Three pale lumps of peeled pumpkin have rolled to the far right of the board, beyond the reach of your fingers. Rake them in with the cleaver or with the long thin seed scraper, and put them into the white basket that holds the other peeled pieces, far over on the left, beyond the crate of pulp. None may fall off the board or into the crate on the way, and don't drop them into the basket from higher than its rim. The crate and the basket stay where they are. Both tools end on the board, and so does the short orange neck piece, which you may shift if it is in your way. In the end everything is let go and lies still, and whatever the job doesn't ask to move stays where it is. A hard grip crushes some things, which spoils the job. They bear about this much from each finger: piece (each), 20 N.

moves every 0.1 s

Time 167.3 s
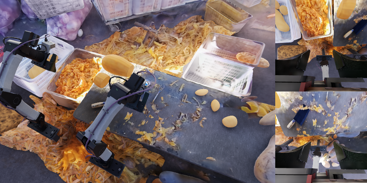C557 R499710364519589541591500458087 L371709431523588541588498453087

R507509510
R514518520500501500500
R514519520
R516522525501501500490
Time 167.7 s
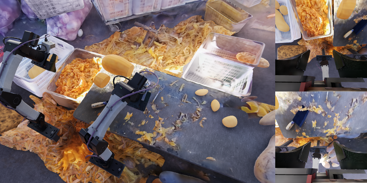C557 R502715368518590540591500458085 L371709431523588541588498453087

R518522527502502499490
R519523531503502499493
R521526534503502499493
R522527535503503499493
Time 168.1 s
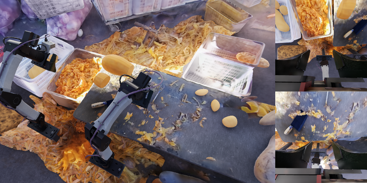C557 R507722375519590540590500457075 L371709431523588541588498453087

R522526535503503499500
R523526535503503498494
R523526535503503498494
R522527533502503498500
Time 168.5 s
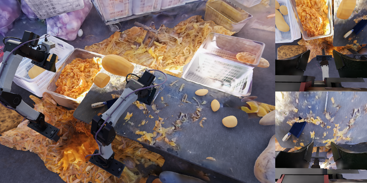C557 R513731384519589541590501456066 L371709431523588541588498453087

R523527533502504498493
R523527534502504498493
R523526534502504498500
R524524535503503498493
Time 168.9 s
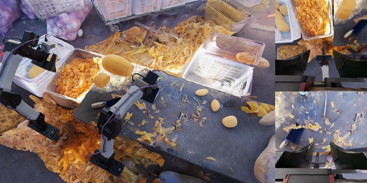C557 R519742393519590539589501455059 L371709431523588541588498453087

R525519536504503497493
R526515538505503497500
R526515538505504496494
R526517538505504497494
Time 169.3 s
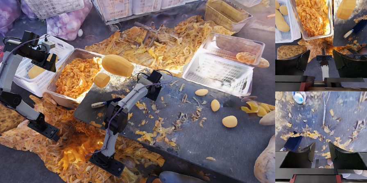C557 R527753403520589540588501453049 L371709431523588541588498453087

R525519536504504497500
R524520536503503497494
R523521535503503497494
R521520532503503498500
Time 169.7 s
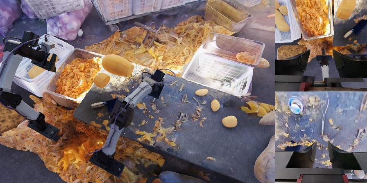C557 R533762413521589541588501452042 L371709431523588541588498453087

R516514525503503498500
R512512519502503498500
R509511516502502498500
R509511515503502498500
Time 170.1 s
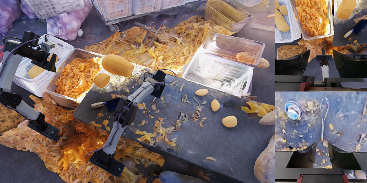C557 R536768417521589541587501451042 L371709431523588541588498453087

R508511514502502498500
R507510513502502498500
R506509512502502498500
R506507512502502498500
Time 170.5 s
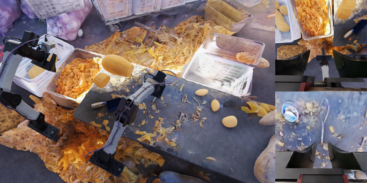C557 R537771419522588541587501451042 L371709431523588541588498453087

R506506511502502498500
R505506510
R505505509
R505505509
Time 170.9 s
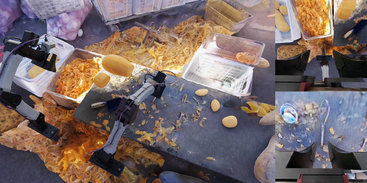C557 R538773420522588542587501451042 L371709431523588541588498453087

R505503508
R504501508
R504500507
R504499507
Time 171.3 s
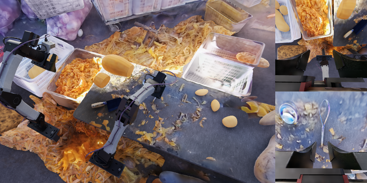C557 R538774420522588542587501451042 L371709431523588541588498453087

R504499507
R504499507
R503499506
R501499503
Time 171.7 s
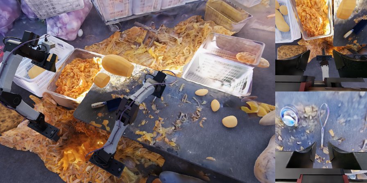C557 R539774421524588542587501450042 L371709431523588541588498453087

hold
hold
hold
hold
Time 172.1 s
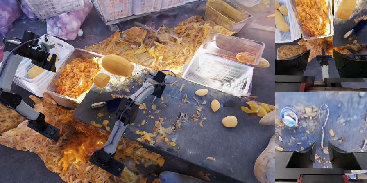C557 R539774421524587542586501450042 L371709431523588541588498453087

R500503500500501500488
R500506500500501500488
R500508499500501500493
R499511498499501501500
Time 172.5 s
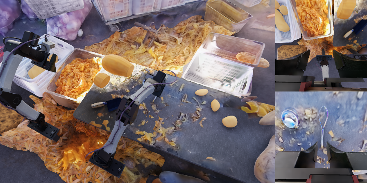C557 R539773422525586543586500449031 L371709431523588541588498453087

R498515496498502501500
R496518494498502502500
R496520493497502502500
R495521493497502502500
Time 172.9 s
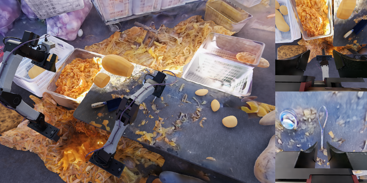C557 R540775422526586543585500447031 L371709431523588541588498453087

R496518494498502502500
R495518494498501502500
R495519494497500502500
R495518494497500502500
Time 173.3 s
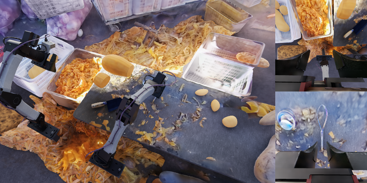C557 R540777423527586543584501446031 L371709431523588541588498453087

R495518494497500502500
R495519493497500502500
R495519493497500502500
R495520493497500502500
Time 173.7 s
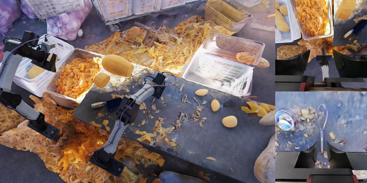C557 R540779423527586543584500446031 L371709431523588541588498453087

R494520493497500502500
R494520493497500502500
R494519493497500502500
R495519493497500502500
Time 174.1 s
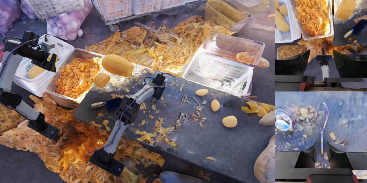C557 R540781423527586543584500446031 L371709431523588541588498453087

R495519493497500502500
R495517493497500502500
R494516492497499502500
R494516491496499502500
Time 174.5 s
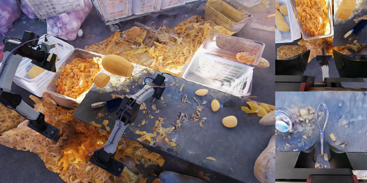C557 R540782423528585544584500446031 L371709431523588541588498453087

R493517491496500503500
R493516490496499503500
R493516490496499503500
R492516490496499503500
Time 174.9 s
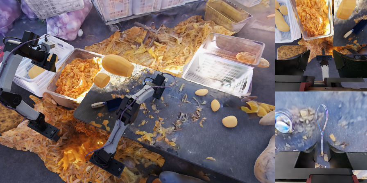C557 R541782424528585545584500446031 L371709431523588541588498453087

R500500500500500500500
hold
hold
hold
R499501500500500500470
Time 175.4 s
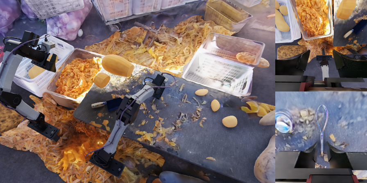C557 R541782424529585545584500446023 L371709431523588541588498453087

R500500499500500500470
R500501499500500500485
R500500499500500500494
R500500499500500500494
R500501499500500500494
R500493497
R499486494
R499477491
R499468487
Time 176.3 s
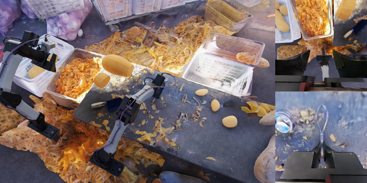C557 R541782424529585545584500446007 L371709431523588541588498453087

R498467487
R497467488
R500467492
R502468495
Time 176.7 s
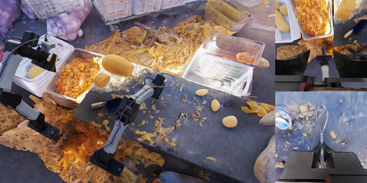C557 R539781421527587542584501446007 L371709431523588541588498453087

R503468497503499498494
R503468497503499498494
R503468497503499498494
R504470499504500498494
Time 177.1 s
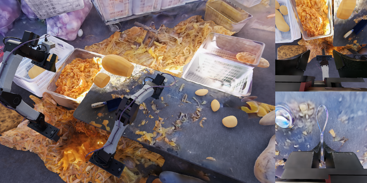C557 R539778420527587542584500446007 L371709431523588541588498453087

R505474502504499497494
R503484503503499498494
R501495503
R500501503
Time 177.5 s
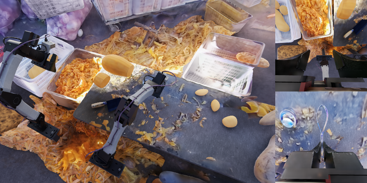C557 R540773420529585544584500446007 L371709431523588541588498453087

R500501504
R501501504
R501501504
R500503503
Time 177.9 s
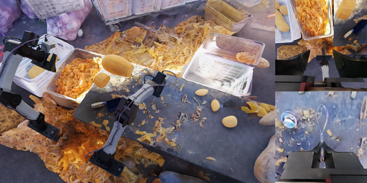C557 R540772420529585545584500446007 L371709431523588541588498453087

R499505501
R499506501
R499506501
R499505501
R499505501
R499505500
R499505500
R499505500
R499505500
R499505500
R499504500
R500502500
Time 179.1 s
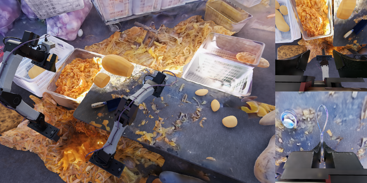C557 R540773420529585544584500446007 L371709431523588541588498453087

hold
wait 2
R503501485500504500494
R507501471500508500494
R506501470500508500494
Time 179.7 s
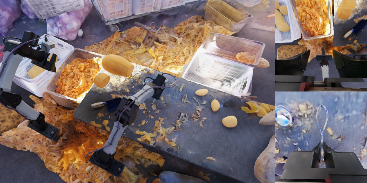C557 R539779416527587541583500445007 L371709431523588541588498453087

R512487465502510498494
R518471467506512494494
R517469462506513494494
R518472459505515494494
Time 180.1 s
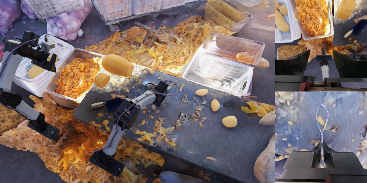C557 R542779404529588538578501438007 L371709431523588541588498453087

R518476458505515494494
R517479458504515495494
R517480456503516495494
R518480455503516494494
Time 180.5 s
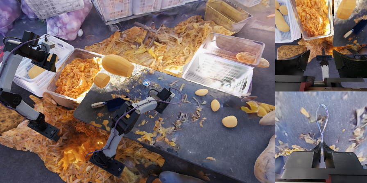C557 R545779393532588536571502430007 L371709431523588541588498453087

R517480455503516493494
R517481454502516493494
R518481454502516493494
R517482455502515493494
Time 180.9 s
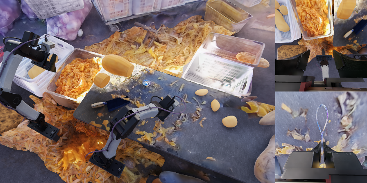C557 R549778377537587531561502421007 L371709431523588541588498453087

R516483453501516494494
R515483452501516494494
R515483453501515494494
R514486452501515494494
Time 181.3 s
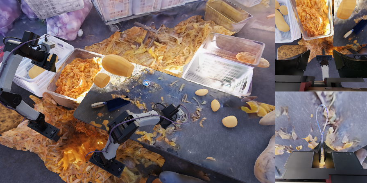C557 R552778365541587527552502414007 L371709431523588541588498453087

R513488454500514494494
R511489458500513494494
R508488470500510494494
R507491477500508494494
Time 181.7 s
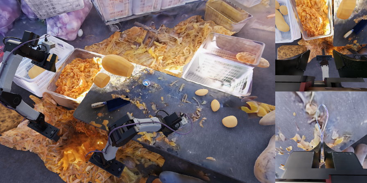C557 R555779353544587522541502409007 L371709431523588541588498453087

R506494481500506494494
R505497480500506494494
R504495483500505495494
R504495487500504495494
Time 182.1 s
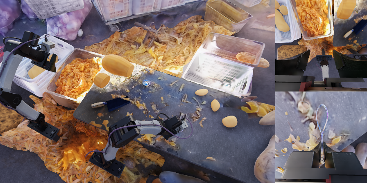C557 R556781349545587521538502408007 L371709431523588541588498453087

R504495491500502494494
R503498492500502495494
R501500490499502496494
R502500490499502496494
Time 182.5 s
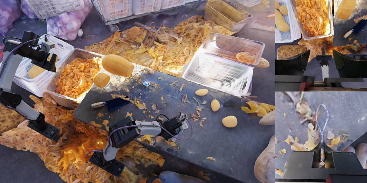C557 R556782348547586521537502407007 L371709431523588541588498453087

R502500491499502496494
R500501491499502497494
R500502491499502497494
R500501491498501498494
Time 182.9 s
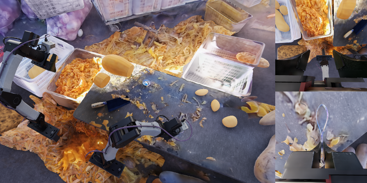C557 R557783347548585521537502407007 L371709431523588541588498453087

R500500491498501498494
R499500492
R499500492
R499500492
R499500492
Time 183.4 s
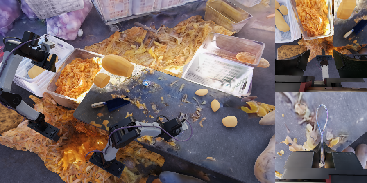C557 R557783347548585521537502407007 L371709431523588541588498453087

R498500493
R498500494
R498500494
R498500494
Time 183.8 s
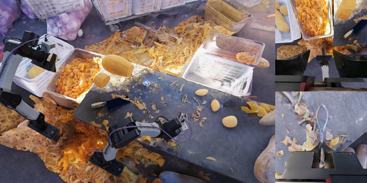C557 R557783347550584521537502407007 L371709431523588541588498453087

R498500495
R497499497
R497499498
R498499498
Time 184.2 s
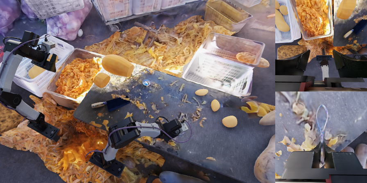C557 R557783346550584520537501407007 L371709431523588541588498453087

R498499499
R498499500
R498499500
R498499501
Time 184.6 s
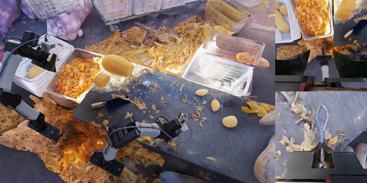C557 R557783345550585519536500407007 L371709431523588541588498453087

R499499501
R499499502
R500499502
R500499502
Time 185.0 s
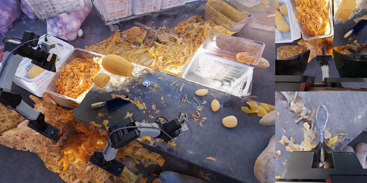C557 R557783345549585519536500407007 L371709431523588541588498453087

R501498502
R501498502
R501499502
R501499502501500500534
R501499502501500500534
R501499502501500500527
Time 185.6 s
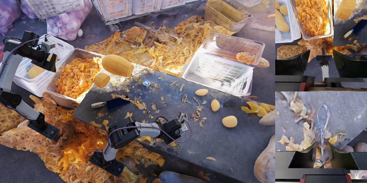C557 R556783345549585519536500407039 L371709431523588541588498453087

R501499502
R502499502
R502499502
R502499502
R502496502
R501493502
R498472502501500499505
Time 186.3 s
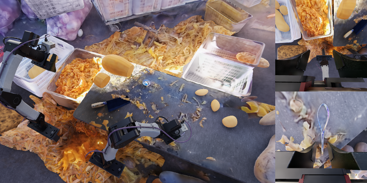C557 R556783344548586518536500407041 L371709431523588541588498453087

R495452502501501499505
R486449508501501497506
R476457515502501496500
R465476517
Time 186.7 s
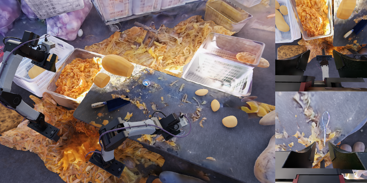C557 R553767349553582522538501407047 L371709431523588541588498453087

R457496514499503502500
R455508510497505503500
R455510510497506501500
R458507511498506499500
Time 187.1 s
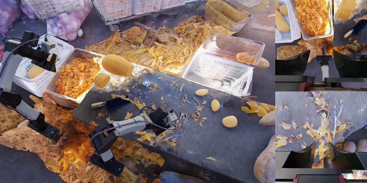C557 R538766355551583523539501408047 L371709431523588541588498453087

R461503511499507498500
R464502511499507497500
R464502511499507497506
R462504510499507497506
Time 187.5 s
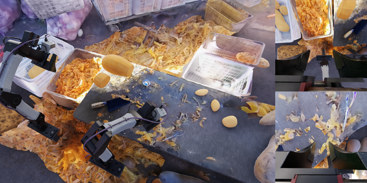C557 R525766362553581524539501408051 L371709431523588541588498453087

R462505509499508497500
R463505508499508497500
R464505508498509497500
R465505507498509497500
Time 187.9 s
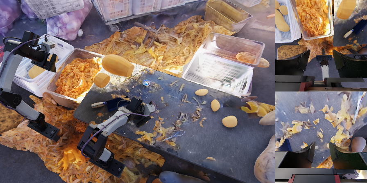C557 R511766369555580525539502408052 L371709431523588541588498453087

R464505506498509496500
R465504505498509496500
R466504505498510496500
R467504505498510495505
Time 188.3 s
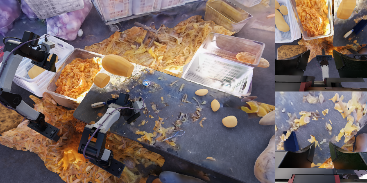C557 R497766375556579525538502407053 L371709431523588541588498453087

R468503508498510495505
R470502511498509494500
R471500513499509494500
R471500512499509493500
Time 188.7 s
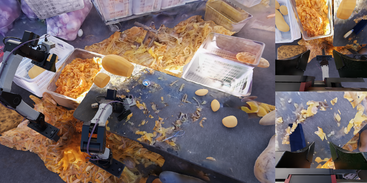C557 R483766381558578524536502407057 L371709431523588541588498453087

R471500512498509493500
R471501512498509493500
R471502511498508493500
R471502510498508492500
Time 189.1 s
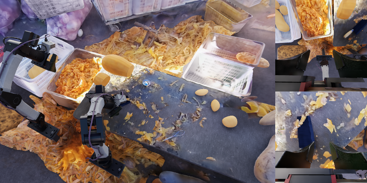C557 R470766388560577524534503406057 L371709431523588541588498453087

R471502509497507492506
R472502510497507491506
R473502509497507491500
R473502508497506491500
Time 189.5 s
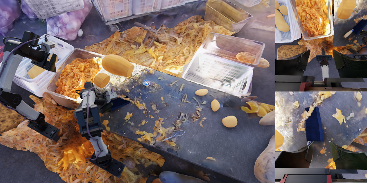C557 R456766395561575524531505405062 L371709431523588541588498453087

R473502508497506491500
R473503508496505490500
R477503506496505490500
R482504503495504489500
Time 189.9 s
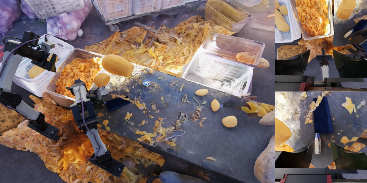C557 R445766401562575524529506404062 L371709431523588541588498453087

R489504499495504489500
R494503498495503489500
R498504497494503489500
R500504496494502490500
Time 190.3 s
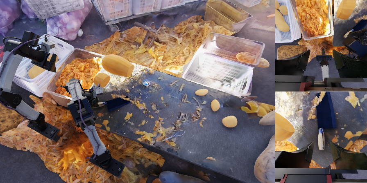C557 R438765404564574522526506404062 L371709431523588541588498453087

R503505495494501490500
R504505493494500490500
R504505494494500490500
R502506496495500490500
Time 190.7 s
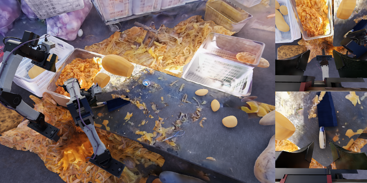C557 R435765405565573521525506403062 L371709431523588541588498453087

R502506497495500490500
R503507496494500490500
R506506495494500490500
R508506494494499490500
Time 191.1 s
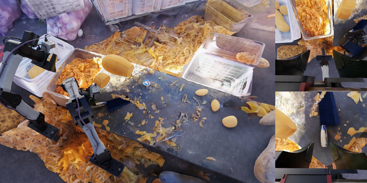C557 R433765406565573521524506403062 L371709431523588541588498453087

R509506492494499490500
R509506493494499491500
R509506493495499491500
R509506494495499491500
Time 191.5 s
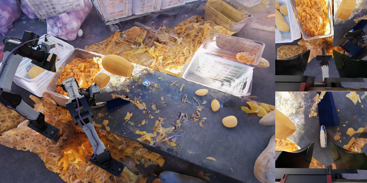C557 R433766405567572520524504403062 L371709431523588541588498453087

R508506494495499492500
R506503496497499494500
R504499498498500497500
R502498499
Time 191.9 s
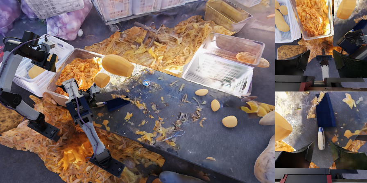C557 R435767404571568518525499403062 L371709431523588541588498453087

hold
hold
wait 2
R501508501500500499500
R503515502501500497500
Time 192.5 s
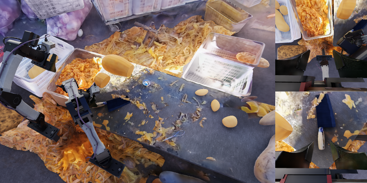C557 R435767404571568518525499403062 L371709431523588541588498453087

R504522503501499496496
R504526503502499495500
R503525503503499496500
R501519504503500498500
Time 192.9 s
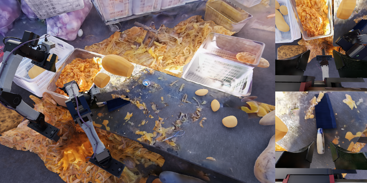C557 R437773404575564517525496403059 L371709431523588541588498453087

R499516504504500499500
R499514504503500499500
R500515503503499499500
R500516502
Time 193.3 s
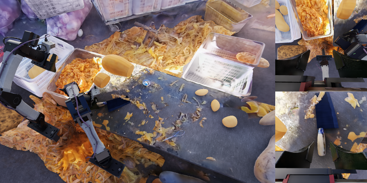C557 R437775404576563518525498403059 L371709431523588541588498453087

R500515501
R499514502502500499495
R499513502502500499495
R499511501
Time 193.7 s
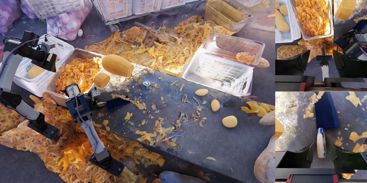C557 R438778404577562518525497403055 L371709431523588541588498453087

R499507501
R499505501
R499505501
R499505501
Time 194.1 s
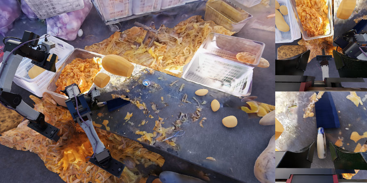C557 R438779405577561519525498403055 L371709431523588541588498453087

R499504501
R499502501
hold
hold
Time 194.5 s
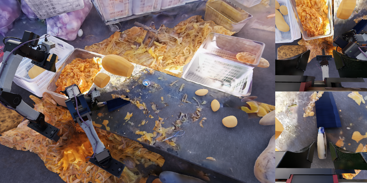C557 R437780405576562519525499403055 L371709431523588541588498453087

hold
hold
hold
R500500499499500500460
R500500499499500500460
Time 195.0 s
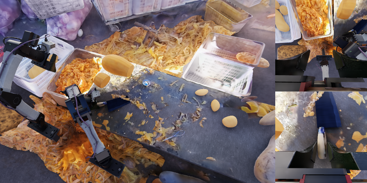C557 R437780405576561520525500403035 L371709431523588541588498453087

R500500499500500500462
R500500499499500500469
R500500499499500500469
R500500499499500500469
R501492497494498500490
R502485496488497499490
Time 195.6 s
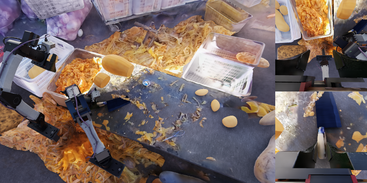C557 R437780405576562519526499403032 L371709431523588541588498453087

R504481491483493500490
R507477487480489500490
R522477482483488497490
R535475482489488496490
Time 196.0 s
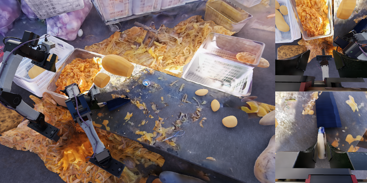C557 R439778401576562517534483408032 L371709431523588541588498453087

R540473485494490496490
R544472495500491495490
R544474503504491493490
R546475505506491491490
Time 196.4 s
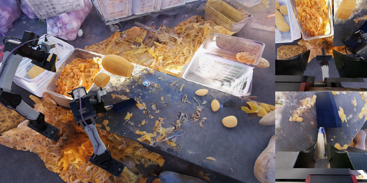C557 R452776394577561517539475411032 L371709431523588541588498453087

R548475507508491490490
R549473509510491490490
R549472510511492490490
R549471512512492489490
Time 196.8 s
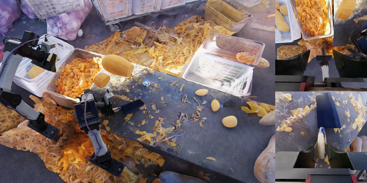C557 R466776390579557522544474414032 L371709431523588541588498453087

R549471514513492489490
R548471515514492488490
R549470516515492488490
R549469518515493488490
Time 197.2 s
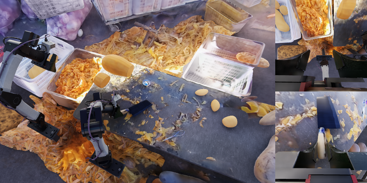C557 R480776386580553529548472417032 L371709431523588541588498453087

R549468519516493488490
R549468520516494489490
R548468521516493490490
R546467523516492492490
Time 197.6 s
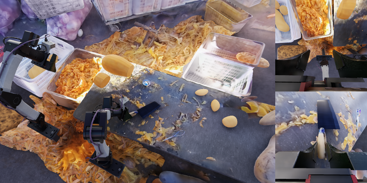C557 R496777383582547532549469419032 L371709431523588541588498453087

R545467524514491492490
R545468524512490493490
R545468523511490492490
R546469522508489492490
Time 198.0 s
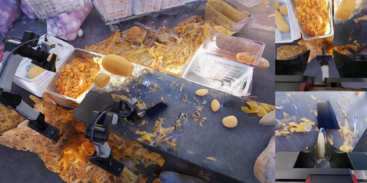C557 R509777381582546534552466421032 L371709431523588541588498453087

R547470520506488491490
R547472520504488491490
R548473520503488491490
R550473521502488491490
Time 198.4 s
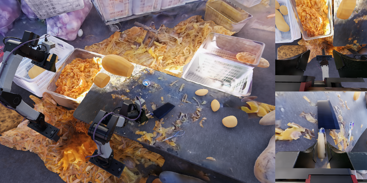C557 R520777379581547535554461425032 L371709431523588541588498453087

R551471523502488490490
R553470523502489489490
R553469522502489489490
R554468522502489488490
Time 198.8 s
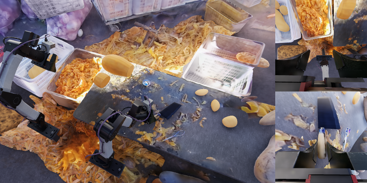C557 R535778377580549533557453432032 L371709431523588541588498453087

R556467521501489487490
R557467520501490487490
R557467519501490487490
R558467518501490486490
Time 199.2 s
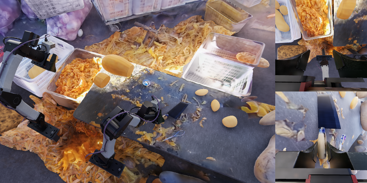C557 R549779376580550532558447439032 L371709431523588541588498453087

R559467516500490486490
R559467516500490486490
R556466515500490486490
R551466515501491486490
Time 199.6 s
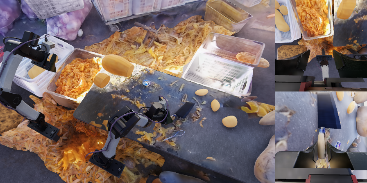C557 R561779375580550532559441444032 L371709431523588541588498453087

R545465515502491486490
R540466516503492487490
R536465516504492487490
R534465516505493488490
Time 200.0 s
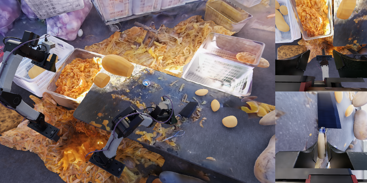C557 R569780374580550532559437450032 L371709431523588541588498453087

R529465516506493488490
R528465516506494488490
R528465515507494488490
R529465515507494488490
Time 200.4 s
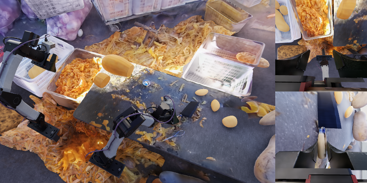C557 R572780374580551532560436451032 L371709431523588541588498453087

R530464514508494488490
R529464515508495487490
R526464515508495487490
R524463516508495487490
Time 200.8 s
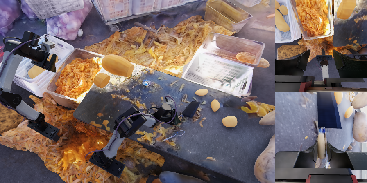C557 R574780373580551533560436452032 L371709431523588541588498453087

R523463516508495487490
R523462516508495487490
R523463516508495487490
R523463516508495488490
R521463515508496488490
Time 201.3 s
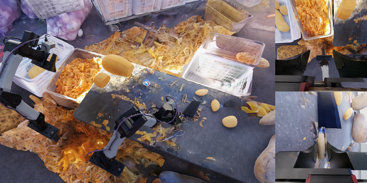C557 R575780374580550534561435454032 L371709431523588541588498453087

R517465514509497488490
R514468513509498489490
R511472511508499490490
R510474508507500491490
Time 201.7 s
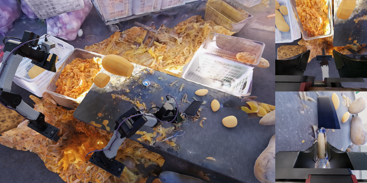C557 R577777376580547537560435454032 L371709431523588541588498453087

R509477506506501492490
R508480505505501493490
R507482504505501494490
R505485503504501496490
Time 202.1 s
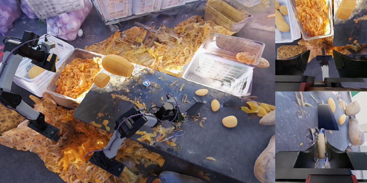C557 R579774377582543539557434452032 L371709431523588541588498453087

R503490502502501497490
R501493501
R500496500
R499498499
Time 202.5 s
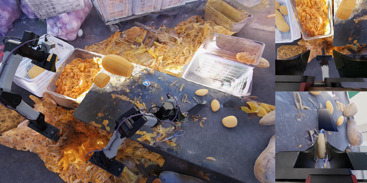C557 R580772378583540539556433451032 L371709431523588541588498453087

R498498499
R498499499
R499499499
R499499498
R499499498
R499499498
R506501502499500501490
R513504506499499502490
R524505516498499503490
R532511523498498503490
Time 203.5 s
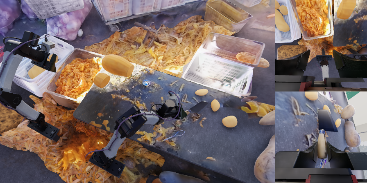C557 R585765381584536540553433449032 L371709431523588541588498453087

R527524519497498505490
R522541517494498508490
R520551518492498511490
R518550516492498511490
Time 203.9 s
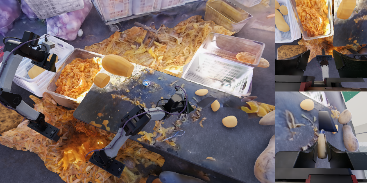C557 R595764389585535541552432448032 L371709431523588541588498453087

R521544519493498510490
R523539522494498509490
R521537521496498507490
R517537519498496508490
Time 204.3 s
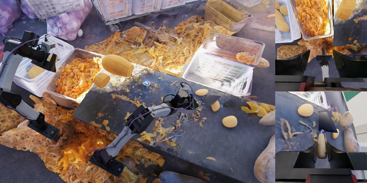C557 R604764395584535540553432449032 L371709431523588541588498453087

R515539516499495509490
R511541514502487511490
R506543510505481513490
R502546505506476516490
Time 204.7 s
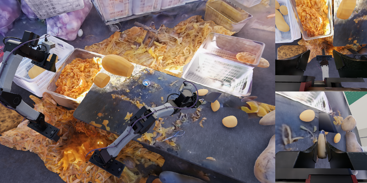C557 R609764399579536549560437450032 L371709431523588541588498453087

R502546505506473517490
R500545510507471517490
R495545514507469518490
R489544518508468519490
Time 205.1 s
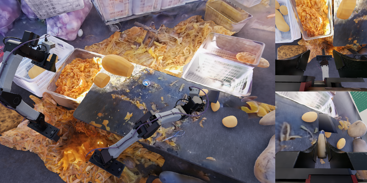C557 R615766398564537567574447458032 L371709431523588541588498453087

R484544520508467519490
R474542519509467520490
R467541517509467520490
R456542513509468523490
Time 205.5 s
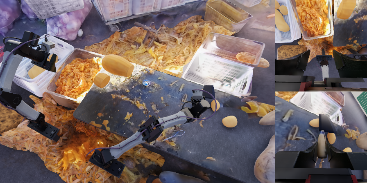C557 R615765402543534584586457472032 L371709431523588541588498453087

R450542510510469524490
R445546506508471527490
R442549503507472529490
R437554501503472528490
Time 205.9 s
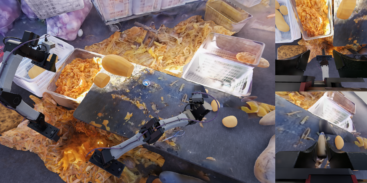C557 R606765403522530593594469488032 L371709431523588541588498453087

R446554500501478525490
R441556499497478524490
R449555498496482522490
R440553496494479521490
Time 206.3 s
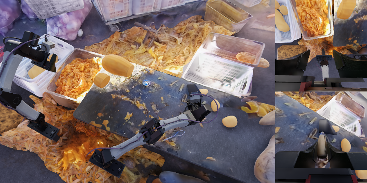C557 R600767403509530595596472500032 L371709431523588541588498453087

R446551495494483521490
R436548495493480521490
R442544495494483521490
R432540494493480521490
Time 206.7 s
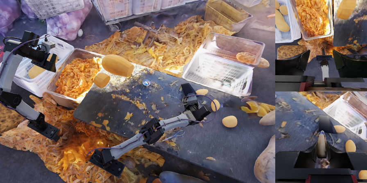C557 R594771402500534594596472510032 L371709431523588541588498453087

R422534493493478521490
R428530494495481521490
R424523495495480521490
R420521492496478520490
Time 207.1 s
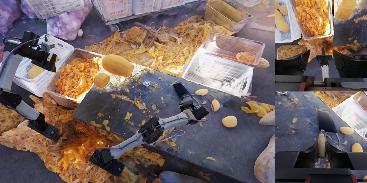C557 R585773401489540591593473523032 L371709431523588541588498453087

R428521492497481520490
R424517489497480520490
R422514487497480520490
R417511482497479518490
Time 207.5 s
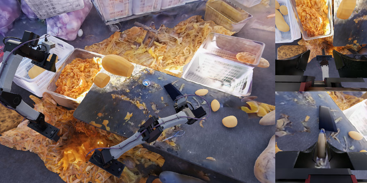C557 R576775399478543588589473536032 L371709431523588541588498453087

R428509485498484519490
R426508482499484518490
R427509480499485516490
R422510474498487518490
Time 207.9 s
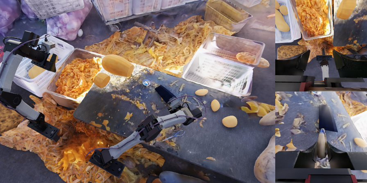C557 R563775394466546582581470550032 L371709431523588541588498453087

R421510470497490519490
R425509470497493519490
R429507469498496519490
R433506469499499518490
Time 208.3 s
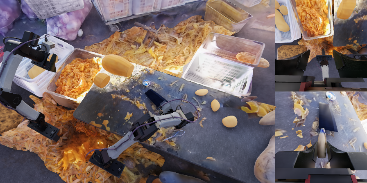C557 R548775387460547579578473556032 L371709431523588541588498453087

R436505469499501518490
R437505468499502518490
R438505468499503518490
R437506468499503519490
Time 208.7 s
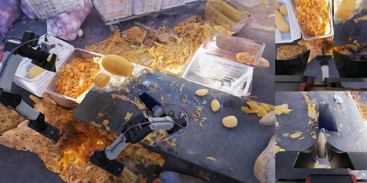C557 R536774379462548579579472555032 L371709431523588541588498453087

R436506469498503520490
R437506472499502520490
R440506474499502521490
R443506477499502522490
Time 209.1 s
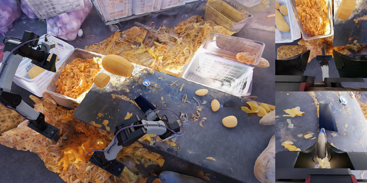C557 R528774372464549580579471553032 L371709431523588541588498453087

R450506482499502522490
R451506484499502523490
R452506485499501523490
R451506485498502524490
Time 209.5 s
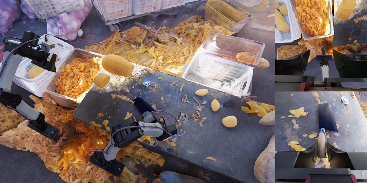C557 R524774369466549580580470552032 L371709431523588541588498453087

R452506486499502524490
R452506486499502525490
R453506486499501525490
R454505487499501525490
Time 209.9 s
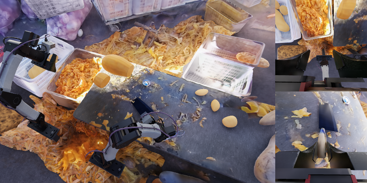C557 R522774367467550580580470552032 L371709431523588541588498453087

R453505488499501525490
R452505488499501526490
R454505489499501526490
R456505490499501526490
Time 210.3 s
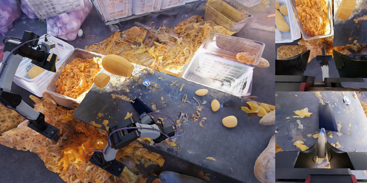C557 R521774367467550580580470552032 L371709431523588541588498453087

R456505490499501526490
R456505490499501526490
R457505490499501526490
R457505491499501526490
R459503492499501525490
R463501494498501523490
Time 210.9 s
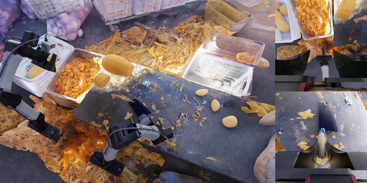C557 R517775365465548581582474551032 L371709431523588541588498453087

R469499495498501521490
R474498496498501518490
R479497497499501516490
R482497497499501513490
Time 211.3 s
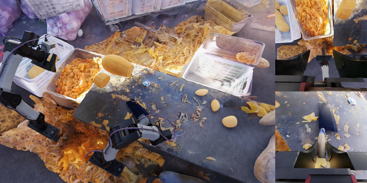C557 R513776365461545580584482551032 L371709431523588541588498453087

R486496498499500510490
R490496498499500507490
R493497499499500505490
R497498500
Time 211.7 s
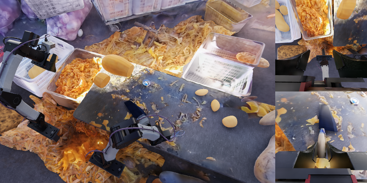C557 R510775364458542580585488551032 L371709431523588541588498453087

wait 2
R502500500
R503500500
R502500500
R502501500
R502500500
R503500500
R503500500
R504499499502501491490
R505497498504502484490
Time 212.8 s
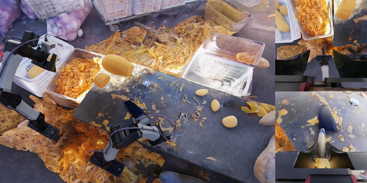C557 R509775364458542581586488550032 L371709431523588541588498453087

R506493496506504477490
R509487494507505472490
R516483495507507471490
R523482496508509471490
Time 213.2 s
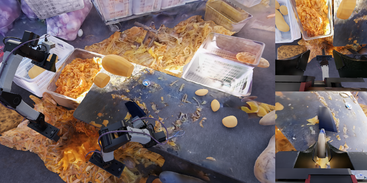C557 R508772362470544585583469546032 L371709431523588541588498453087

R536484501506514478490
R547486506505519484490
R558488510504523488490
R564488511504526488490
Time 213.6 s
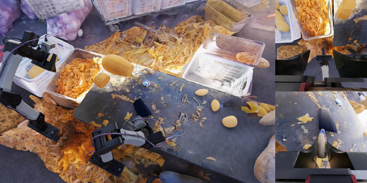C557 R515771363486543589588464531032 L371709431523588541588498453087

R567487511503527488490
R569486512503528488490
R570487512502529488490
R570489513502529488490
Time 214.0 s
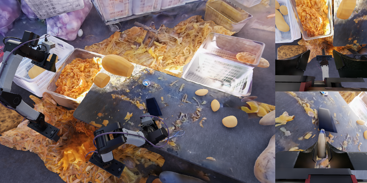C557 R527771366503543590593465513032 L371709431523588541588498453087

R571489511500530485490
R576486510498532481490
R582481509495534476490
R573475505497528476490
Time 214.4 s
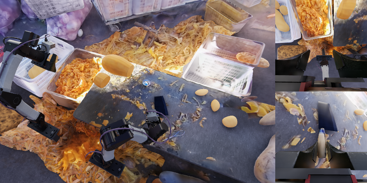C557 R539776371521548585594465496032 L371709431523588541588498453087

R575472502496529474490
R575472502494531474490
R567472501496526475490
R569471502495528474490
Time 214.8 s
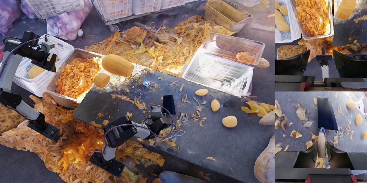C557 R549777373537553577589457486032 L371709431523588541588498453087

R571472500494530475490
R576472500493532474490
R567469499495528475490
R560468494496527477490
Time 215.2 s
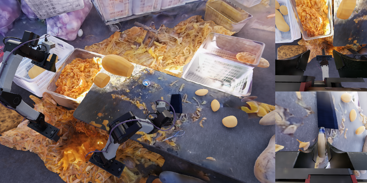C557 R559779377550556566584449480032 L371709431523588541588498453087

R556467492497525478490
R554467494498524479490
R548467495499522480490
R543466495499520481490
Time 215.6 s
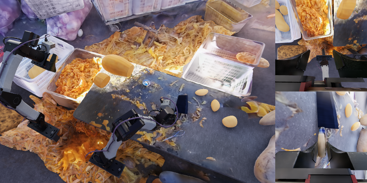C557 R568779377561557555578443473032 L371709431523588541588498453087

R536466494501517482490
R535466494502517482490
R535466494502516482490
R537465495502517482490
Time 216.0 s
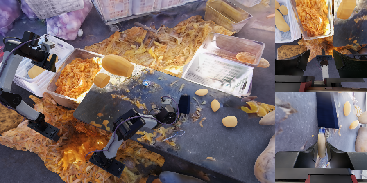C557 R571779377564557551575441472032 L371709431523588541588498453087

R538464495503517482490
R536464495503517482490
R532464495504515482490
R529464494504514483490
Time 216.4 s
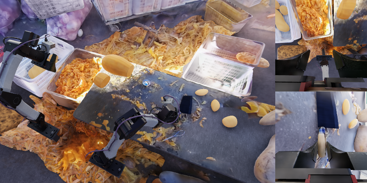C557 R573779377566557548574440470032 L371709431523588541588498453087

R528464494504513483490
R528464494504513483490
R528464494504513483490
R527464495504512483490
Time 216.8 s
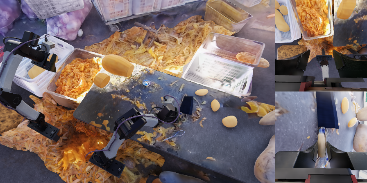C557 R574779376569557545572438468032 L371709431523588541588498453087

R525465497505510484490
R522467500506508485490
R520469502506506486490
R517471505507504487490
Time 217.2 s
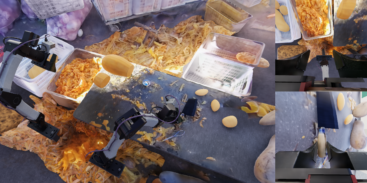C557 R576777374573555540568435466032 L371709431523588541588498453087

R515473507507502489490
R512477508507500490490
R509481508506500492490
R506485506505499494490
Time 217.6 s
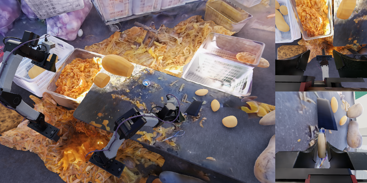C557 R579773375578548540562432462032 L371709431523588541588498453087

R504490504503499496490
R502494502
R500497501
hold
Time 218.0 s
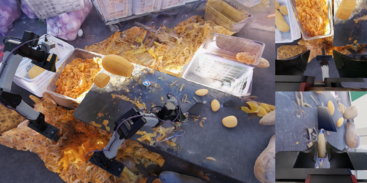C557 R581770376580544541559430460032 L371709431523588541588498453087

hold
R498502500
R498502500
R498502500
R498502499
R498502499
R498502499
R505502503499501501490
R512502507500501500490
R525502515501502499490
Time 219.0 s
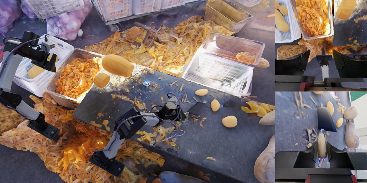C557 R583769377580543541559430459032 L371709431523588541588498453087

R535505521502503499490
R528508516501503500490
R526511517501504502490
R526512518501504503490
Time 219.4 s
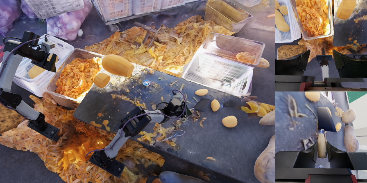C557 R592769384581541542557430457032 L371709431523588541588498453087

R523511516501504503490
R519512515501504503490
R517513514501504504490
R520515516503504504490
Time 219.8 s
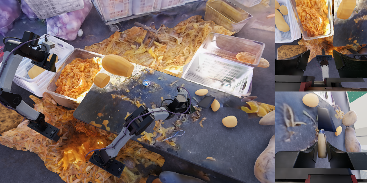C557 R600770390581540543557431455032 L371709431523588541588498453087

R519516515504505505490
R511516509503504505490
R509517507504504505490
R508516507504504505490
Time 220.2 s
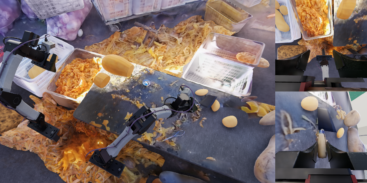C557 R604772394581541543558435452032 L371709431523588541588498453087

R510515508505504505490
R509514507505504505490
R507512506504503504490
R506513505504503504490
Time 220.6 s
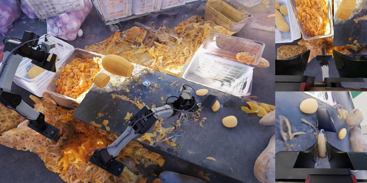C557 R607773396581541542559438448032 L371709431523588541588498453087

R506514505504502504490
R505514504503502504490
R505514504503502504490
R504515503502502505490
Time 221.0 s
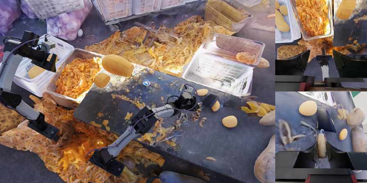C557 R609774398581540543558441445032 L371709431523588541588498453087

R503515502502502504490
R501515500501502504490
R500515499500501504490
R500514499500501503490
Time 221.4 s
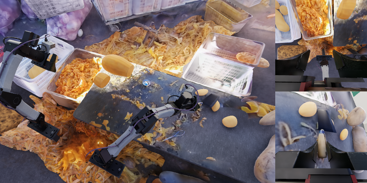C557 R609774399581540543558442443032 L371709431523588541588498453087

R500514499499501503490
R500515499500501503490
R500514498499501503490
R498513498499500503490
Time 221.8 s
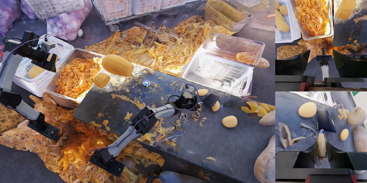C557 R610774399581540543558443442032 L371709431523588541588498453087

R498512497498500503490
R497512497498500503490
R497512498498500503490
R497511498498500503490
R497511498498500502490
R497510498498500502490
R497510498498500502490
R497510497498500502490
R497509497498500502490
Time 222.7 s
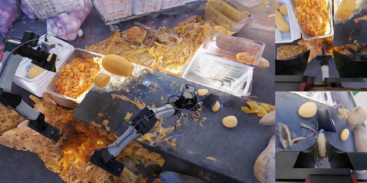C557 R610775399581540543558443442032 L371709431523588541588498453087

R497509497498500502490
R497508498498500502490
R497508498498500502490
R497508498
R497508497
R497507498
R497507498
R498504499
R499503499
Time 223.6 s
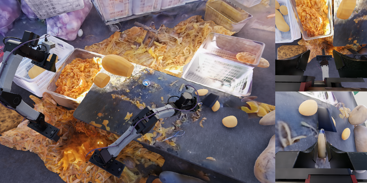C557 R609776399581541542559443442032 L371709431523588541588498453087

hold
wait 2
R500502500500495503490
R501504500501490504490
R501504504502482506490
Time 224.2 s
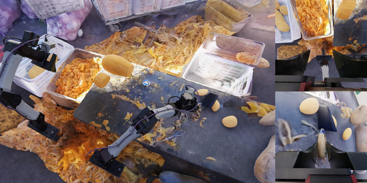C557 R609778398579543545562444445032 L371709431523588541588498453087

R502502506503476506490
R502500510504475506490
R500496514505475505490
R498492518506476505490
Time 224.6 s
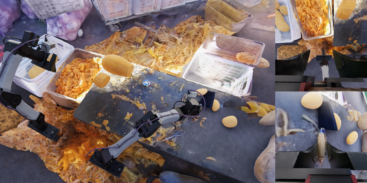C557 R612781395567548557574450455032 L371709431523588541588498453087

R497492519507476506490
R493490522508475507490
R490488524510474508490
R479488526511474510490
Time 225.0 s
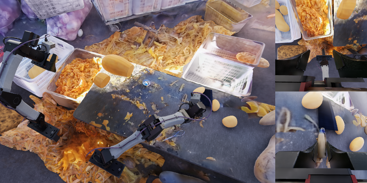C557 R614782395553549569584458465032 L371709431523588541588498453087

R469487528513474512490
R459486527512471511490
R454485526511469509490
R450484523510466506490
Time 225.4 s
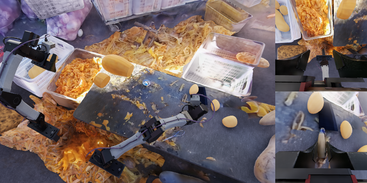C557 R609782398538548579592468476032 L371709431523588541588498453087

R447484520509464504490
R440485519507463504490
R435484518506462504490
R429483514504464505490
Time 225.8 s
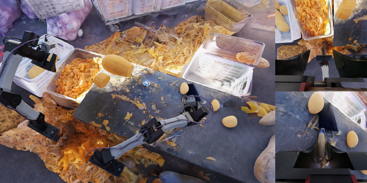C557 R601782400516545588594466500032 L371709431523588541588498453087

R425483511503465507490
R423482506502467507490
R421482503502468508490
R421481498502470507490
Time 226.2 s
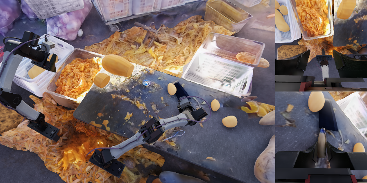C557 R585781399489546588589465529033 L371709431523588541588498453087

R421480494502472507490
R424479491502474506490
R427480487502478505490
R430480483503482503490
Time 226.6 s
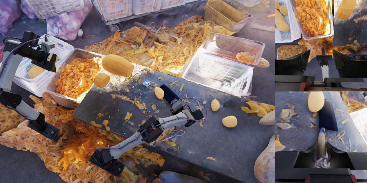C557 R569781395470546584581466548032 L371709431523588541588498453087

R435480481503486501490
R442481479502491501490
R451481479502496500490
R457481478501499500490
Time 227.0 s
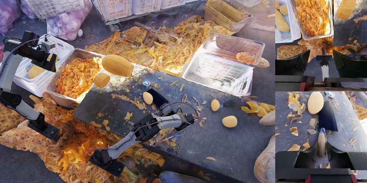C557 R552780388462544581578469554032 L371709431523588541588498453087

R463481478501501499490
R466481477501503498490
R463483476500504501490
R461485474499505503490
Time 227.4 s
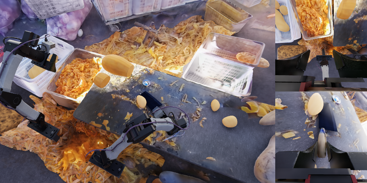C557 R538778381463544582578466553032 L371709431523588541588498453087

R463487475499505503490
R465486476499505502490
R464487476499505502490
R462488477499504502490
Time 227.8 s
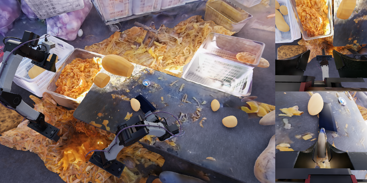C557 R526778373466544583581468550032 L371709431523588541588498453087

R466487480500504501490
R476485486
R478487488500502502490
R480488489500502503490
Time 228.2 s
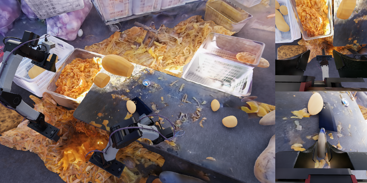C557 R520777368468545584581467549032 L371709431523588541588498453087

R477488489500501504490
R476489489500501505490
R477490491500500505490
R478490492500500505490
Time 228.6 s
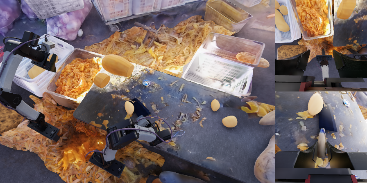C557 R516777366469545584581466548032 L371709431523588541588498453087

R479490492499500505490
R479490492499500505490
R481490493499500505490
R482490493500501505490
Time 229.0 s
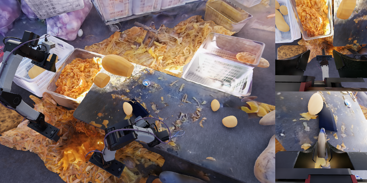C557 R513777365469545584581467548032 L371709431523588541588498453087

R483489494500501505490
R485489495500501504490
R489487497500500503490
R491487498501500503490
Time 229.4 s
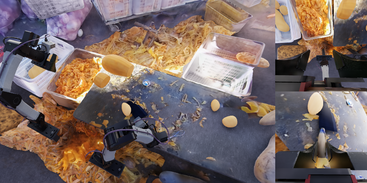C557 R511777363468545583582469548032 L371709431523588541588498453087

R492486498501500503490
R492486498501500503490
R492486498501500503490
R493487499
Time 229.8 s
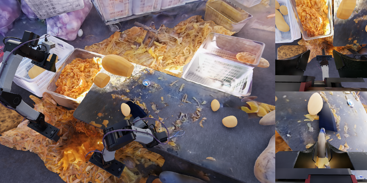C557 R511777363468546583582470549032 L371709431523588541588498453087

R496489501
R498492502
R500494503503501501490
R501495503
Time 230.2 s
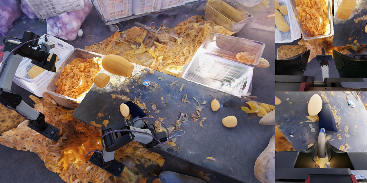C557 R509775362467546582582472549032 L371709431523588541588498453087

R501495504
R501496504
R501496503
R501497503
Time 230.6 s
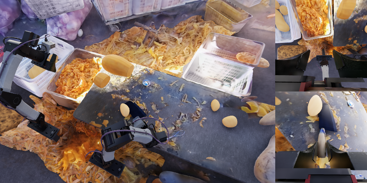C557 R509775362467546582582471549032 L371709431523588541588498453087

R501497503
R501498503
R502498502
R502499501
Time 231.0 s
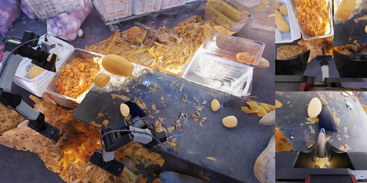C557 R509774363467544583583472548032 L371709431523588541588498453087

R503500501
R503500501
R502501500
hold
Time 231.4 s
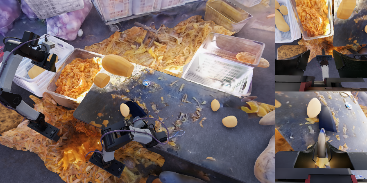C557 R509774363467543584583470548032 L371709431523588541588498453087

hold
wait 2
R505495497501503494490 L513506496501507499500
R509489494504506488490 L527513492502515498500
R509489494504506488490 L527512493502515498500
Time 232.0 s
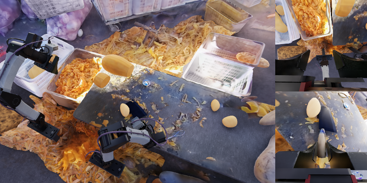C557 R509773362470544585582467546032 L374711429524589538586498450087

R516488496504507489490 L532509494505518496500
R520490499504508490490 L535507496507519494500
R528492501503511493490 L541511492507523494500
R535493504502513495490 L545511492507525493500
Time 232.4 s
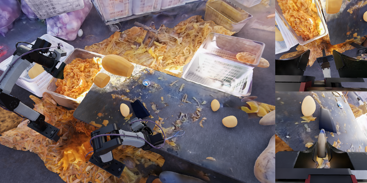C557 R513770361482543589584459536032 L385718425533589531573497432087

R547494503501516495490 L545511493507525493500
R553495499501520495490 L545511494507525492500
R557498494499522496490 L545511493507525492500
R560500491498524496490 L546511493507525492500
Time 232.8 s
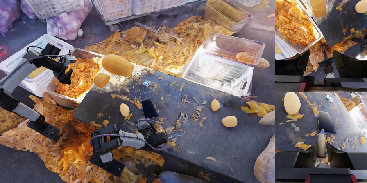C557 R524768361497541591589459521032 L397724421543587524555496417087

R562501491497525496490 L547511492507525492500
R564504490497526496490 L547512493507525492500
R566505489496527495490 L548515493506525492500
R569504487495528494490 L548517494505526493500
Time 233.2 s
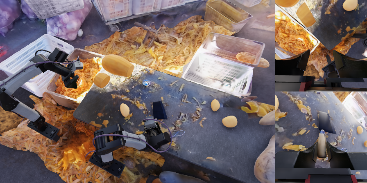C557 R535768360513541590592462504032 L409728417552584516533498406087

R573502485494529492490 L549520493504526493500
R578499483493530491490 L549521492503526493500
R582495482492531487490 L549521491503526493500
R584492480491532484490 L549520491503527493500
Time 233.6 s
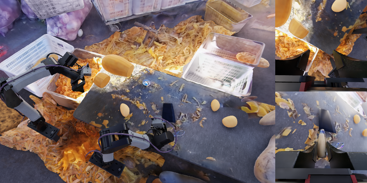C557 R547771358529544585592464487032 L422735414557582505510499400087

R583491480489532481490 L549520490504527493500
R583490481489532480490 L548520489504527493500
R583489480488532479490 L549517488504527492500
R582489480488532479490 L549515489504527492500
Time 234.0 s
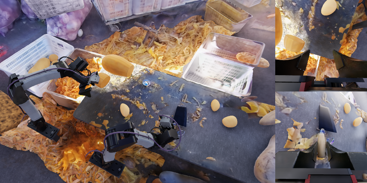C557 R560772355546548574586457474032 L432742411558581493488500401087

R581488479487532478490 L551513490504527491500
R580487477487532478490 L552511490504527490500
R579486476488533479490 L551511489503527491500
R578485474488533479490 L550512487503527491500
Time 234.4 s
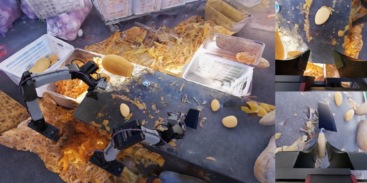C557 R577775353564550558576446463032 L447749407558579479462503408087

R569484474490531480490 L549513486503527492500
R559483475492528482490 L546515484502527492500
R545482478494522484490 L544517483501528493500
R537480482496518485490 L541519482500528495500
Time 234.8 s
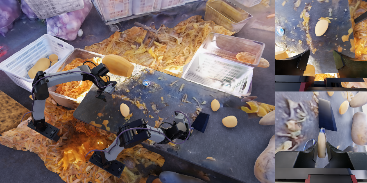C557 R586776350573550546568440457032 L461753405557576470443510418087

R531480485497515486490 L525515483499521497500
R529480487497514486490 L519515481498519499500
R529480488497513486490 L515513481498518500500
R529480488497513486490 L520513483498517500500
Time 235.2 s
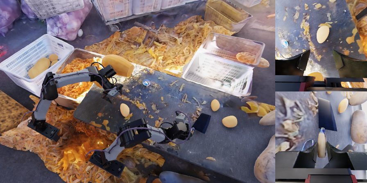C557 R588776349575550542566439456032 L472756403554575462429517432087

R526479488498512486490 L512515483497514501500
R521478489498510487490 L506516482496512503500
R517478490499508489490 L504514484495511503500
R515479493499506490490 L507511486496510502500
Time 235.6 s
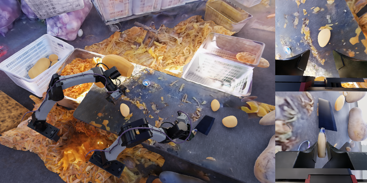C557 R591776347580548536560436453032 L476758402551575458423519439087

R513481496500504491490 L505512485495510502500
R510484498501503492490 L503513484495509503500
R507487500501501494490 L502513484495509503500
R504492501501500496490 L501513484495508503500
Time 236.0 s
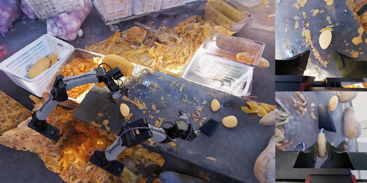C557 R594772346584543533554432451032 L479760401549575455419520444087

R501496502 L500512485495507504500
R500498502 L500512485495506504500
R499501501 L498511486495505503500
R498502501 L495511486494504504500
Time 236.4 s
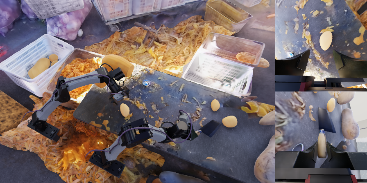C557 R595771346585541533553431450032 L481760401548575454418521447087

R498502501 L495511487494504504500
R498502501 L495511487494504504500
R498502501 L495510488495503504500
R498502501 L496510488495503504500
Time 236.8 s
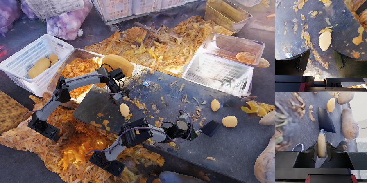C557 R595771346585541533553431450032 L480761400547575453417519448087

R498502501 L496508490495502503500
R498502501 L497506492496502502500
R498502500 L498502496
R498502500 L499500498
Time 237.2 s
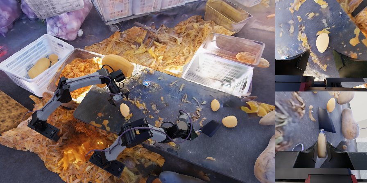C557 R595771346585541533553431450032 L479763397544574449415515449087

R498502500
R498502500
R499502500
R499502500
R499502500
R499502500
R499502500
R499502500
R499502500
R499502500
R499502500
R499502500
R499502500
R499502500
R499502500
R499502500 L503508499497498500500
R499502500 L505515497493497500500
R499502500 L508525494490496500500
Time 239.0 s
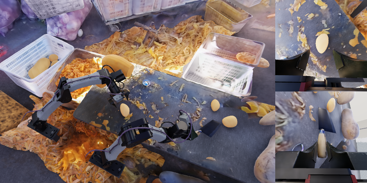C557 R595771346585541533553431451032 L480764396544573447416513448087

R499502500 L509533492488495501500
R499502500 L510534492491495500500
R499502500 L511530492494496499500
R499502500 L512523492497497498500
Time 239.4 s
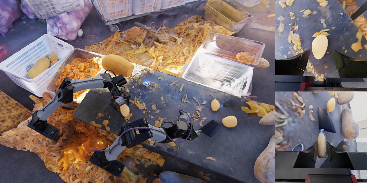C557 R595771346585541533553431451032 L480774394544570443417506444087

R499502500 L514520492498498497500
R499502500 L512520492498499497500
R499502500 L509521493
R499502500 L506516496499499499495
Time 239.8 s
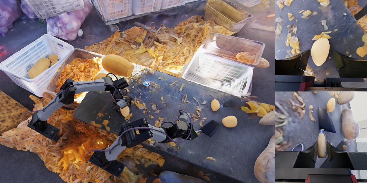C557 R595771346585541533553431451032 L483779392545568443417508444087

R499502500 L505510498499499499495
R499502500 L503508498499499499490
R499502500 L502508499499499499490
R499502500 L502508499499499499490
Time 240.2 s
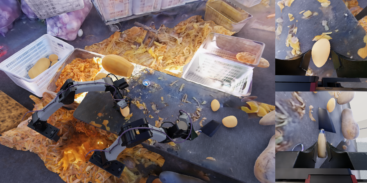C557 R595771346585541533553431451032 L484779392546568442418508444074

R499502500 L501508499499499500490
R499502500 L501508500500499500490
R499502500 L500507501501499501490
R499502500 L499507502502499501490
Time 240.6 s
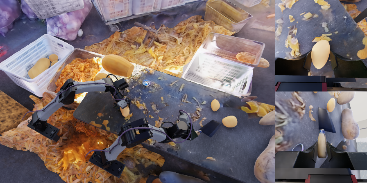C557 R595771346585541533553431451032 L484779391547566441418507443062

R499502500 L499507503503500501490
R499502500 L500507504504500500490
L500506505504500500490
L500506505505500500490
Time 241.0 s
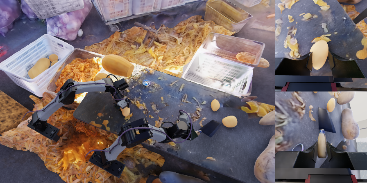C557 R595771346585541533553431451032 L484779390546565440418505443051

L500506506505500500490
L500506506505500500495
L500506506505500500495
L498499506505500500495
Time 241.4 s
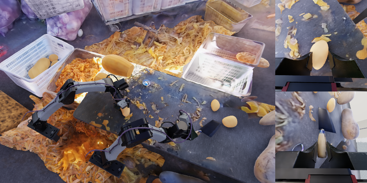C557 R595771346585541533553431451032 L484779390546565440418505443051

L496492506505500500505
L491474508505500500500
L486456509505500500500
L485451509505500500500
L486446508504500500500
L490447506503500498500
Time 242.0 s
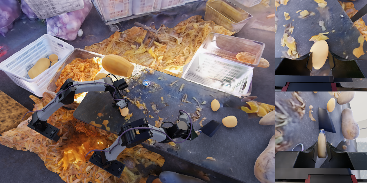C557 R595771346585541533553431451032 L481778390543568441418503443051

L495448506503500495500
L497452506503500494500
L498453506503500494500
L498453506503500494500
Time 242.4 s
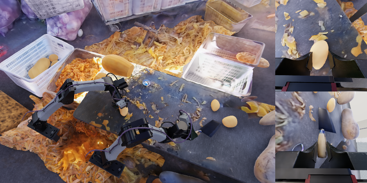C557 R595771346585541533553431451032 L480777390542569441417502444051

L498452506502500494500
L500454506502499493500
L502462506502499493500
L501477503501500496500
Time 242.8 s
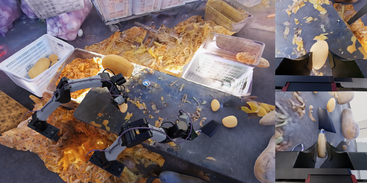C557 R595771346585541533553431451032 L480767392546568443418507443051

L500494500
L499506497
L498510497
L500510497
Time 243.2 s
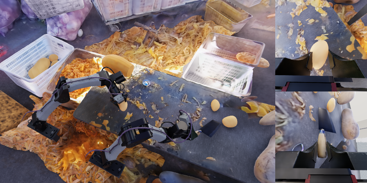C557 R595771346585541533553431451032 L481763392547568443418510443051

L500510498
L500510498
L500509498
L500509498
L500509498
L500509498
L500508499
L500505499
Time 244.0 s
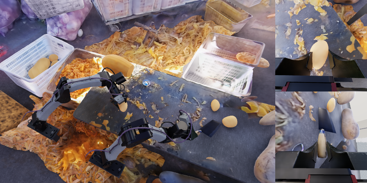C557 R595771346585541533553431451032 L480765392546568442418508444051

hold
hold
hold
R509500508500499501490 L488496507501495500500
R519499518499497501490 L475493514501491500500
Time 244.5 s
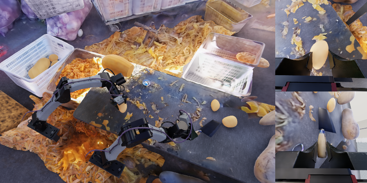C557 R595771346585541533553431451032 L479767391545568442418506444051

R520499518 L477485516502491499500
R524499521 L483462528506487493500
R526498521501498499490 L487450535510485489500
R532496523501498498490 L477452534510484492500
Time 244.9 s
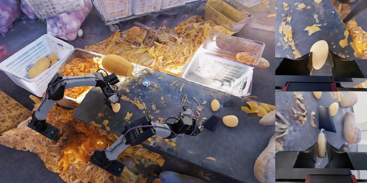C557 R601772353582544535557432453032 L468771394545569443423498437051

R534496523502499497490 L474457536509483494500
R536495522502500497490 L473464537509483495500
R536495521503501497490 L471468535509483497500
R537495520504501497490 L469469534509482498500
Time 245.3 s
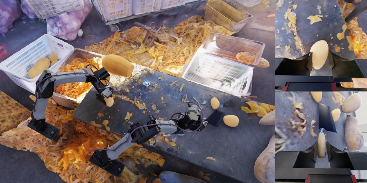C557 R611774362581546538559433454032 L455764402553571453434500425051

R536494519505502496490 L469467534509482497500
R536494517506503497490 L469467534510482497500
R533495515507504497490 L468468536510482497500
R531496513509505497490 L467470536510482498500
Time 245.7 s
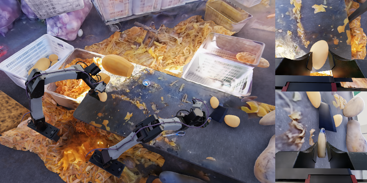C557 R619776369580546539560435453032 L444759410558572463446501416051

R529496510510505497490 L466472535509483498500
R526496506509504498490 L464474534509482499500
R524496503509503499490 L463476533509482499500
R522496500508502499490 L462477532509482499500
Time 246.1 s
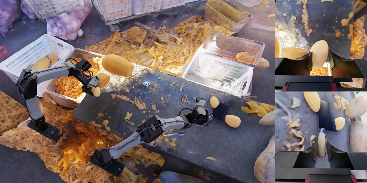C557 R624779374579546541561439449032 L432756417562574474459502409051

R521496497508496500490 L462479533510483500500
R518497495507491501490 L462480534510483500500
R516495493507484501490 L461483533510483500500
R515494492507480500490 L460484532509482501500
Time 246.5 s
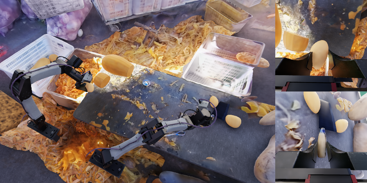C557 R627780373573547549568445451032 L420755425564576485473503404051

R508493497506478499490 L459485532510482501500
R500492503505477498490 L460484533510482501500
R491492510506477501490 L459485533510483501500
R486492514508477504490 L459485533510483501500
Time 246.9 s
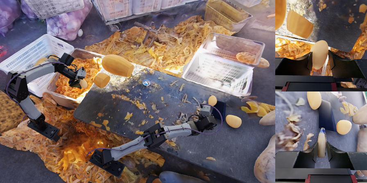C557 R627781371562548562578451461032 L408755432564577496489504401051

R478493520510477508490 L459485532510483502500
R472494521512478512490 L458485532511483503500
R466492519512478511490 L458485532511483503500
R463490518512477510490 L457485532511483503500
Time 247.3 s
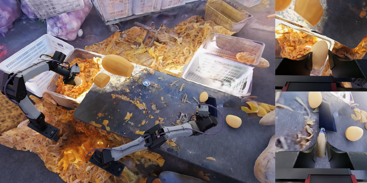C557 R619781376544550575589464472033 L396755440562578507504505400051

R460490516510474506490 L456485533511483503500
R456487515508471503490 L456485533511483503500
R451482513507469500490 L456485533511483504500
R444481513506467500490 L456485533511483504500
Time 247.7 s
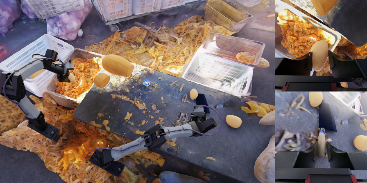C557 R609782380525548584594466492033 L383755447559579517519507402051

R439479510505471499490 L455485533511483505500
R438478507505475498490 L454485535511483505500
R439475505505479497490 L454485536510483505500
R442476505505482498490 L454484538510483505500
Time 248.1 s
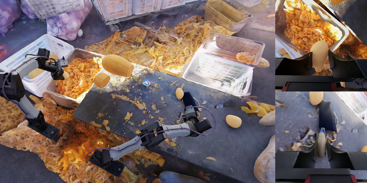C557 R595781380508549587594467509033 L372755452555580526531510405051

R445477504505486498490 L453485540510482506500
R447476502505488499490 L453486540510482506500
R449476501506489498490 L452487540509482506500
R452477501506489497490 L451486541509481506500
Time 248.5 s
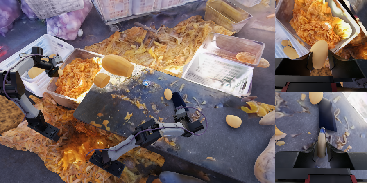C557 R577781378498550586593469520033 L358755460548580536546512412051

R453478499507490497490 L451486541509481507500
R453477499507490497490 L450486540509481507500
R452478498507491498490 L449485540509481507500
R453478498507491498490 L448485539509481507500
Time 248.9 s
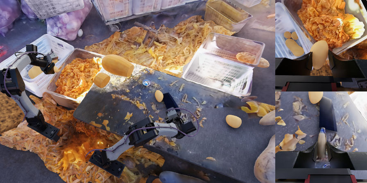C557 R563780376493551586591469526033 L346756468540581543558514420051

R452479497507491499490 L447484539509480507500
R452480496508491499490 L446484539509480507500
R452480495508491499490 L446484539509480508500
R451481494508491499490 L445484539509480508500
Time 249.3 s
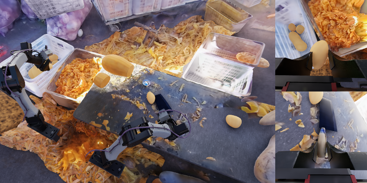C557 R550778373489551585589466532033 L334757475531581550569517430051

R447483493507491502490 L445483538509480508500
R445487492506491503490 L444483537509480508500
R444488490506491504490 L443482537509480508500
R444488489506491504490 L442482536509479508500
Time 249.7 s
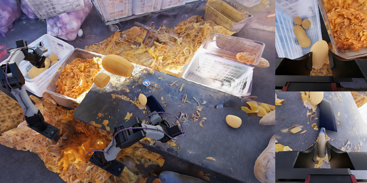C557 R537777369484550585586465537033 L322757483522581555578520441051

R444488488505491505490 L443482536509479508500
R445488486505491504490 L443482535509479509500
R445488484505491504490 L442482535509479509500
R445489483505491504490 L441482534508479509500
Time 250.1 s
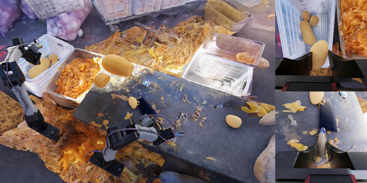C557 R525777366477551583583465544033 L311757490512580558584522451051

R450489483505495505490 L441485534508478508500
R456489484505498506490 L442488531507478508500
R462489485504501507490 L447492525506480507500
R472490489504502507490 L458491518505483507500
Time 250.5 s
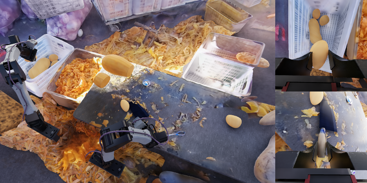C557 R513776361473550582580464548033 L297759500500578562590527466051

R480491493504502507490 L469496512504487506500
R485492496504502507490 L477499509504489505500
R487492497504502507490 L480500510504491505500
R487492497504502507490 L480500511505492505500
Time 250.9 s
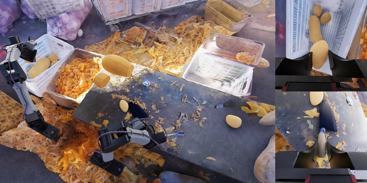C557 R512776360473550582580464548033 L295763501498580560592525469051

R487492497504502507490 L480499512505492506500
R487492497504502507490 L480497513506492506500
R489492499504501506490 L480496513506492506500
R492493501504500505490 L480496513507493506500
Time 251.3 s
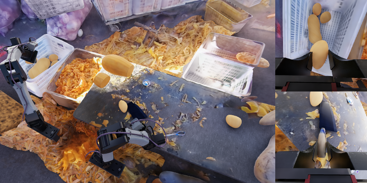C557 R509775359473549583582466547033 L295766501499580560592524470051

R495494502503500503490 L480494512507493507500
R498495503503500502490 L481494512506493507500
R500497502 L482495511506493506500
R501498502 L482494510505493506500
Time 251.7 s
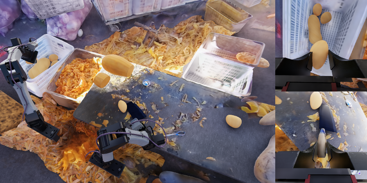C557 R508774359471546584583468546033 L295768502498580561592525471051

R502499501 L482493510505493506500
R502500501 L482492509505493506500
R502500501 L482490509506494506500
R502500500 L482489509506494507500
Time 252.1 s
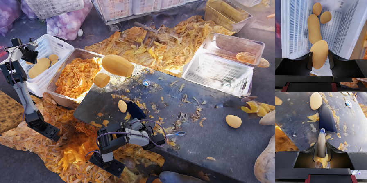C557 R508774360471546584583468546033 L294768502498580561592525471051

R502500500 L482489509506494507500
R502500500 L484490508505494506500
R502500500 L488492505504495504500
R502500500 L491494503503497503500
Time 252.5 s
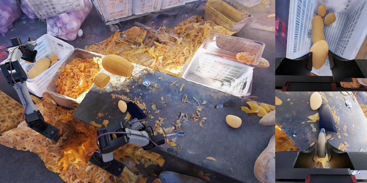C557 R508774360471545584583468546033 L291767504492577563592530476051

R502500500 L495496501
R502500500 L498497500
R502500500 L500496500
R502500500 L501495501
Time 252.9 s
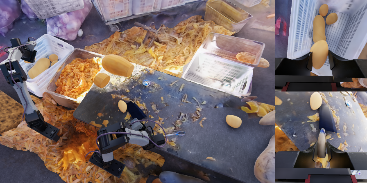C557 R508774360471545584583468546033 L290767504490577564592531477051

R502500500 L501495501
R502500500 L501495501
R502500500 L501495501
L501495501
L501495501
L501495501
L501495501
L501495501
L501495501
L501496501
L501496501
L501496501
L503511503500501499500
L504525505
L505527505500501498500
L506542506499501497500
L509558505497502496500
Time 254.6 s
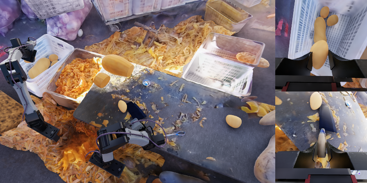C557 R508774360471545584583467546032 L289767506489574566592533478051

L510571505496502495500
L511582503495502494500
L512584502494502494500
L513579503496502494500
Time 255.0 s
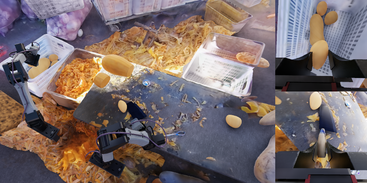C557 R508774360472545584583467546032 L290783507492576564593530476051

L514574505497502494500
L515572506498502494500
L516572505497502495500
L517572506497502495500
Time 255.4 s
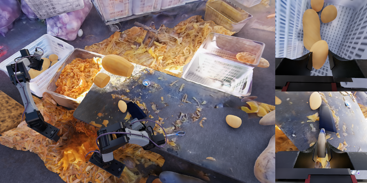C557 R508773360472545584583467546032 L290797508495577563593527476051

L517569507498502495500
L516563510499502495500
L515558509500502496500
L514553507500502496500
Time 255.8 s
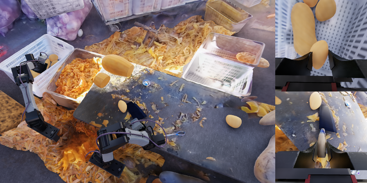C557 R508773360472545584583467546032 L292813511497578562594524474051

L514549504499502496500
L514545503499502496500
L514541502499502496500
L515538500498502496500
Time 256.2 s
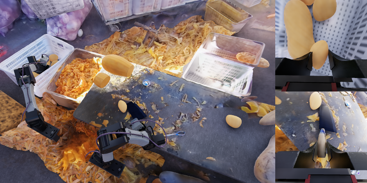C557 R508773360472545584583467546032 L293820513499578563594523474051

L515534498498502496500
L515534497498502497500
L515534496497501496500
L515536496497501496500
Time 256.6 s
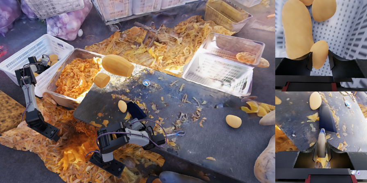C557 R508773360472545584583467546032 L293822514499577564594523474051

L515537496497501496500
L516537493496502496500
L515535493496502496500
L515531493496502497500
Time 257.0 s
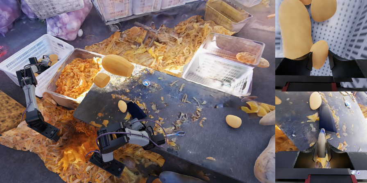C557 R508773360472545584583467546032 L293824514499577564594523474051

L515529493496502497500
L515529492496501497500
L515529491496501497500
L515530491496501497500
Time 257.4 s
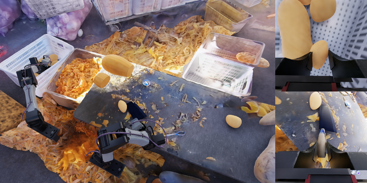C557 R508773360472545584583467546032 L294826514500577563594522473051

L513527491496501497500
L509520493497501497500
L503509496
L499499500
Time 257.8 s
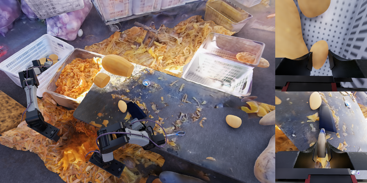C557 R508773360472545584583467546032 L297832512503579561594519471051

L498497501
L497497501
L497497501
L498497501
L499498501
L499498501
L499498500
L499498501
L500498501
L500498501
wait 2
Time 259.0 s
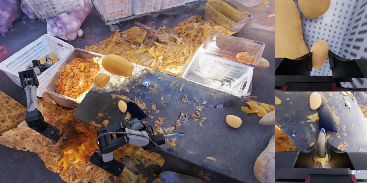C557 R508773360472545584583467546032 L298832512503579561594519471051

R503496498501502496490 L499499500500500500537
R505492496503504491490 L500499500500500500537
R508488494504506488490 L500499499500500500525
R508485491505508488490 L501501498
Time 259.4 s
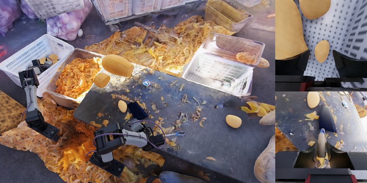C557 R510772359476546586581461543032 L297831513503579562594519471087

R520483496505512491490 L499493497
R531482500505515493490 L499484496500499501500
R527485503505512496490 L499484495
R532487499505513497490 L497467496
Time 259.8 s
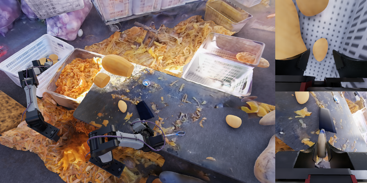C557 R518768358491545589583455532032 L298832511504580560594517471087

R536490494506515498490 L493451500503499504500
R543491491506517498490 L491442499503499504500
R548492490506518497490 L488435501504498505500
R549494490506518498490 L487434499503498506500
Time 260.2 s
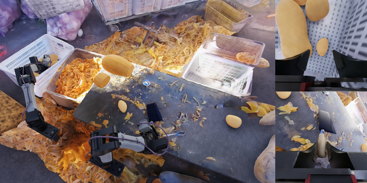C557 R528767354506542590588455515032 L298818511503578562594520472087

R551493489506518497490 L487441493501497505500
R555491488505518495490 L487446487499497505500
R558489488505519494490 L487450483497497505500
R560486488504519493490 L487453480496497504500
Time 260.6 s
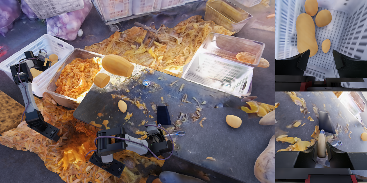C557 R540769351519540590591459498032 L296802512500575566594524474087

R563484486503520492490 L487452480496497505500
R565483485503520491490 L487451479495497505500
R566483484503521490490 L488451478495497505500
R565484483502522490490 L488451478495497505500
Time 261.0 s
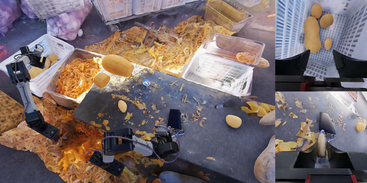C557 R554770347534538586590461482032 L294788511497575566593526475087

R565484482501522490490 L488449478496497505500
R566483481500524490490 L489447478496497505500
R567483479499525490490 L490445479496498505500
R567483477499527490490 L494443478497500505500
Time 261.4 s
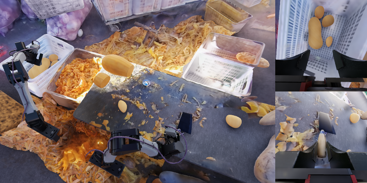C557 R566771344546539580587462468032 L294777508496575566593527476087

R567483476499527490490 L498442478497501505500
R566484475499528490490 L506445473497504505500
R566485474500529490490 L512448472497506504500
R565485474500529490490 L523457469497510503500
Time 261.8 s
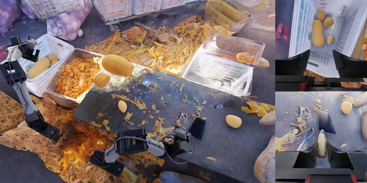C557 R582773339563541566578463449032 L295760504495574567591531473087

R565485473500530490490 L532470466495512501500
R564484473500530489490 L540485464494515499500
R563485473500530490490 L547492467494517498500
R563486477500529490490 L551496468494519498500
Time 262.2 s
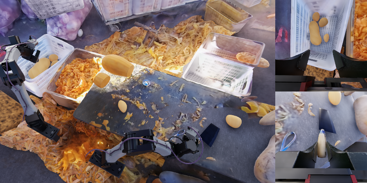C557 R595775334574542553567463436032 L302754497502575566588530464087

R563487480500528491490 L552495469495519498500
R560488481500527492490 L549494470496519498500
R557489488500522493490 L549494469497519498500
R555490495500518493490 L548495469497519498500
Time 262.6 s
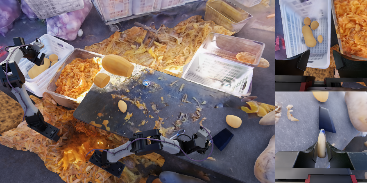C557 R613776331583541538553462424032 L318754490516577562581526447087

R553491500500514493490 L548497468496518498500
R550491505500512494490 L549497468496518497500
R547491508500510494490 L550498467496519497500
R545491509500509494490 L549498466496519497500
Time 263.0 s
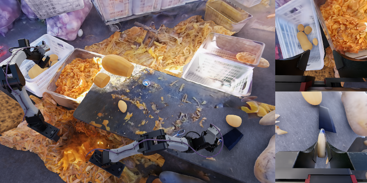C557 R627777334585541533549462421032 L331753484528577558571524434087

R541493509500507494490 L548498465496519497500
R536495510500507495490 L548498464495519497500
R533496508500507495490 L547499464495518497500
R529493506501507494490 L548500463495518497500
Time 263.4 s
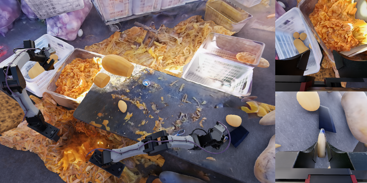C557 R637778338585540533548462421032 L343752478538576552561522424087

R526491504501507492490 L548501462494518497500
R524488503501507491490 L546500462494518497500
R519487501501507492490 L546500462495518497500
R514486500500507492490 L545501460494518497500
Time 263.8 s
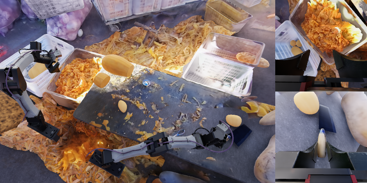C557 R642780340586539533548463420032 L357752472547576544548520415087

R510485498500507492490 L545501459494518497500
R510485498500507492490 L544501460494518497500
R510485498500507492490 L544501459494518497500
R510485498500507492490 L542501459494518497500
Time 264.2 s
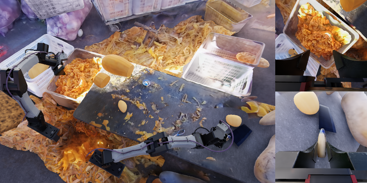C557 R642780341586539532547463420032 L373751465557575533531517407087

R510485497500506492490 L542501459494518497500
R510485495500505492490 L542501459494518498500
R509486494500504493490 L541501459494517498500
R509485494501503493490 L540501458493517498500
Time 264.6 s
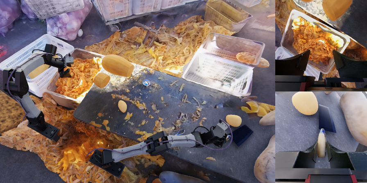C557 R642780341588538529544462419032 L385751459563574523517516403087

R507485495501502494490 L539501458493517498500
R506485498501500495490 L537501458493517498500
R505487501501499495490 L537500459494517498500
R503488502501499496490 L537501460494517498500
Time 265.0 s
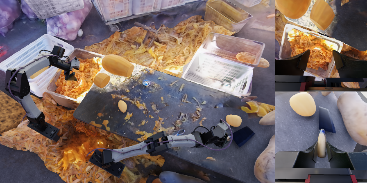C557 R644778340589535527541460418032 L400751450568573510500514401087

R502491502501499497490 L537501462494517498500
R501494502 L537501463493517498500
R500497502 L537502465493518498500
L537503467493517498500
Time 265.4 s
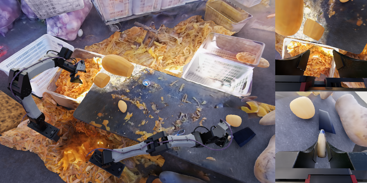C557 R645776340590533528540460418032 L412749443571571500485514402087

R499499501 L537508466492517499500
L536510465491517500500
L536510466492517500500
L535511466492517500500
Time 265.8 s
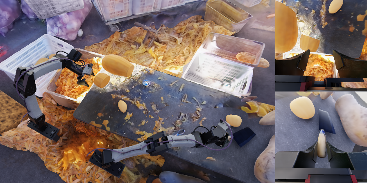C557 R645776340590533528540460418032 L427750435572568485468513406087

L534512466492517500500
L533513467492517501500
L533515467492517501500
L532517466493517501500
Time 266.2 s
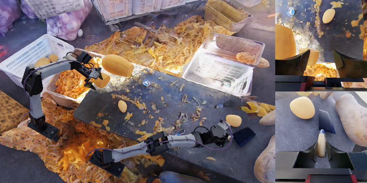C557 R645776340590533528540460418032 L441752429570566472453513412087

L531518465493517501500
L530518466492517501500
L531518467492517501500
L529518467492517502500
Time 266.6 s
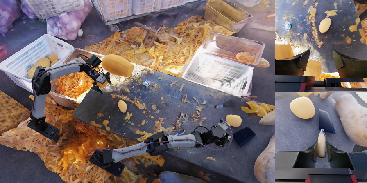C557 R645776340590533528540460418032 L454756422566564461440514421087

L528520465492517502500
L527520465492517503500
L523519466492516503500
L513516472492513504500
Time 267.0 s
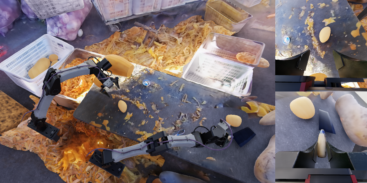C557 R645776340590533528540460418032 L467759416561562451429515431087

L507516473492511505500
L504515475492510505500
L504515476492509505500
L502516475492509506500
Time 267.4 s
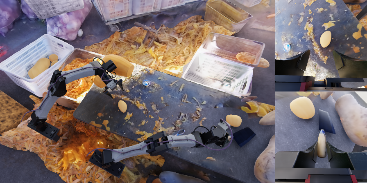C557 R645776340590533528540460418032 L473760413558560446424516437087

L499516477492508507500
L496515479493507507500
L494515480493506507500
L494515480492506507500
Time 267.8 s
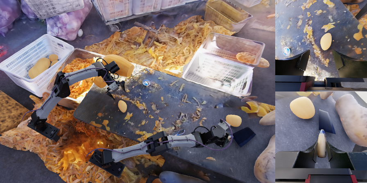C557 R645776340590533528540460418032 L475761411556560443422516440087

L494514481492505506500
L494514481492505507500
L492514481492505507500
L492513482493504507500
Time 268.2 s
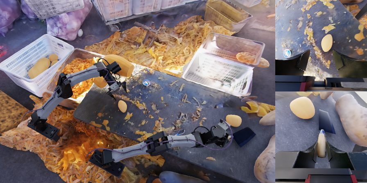C557 R645776340590533528540460418032 L478761411555560442420517442087

L489514482493503508500
L488514483493503508500
L488514485493503507500
L488514485493502507500
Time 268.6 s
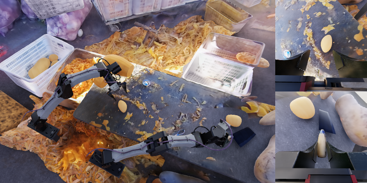C557 R645776340590533528540460418032 L478761410554560441420517443087

L488513486493502507500
L489513486493502507500
L491511489495502506500
L493509492496501505500
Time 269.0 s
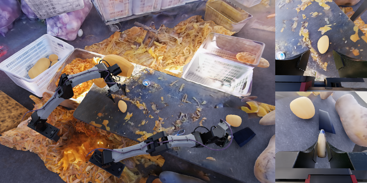C557 R645776340590533528540460418032 L475764407550559437418510444087

L496504496498500503500
L498499499
L499498501
L500498501
L500498501
L500498501
L500498501
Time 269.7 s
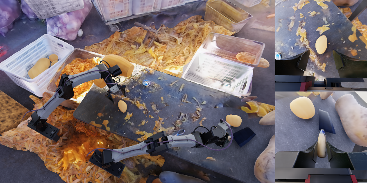C557 R645776340590533528540460418032 L474766406549559436418507444087

L500498501
L501497501
L501497502
L501497502
L501497502
L501497501
L501497501
L501497501
L501497501
L501496501504499502500
L502495500508497504500
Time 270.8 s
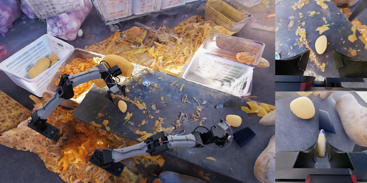C557 R644776340590533528540460418032 L474766406549559436418507443087

L504498499514495508500
L507500496519494511500
L512508495518495507500
L515519496514496502500
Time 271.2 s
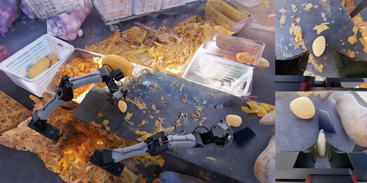C557 R644776340590533528540460418032 L475770401542571444419502442087

L513518502510497499500
L514515508508497497500
L517510509508497495500
L515515506507498496500
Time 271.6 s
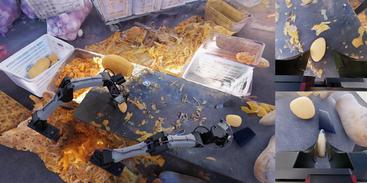C557 R644776340590533528540460418032 L476776399542573446419502441087

L513520504506498497500
L513514503506499497500
L512511503505500497500
L510507504505500497495
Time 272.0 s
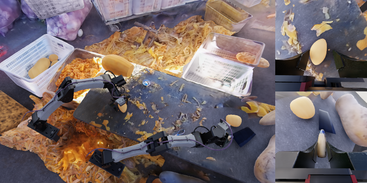C557 R644776340590533528540460418032 L478779399543574448420504440086

L508507505505500498495
L507508505504500498490
L506508505504500499490
L506508504504500499490
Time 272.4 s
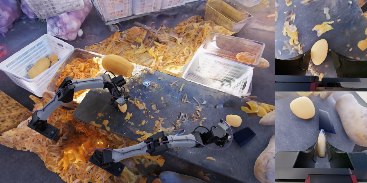C557 R644776340590533528540460418032 L478779399544573448420505440074

L505508504504500499490
L505508503504500499490
L504507503503500499490
L503507503503500500490
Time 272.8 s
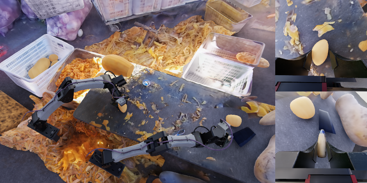C557 R644776340590533528540460418032 L479779399545574449421506439062

L502507503503501500490
L501507503503501500490
L501507503502501500490
L501507503502501500490
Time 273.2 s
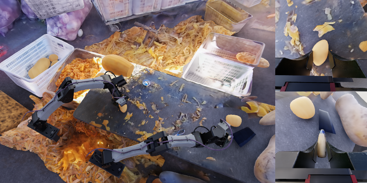C557 R644776340590533528540460418032 L480779399545574450421506439052

L501507503502501500495
L501507503502501500495
L499500504502501500495
L497493504502501500505
L492474505
L487456506
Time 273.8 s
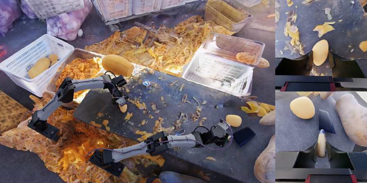C557 R644776340590533528540460418032 L479779399544574450421507440052

L486451507
L487448504
L488452501
L490456500
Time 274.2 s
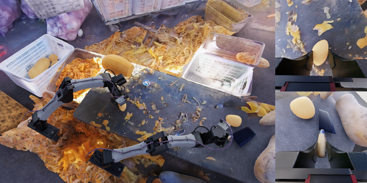C557 R644776340590533528540460418032 L478777400542577451420507441052

L491458501498499497500
L493458501498499496500
L494458501499499496500
L494458501499499496500
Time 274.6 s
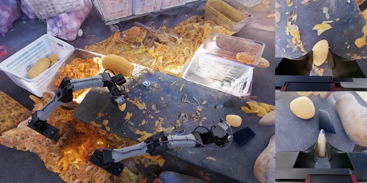C557 R644776340590533528540460418032 L477774400542577452420507441052

L494463501498499497500
L495472501498499497500
L497486498
L498498495497501501500
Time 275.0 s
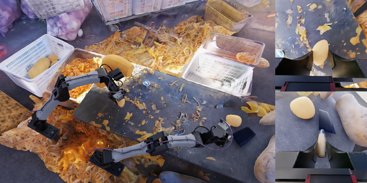C557 R644776340590533528540460418032 L477765402546575453421511440052

L499505494497501502500
L500507496
L501509497
L501510498
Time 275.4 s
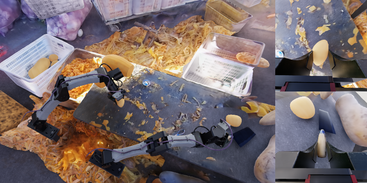C557 R644776340590533528540460418032 L476763401545575451421509440052

L501510498
L501510499
L501510500
L501509500
L501509500
L501506501
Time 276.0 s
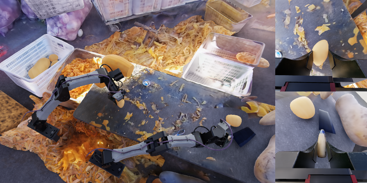C557 R644776340590533528540460418032 L476765401544575451421507440052

L501503501
hold
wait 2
R497502512502495502490 L487496508501496500500
R494503524504490503490 L475492514502491500500
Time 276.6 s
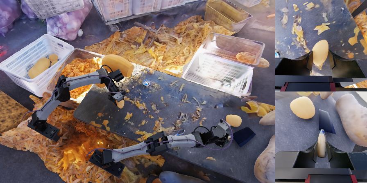C557 R644776340590533528540460418032 L475767400544575450420506440052

R494503524504489503490 L475488513502491500500
R491502530503486503490 L477467524505488495500
R490502536502484502490 L481455532509486491500
R486502544501480502490 L471456531509484493500
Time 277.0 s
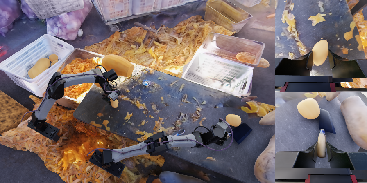C557 R643777344586535536548463421032 L463769403545576453426501432052

R481502554500475502490 L467461532508483495500
R475504563500470503490 L467466532508483496500
R470505571500468503490 L466470532508483497500
R466505574500467504490 L465471531508482498500
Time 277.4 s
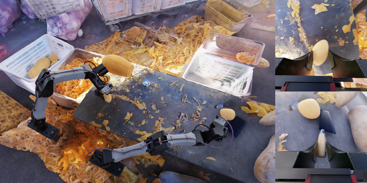C557 R639775353578537551562463431033 L452763411551577462437503422052

R462506575499467504490 L464470530508482498500
R459507571499467504490 L464470530508482498500
R458510565499468504490 L463471530508483498500
R457510559499470504490 L461473530508483499500
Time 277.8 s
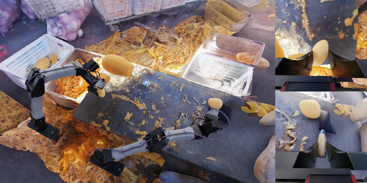C557 R632774367564539566577464447033 L442759417555578471448505415052

R456508555499472504490 L460475529508482499500
R454508553499471503490 L459477529508482500500
R451506552500470504490 L459479528508482500500
R445505551500468504490 L459481529508483500500
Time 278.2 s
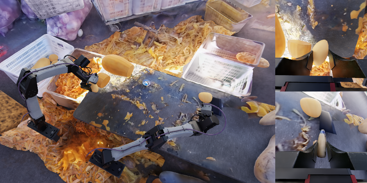C557 R623775379547541578587462467033 L428755426558579482463506407052

R441504550501467505490 L458483528508482500500
R437504545499466505490 L457485528508482500500
R433504541498466506490 L457486528508482500500
R430503535497466506490 L458486528509483500500
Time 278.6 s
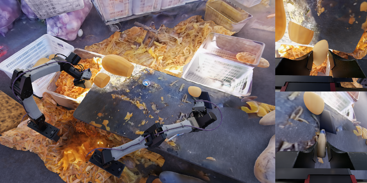C557 R613776387530543585591462487033 L417755432559580492477507403052

R427501532497467506490 L458486528509483500500
R425500526498467505490 L457486528509483501500
R424500521499468505490 L457486528509483501500
R422502516500468505490 L456487528509482501500
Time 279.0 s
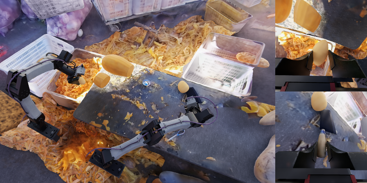C557 R598773393507548588590459515033 L403755440559581504494509401052

R423505511500469505490 L456488527509483502500
R424506505501473505490 L455488527509482502500
R422507500501477505490 L455487527509482502500
R422507497501480507490 L455487526509483502500
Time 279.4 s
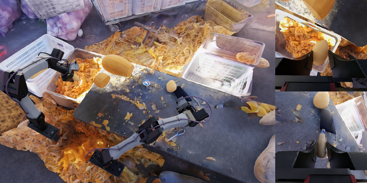C557 R582771392491549587583456534033 L390755447556582514509511401052

R427508496500484507490 L455486527509483502500
R433509495501488507490 L455487527509483503500
R435510492500491508490 L456487527509483503500
R438509491500493508490 L455487527509482503500
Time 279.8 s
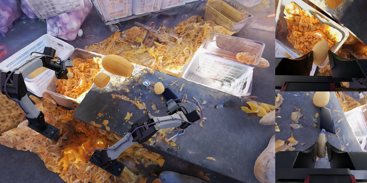C557 R566771388483550585581458541033 L377755454552582524524513404052

R441508491501493507490 L454487528508482503500
R442509490500494507490 L454488530508482504500
R441509489500494508490 L454488531508482504500
R440510488500494509490 L454488534508482504500
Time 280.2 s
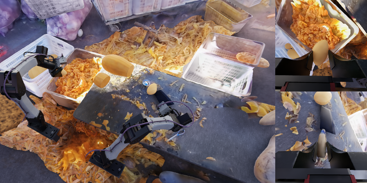C557 R554770384481550585579457543033 L366754459548582533536515408052

R441511488500494509490 L453490535508482504500
R440512487500494509490 L452490535508482504500
R439512486499494510490 L452490534508482505500
R439511485499494510490 L452489534508482505500
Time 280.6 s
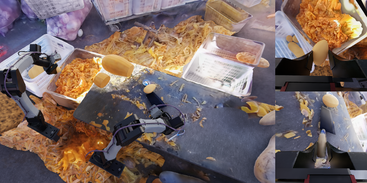C557 R539769378479550584577456546033 L352755467540581542551518416052

R440511484499494510490 L451488534508481505500
R440512482498494510490 L449488534508481505500
R440512482498494510490 L449488534508481505500
R442513481498494511490 L448488534507481505500
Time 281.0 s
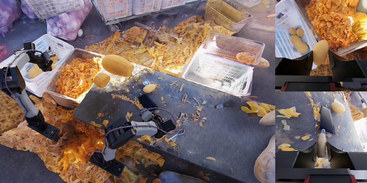C557 R526769373476550583575455548033 L340755474532581549563520425052

R443513480498495512490 L448488534507480505500
R444513479498496512490 L448488533507480506500
R454512483498497513490 L448488531507480506500
R464512488497498513490 L447488531507480506500
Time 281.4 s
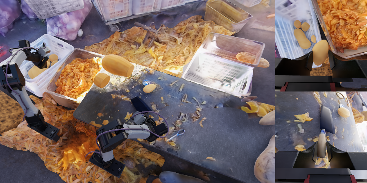C557 R516769369474550583574455550033 L327756482523581554573522436052

R473512492497499513490 L446487531508480506500
R475512493497499513490 L445487531508480506500
R477512493497499513490 L445488531507479506500
R479512493497499513490 L445487531507480506500
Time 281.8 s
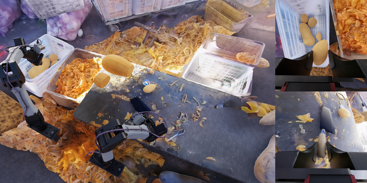C557 R515769369474550583573455550033 L314756489513580558582525448052

R479512493497499513490 L445492529506480506500
R479512494497499513490 L445497525505480506500
R479512494497499513490 L446501522504479505500
R481511494497500512490 L450510518502481505500
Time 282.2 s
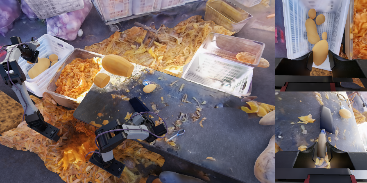C557 R513769368472549583574457551033 L302759496504580560588526460052

R485510495497500511490 L454517515501482505500
R490508496497500508490 L458521512501484505500
R494505497497500505490 L465525509500486505500
R498503497498500502490 L469526508501489506500
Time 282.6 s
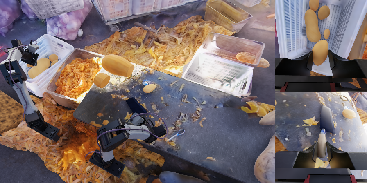C557 R509771368467547582578464552033 L295772497499583555592523468052

R500502498 L472525508501490506500
R502502499 L475526507501492506500
R502501500 L477531503500493506500
R503501500 L478534501500493506500
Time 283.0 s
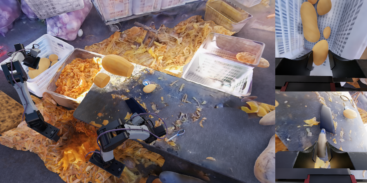C557 R509771367467547582578465552033 L293783497497585552592522469052

R503501499 L479537499499494505500
R503501499 L480541497497494505500
R502501500 L481542496497494505500
R502501500 L482543495497495505500
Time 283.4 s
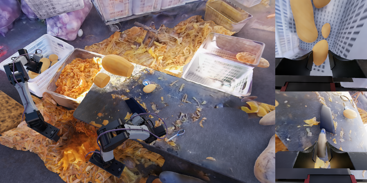C557 R509771367467547582578465552033 L292797496498588547593519469052

R502501500 L482541496497495505500
R503501499 L481541496497495506500
R502501500 L481542495496496506500
R502501500 L480539498497496506500
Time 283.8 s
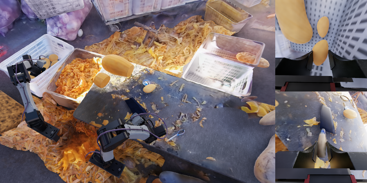C557 R509771367467547582578465552033 L292813492499592540594515468052

R502501500 L479532501498496507500
R503501500 L478517505501496507500
R502501500 L478511506501497508500
R502500500 L478509506501497508500
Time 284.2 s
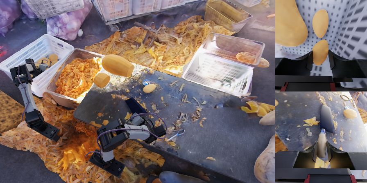C557 R509772367467547582578464552033 L292823491500593537594513468052

L478510506501497508500
L480511502500497507500
L481510500500497506500
R501498501 L481507501500497506500
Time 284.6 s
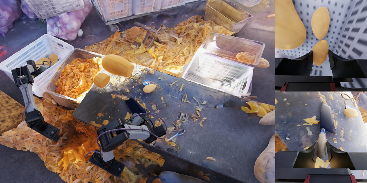C557 R509772367467548581577464552033 L291828490500594535594513468052

R501498501 L481504503501497507500
R500498501 L482503503501497507500
R500498501 L483502502500497507500
R500498501 L482502503500497507500
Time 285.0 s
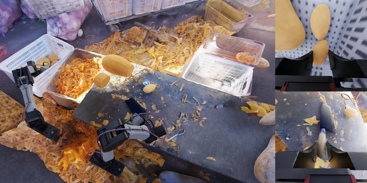C557 R509772367467548581577464552033 L291830490500594535594512468052

R500498501 L483502503500497507500
R500498501 L484500502500497506500
R500498501 L485499500500498506500
R500498501 L485499500500498506500
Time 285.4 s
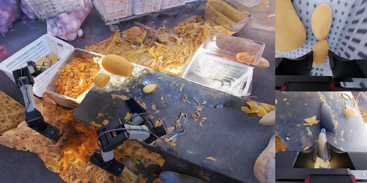C557 R509772367467548581577464552033 L290831491499594535594513468052

R500498501 L485498500500498506500
R500498501 L485498500500497506500
L485498500500497505500
L487498501500497505500
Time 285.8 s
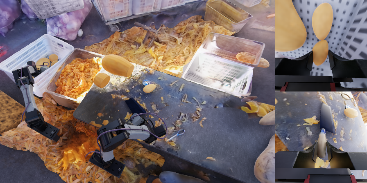C557 R509772367467548581577464552033 L289831491498594535594514468052

L489499501501498504500
L493499501501499503500
L497499502
hold
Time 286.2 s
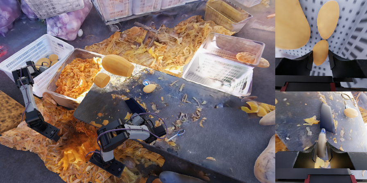C557 R509772367467548581577464552033 L286830491493593535594518470052

hold
L502501500
L503501499
L503501499
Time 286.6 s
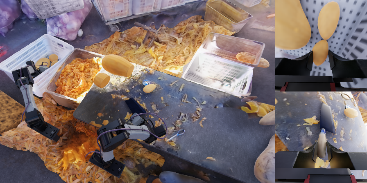C557 R509772367467548581577465552033 L286830492493593536594519470052

L503501498
L503501498
L502500498
hold
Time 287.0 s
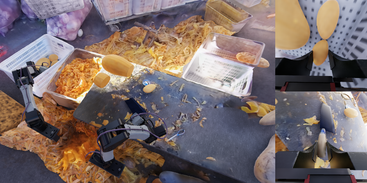C557 R509772367467548581577465552033 L286831491493593535594518470052

L501498501
L500497502
L500497502
L500497502
L500497502
L500497501
R502496500503501492490 L499497501500500500536
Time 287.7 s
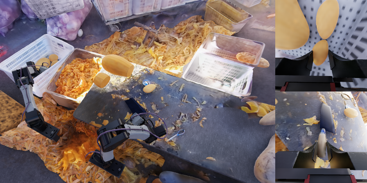C557 R509772367467548581577465552033 L286831491493593535594518470057

R504493498507502485490 L499497501500500500536
R507489496510503478490 L499497501500500500524
R509485495511504475490 L500497501
R517485494510507476490 L500494502
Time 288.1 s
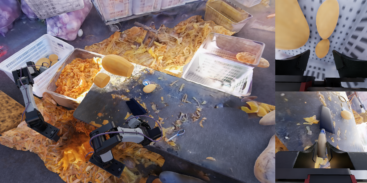C557 R509770365476547585572451548033 L286831491493593535594518470087

R522486494509510479490 L500491502
R527489493506517485490 L500478504502500500500
R531491492503522489490 L500465505504500501500
R536491493502526491490 L500451507506500501500
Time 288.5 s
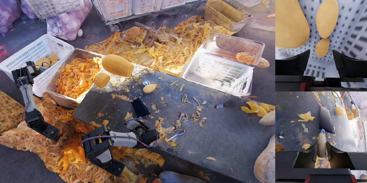C557 R512769363491545589574443536033 L287829490493593535594518470087

R541491492501529491490 L500441510508500501500
R545491494501531491490 L499437514509499502500
R546490497501532490490 L501440513509499501500
R549489501501534490490 L503446510508500500500
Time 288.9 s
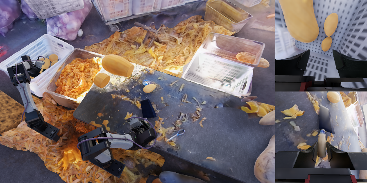C557 R519770362511547588582445519033 L285811494490590543593524472087

R549489504501535490490 L506450507507500499500
R552489506501536491490 L508450506507500499500
R554491506502538492490 L510449505507500498500
R553491506505538494490 L511448506507500497500
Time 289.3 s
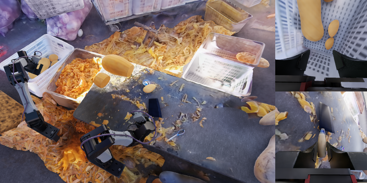C557 R525772367529550581586448502033 L284797496487586549592529474087

R555488505507539496490 L512447506506500497500
R551487500511535498490 L513448505506500497500
R545486496515530500490 L514447505506501497500
R535488493517524502490 L514444507507501497500
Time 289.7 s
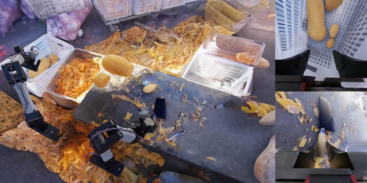C557 R530776369540552575588456483033 L284786498486584552592531475087

R530489494518520503490 L513440508508501497500
R527492494517517503490 L517438507508501497500
R524498494516515503490 L522438504508501497500
R522504492513515504490 L526440501507502497500
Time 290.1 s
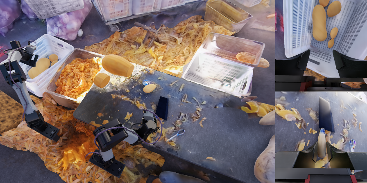C557 R533777369541546579591471470033 L286772499486581557592532476087

R520505490508514502490 L533446496506503496500
R516506488503513501490 L539454491505504496500
R512508487500512501490 L543463485503504495500
R511507486498511500522 L547476480501504494500
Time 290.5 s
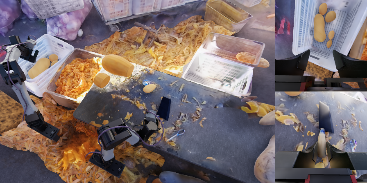C557 R535777370543541581590476464033 L296756497488577562590535474087

R511506486498511500522 L549485479500504494500
R511506486498511500521 L549490477500504494500
R512499487498511499506 L548491479500504495500
R512494488498510498500 L547490481501504496500
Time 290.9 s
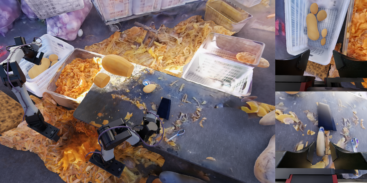C557 R534778369542543580591479464056 L310755489494581559590530468087

R513489488498510497500 L544489483502503496500
R515471491499511496510 L543490482503503496500
R516457494500511495510 L542490482503502497500
R516449495500511495506 L541490483503502497500
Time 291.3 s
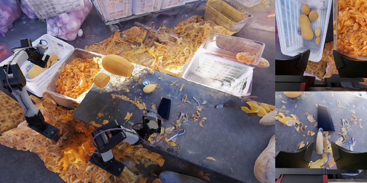C557 R535771369543543579590479463067 L324755482500582557589527462087

R510459506498514499506 L542489484503502497500
R503475517496517504506 L541490483503501497500
R499487524495519507500 L540492482503501498500
R501494525495522508500 L539493482502501498500
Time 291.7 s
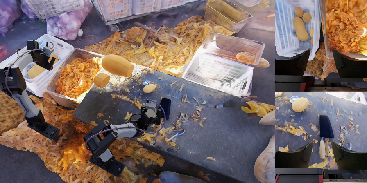C557 R533762378543546578590481462072 L336754476504583556587525457087

R506496524495526507500 L539493482502501498500
R508499526495527507500 L539493482502500497500
R508504526494528508506 L539495479501500497500
R509505525495528507506 L539495478501500497500
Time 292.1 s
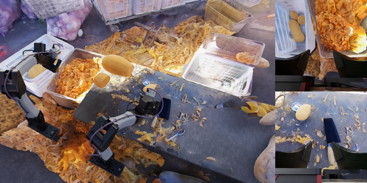C557 R529760391546554571587488453075 L349753470508583555585523453087

R509503525495528506500 L539496478500500497500
R508503526495528506500 L539497477500500497500
R507502527495527506500 L538498476499500497500
R506503527495527506500 L537499474498500497500
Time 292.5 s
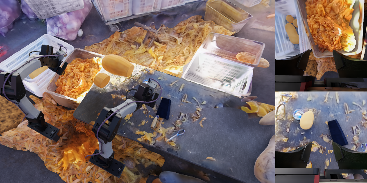C557 R527760407550563560580495440078 L364752463513583555583522448087

R505504526495527505505 L537499473498500497500
R504505526495527505505 L537500471497500498500
R503506525494526505500 L535502469496499498500
R503507525494525505500 L533502471496499498500
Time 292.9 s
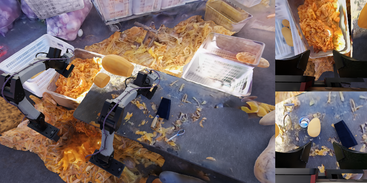C557 R524759421551570550570500429082 L378751457517583553580520443087

R504508522493524504500 L527503472496498498500
R504509516493522503500 L522503475496498499500
R505510510493520502500 L517502478496497499500
R507511500493517499500 L509502483497497499500
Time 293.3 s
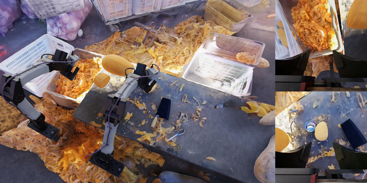C557 R522759431549576542561504421082 L387751451519584551579518441087

R508510499494516498505 L503501487498497500500
R509510499494514497505 L499501491498497500500
R509508503495513496500 L499501491498497500500
R509508503495512495500 L499501491498497500500
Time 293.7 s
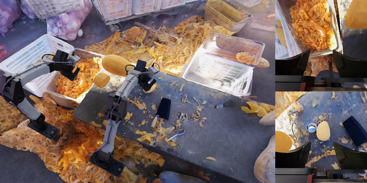C557 R521759434548579537556505417086 L387751450519584551579517442087

R509509501495512495500 L499500491
R510509501495511494500 L500500491
R511509500496511494500 L499500492
R511509499496510494500 L499500492
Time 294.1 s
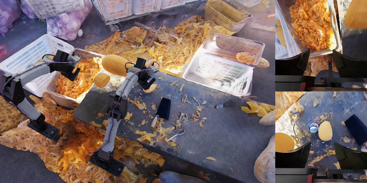C557 R520759436548581535554505416086 L388751450519584550580517442087

R512509499496510493500 L499500493
R512508498496509493500 L499500493
R512509497496508492500 L498500494
R513509496496508492500 L498500495
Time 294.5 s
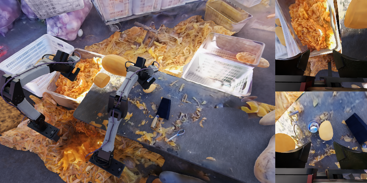C557 R519759437547582533552505415086 L388751449518584550581517443087

R514508497497508492500 L498501496
R514508498497508491500 L499502498
R514508497497507491500 L500503499
R513507497498506492500
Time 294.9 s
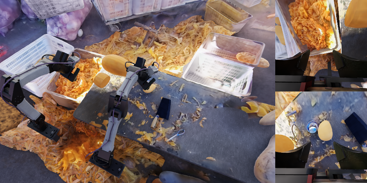C557 R520761436549582531550502413086 L387751448518585550581516444087

R512503498499505493500
R511501499500504494500
R509502498499503495500
R505503498499502497500
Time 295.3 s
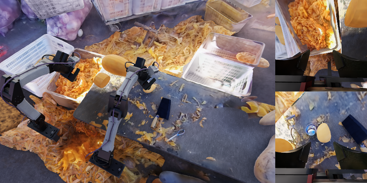C557 R522760436554579529547500412086 L387751448518585550581516444087

R502504498
R500503499
hold
hold
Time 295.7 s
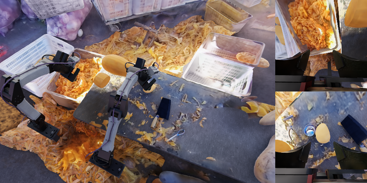C557 R523761436555579528546499411086 L387751448518585550581516444087

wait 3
R500507499500495501500
R502514498499490501500
R503521497499487502500
R505513503503485502500
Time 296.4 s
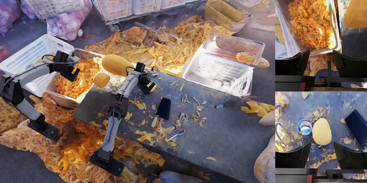C557 R521774433552582525552493415086 L387751448518585550581516444087

R510501509507488501500
R512493513509492499500
R512489515509494499500
R509494514507495499500
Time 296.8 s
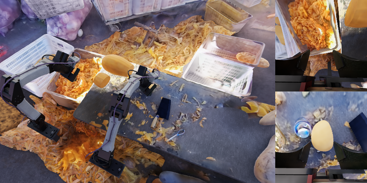C557 R524778434550581530556496417086 L387751448518585550581516444087

R507500511505495500500
R507507508503496501500
R506508504502497502495
R504509501501497502495
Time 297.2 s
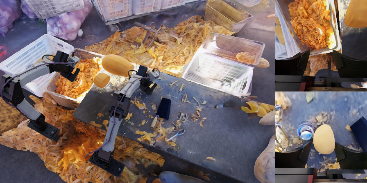C557 R525778437551579533557498418084 L387751448518585550581516444087

R503506500500497502490
R502504500500497502490
R502502501501497502490
R502502501501497502490
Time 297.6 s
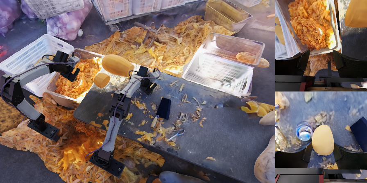C557 R526779436551579533557498418072 L387751448518585550581516444087

R500502502501497502490
R500502502501498502490
R500501502501498502495
R500501501501499501495
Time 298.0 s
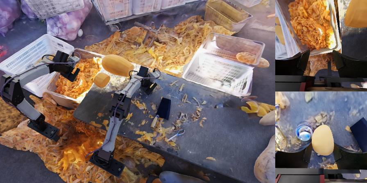C557 R526779436551579534558498419071 L387751448518585550581516444087

R497496499500499502495
R495491497499499502505
R490476493
R485461489
R485460488500499502500
R488458488
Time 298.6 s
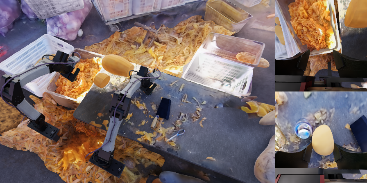C557 R525779434548582532559497419071 L388751448518585550581516444087

R491460493503500500500
R494460498505500498500
R496461501506500498500
R497460502506500497500
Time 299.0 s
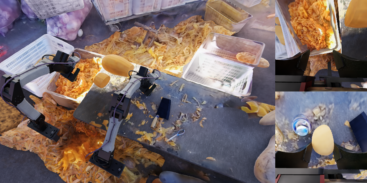C557 R523779432547583530559496419071 L388751448518585550581516444087

R497461504506500497500
R497460504506501497500
R498463504506501497500
R499469504506501497500
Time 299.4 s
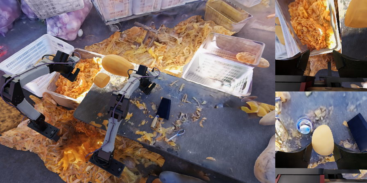C557 R522773433547582533560498420071 L388751448518585550581516444087

R501479503504501498500
R502491501
R503502500
R503504500
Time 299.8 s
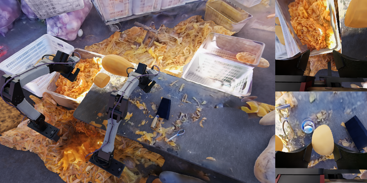C557 R522768433548580535559499420071 L388751448518585550581516444087

R503503500
R503503501
R503503501
R503503501
R503503501
R503503501
R502504500
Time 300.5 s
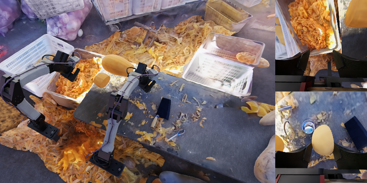C557 R522767434549580536559500419071 L388751448518585550581516444087

R501506499
R500508499
R500507499
R500507499
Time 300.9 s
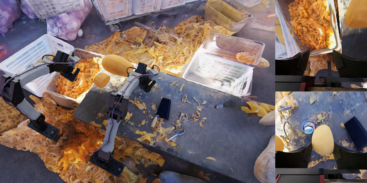C557 R523768434549580535559499419071 L388751448518585550581516444087

R500505499
R499502500
R499500500
hold
R487500492
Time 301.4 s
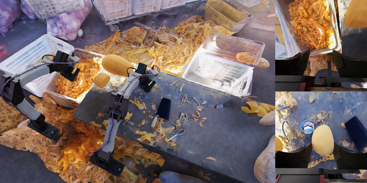C557 R523768434549580535559499419071 L388751448518585550581516444087

R474501485
R474500484
R467485487504498499500
R467469492509498497500
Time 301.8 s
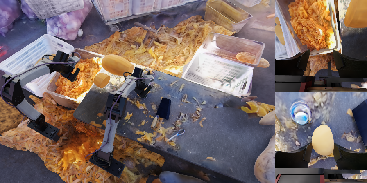C557 R513777426546584528560494420071 L388751448518585550581516444087

R466465489510499496500
R464467488510500497500
R463474487509500497500
R463481484507500498500
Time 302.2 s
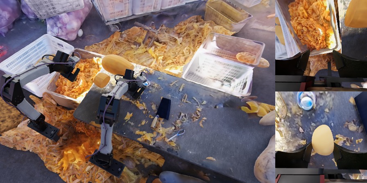C557 R501773421546583532562495422071 L388751448518585550581516444087

R462483482506500498500
R462482482507501498500
R463481482507501498500
R463483482507501499500
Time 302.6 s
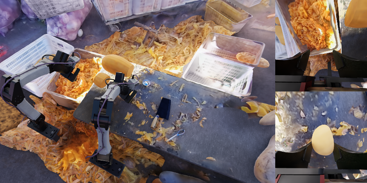C557 R490773415546583532563495423071 L388751448518585550581516444087

R464485481507501499500
R467488480506501499500
R472494482505502499500
R478497486505502499500
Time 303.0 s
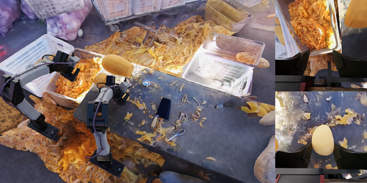C557 R477772409546582535564496424071 L388751448518585550581516444087

R486498489505502499500
R492500491505502499500
R496499495505502499500
R497498497505502499500
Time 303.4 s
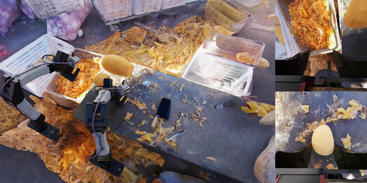C557 R474776407546582534564496423071 L388751448518585550581516444087

R497498498505501499500
R496500496504501499500
R496502495503500499500
R496503495503500499500
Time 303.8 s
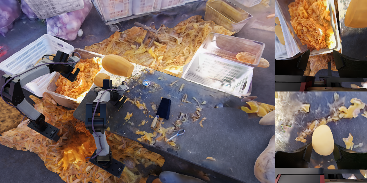C557 R473777407546581536563498423071 L388751448518585550581516444087

R497503495
R498502495
R499500496
R499498496
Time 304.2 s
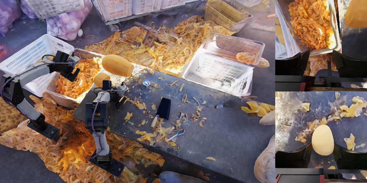C557 R473778407546581537563499423071 L388751448518585550581516444087

R499498495
R499499494
R499499494
R499497495
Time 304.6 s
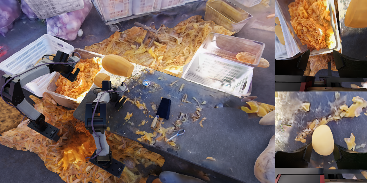C557 R473779407547580537563499422071 L388751448518585550581516444087

R499497496
R500497496
R500497498
R500497499
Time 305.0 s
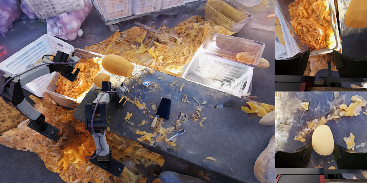C557 R473779406547580538563499422071 L388751448518585550581516444087

R500497499
hold
hold
hold
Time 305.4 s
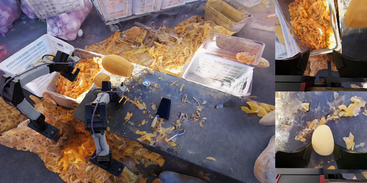C557 R473778406547580538563499422071 L388751448518585550581516444087

hold
hold
hold
hold
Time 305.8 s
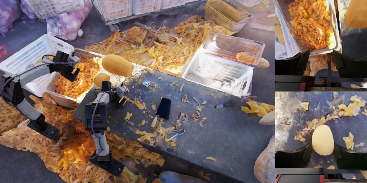C557 R473778406547580537563499422071 L388751448518585550581516444087

R500500501500500500517 L512499491500502499500
R500500501500500500517 L524499482499503499500
R500500501500500500512 L522499482
R499496500 L522499479499501499500
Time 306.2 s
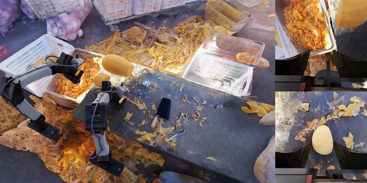C557 R473777406547580538563499422086 L395751444522585548577515438087

R498490500 L521499477498499499500
R498485499 L523498474498499500500
R498471498 L527498470497500500500
R499461497 L526498470497499500500
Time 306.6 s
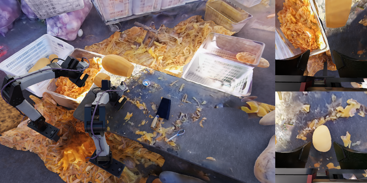C557 R473772406547579538563500422086 L406751436526585546574513434087

R499456495 L524498472497498500500
R511465487 L525497473497498500500
R523478478496500500500 L526496474497498501500
R531489473495499500500 L526496475497498501500
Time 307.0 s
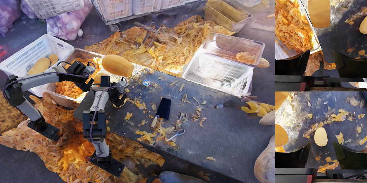C557 R476758404549577541562503421086 L418751426529585543572510431087

R536497470494498500500 L526496474497499501500
R534504469493496501500 L525497474497498501500
R530506472493494502500 L524497475497498501500
R530504475495493503500 L526498476497498501500
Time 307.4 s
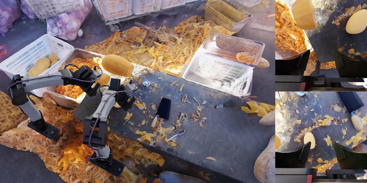C557 R490755395551577537559499419086 L429751417533586540569507428087

R530503477496492503500 L527499477498499501500
R529502479498492503500 L527499478498499502500
R529501482499492503500 L528502481498499502500
R530501484499491503500 L530503485498499502500
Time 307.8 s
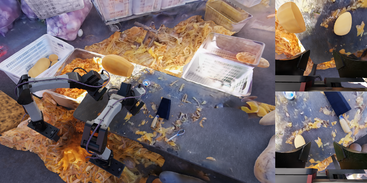C557 R502753386551579535559498419086 L441752410535586537566505425087

R530500485500491503500 L529506487498499502500
R530500485500491503500 L530508490498499502500
R530499486501491502500 L531510492498499502500
R530499487501491502500 L532511494498500501500
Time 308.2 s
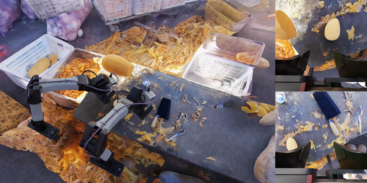C557 R513752378550580534559498419086 L453755406537586534565503424087

R527498490502491502500 L529511495
R522497495502491502500 L524509496498500502500
R518495500503491501500 L520506497
R515494504504491501500 L514505497
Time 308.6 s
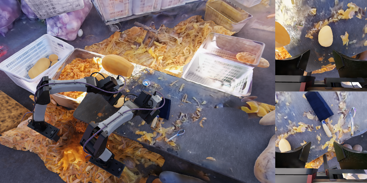C557 R522752371548581533560497420086 L464759405539586533563501423087

R514494506504492501500 L509506496498500502500
R512495507504493501500 L506506496498500503500
R509496509503493501500 L503505497498499503500
R507498510503494501500 L504503497498499502500
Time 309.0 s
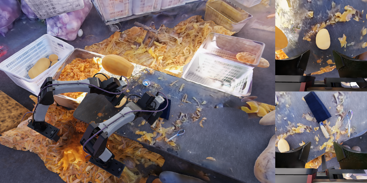C557 R525750370548580535562497421086 L468760405539586533563501422087

R505499510503494501500 L502503496498500503500
R505501509502495502500 L503504496498500503500
R505501509502495502500 L503505496498500503500
R505501509502495502500 L501505496498500503500
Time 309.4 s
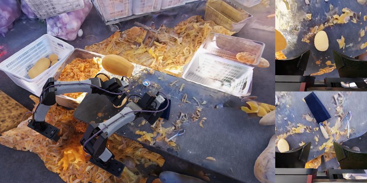C557 R526750369548580536562497422086 L471761404540586532562501422087

R504502510502495502500 L498504496498500503500
R503503510502496502500 L497502497498499503500
R503503510502496502500 L496502497498499503500
R503503510502496502500 L496502497498499503500
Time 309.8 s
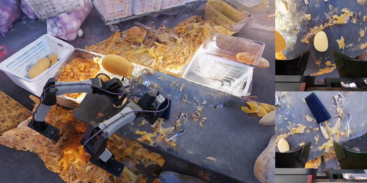C557 R526750370548580537563498423086 L471761404540586532562500422087

R503503509502496502500 L495502497498499503500
R502502506502497501500 L495502497498499503500
R502500504 L496502497498500503500
R502498503 L497502498
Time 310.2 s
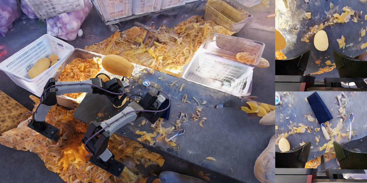C557 R526751371545581539566500425086 L471761404538587532563501422087

R502498502 L498502498
R502499501 L499501499
hold
hold
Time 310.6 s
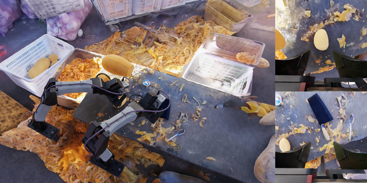C557 R526750372545580540566500425086 L470762404537588531563501422087

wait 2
L502507502500498500500
L504514504500496500500
L506523506500495500500
L508527508501495499500
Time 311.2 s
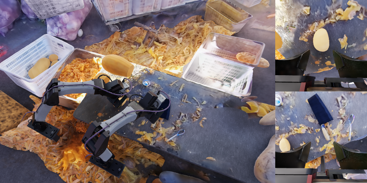C557 R526750372545580540566500425086 L470767403534589530564501423087

L510524509502496497500
L511522511503497496500
L509523511503497496500
L508526512503498497500
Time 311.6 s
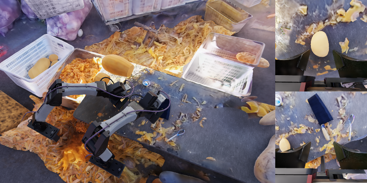C557 R526750372545580540566500425087 L472773404535589530565500424087

L506526511502498498500
L506523511502498498500
L504515509503498498495
L503510508502499498495
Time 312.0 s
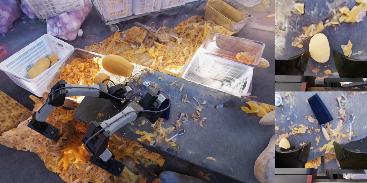C557 R526750372545580540566500425087 L473778405534589531565501424086

L503507508502499498490
L503507507502499497490
L503506507502499497490
L503506506502499497490
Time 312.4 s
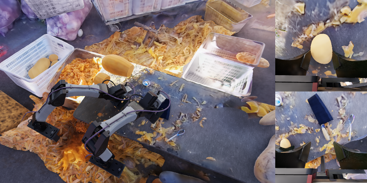C557 R526750372545580540566500425087 L473779405534588532566502425071

L503503506501499498490
L503501504501500498490
L503501504501500498495
L503501504501500498495
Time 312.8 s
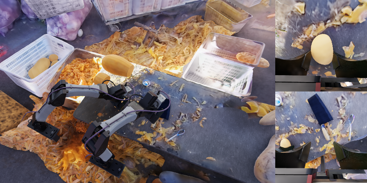C557 R526750372545580540566500425087 L473779405534588532566502425069

L501494504501500498495
L499486504501499498505
L493468503
L488450503
L486445503
L486441503
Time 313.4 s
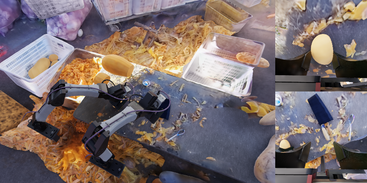C557 R526750372545580540566500425087 L471778405531590531566503425069

L492443504502500495500
L497448505502500494500
L500453504502500494500
L500457504502500494500
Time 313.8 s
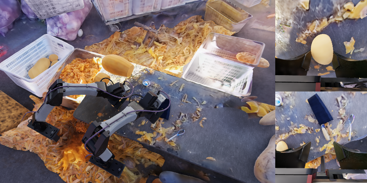C557 R526750372545580540566500425087 L469775405531590531566503425069

L500458505502500494500
L500458505502500494500
L501460505503500494500
L502467504503500494500
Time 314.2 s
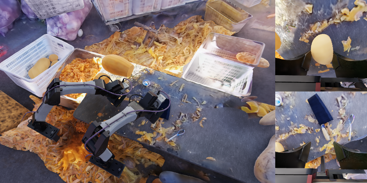C557 R526750372545580540566500425087 L469767406534589532567501425069

L502480502502500496500
L500495500
L499506500
L498508500
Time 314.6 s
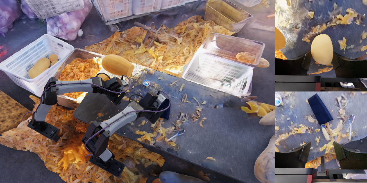C557 R526750372545580540566500425087 L470762406537587533567500425069

L499508500
L499508500
L499508500
L499507500
L499507500
L499507500
L499507500
L499507500
L500507500
L500505500
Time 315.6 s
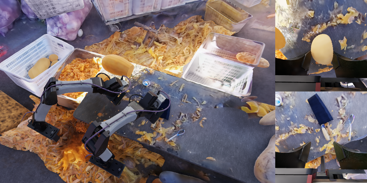C557 R526750372545580540566500425087 L469763406536587532567500425069

L501505500
L501505500
L501504500
L502503500
L502502500
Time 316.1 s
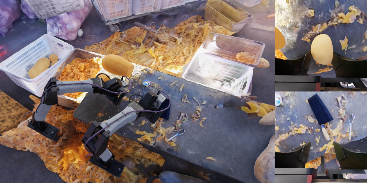C557 R526750372545580540566500425087 L469764406535588533567501425069

L502500500
L502498500
L502498500
L502497501
L488494506501499500500
L474490510502498500500
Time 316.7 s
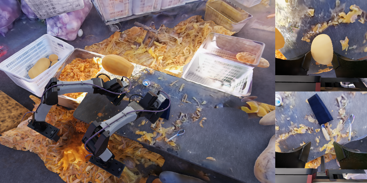C557 R526750372545580540566500425087 L468766406534588532567502426069

L473488511
L468472516503497498500
L470457520505497494500
L464454520505497494500
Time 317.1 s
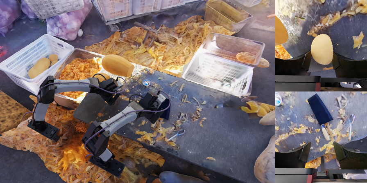C557 R526750372545580540566500425087 L457768409528590533569505428069

L461457521505496495500
L460463521505496496500
L459468519505497497500
L458469518505497498500
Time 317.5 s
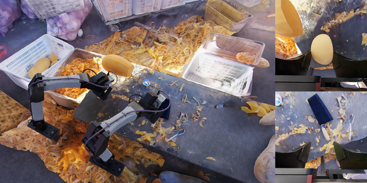C557 R526750372545580540566500425087 L445762415527589536572506431069

L459468518505498498500
L459468518505498497500
L457471518505498498500
L456474518505498498500
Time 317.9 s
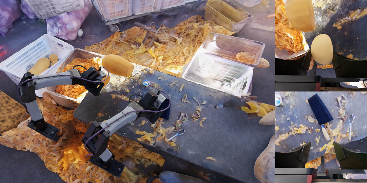C557 R526750372545580540566500425087 L433757420525588540575509434069

L458476518504498499500
L458478519504498499500
L459480519504498499500
L458482518504499499500
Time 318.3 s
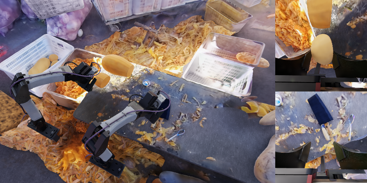C557 R526750372545580540566500425087 L417755429520588544579513440069

L459484518504499498500
L461485519504500497500
L464485519504500497500
L465485520504501497500
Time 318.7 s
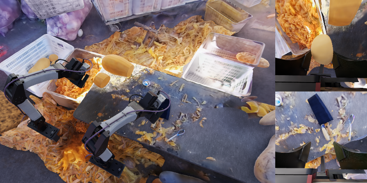C557 R526750372545580540566500425087 L403754436515587546582516444069

L466485520504501497500
L466486519504501497500
L466486519505501497500
L467486519505502496500
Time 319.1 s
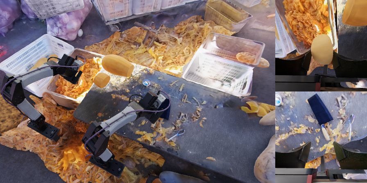C557 R526750372545580540566500425087 L390754443511587548584518448069

L467486520505502496500
L467486521506502497500
L468486521506502497500
L469486520506502497500
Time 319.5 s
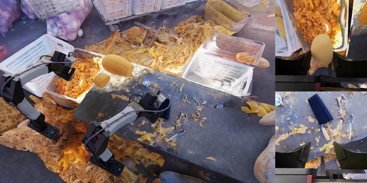C557 R526750372545580540566500425087 L377754450508586550586520452069

L468486521506502497500
L468487522506502497500
L469488524506502498500
L470489525506502498500
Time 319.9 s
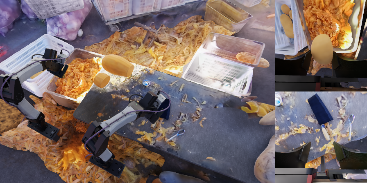C557 R526750372545580540566500425087 L365754455505585552587521456069

L470489528506502498500
L470489530506502498500
L470486533507502498500
L470484534508502498500
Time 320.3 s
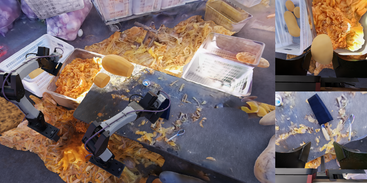C557 R526750372545580540566500425087 L351755462502585552589523460069

L470484534508502498500
L469485534508502498500
L468486534508502499500
L468486534508502499500
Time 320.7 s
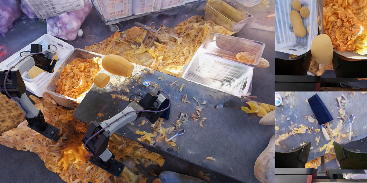C557 R526750372545580540566500425087 L339756470499584554590525463069

L468485534508502499500
L467485534508501499500
L467485534508501499500
L467485534508501499500
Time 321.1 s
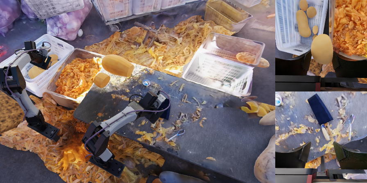C557 R526750372545580540566500425087 L326756477495583556591527468069

L466486533508501499500
L466486532508501499500
L465486532508501500500
L465487532507501500500
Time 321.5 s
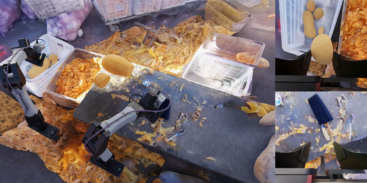C557 R526750372545580540566500425087 L314756486492581558591529472069

L466487531507501500500
L466492529506501499500
L467497526504501499500
L467501524503501498500
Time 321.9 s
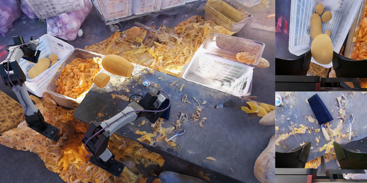C557 R526750372545580540566500425087 L301756495488578561592533477069

L472511520501502498500
L476518517500502497500
L480523515499502497500
L487528512499503497500
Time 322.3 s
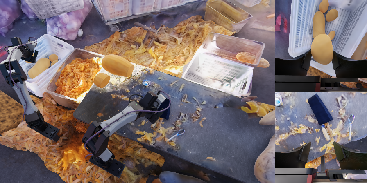C557 R526750372545580540566500425087 L291765500486579560592533479069

L493531509499503496500
L496532508500503496500
L498532510501503497500
L499533511502503497500
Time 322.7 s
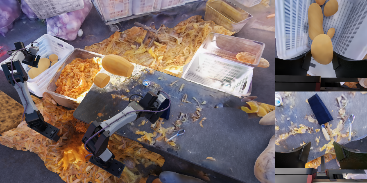C557 R526750372545580540566500425087 L290779500488583554593529477069

L500534510502503497500
L501538508501503497500
L502542506500503497500
L504544505499504496500
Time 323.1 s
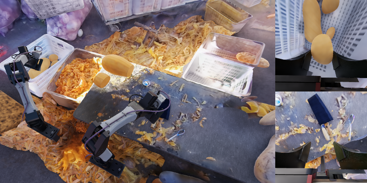C557 R526750372545580540566500425087 L290792501489585552593527476069

L504545504499504496500
L505544505499504496500
L504540507500503497500
L504537509501503497500
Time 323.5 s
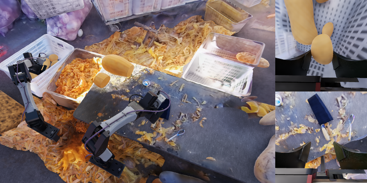C557 R526750372545580540566500425087 L291810498491589546594523474069

L503530513502503497500
L502522515503503498500
L501516515504503498500
L502507514504503498500
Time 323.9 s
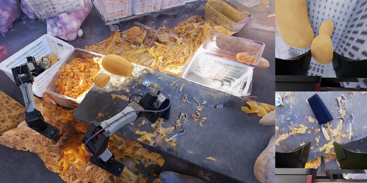C557 R526750372545580540566500425087 L291820498492590543594521473069

L502505513504503498500
L502504512504503498500
L502505511503503498500
L503505510503503498500
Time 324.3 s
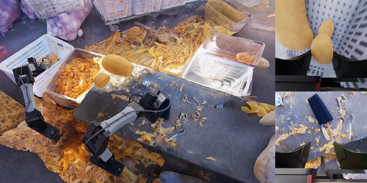C557 R526750372545580540566500425087 L291824498492590544594521473069

L504505510503503498500
L504505509502503498500
L503503510503503498500
L502501510503503498500
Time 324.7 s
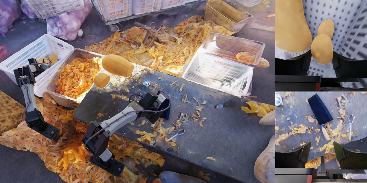C557 R526750372545580540566500425087 L291827498492590543594521473069

L503501508502503497500
L503499509502503498500
L504498508502503497500
L505497505502503497500
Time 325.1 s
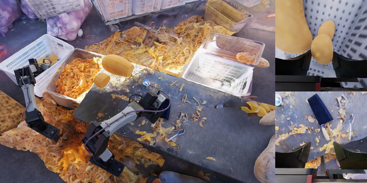C557 R526750372545580540566500425087 L290827499492590544594521473069

L505497505502503497500
L505497505501503497500
L505497505501503497500
L505497504501502497500
L505499501500502497500
L504501498
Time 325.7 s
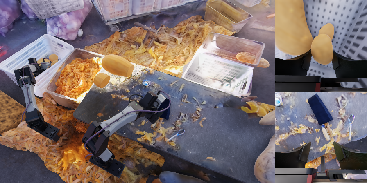C557 R526750372545580540566500425087 L291826501494589546594521471069

L503501498
L502501498
L501501498
L500501498
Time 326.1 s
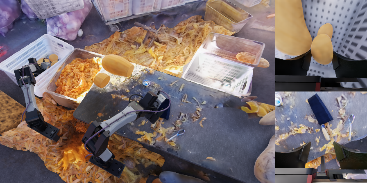C557 R526750372545580540566500425087 L292826501496589545594519471069

hold
hold
hold
L500501499500499500519
L500501500500499500519
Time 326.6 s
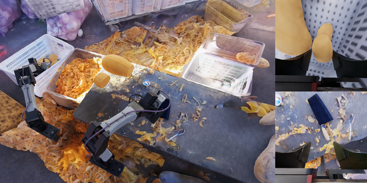C557 R526750372545580540566500425087 L292826501496589545594519471074

L500501500500499500514
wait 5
L499498499
L499495500
L498475500502500501500
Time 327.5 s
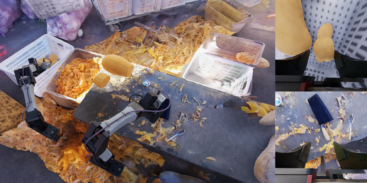C557 R526750372545580540566500425087 L292826501496589545594519471087

L498454500504499502500
L497433501506499503500
L493410510511499505500
L491418516512499505500
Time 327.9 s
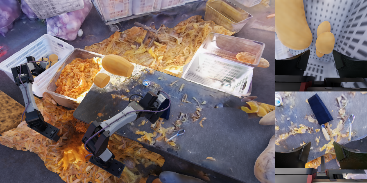C557 R526750372545580540566500425087 L292815499496589546594520471087

L492419514511499505500
L494427506508499503500
L497427499506499502500
L497419495506499502500
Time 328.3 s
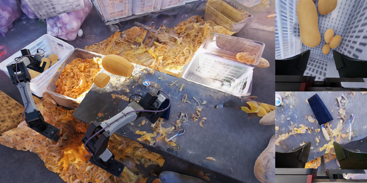C557 R526750372545580540566500425087 L290796504492584554593526473087

L497413494507499502500
L497412493507499502500
L497415492506499502500
L496417492506498501500
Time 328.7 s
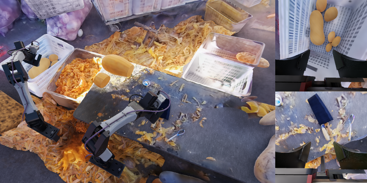C557 R526750372545580540566500425087 L290775504490579560592531475087

L496423493506498501500
L497428492505499501500
L498444491504499501500
L499458491503499500500
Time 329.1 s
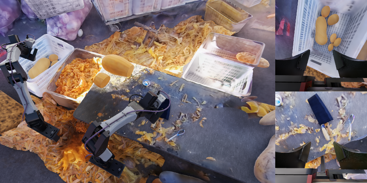C557 R526750372545580540566500425087 L289761506488577563592533477087

L500470490
L499473491
L498471494503499500500
L498470495504499501500
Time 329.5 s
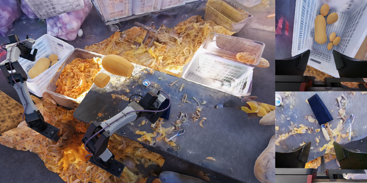C557 R526750372545580540566500425087 L289761504489578562592532477087

L498470495504499501500
L498472495504499501500
L498474496504499501500
L498481497
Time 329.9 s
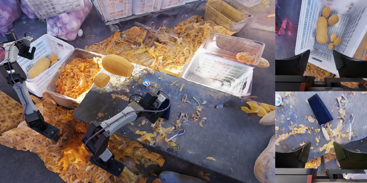C557 R526750372545580540566500425087 L288754503487575564592534479087

L500493498
L502505499
L502510499
L502510499
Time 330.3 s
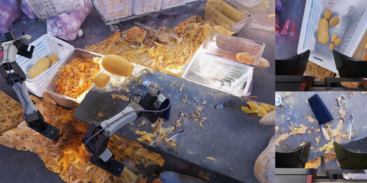C557 R526750372545580540566500425087 L288751503487574566592534479087

L502510499
L501509499
L501506500
L500504501
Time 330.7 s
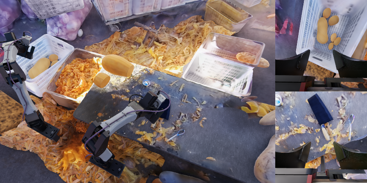C557 R526750372545580540566500425087 L288753503487575565592534479087

L500503502
L500503501
L500503502
L500503501
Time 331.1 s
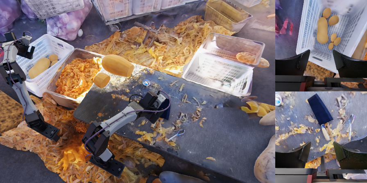C557 R526750372545580540566500425087 L288753503487575565592534479087

L500503501
L500503501
L500503501
L500503501
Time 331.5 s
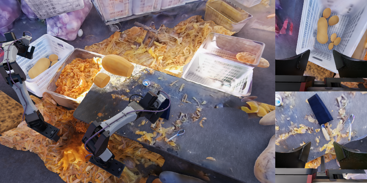C557 R526750372545580540566500425087 L288753503487575565592534479087

L500502501
L500502501
L500502501
L500502501
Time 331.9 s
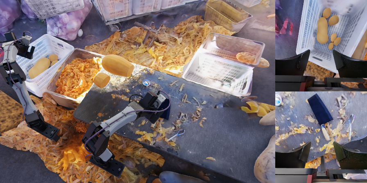C557 R526750372545580540566500425087 L288753503487575565592534479087

L500502501
L500502501
L500502501
L500502501
L500502501
L500502501
L500502501
done
